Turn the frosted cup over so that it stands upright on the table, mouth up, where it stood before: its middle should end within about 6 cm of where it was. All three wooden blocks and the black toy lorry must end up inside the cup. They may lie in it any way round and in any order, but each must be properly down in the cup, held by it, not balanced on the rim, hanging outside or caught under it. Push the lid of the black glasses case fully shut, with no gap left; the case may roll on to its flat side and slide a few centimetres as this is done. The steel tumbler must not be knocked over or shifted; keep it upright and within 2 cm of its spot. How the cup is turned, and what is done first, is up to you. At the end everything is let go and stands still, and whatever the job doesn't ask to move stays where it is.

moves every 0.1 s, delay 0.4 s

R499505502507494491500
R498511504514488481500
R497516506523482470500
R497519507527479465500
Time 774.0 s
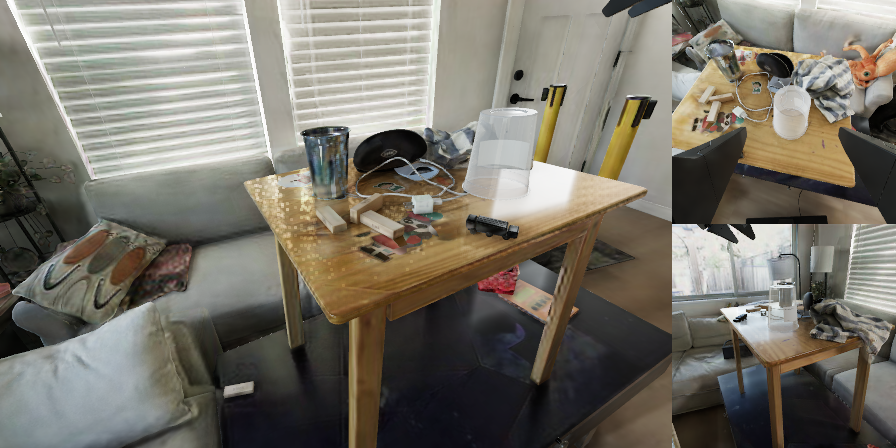C528 R585495361456568559580499560086

R497520507529477463500
R496520507529477463500
R495519507529476463500
R495520507529476463500
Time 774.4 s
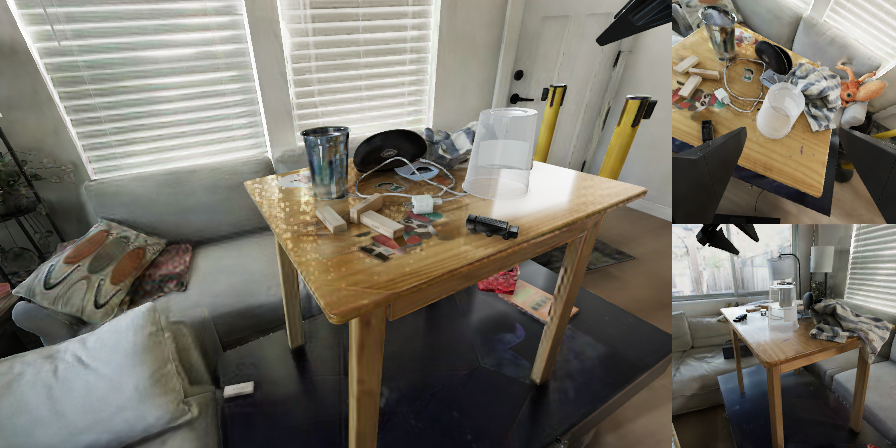C528 R584501362465565567555456571086

R496519507529477462500
R496520507529477462500
R495519507529479461500
R495520506529480461500
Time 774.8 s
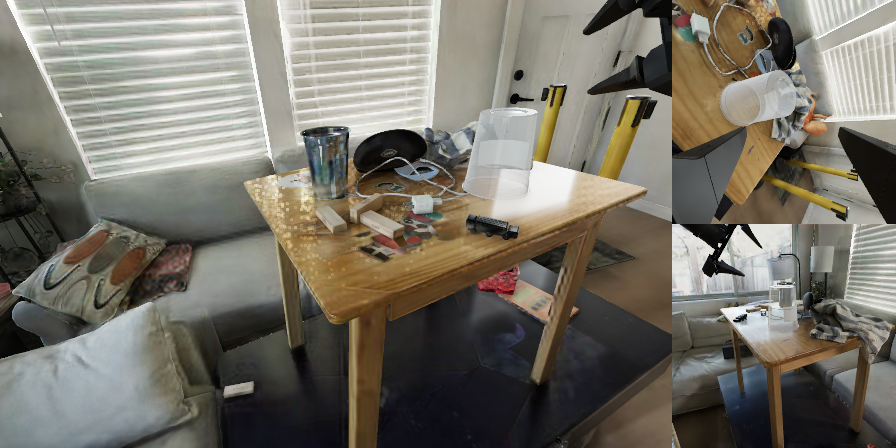C528 R582511365469551580489414550086

R494520505529481460500
R494520506530483460500
R493520505530486459500
R494520504531488459500
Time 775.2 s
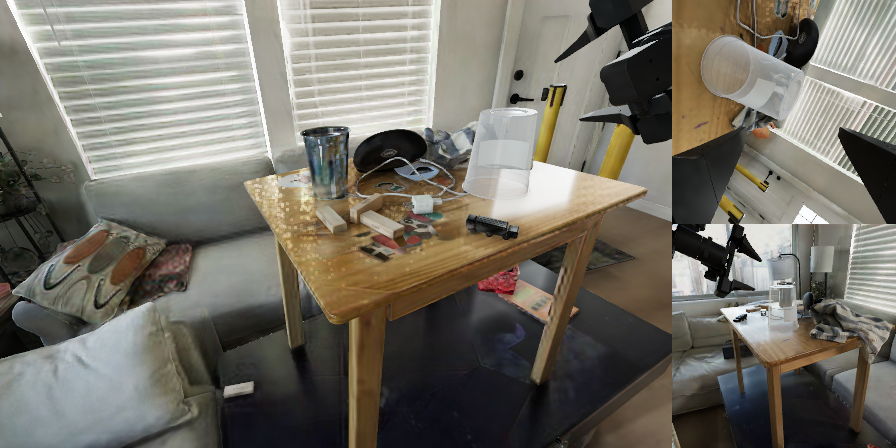C528 R580519367467537587439421510086

R495516503526491466500
R496513502521494473500
R498506502511497486500
R499502501503499496500
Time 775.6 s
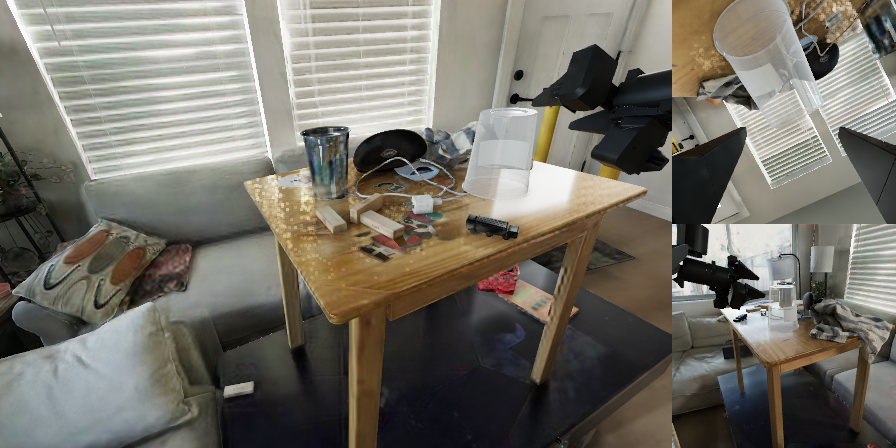C528 R578528369462521590410470469086

hold
hold
hold
hold
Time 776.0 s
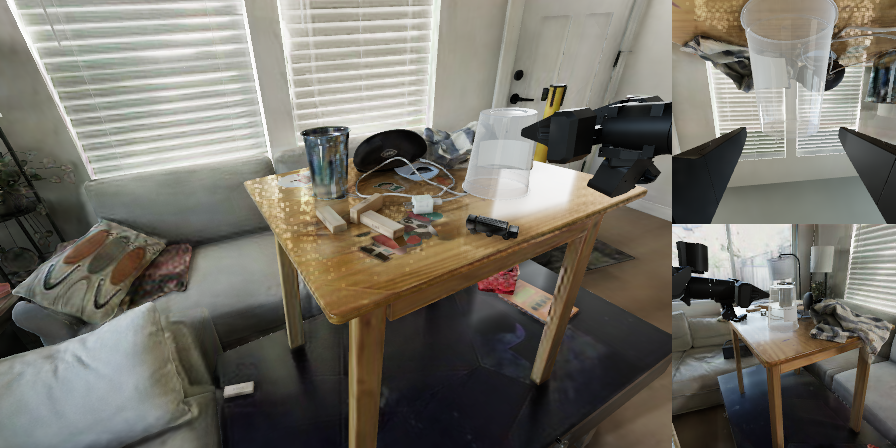C528 R577531370460515590409500460086

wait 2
R495505515507500503500
R489512529514500506500
R488508529512500505500
R490505522505500502500
R494504511
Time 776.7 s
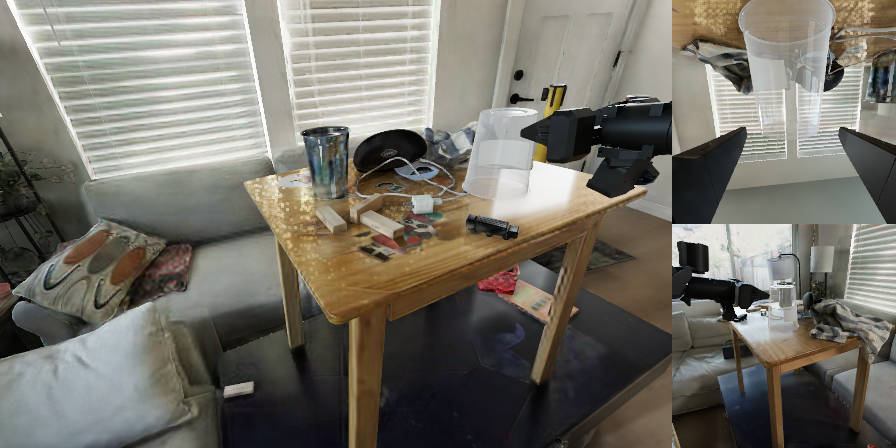C528 R576533374460509591408499460086

R499503504
R500500500500500500493
R500499500500500501493
R500501500500500500495
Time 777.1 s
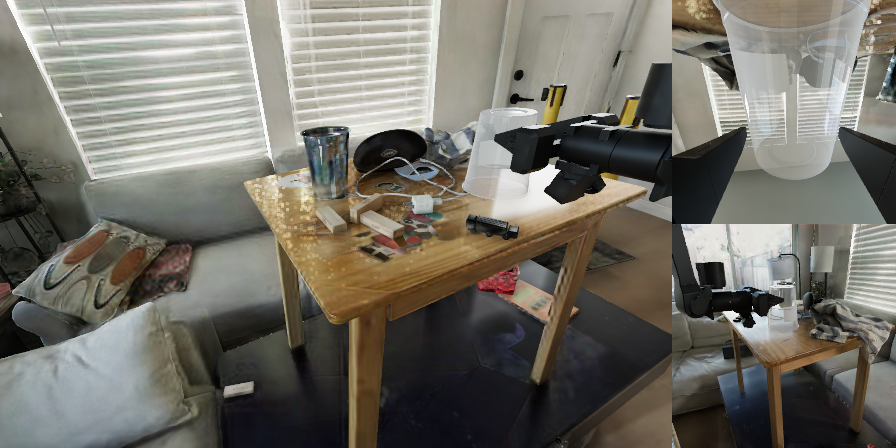C528 R572534382460500592408500460086

R500500500500500500496
hold
R501500500500500500506
R501489500496500509500
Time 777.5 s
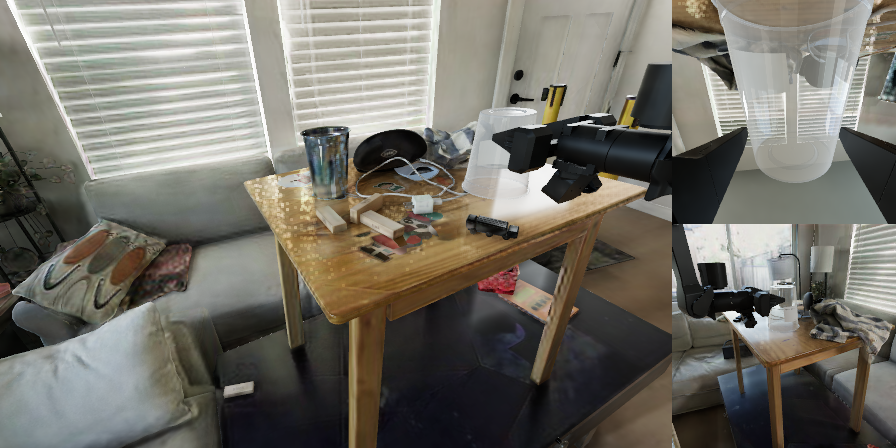C528 R572534382460500592408499460084

R502479501493500518500
R503480501486499533500
R504487502481499543500
R504495503477499550500
R504500503475499551500
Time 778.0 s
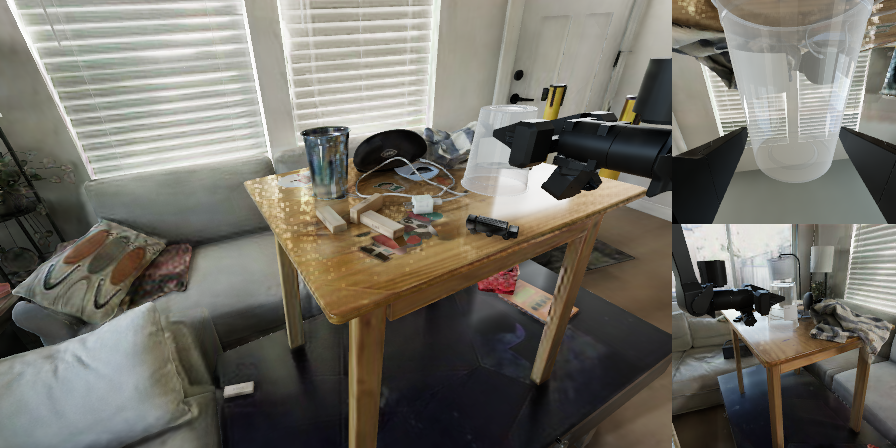C528 R572531382460500592409487460084

R503505503475499551500
R503507503475500551500
R503509504475500551500
R502510503475500551500
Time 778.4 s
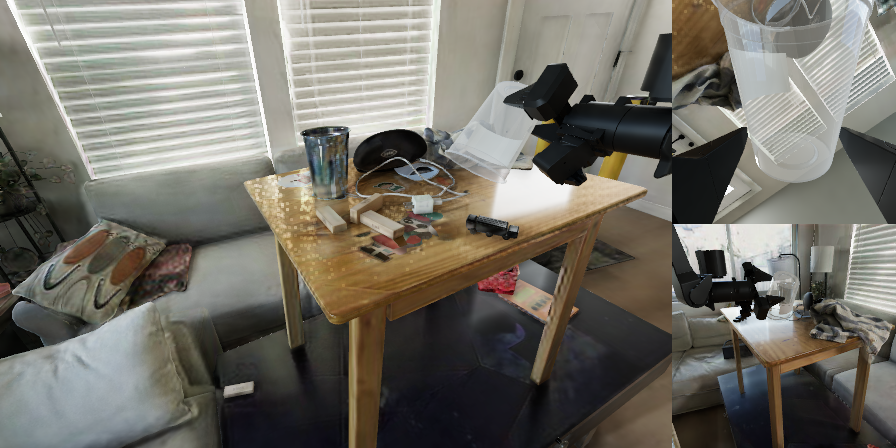C528 R574527383462501592445419479084

R502512504475501551500
R502514504475502551500
R503517504475503550500
R502519503474503550500
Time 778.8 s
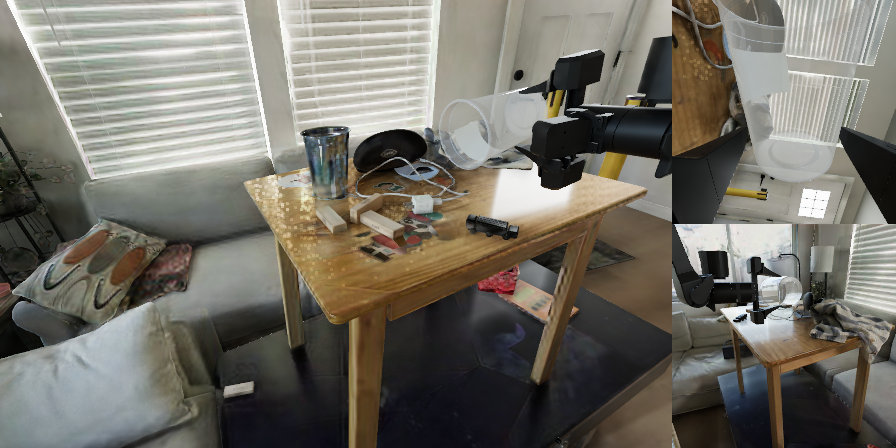C528 R575530384462505592504400507084

R502523503474504550500
R502526503474504550500
R501528503479504541500
R501529503484504533500
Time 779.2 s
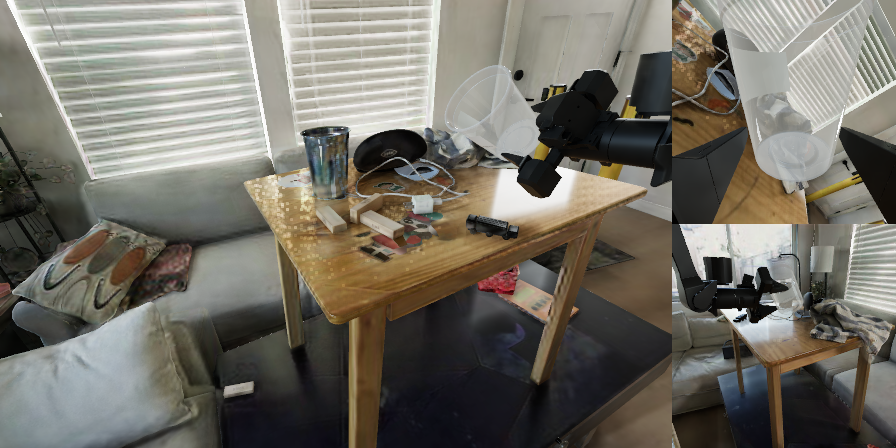C528 R576536386463510592568435534084

R499524501492502517500
R500517500497501506500
R500509500
R501504500
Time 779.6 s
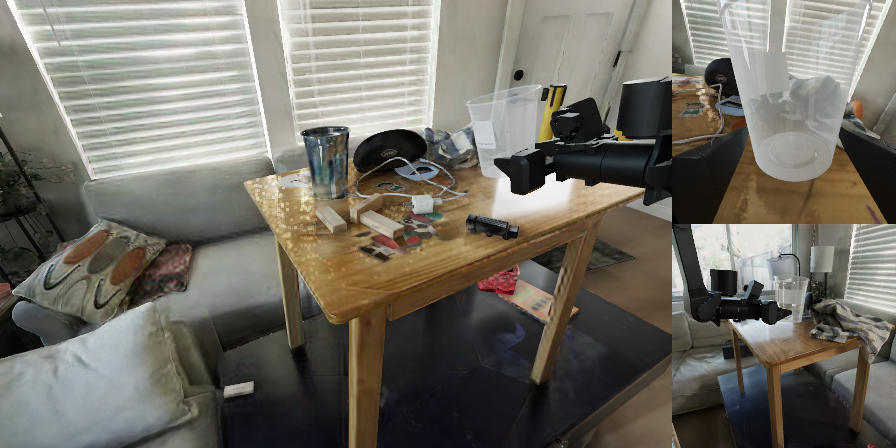C528 R577548387463516591592498538084

hold
hold
R500500500500500500514
hold
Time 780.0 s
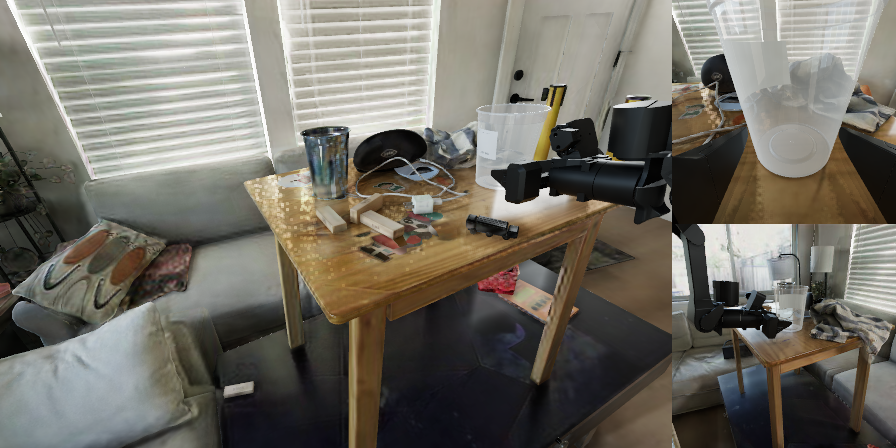C528 R577551387463516591593501538084

R505495489497500499500
R509490478495500498500
R502489468493499497500
R494492464492499496500
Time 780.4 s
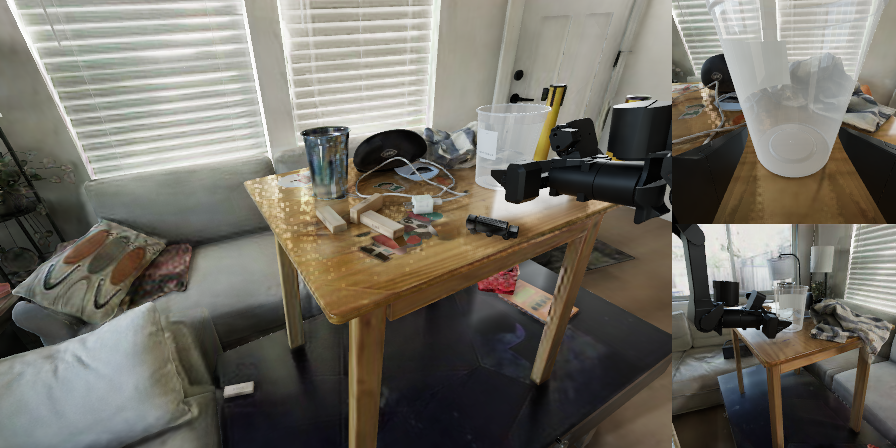C528 R577550386463516591593501538085

R474495462492493493500
R459499462491487490500
R444500470493478488500
R439501478495473487500
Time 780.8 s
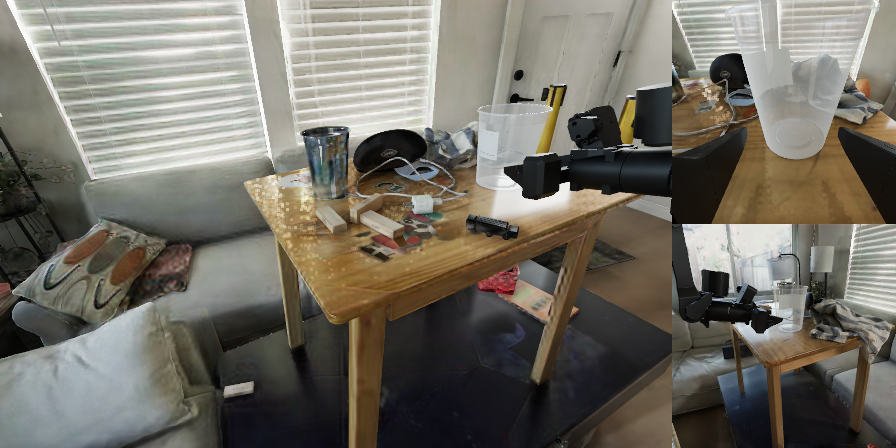C528 R578546376463525589592501538085

R435498488499467487500
R434496493501464487500
R436491505507462489494
R438486512511461490494
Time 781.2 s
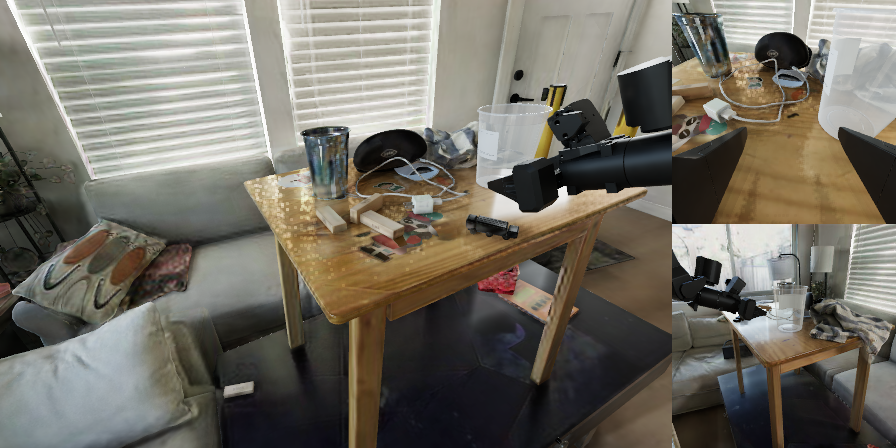C528 R554547364443542571575491566085

R448482527519465491480
R455478537525469493490
R467479549529483493473
R476480556530495492489
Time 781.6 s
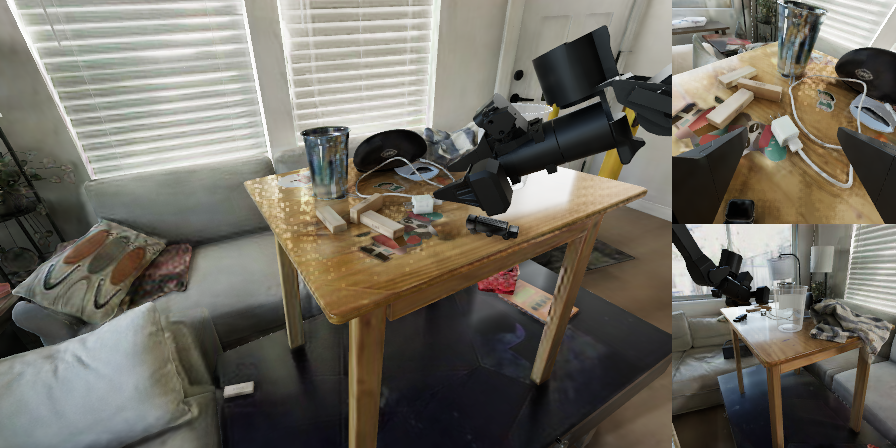C528 R531544365422547542536478591074

R488488554522516493467
R497493551514530496487
R503503542501536501473
R504510536493534505493
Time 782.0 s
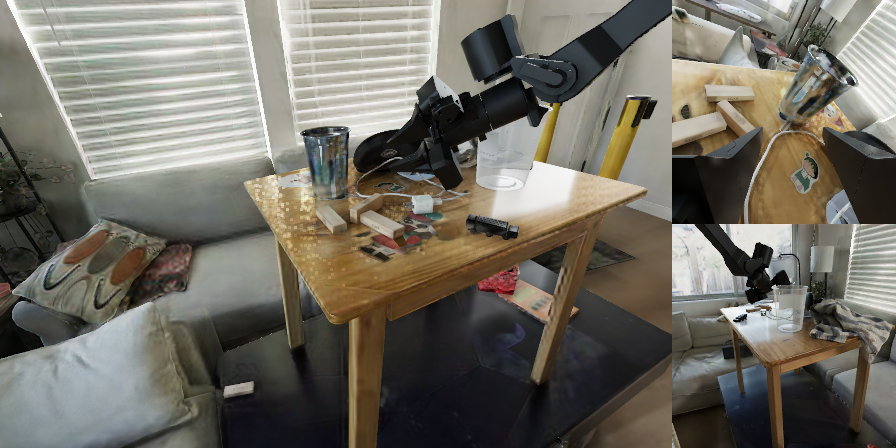C528 R516536386419543539507441580034

R498517530486517501487
R494522529484501495500
R495513517490495495500
R499506505497498498500
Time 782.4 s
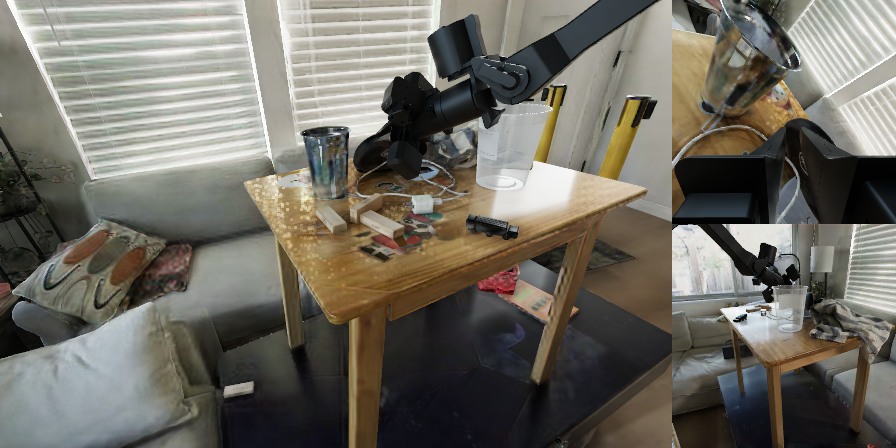C528 R516537401441542569537438569000

R498502498
R499501499
hold
hold
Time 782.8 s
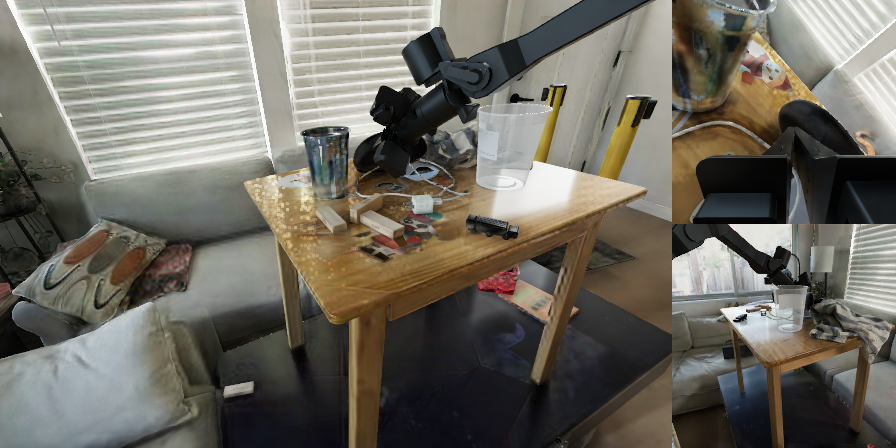C528 R516543409445554563536447577000

hold
hold
R501502507500503501500
R502502514501505503500
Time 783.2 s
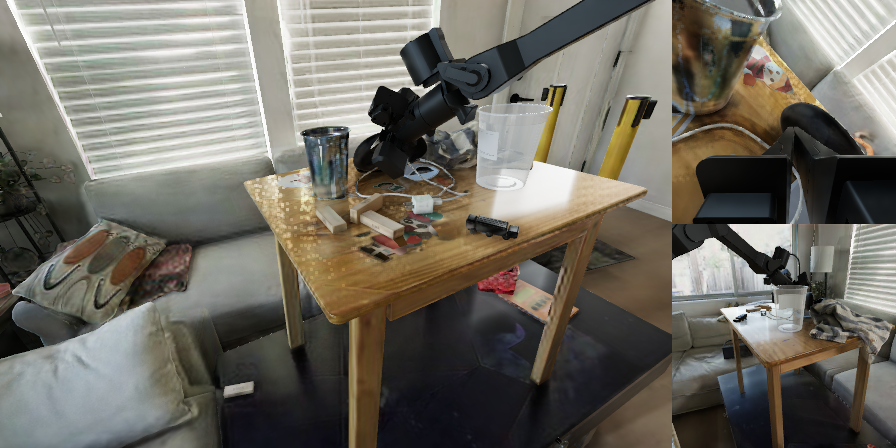C528 R515543409445554563536447577000

R501502517502506504500
R502501519502507504500
R502500518502507503500
R502501518502507502500
R503501518502506502500
R504501518502506502500
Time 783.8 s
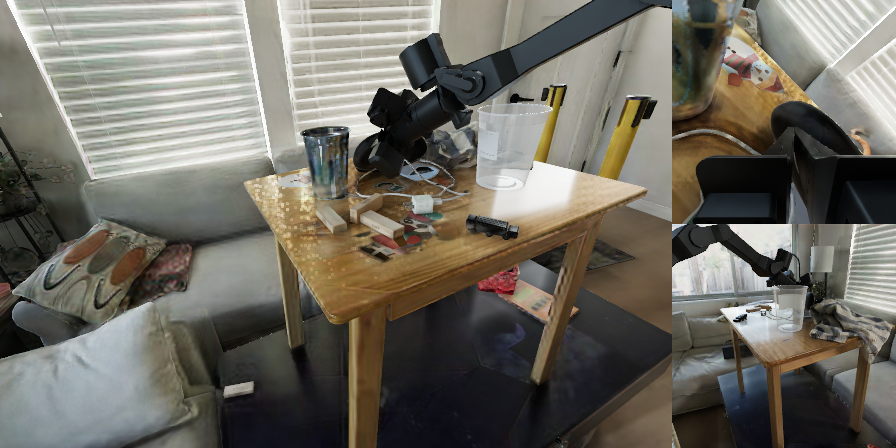C528 R516544416448549569545446572000

R508501516500508503500
R512501514498509504500
R519499511493512507500
R524497510488516509500
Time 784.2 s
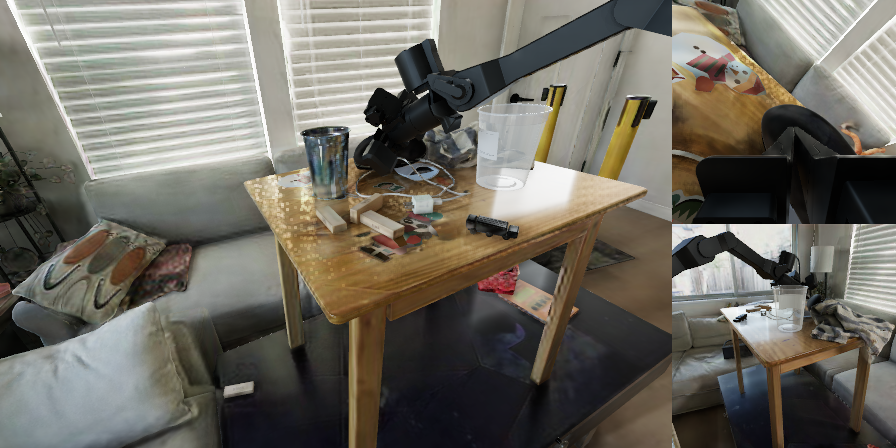C528 R517544423453546575552446566000

R529498506485519511500
R531498501484520512500
R522505500489514509500
R513511502494508505500
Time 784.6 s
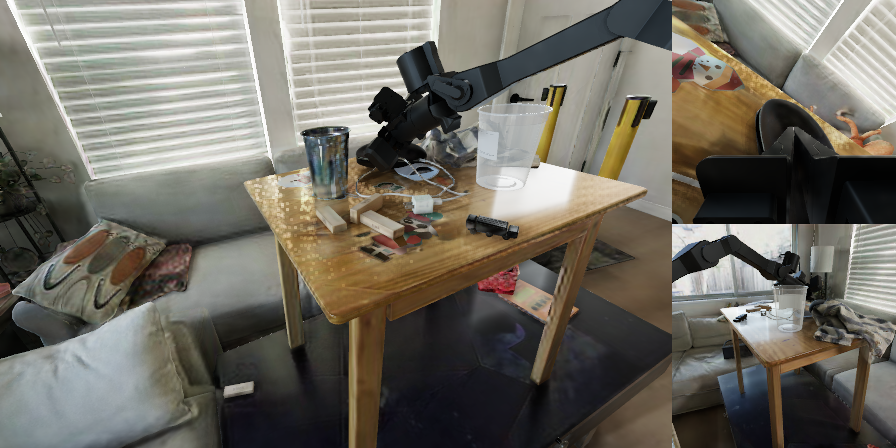C528 R524544427461549578566456561000

R505515501497503501500
R502513501
R500508500
R500506500
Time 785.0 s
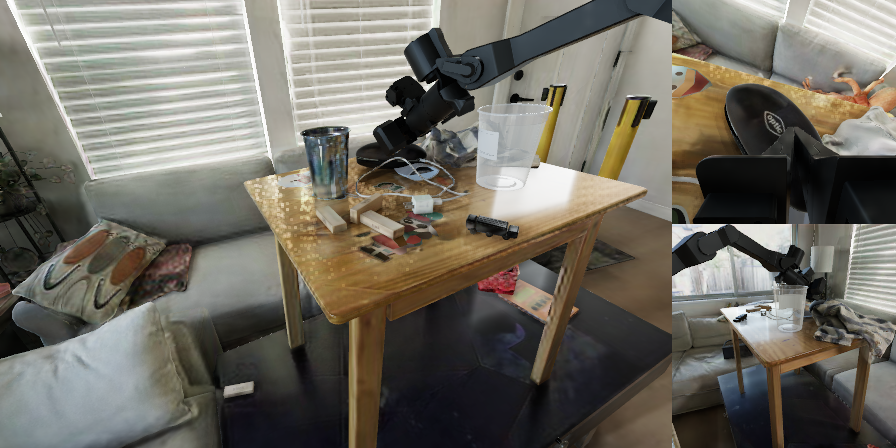C528 R533545427472557577582473550000

R502506500
R501507499
R501506499
R501506499
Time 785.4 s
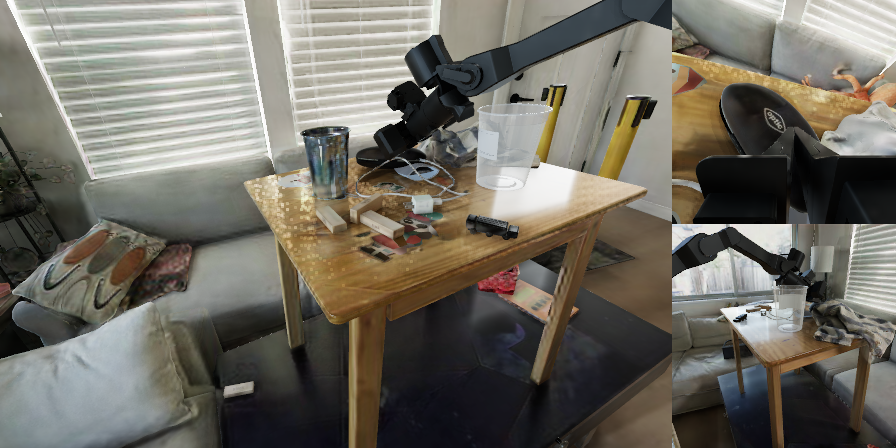C528 R533546428472556578583474549000

R501505499
R501506500
R501507499
R501504500
R501506499
R502497495
R503488491
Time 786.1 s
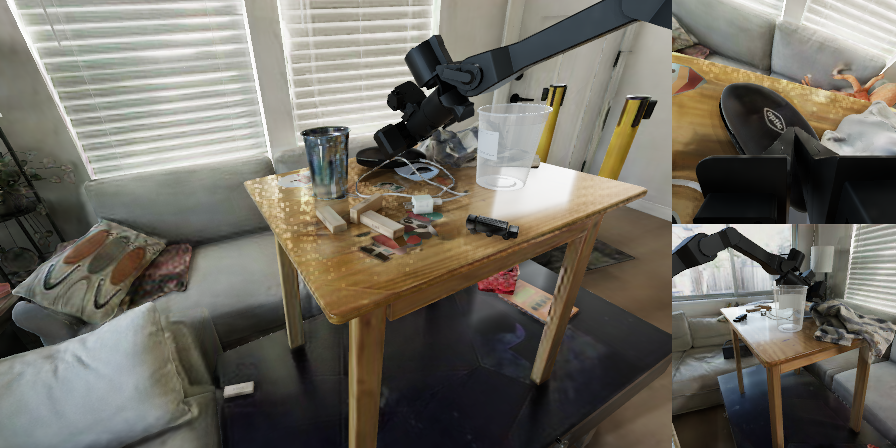C528 R533546428472556578583474549000

R498487479498498496500
R492488470497497493500
R487492454495496493514
R484497442493495493507
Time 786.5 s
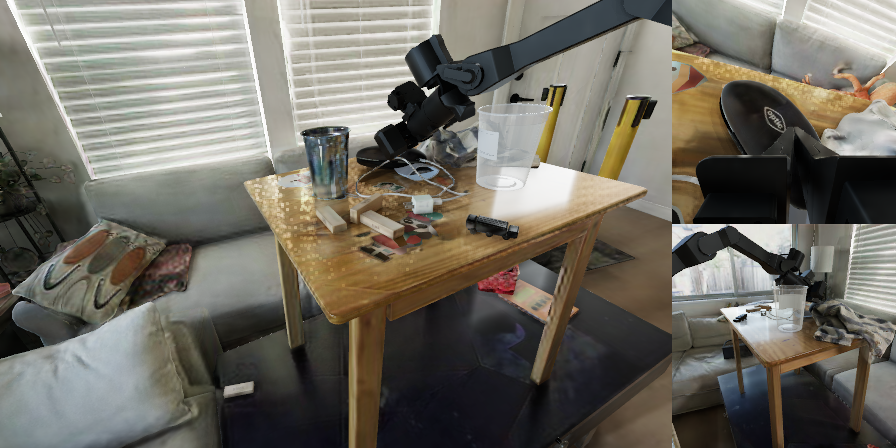C528 R534545426472558576583474550000

R485500435492496496514
R486502434491498499500
R490506434490500503521
R492510435490502505507
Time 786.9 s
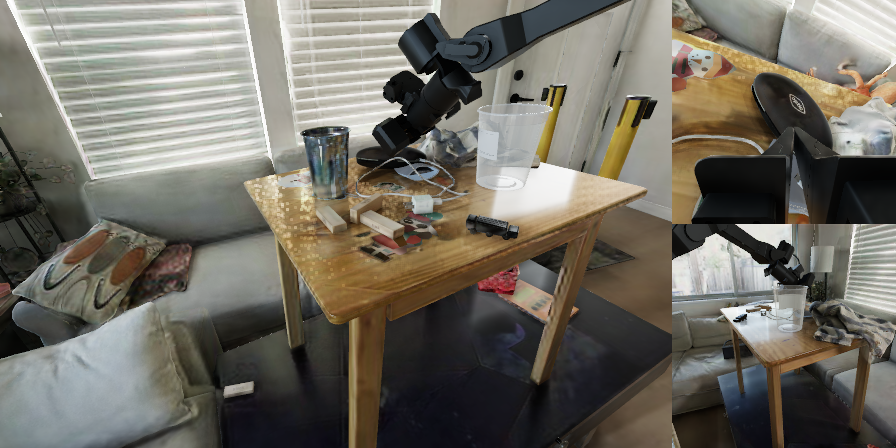C528 R528540406473566570576470557008

R493511434490503506516
R494513434490503506510
R492511433491502507515
R492512434492502508507
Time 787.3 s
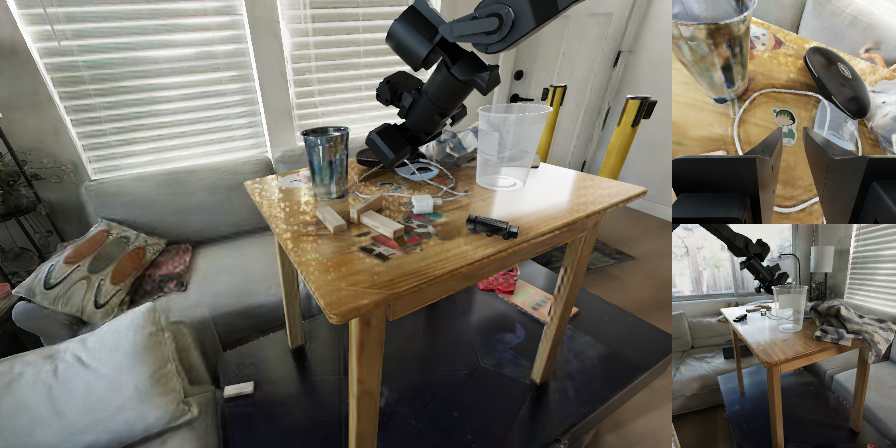C528 R524542383472573562577479560026

R493509444494501507505
R494508454496500505500
R498504476498500503500
R500502493
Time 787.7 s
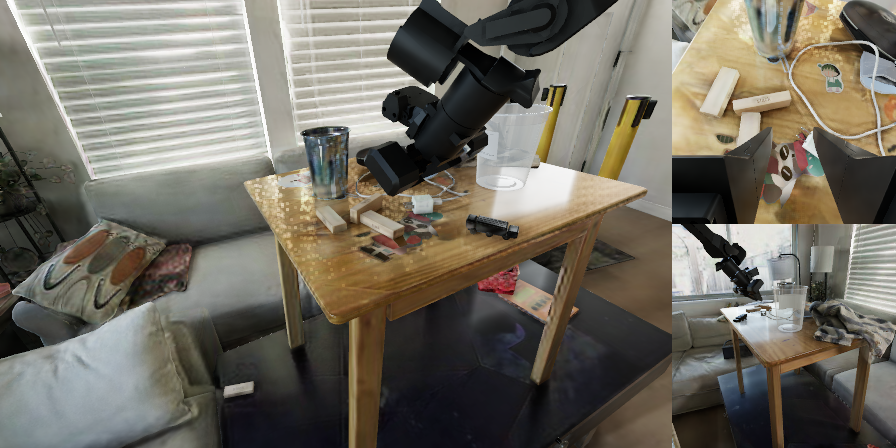C528 R521546356467577555581493558044

hold
hold
hold
hold
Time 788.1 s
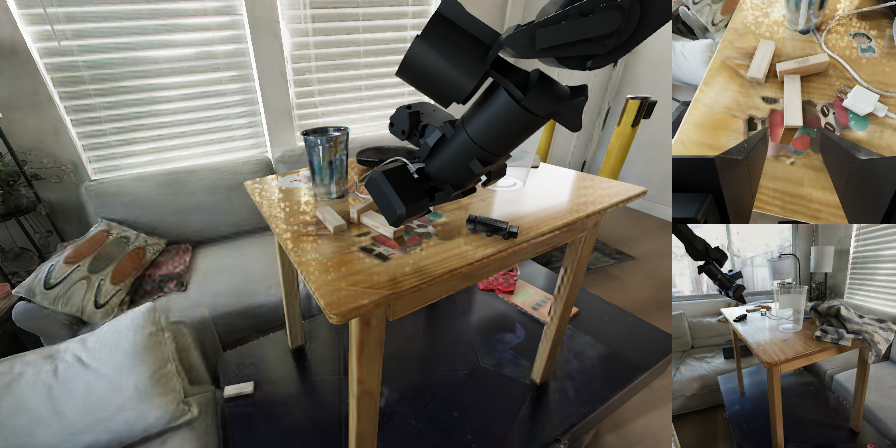C528 R519548344463577552581500558044

hold
R495508507
R489515514
R489519515
R491518512
R493515508
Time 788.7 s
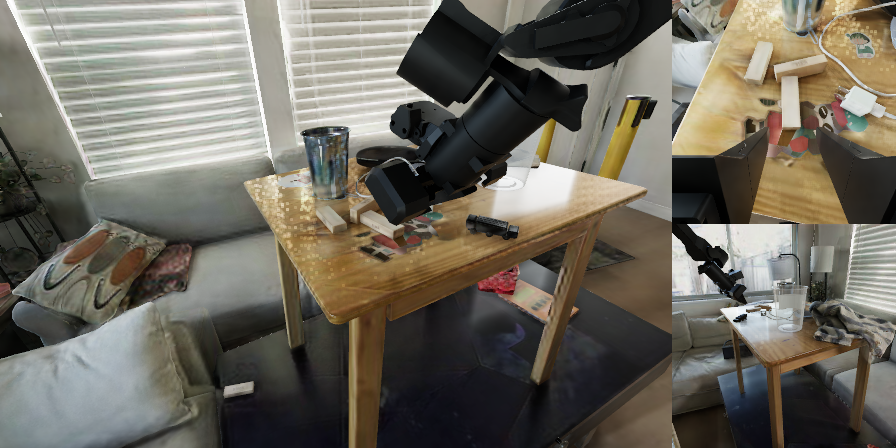C528 R519549345463577552581500558044

R495512507
R498506504500500500470
R499501501500500500470
R499500500500500500484
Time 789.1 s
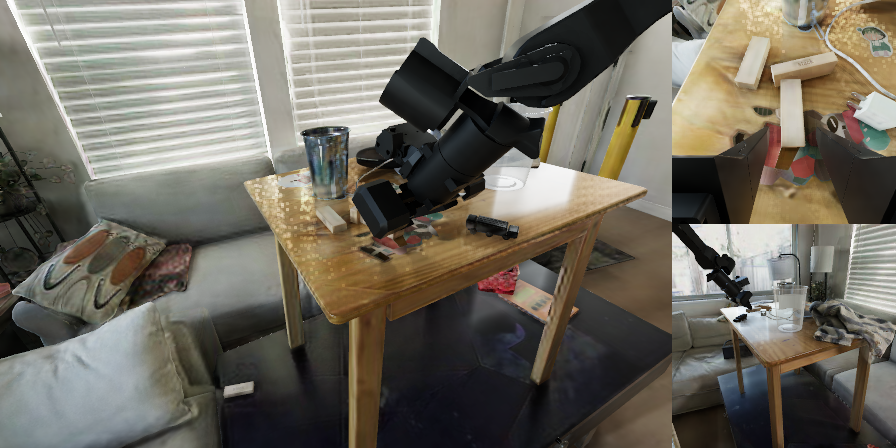C528 R515557350463577552581500558044

R500500500500500500494
R499499500500500500494
R500500500500500500494
R504487501498503501481
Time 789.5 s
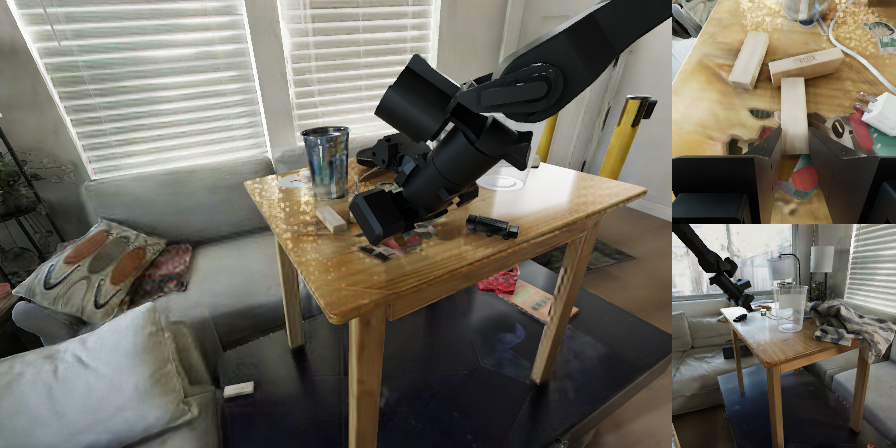C528 R515558351463577552581500558020

R511475501496505502490
R523461508489514506490
R532455517483523510490
R539452523479530514490
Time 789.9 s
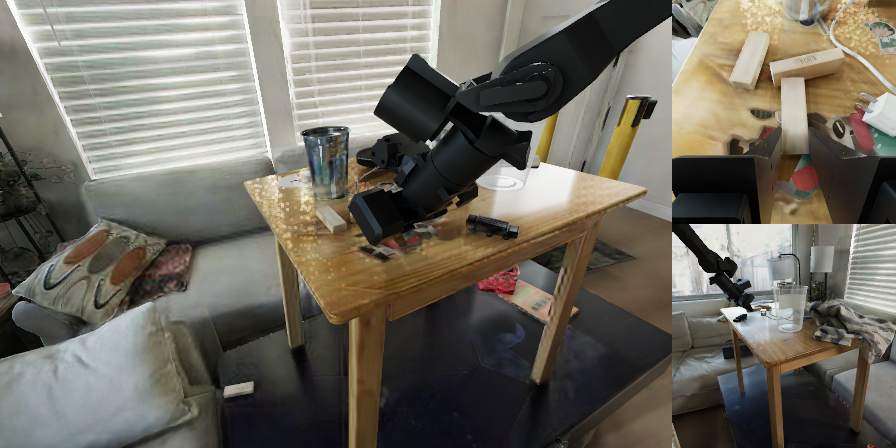C528 R516555351464578552583501556020

R540452524479532516490
R540451524480534517490
R540451525480535519490
R541453527480537520490
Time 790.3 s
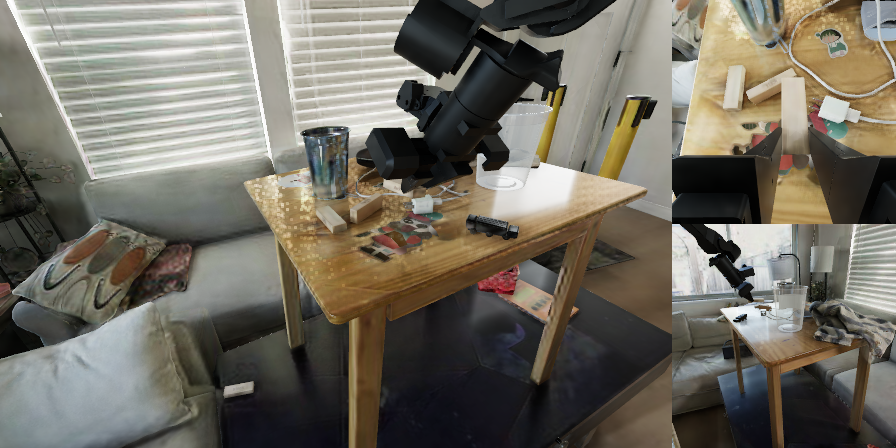C528 R529537358469584545595523523019

R542454529480539521490
R544461531479542521490
R546467533479545522490
R546480535477545521490
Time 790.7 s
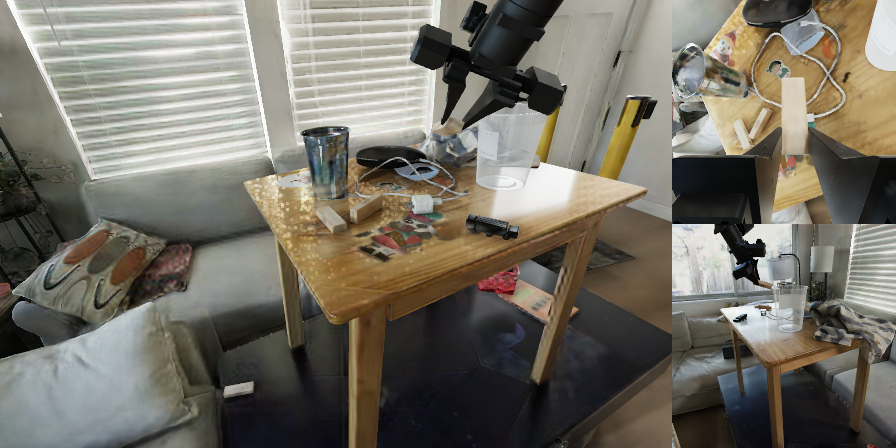C528 R545518368468587539582546466019

R545490536476545520490
R537500532479538516490
R530506528482532513490
R514504514490517507490
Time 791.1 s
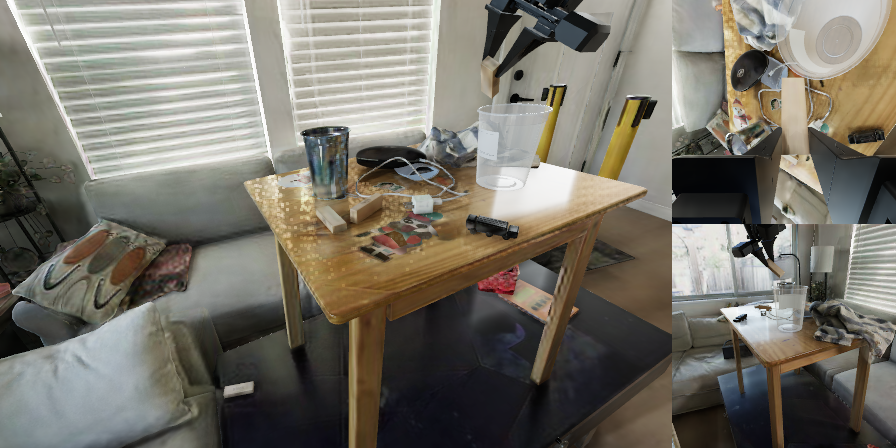C528 R562507380467587536537547420019

R504501504496506503490
hold
hold
hold
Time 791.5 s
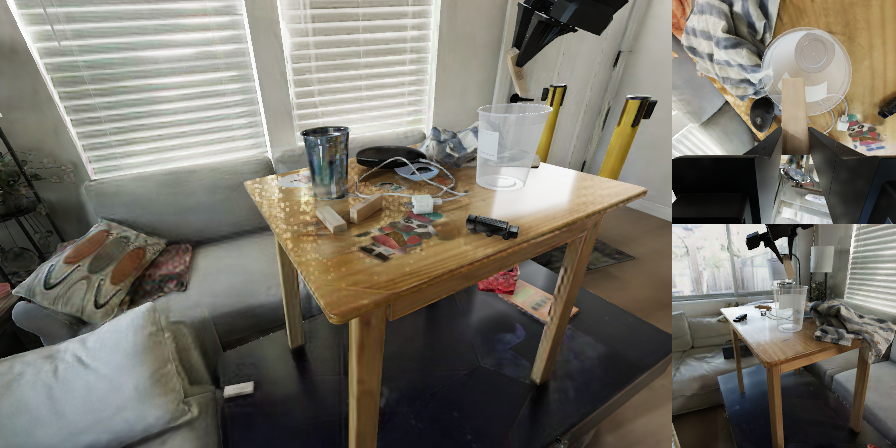C528 R574509390466589530488527404019

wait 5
R500519501495501497505
R500538502491501494500
R500550503488502493500
R501552503487503493500
R502549503487503493500
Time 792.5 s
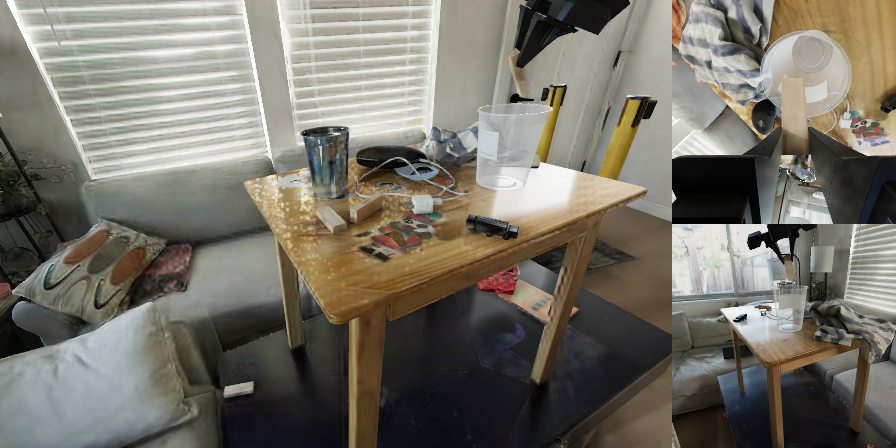C528 R574510390466590528490527404019

R501547503488502493500
R500534502491501495500
R501523502494501496500
R500510501497501498514
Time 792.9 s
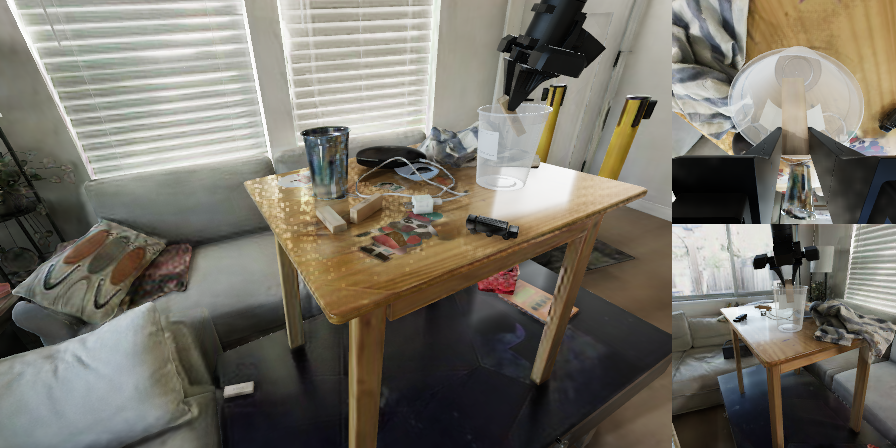C528 R574533390477597510488508401020

R500502501499501499514
R500499500500500500510
hold
hold
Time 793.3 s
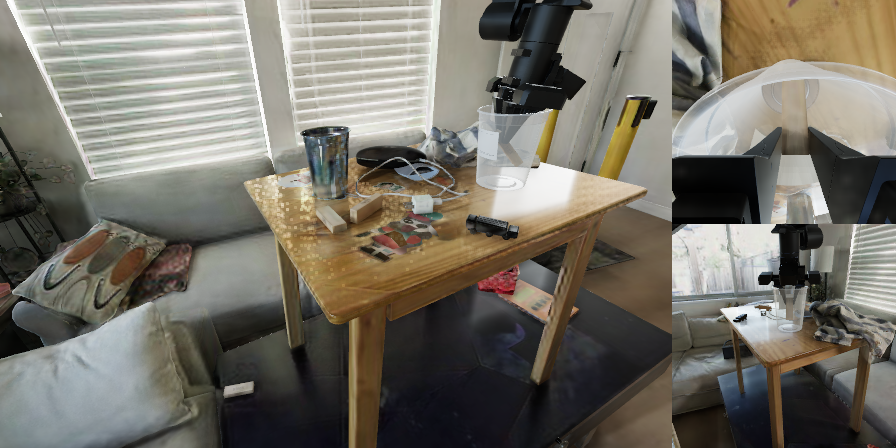C528 R574541390482598503487501401023

hold
hold
hold
hold
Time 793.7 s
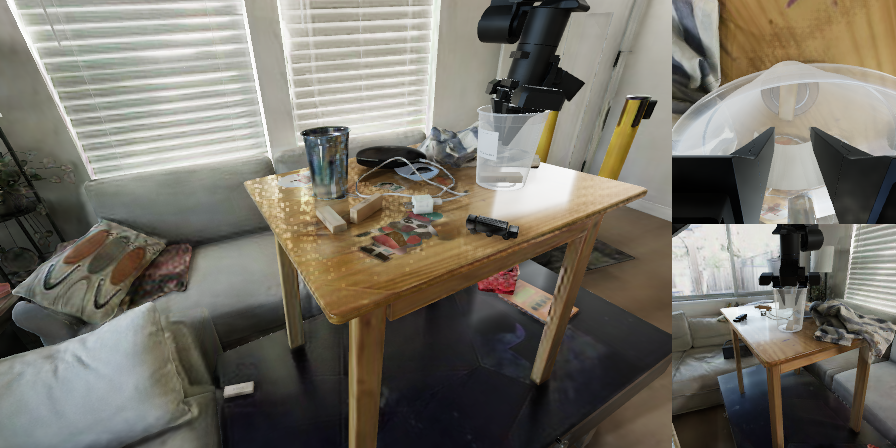C528 R574541390482598503487501401033

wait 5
R501484499507490497500
R501468497513479494500
R500453491521466494500
R500448485525459495500
R498460478526455495500
R496473473524454494500
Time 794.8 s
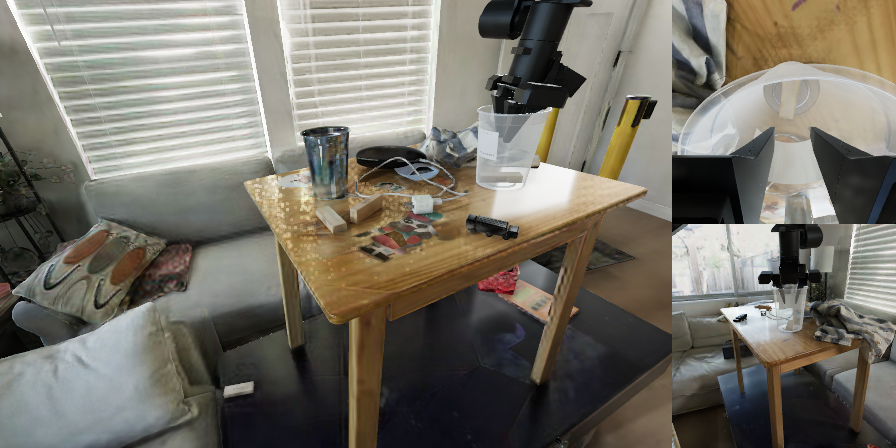C528 R575535391484598509500509400033

R492494466522454492500
R491505463522454491500
R490520460522453490500
R490527459522453490500
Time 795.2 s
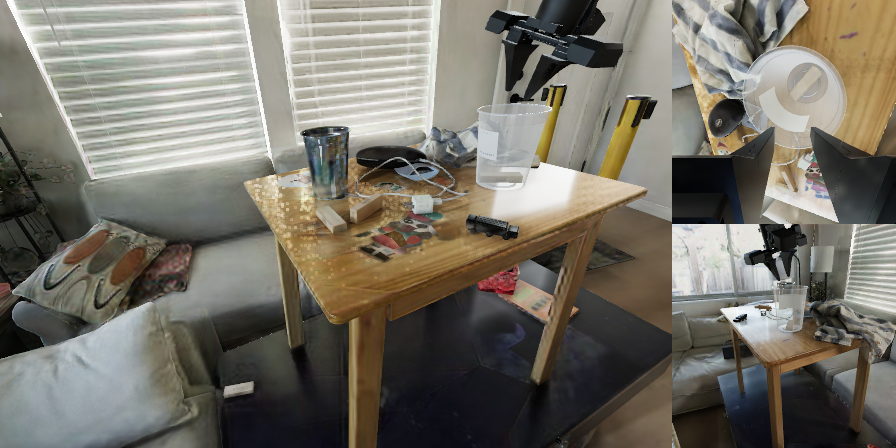C528 R574518383478593530557537427033

R490532460522453490506
R490534461523453491506
R491534462524454493507
R493532464525454494500
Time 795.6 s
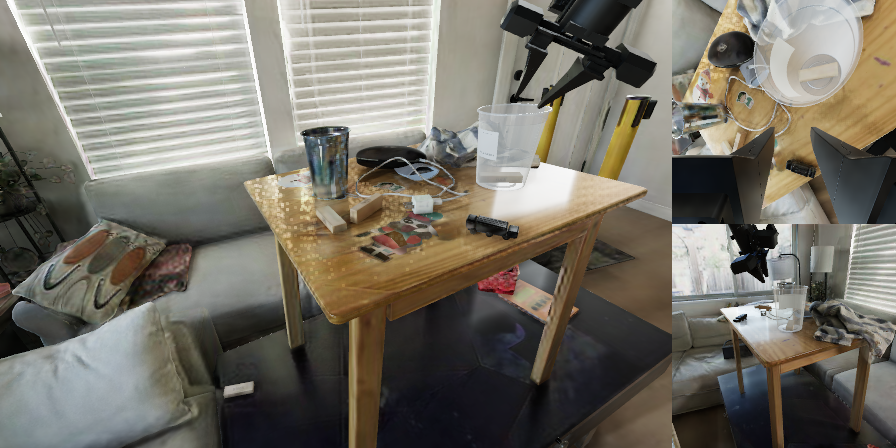C528 R569525366463585538592540499034

R493530466526455496505
R493530467526455497500
R493525473521463499500
R495520479516470500500
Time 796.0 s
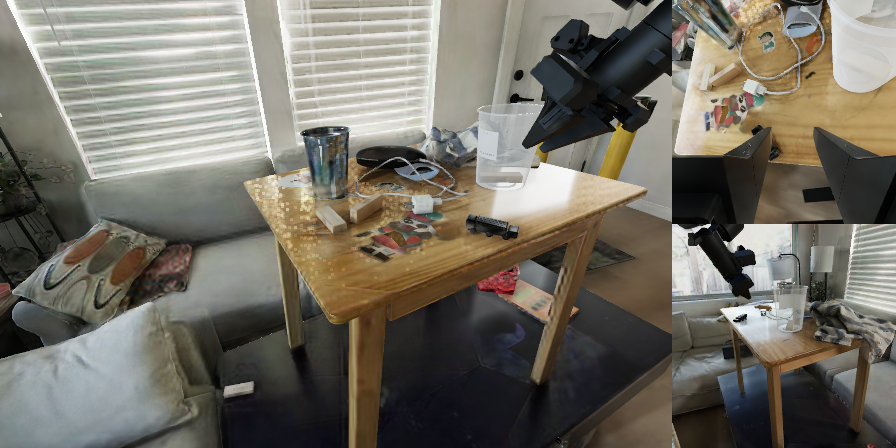C528 R565538351446577534572521566040

R497510489509484500500
R499505496503495500500
hold
hold
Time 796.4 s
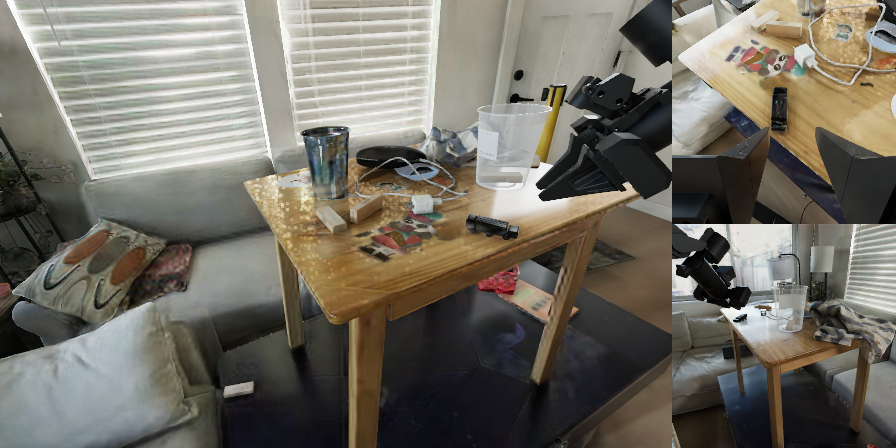C528 R562546341433570525535501594042

hold
hold
R490505498499510500500
R481510497498520501500
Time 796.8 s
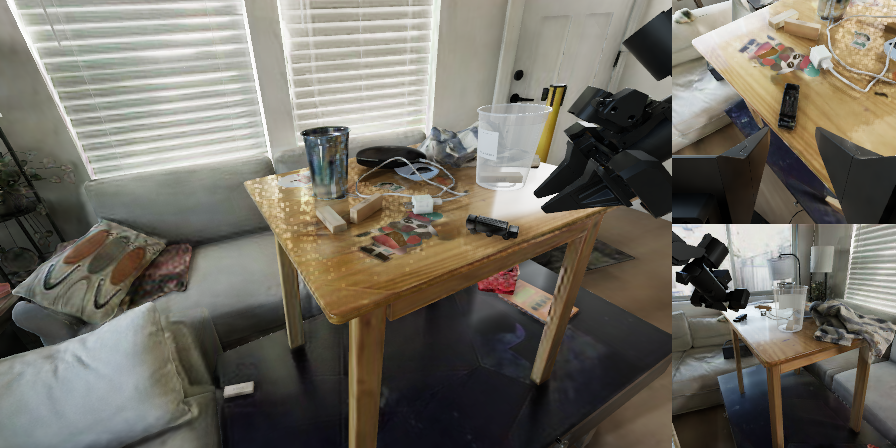C528 R562547340432569524531498595042

R479518503499515501500
R481524510500505500500
R485519508
R490511505
R496505502500501501469
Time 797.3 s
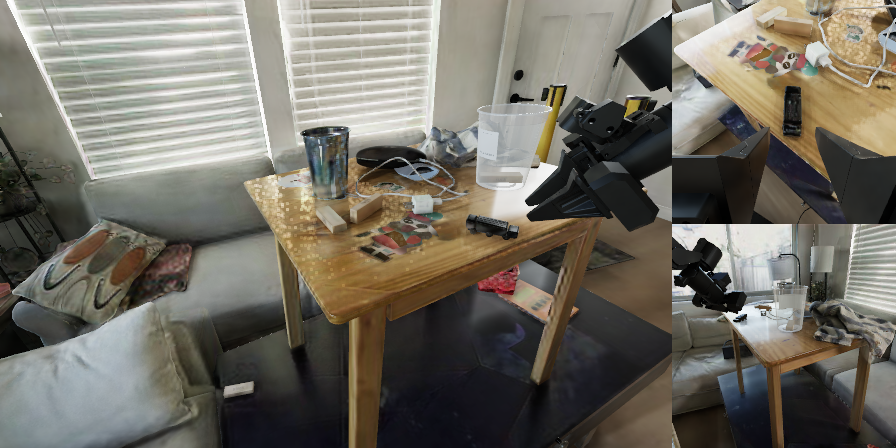C528 R557551341437570535548499588042

R499502502500501500469
R500500501500500500482
R500499501500500500493
R500501500500500500493
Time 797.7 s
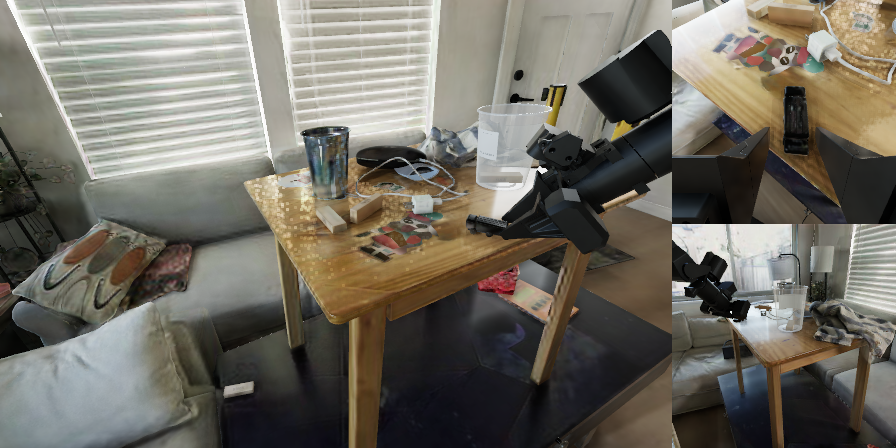C528 R553557343437570534546499589030

R500501500500500500493
R503486502497504501482
R506472504493508502490
R508455517483521506490
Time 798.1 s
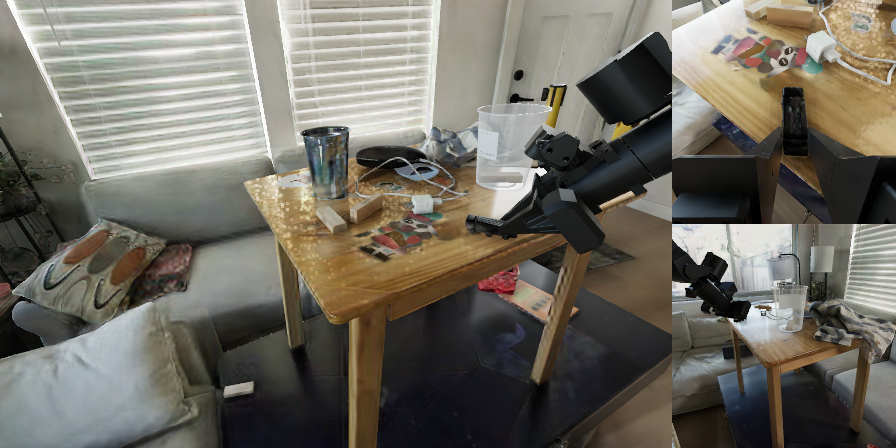C528 R552557343437569534546499589019

R508446526474531509490
R509440532470539512490
R511440532470541514490
R514443531470543515490
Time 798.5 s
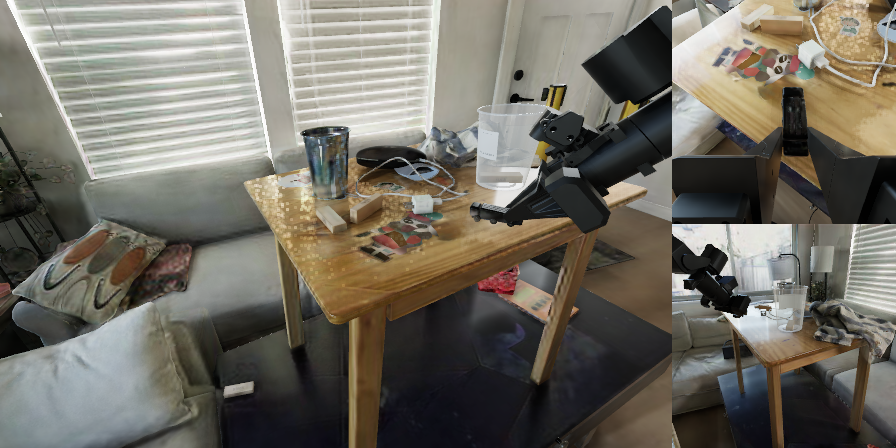C528 R554548345439571535557509582019

R515448532469544515490
R517456531470544514490
R518464530470545513490
R519473531471546512490
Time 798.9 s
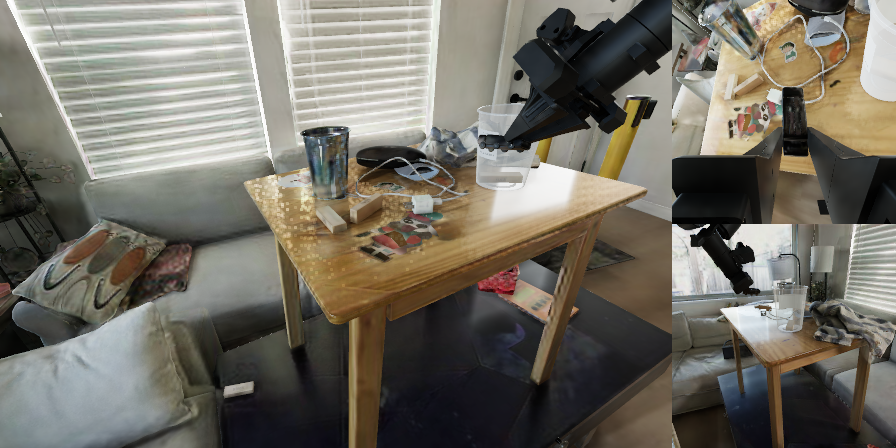C528 R559524359447576538585546526019

R519479533472546512490
R519490537473547512490
R518497539474548511490
R514504537479542510490
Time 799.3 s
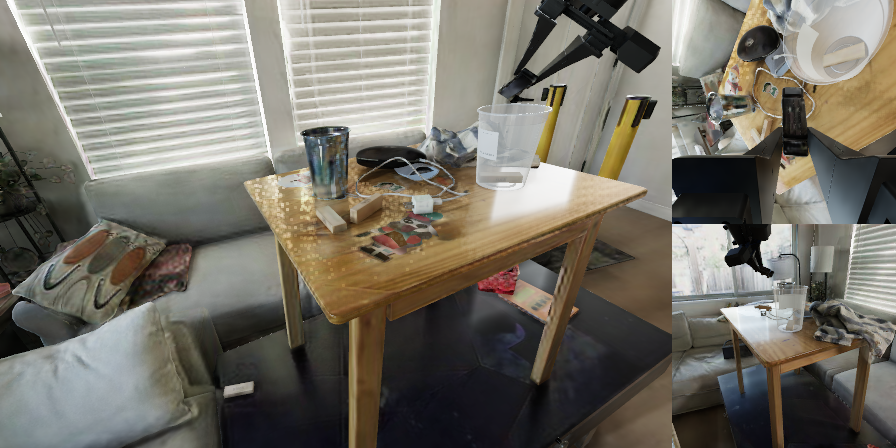C528 R567509373459584536563554444019

R510508534484536509490
R505506520492519504490
R501501507498506501490
hold
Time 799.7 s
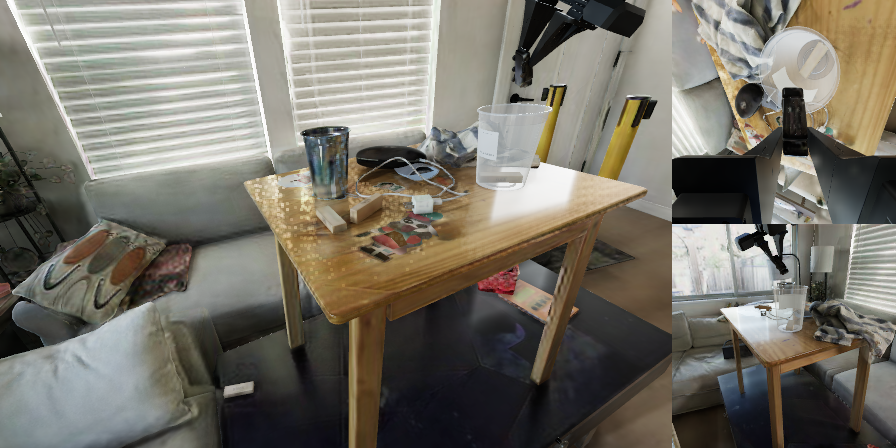C528 R574508385468590531513537408019

hold
hold
hold
hold
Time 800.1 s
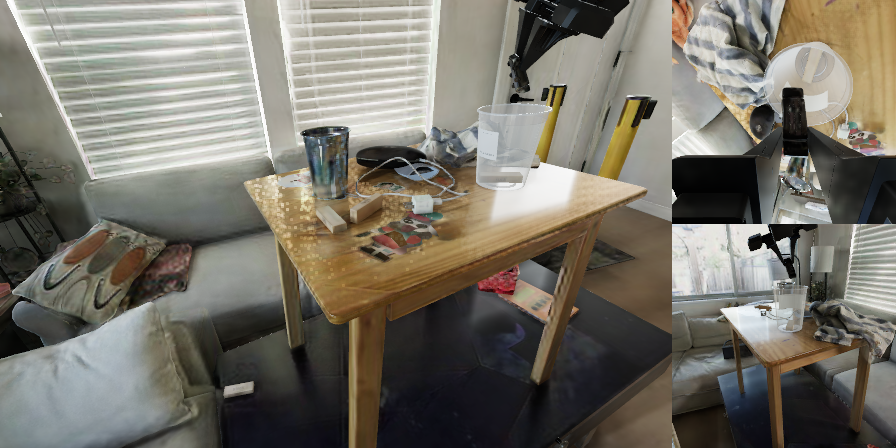C528 R575510390470590530497531405019

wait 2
R500518502495501498490
R500537504491502495490
R500548505489502494490
R501550505488502493490
R501546505489502494490
R500542504490502495490
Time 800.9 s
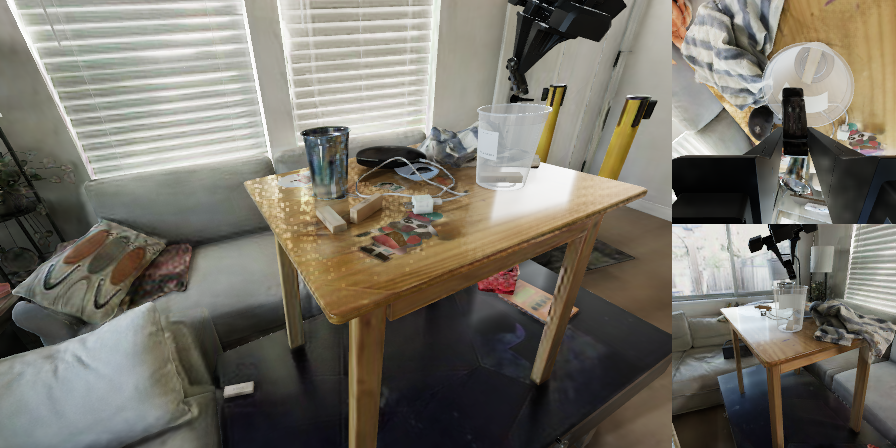C528 R575518391474594524496524403019

R500530503493502496490
R500521502495501497490
R500510501497500498514
R500502501499500500513
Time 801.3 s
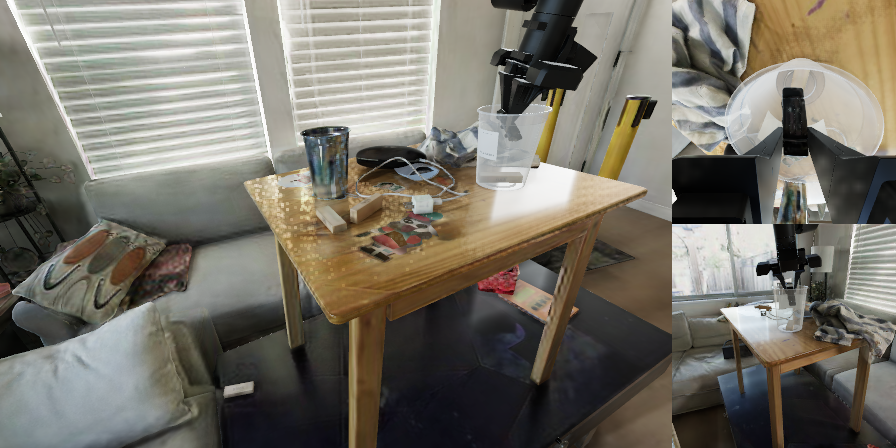C528 R575536392482598510495510401019

R501499501500500500513
hold
hold
hold
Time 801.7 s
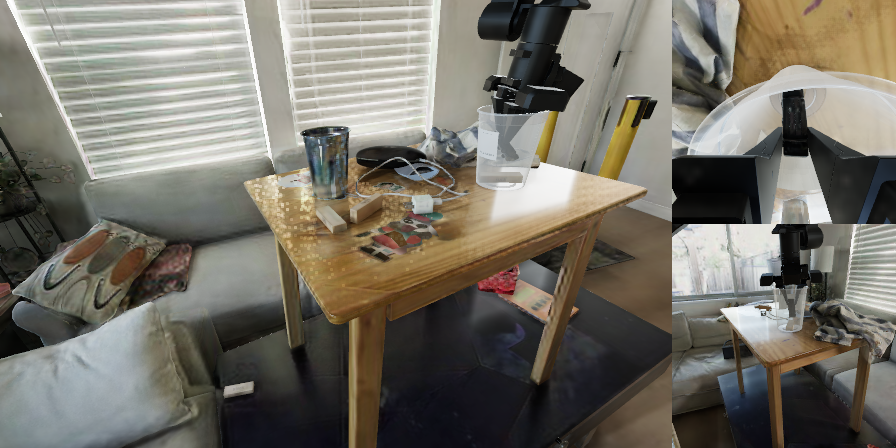C528 R575540392484599507494506400033

hold
hold
hold
hold
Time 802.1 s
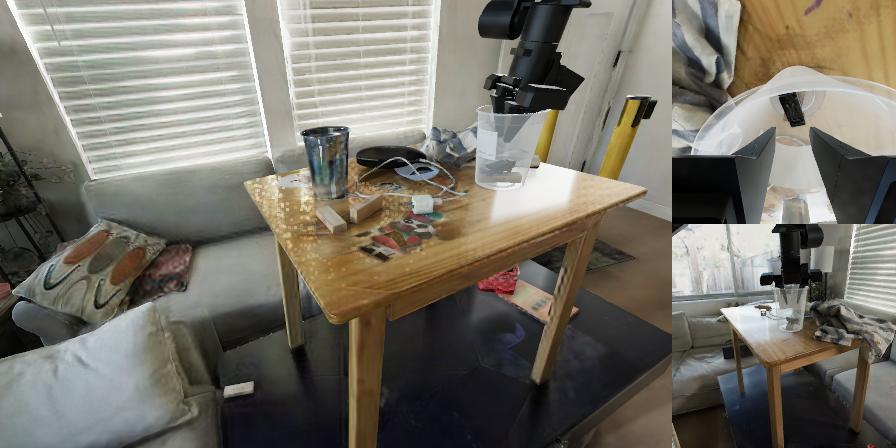C528 R575540392484598507494506400031

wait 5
R498482499508490497500
R496465498515479494500
R490452492521465490500
R484449486522458488500
R473464482521453487500
R465479480518452487500
R455500479516450487514
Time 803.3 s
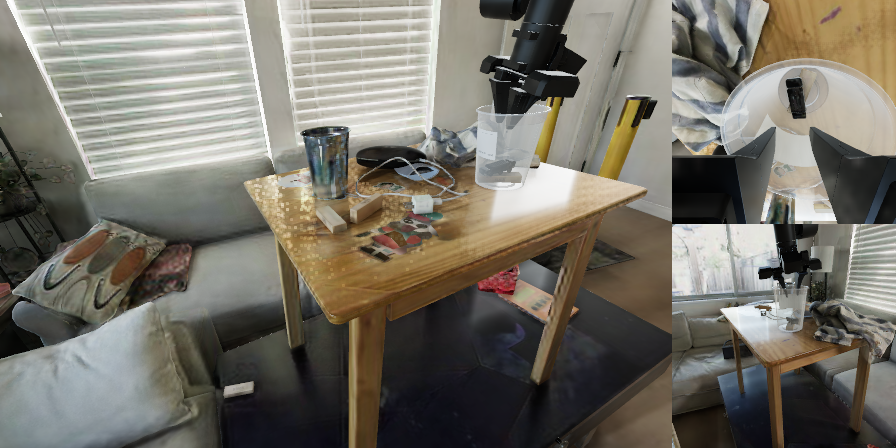C528 R573526391487597522530525408031

R448511479515449487514
R445524478514451487521
R445530477513453488511
R447535476513456489523
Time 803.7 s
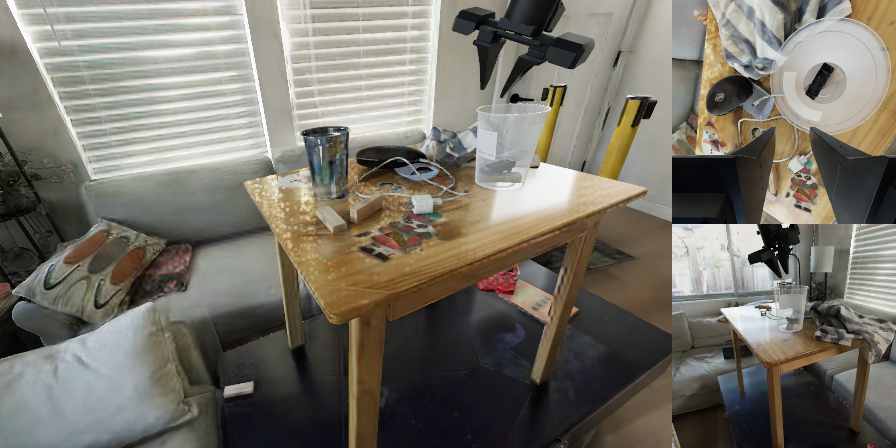C528 R560518385484593534579533448038

R448535475513457490512
R449536475514458490521
R448536473514458491510
R456530478513464492508
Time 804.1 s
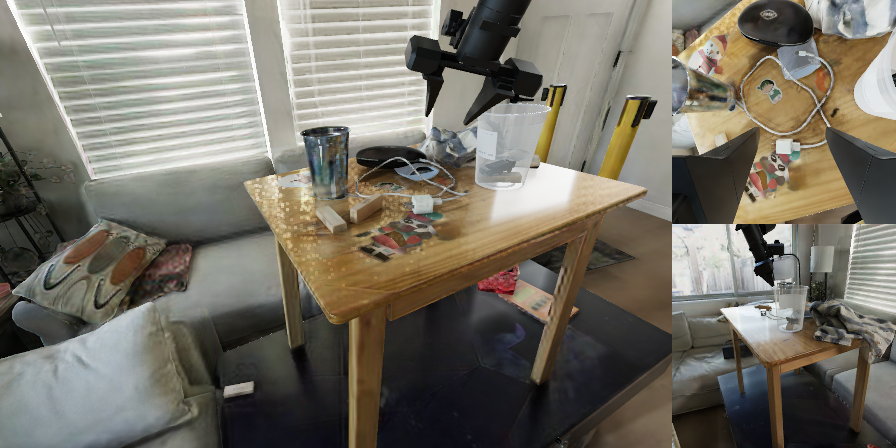C528 R537529376473590536596522516065

R465524483510471494500
R481513491505485497500
R494505497502495499500
hold
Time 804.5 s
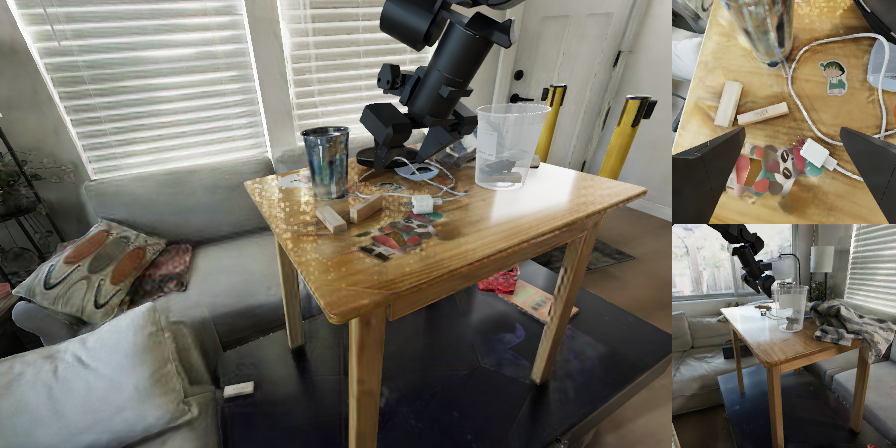C528 R517544366464587532572504569087

hold
hold
hold
hold
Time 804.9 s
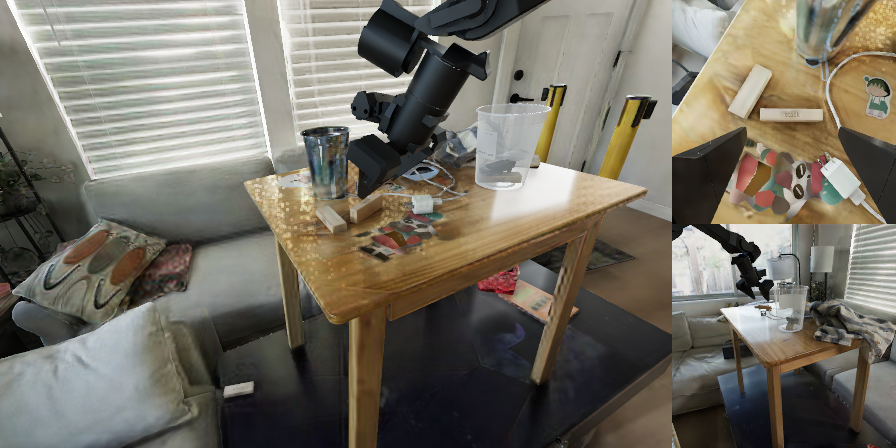C528 R512547364462587532563499578086

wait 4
R495508505500501500500
R489515509
R488519508
R490518507500501500500
R494515505
R495511504
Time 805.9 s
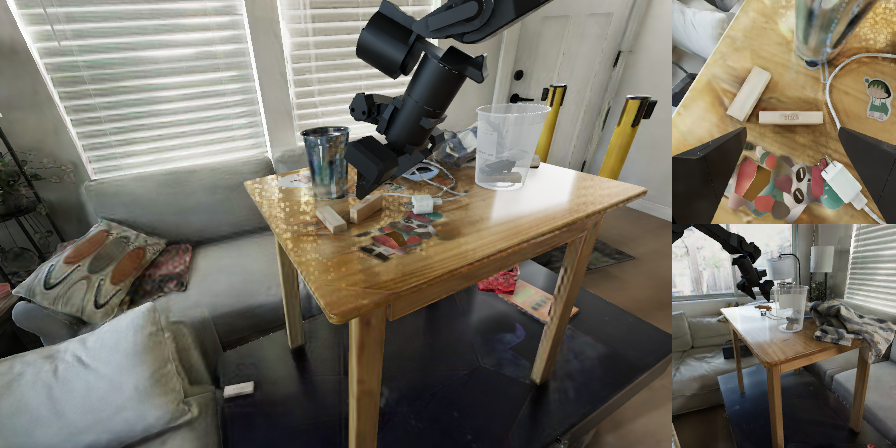C528 R510549366462587532563499577086

R497506502500500501481
R498501500500500501481
R499500500500500500492
R499500500500500500494
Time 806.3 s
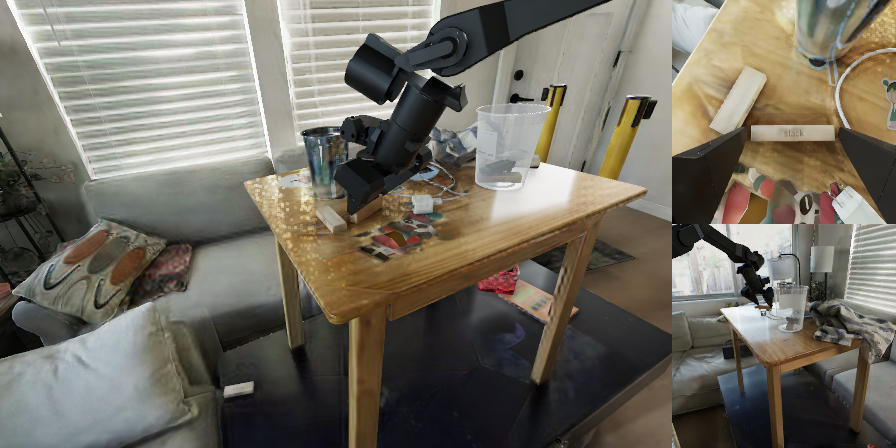C528 R508556368463587532564499577081

R500499500499500500494
R500501500499500500494
R501494496500493500504
R504490492501485499500
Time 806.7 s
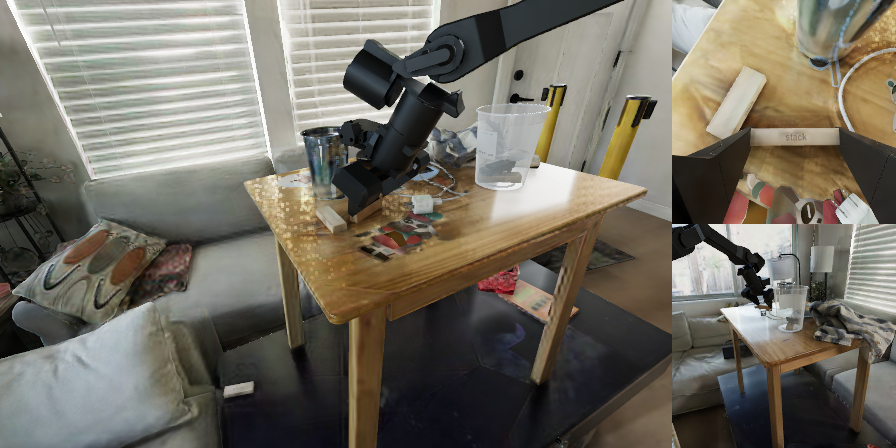C528 R507556368462587533564499577073

R507491487502470499500
R510496483502459499500
R512501480502454499500
R513501479502453499500
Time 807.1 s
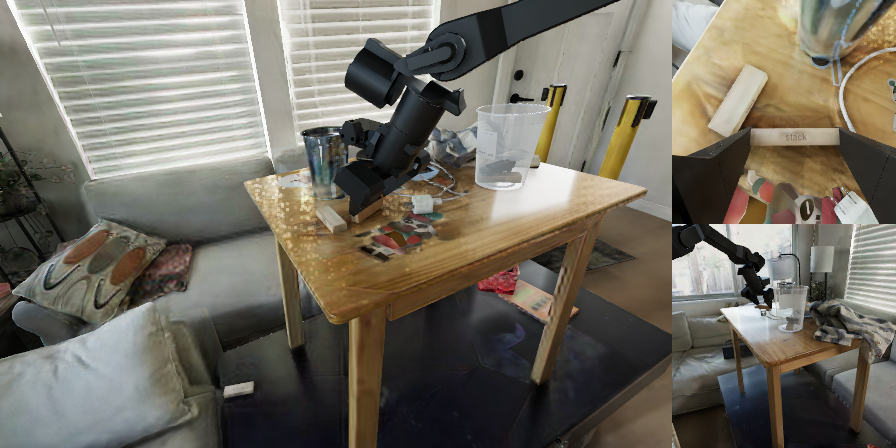C528 R508554366458587527552499585073

R512503480501458499500
R510504483501463499500
R506507490501478500500
R502508496500491500500
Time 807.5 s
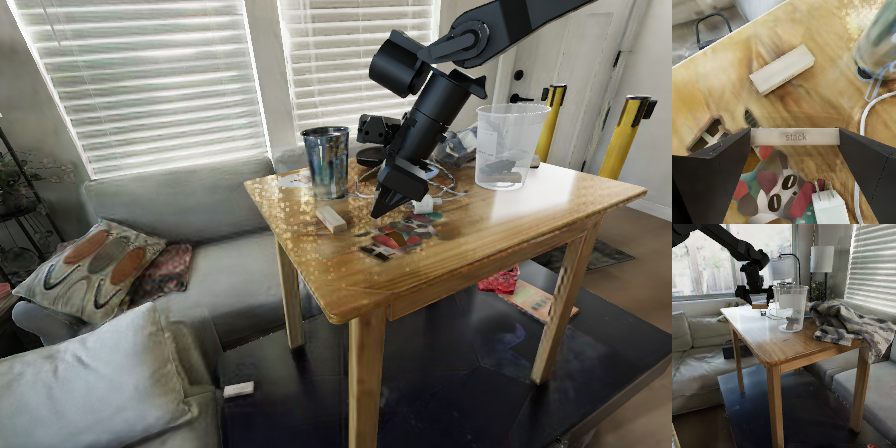C528 R512554359450587502501498600073

R500506499500499500514
R500501501500500500514
R501500501499500500510
R500498501
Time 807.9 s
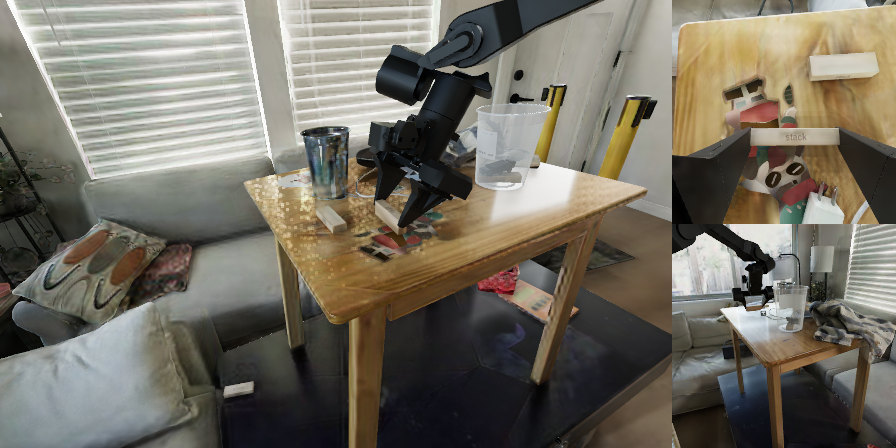C528 R515556353453587485466498594073

hold
hold
hold
hold
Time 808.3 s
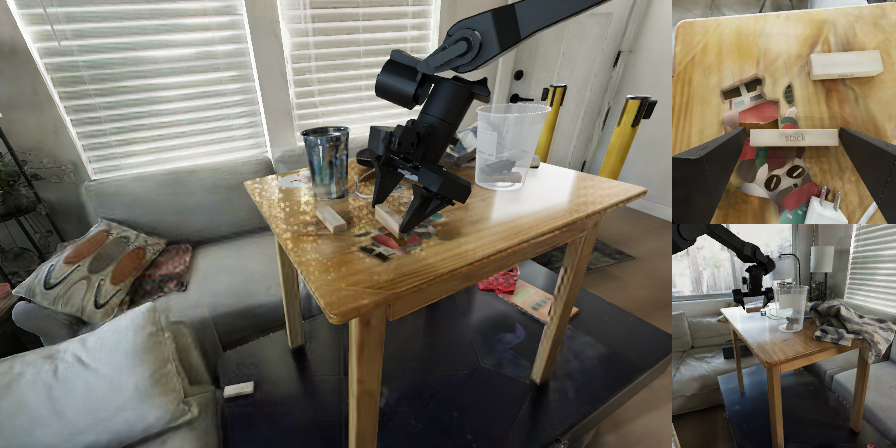C528 R515556353453587484466498594085

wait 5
R500490500500502500500
R501480500500504500500
R501480496500516501500
R502486493499526502500
R503494489497540502483
R504497489496549503483
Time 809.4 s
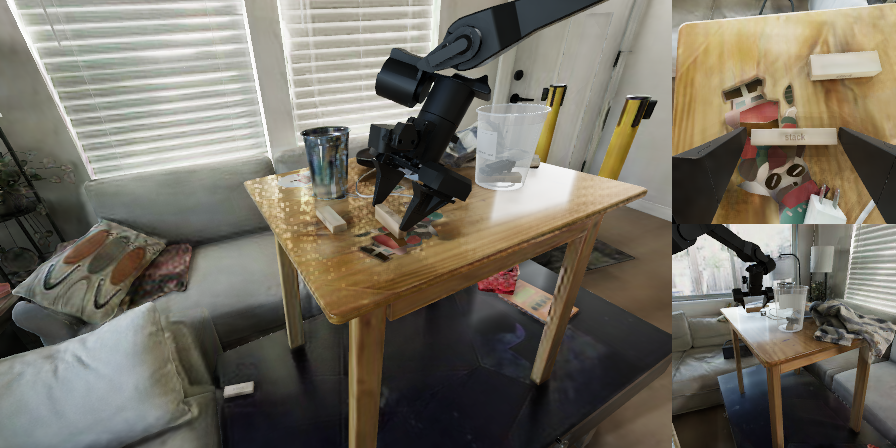C528 R515553354452587485468499595085

R505498487495552504476
R505497486495553504492
R506498486495552504477
R507498487496552504495
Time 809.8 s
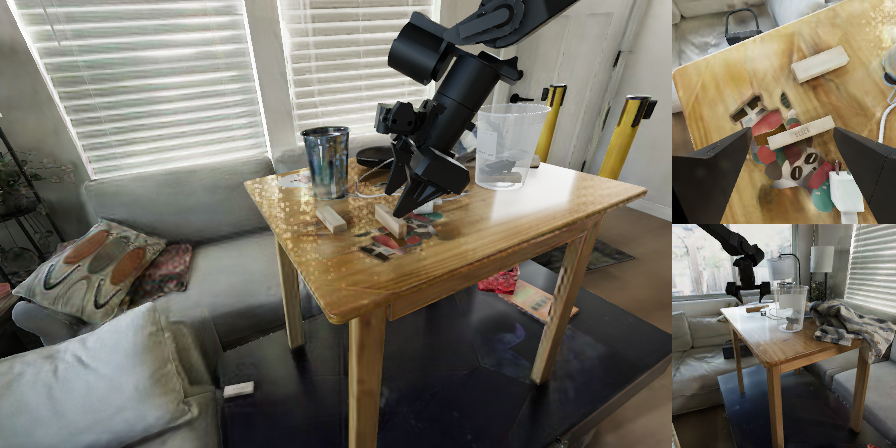C528 R516549350450586514527500596060

R507499489496543503490
R505498491497535503506
R503498496499518502500
R501499499500506501500
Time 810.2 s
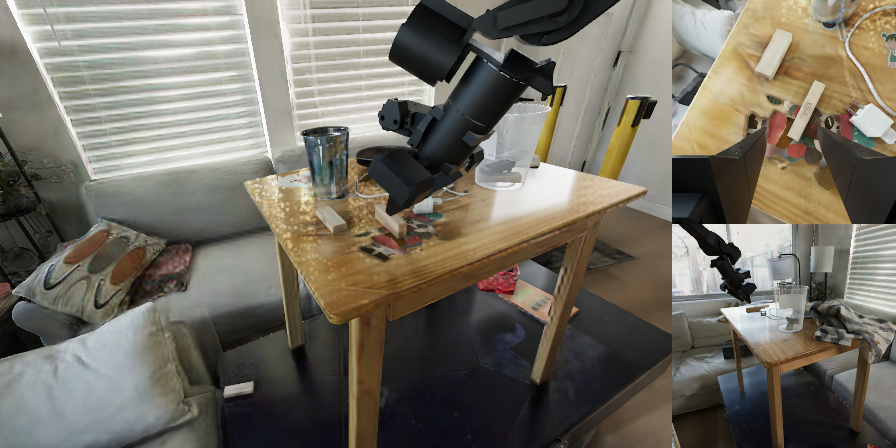C528 R519548346465585539579505561030

hold
hold
hold
hold
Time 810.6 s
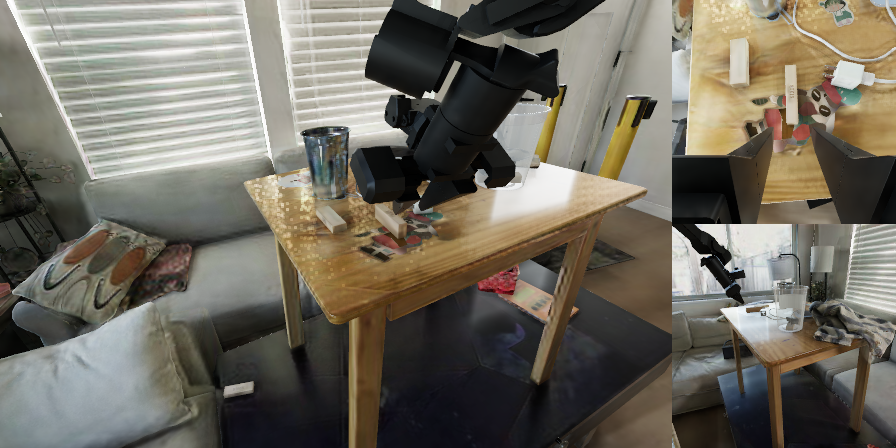C528 R520548343476585547594507534035

R496506508
R494516516
R494519516
R494520511
R496516506
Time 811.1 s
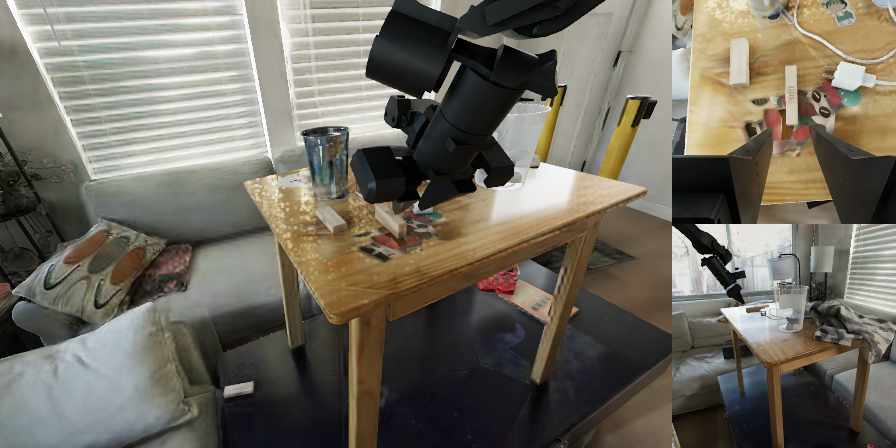C528 R520549345476585547594507534035

R497511505
R499506503500501499471
R500503501500501499471
R500501499500500500484
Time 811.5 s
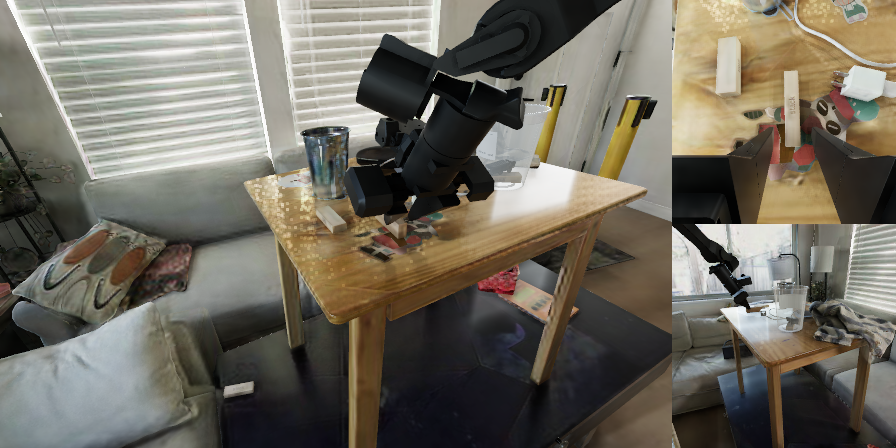C528 R518556350476585547594507534035

hold
hold
hold
R504486501498504503489
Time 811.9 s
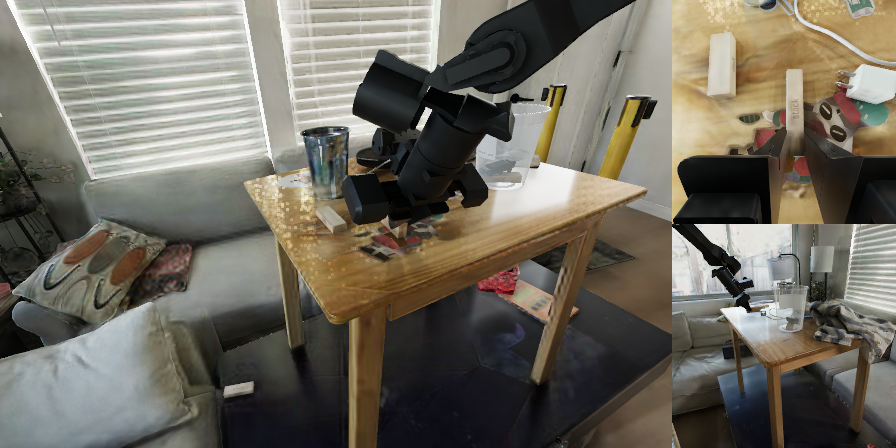C528 R518557351477585547594507533012

R508473503496508506490
R520459515486519514490
R529454526477529521490
R536451532471535524490
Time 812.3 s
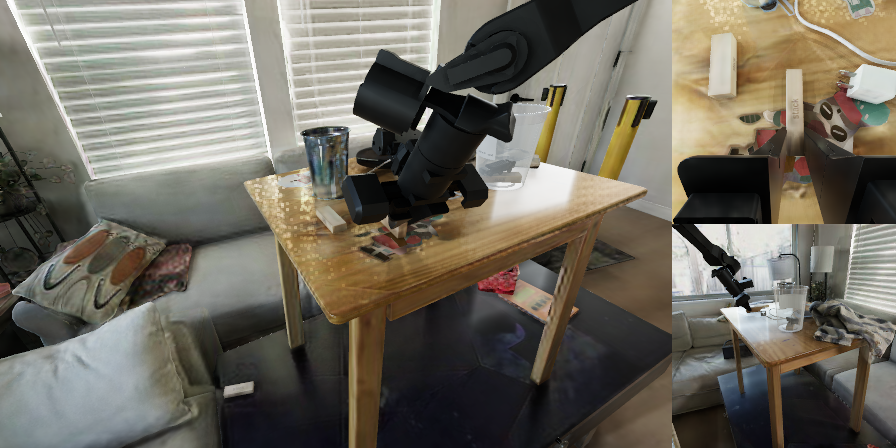C528 R519554351477585547595509530012

R538450532469537523490
R538449532469537522490
R536448532471538521490
R537449532475542520490
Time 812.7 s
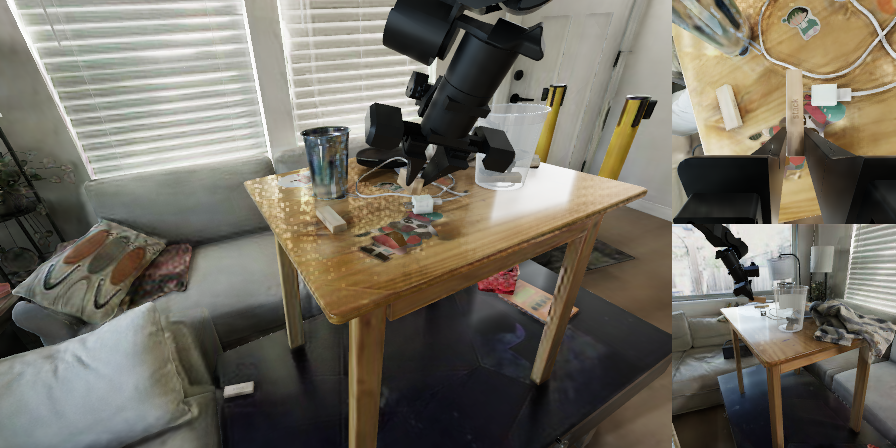C528 R529539360471589534593534490012

R538451533477545519490
R542460534480549518490
R546469535482551516490
R547485533484554514490
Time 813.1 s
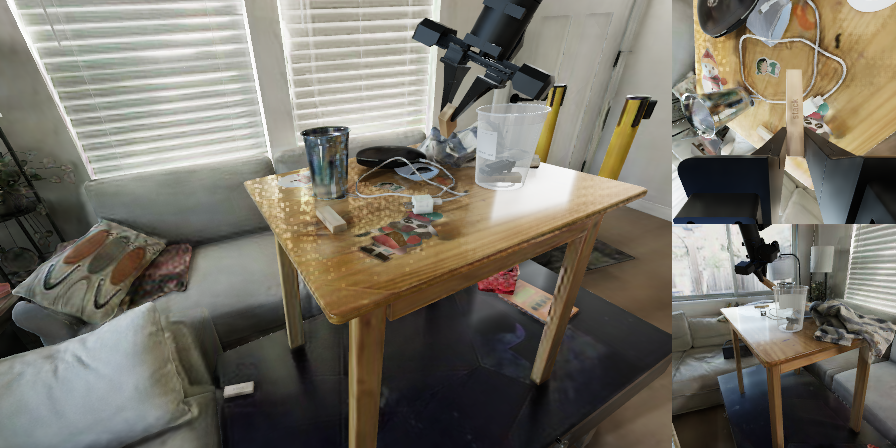C528 R546516374457588519550541424012

R548495531486555511490
R540505524489548506490
R533510519491540503490
R518506510496521501490
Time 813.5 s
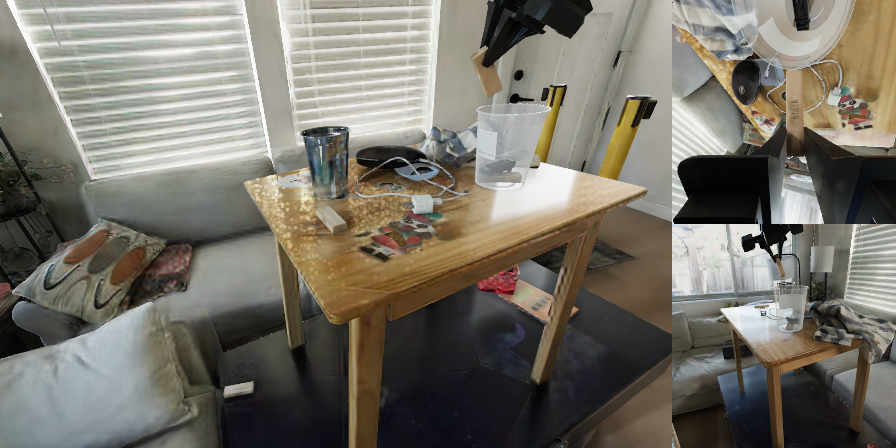C528 R564506387459585532476524406012

R506502503499507500490
hold
hold
hold
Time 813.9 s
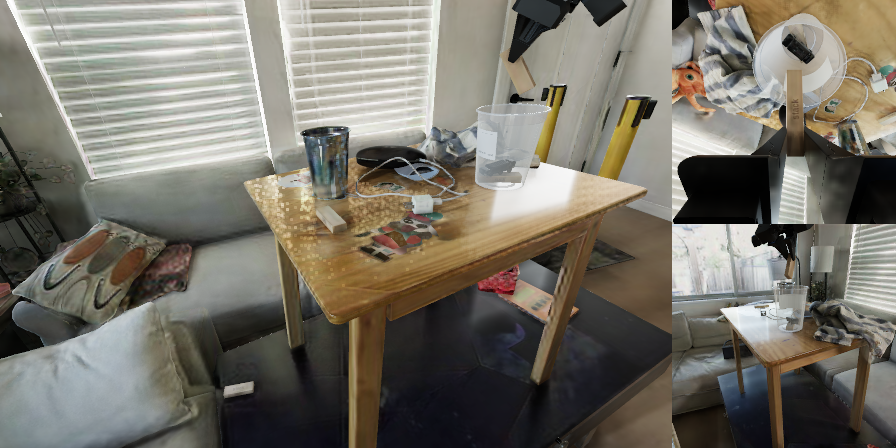C528 R575508393473587540435514426012

hold
hold
R499517500496500498490
R498534501492500496490
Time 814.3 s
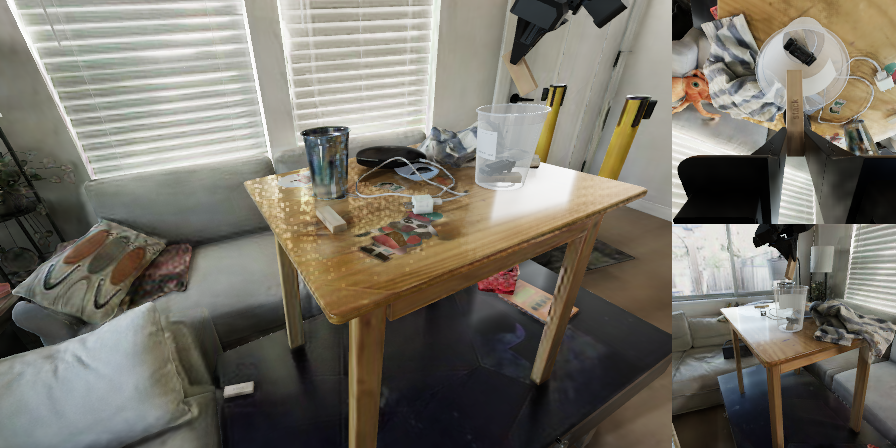C528 R574508392473587540436515424012

R497546501490500494490
R498548502490500493490
R499544502490501494490
R498540501491501495490
R498528501494500497490
R498520501496500497490
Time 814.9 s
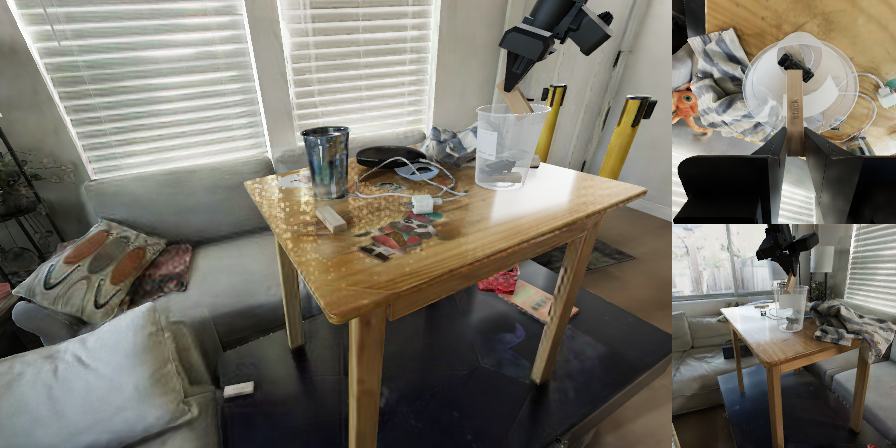C528 R574523393479593530437510423012

R498509500498500499514
R499502500499500500512
R500500500499500500512
hold
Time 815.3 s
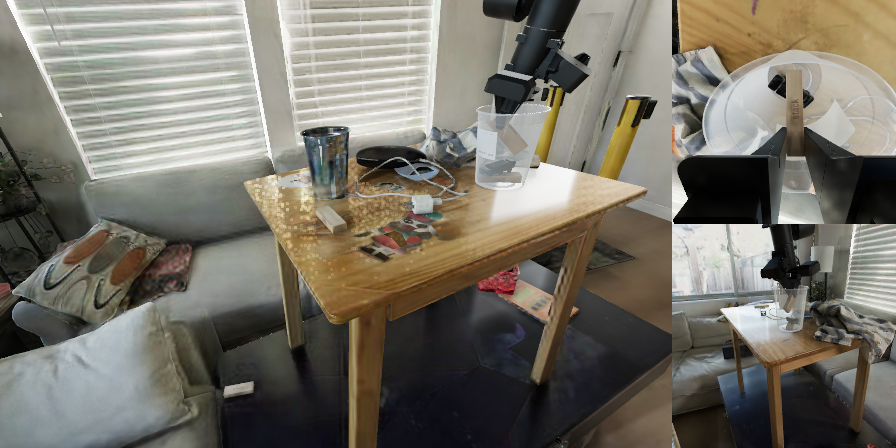C528 R574536393485597520437506423012

hold
hold
hold
hold
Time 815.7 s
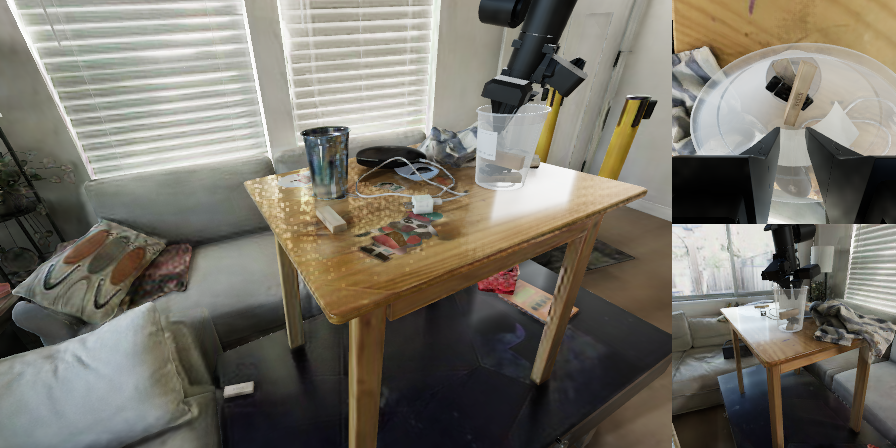C528 R573536393485597519437506423022

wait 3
R501484498504490497500
R500467496508480494500
R494458490512469491500
R487458486514463490500
R472474479515459487500
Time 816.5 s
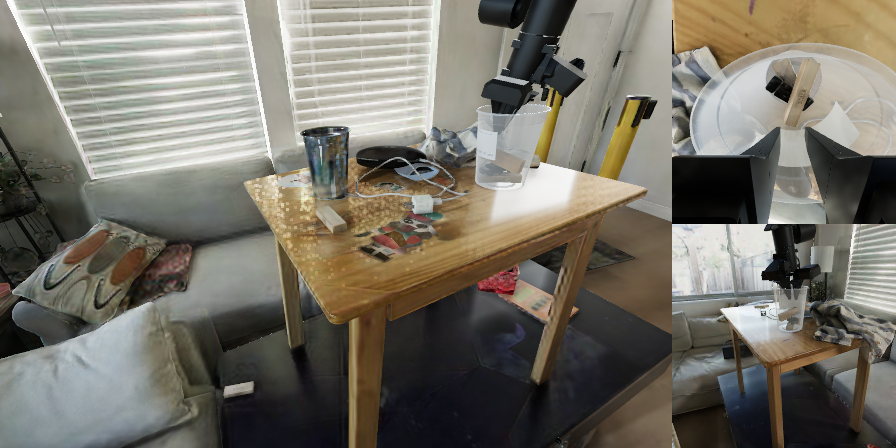C528 R574533393485597521443509418022

R461487476516458486500
R452506472515459484500
R447517471514460484500
R446524470515461484507
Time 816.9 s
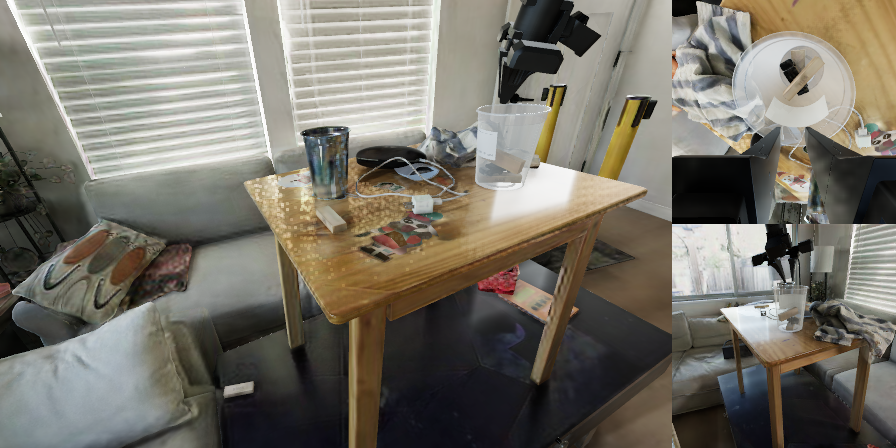C528 R568519388485594529487528405022

R447527469515462484507
R449529469515463484508
R448528469515464485500
R448527470517463485508
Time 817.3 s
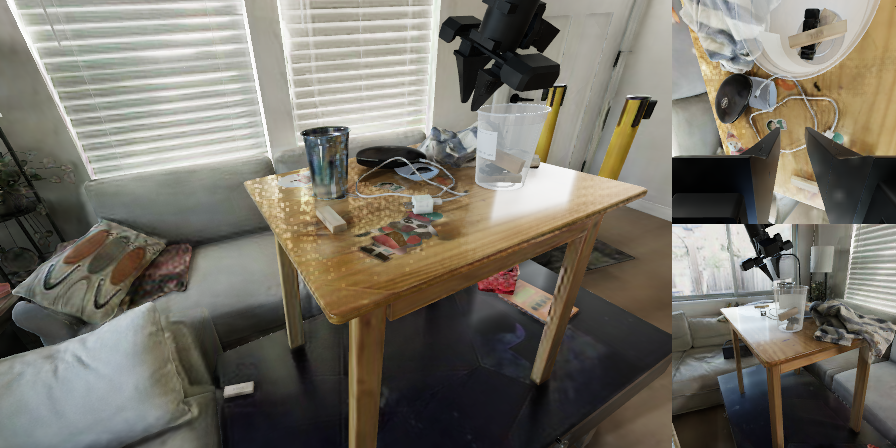C528 R547524377484591539547541422025

R447525469519461485506
R446523470520460486507
R445522471520460486500
R454519475517466488500
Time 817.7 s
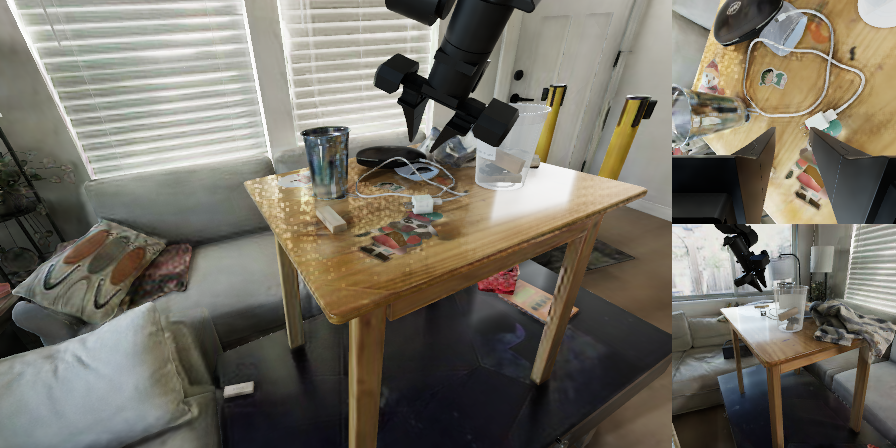C528 R526536365480585548586539467033

R464514480514473491500
R481507490507486496500
R494503498502496499500
hold
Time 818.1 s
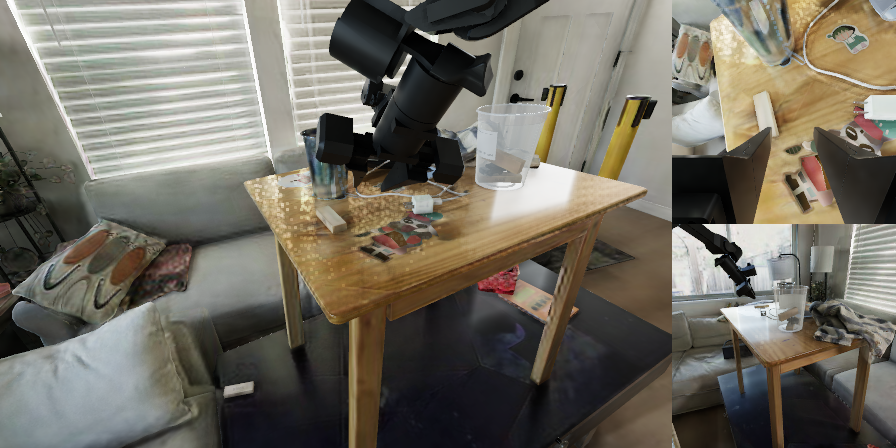C528 R503546353465577553593520532039

hold
hold
hold
hold
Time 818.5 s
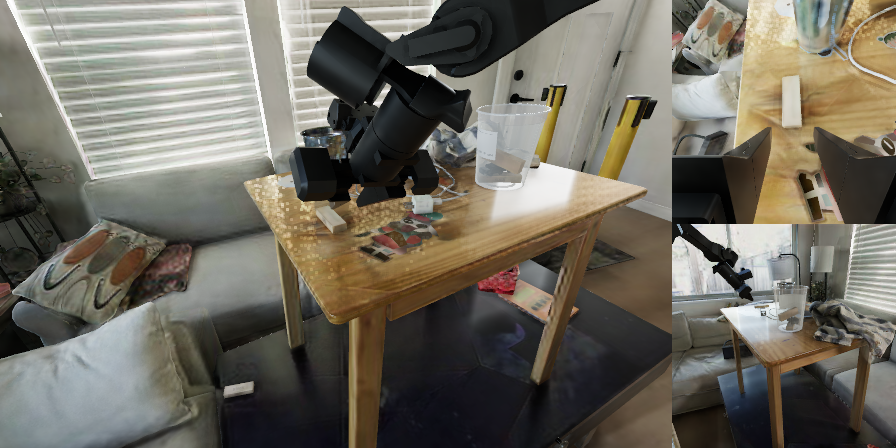C528 R500547352463576553590517539039

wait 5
R494506509504494498500
R488515516507488496500
R487520518505491497500
R490522515502496499500
R493517509
R495511506
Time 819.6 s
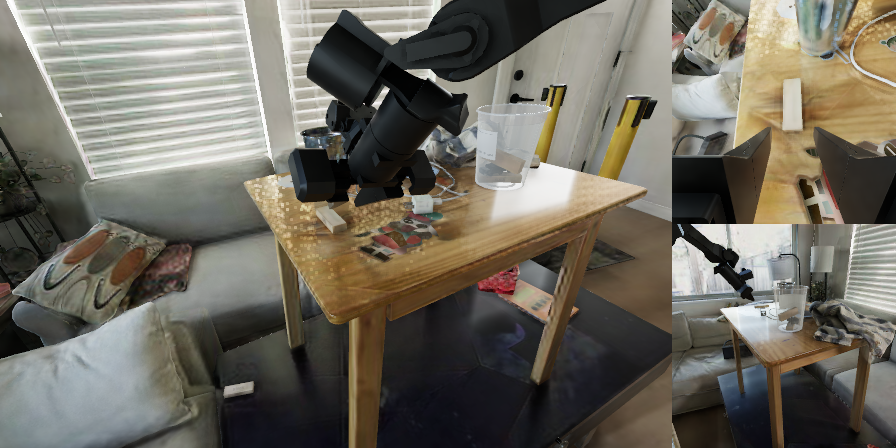C528 R497551356460574553587512548039

R497505503500500500492
R499501501500500500492
R501501500500500499495
hold
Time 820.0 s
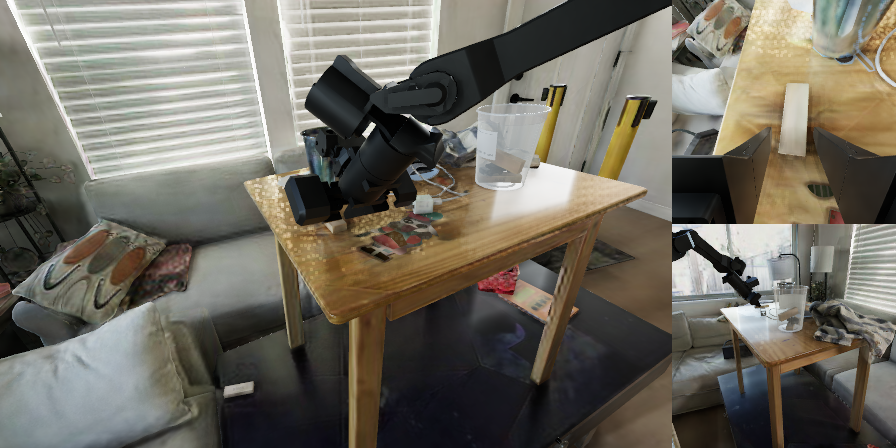C528 R494557359459574553586512550038

hold
hold
hold
R500500500500500500492
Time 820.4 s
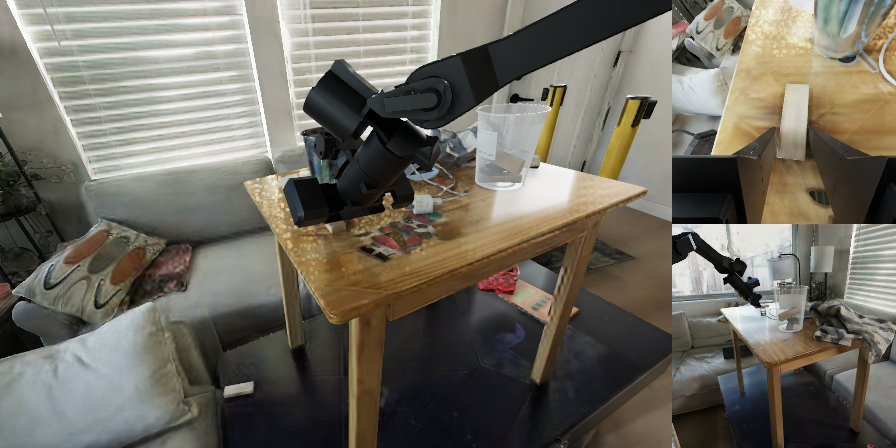C528 R494557359459574553586511550030

R500500500500500500492
R500500500500500500487
R500501500500500500489
R500500500500500500490
R500499500500501500491
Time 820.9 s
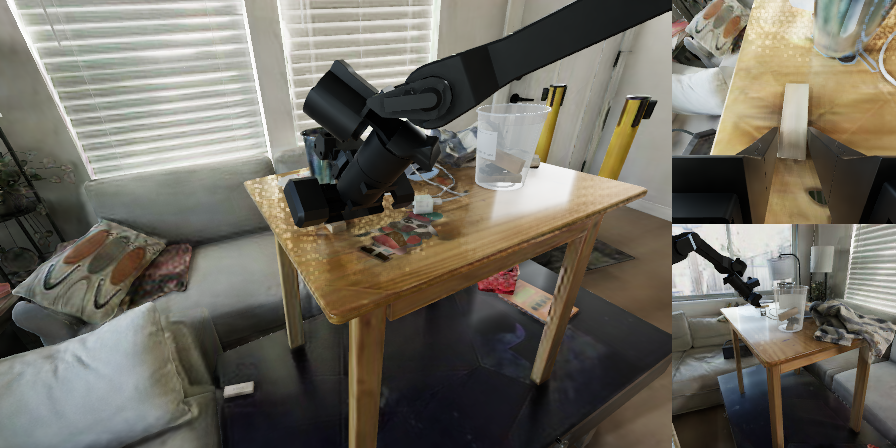C528 R494557359459574553586511550025

R500500500500500500491
R500500500500500500491
R500500500
hold
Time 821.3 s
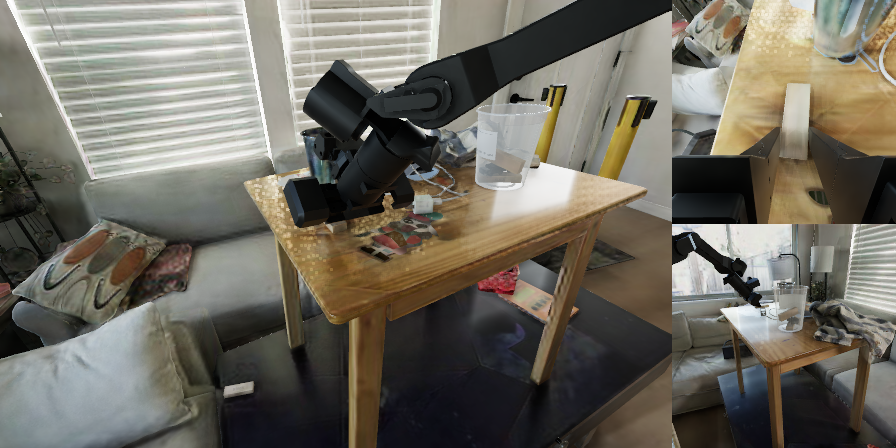C528 R494557359459574553586511550023

hold
hold
hold
R505489500499502501490
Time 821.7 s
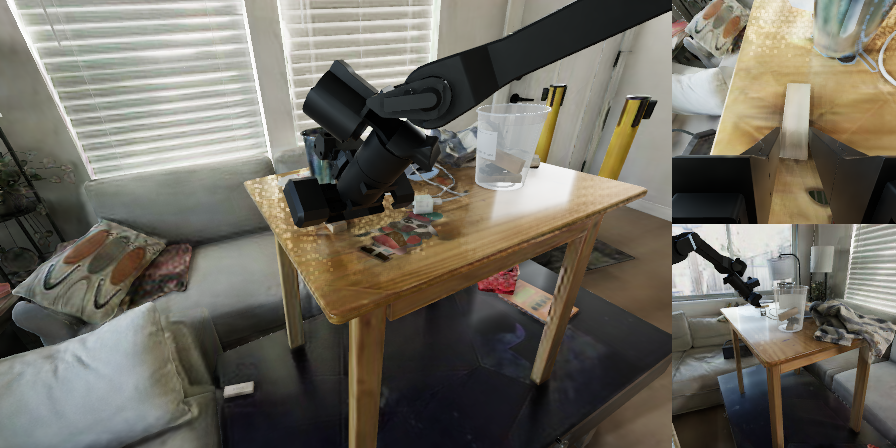C528 R494557359459574553586511550022

R510478500499504502490
R524470508497511506490
R534467513495518509490
R545468520492523511490
R548466520491525513490
R551465521490525513490
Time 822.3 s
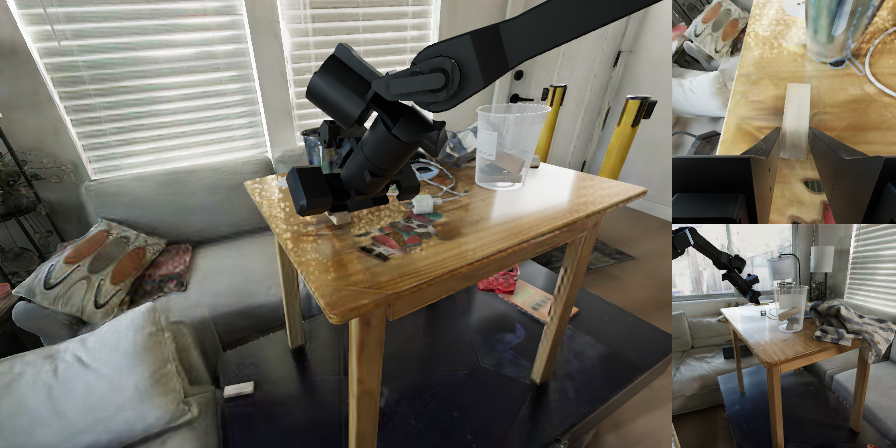C528 R498550359460574554588515545022

R551465520490526513490
R551465520490526512490
R550464520491526512490
R551466520490526512490
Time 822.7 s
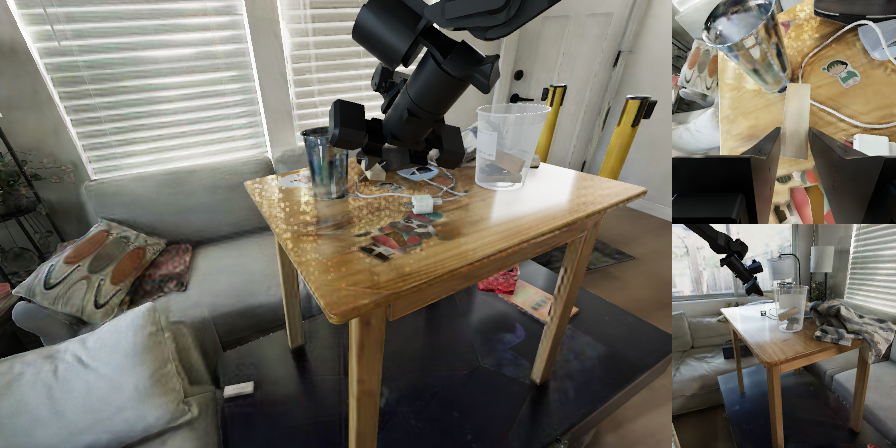C528 R517536368468574559594534509022

R551465520490526512490
R552468520487527514490
R554472520485528515490
R556480523481530518490
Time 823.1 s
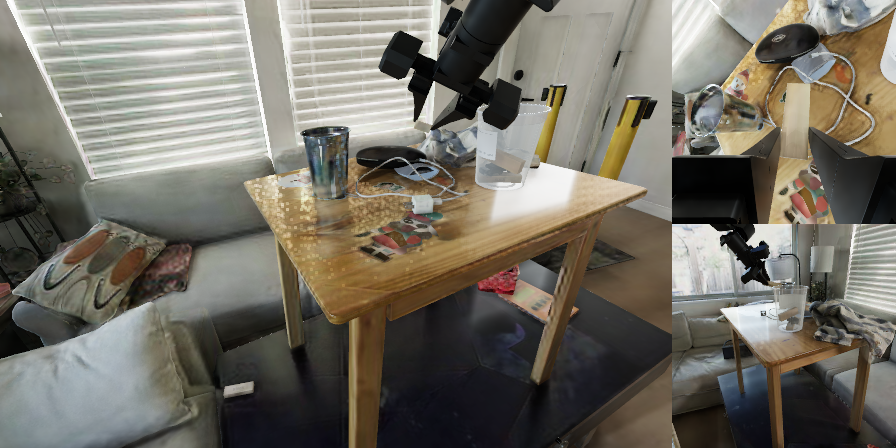C528 R538522376478577560583547471022

R556488523477531521490
R547497519477526521490
R536503514479521519490
R517503506489510510490
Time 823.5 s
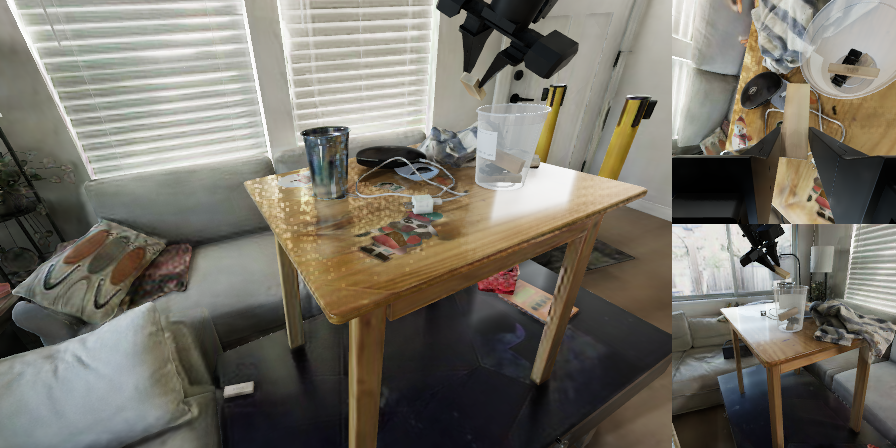C528 R559510384485584552553551433022

R505501502496503504490
hold
hold
hold
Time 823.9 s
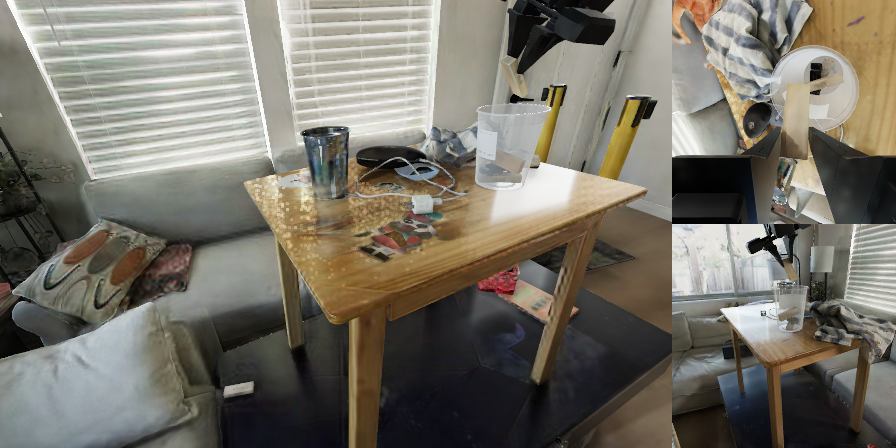C528 R575510390476591534516538409022

hold
hold
R500514502497501498490
R500531503493502495490
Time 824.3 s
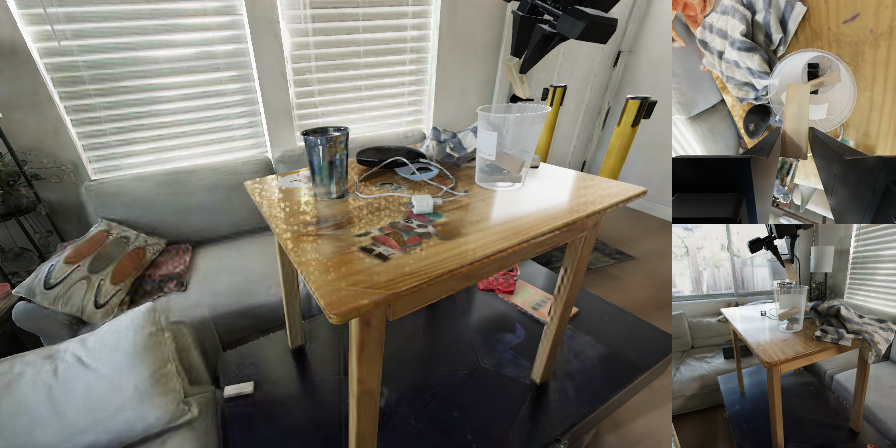C528 R574511390476591534516538409022

R500541503490502494490
R500542504490502494490
R500536504491502495490
R501532504492501495490
R501523502494501496490
R500517501496501497490
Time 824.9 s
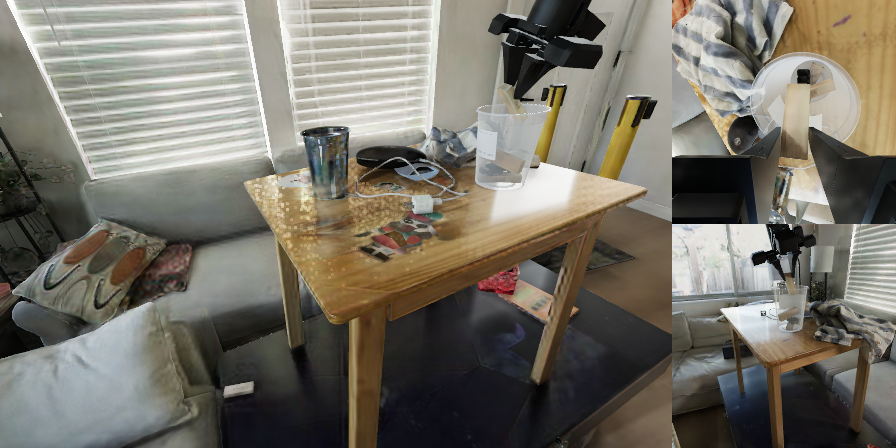C528 R575524391483596524517526405022

R500507501499501499514
R500502501500500500512
R500499501500500500509
hold
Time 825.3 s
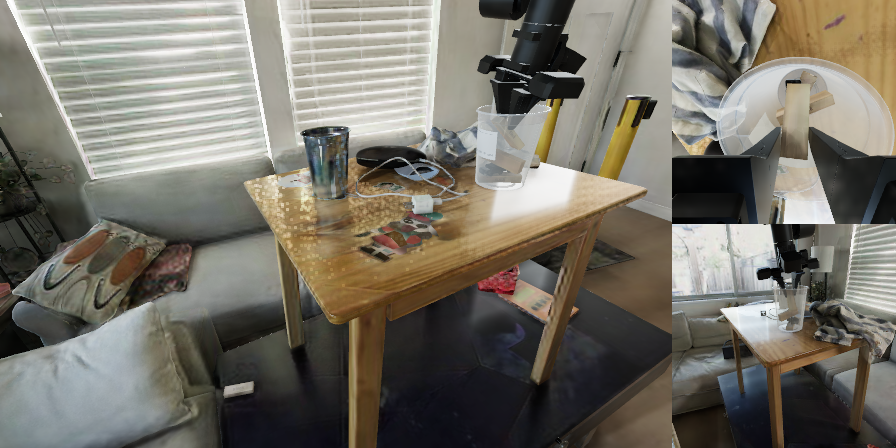C528 R575535391489598515517517403022

hold
hold
hold
R504486497503500503500
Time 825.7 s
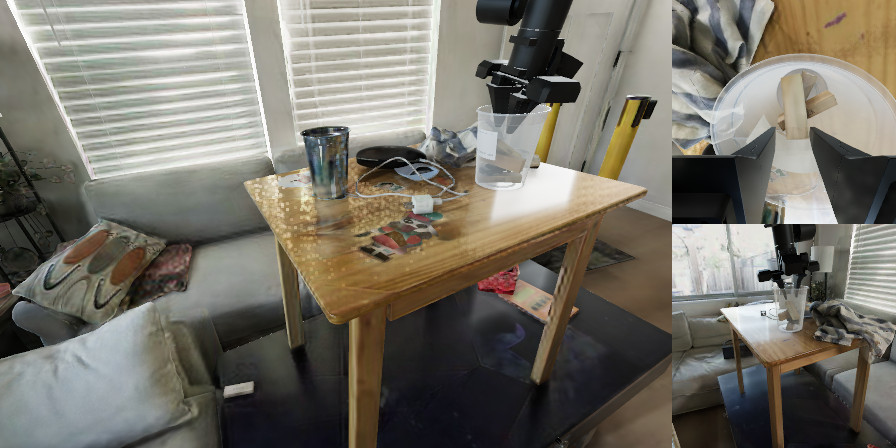C528 R575535392489598515516516403031

R508471495507500506500
R512458489512501508515
R513451484516501510515
R512458484515501509529
R510465486513501508520
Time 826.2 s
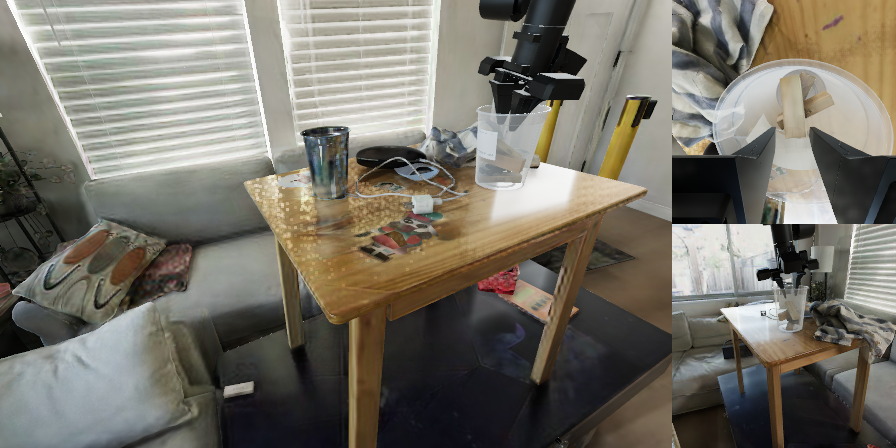C528 R576530391486597519515521403031

R505482491507500504513
R502495497
hold
hold
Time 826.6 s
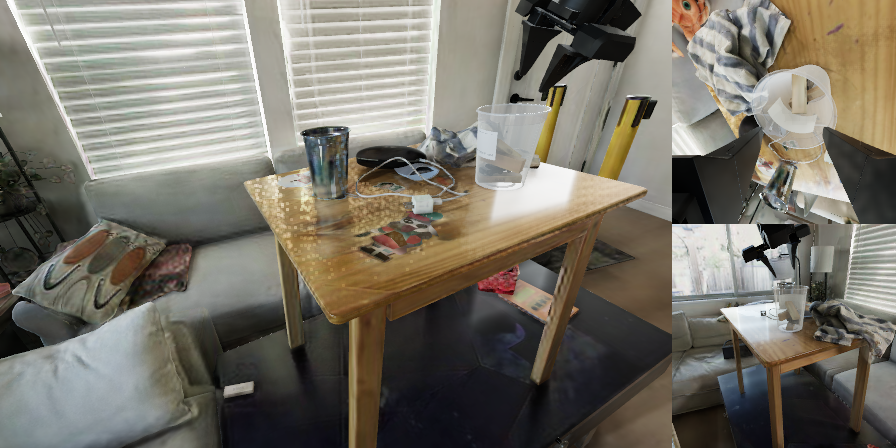C528 R581512385474588539510543410071

hold
hold
hold
hold
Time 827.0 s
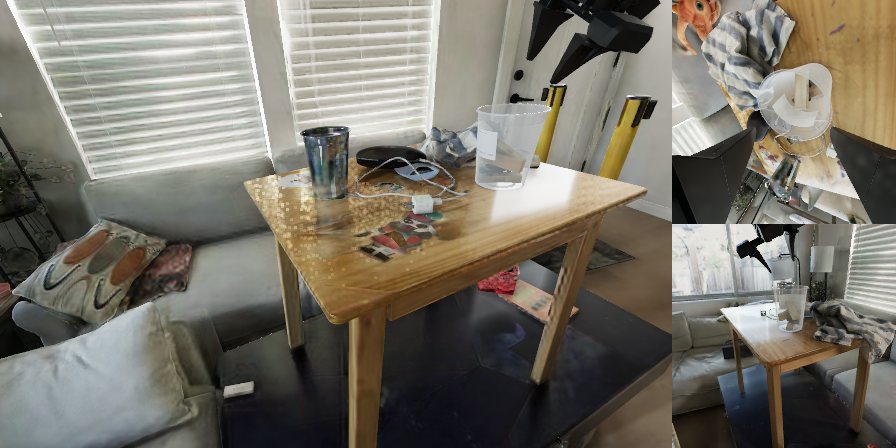C528 R581511384474588540510544411070

hold
hold
hold
hold
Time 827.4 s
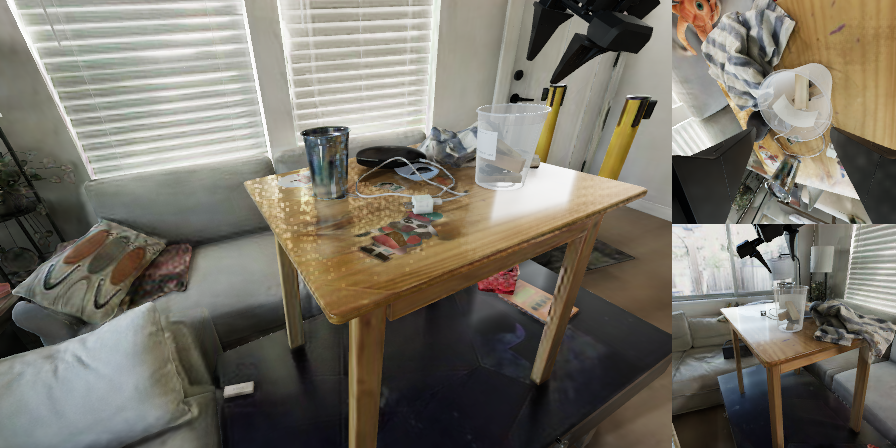C528 R581511384474588540510544411070

hold
hold
hold
hold
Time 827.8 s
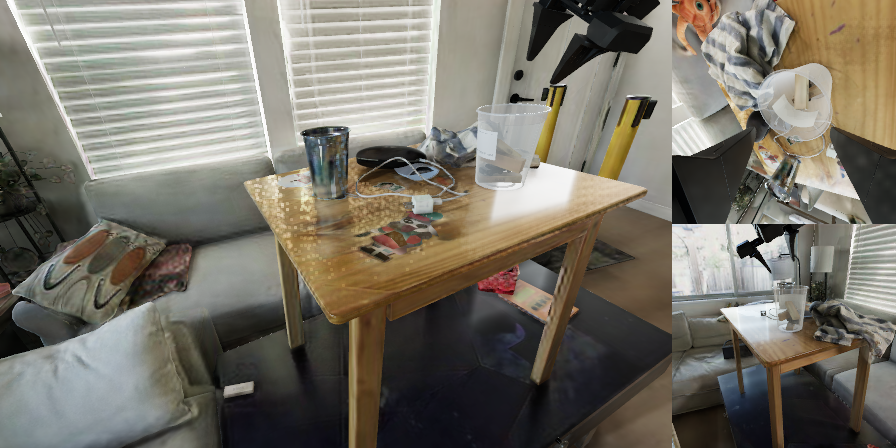C528 R581512384474588540510544411070

done
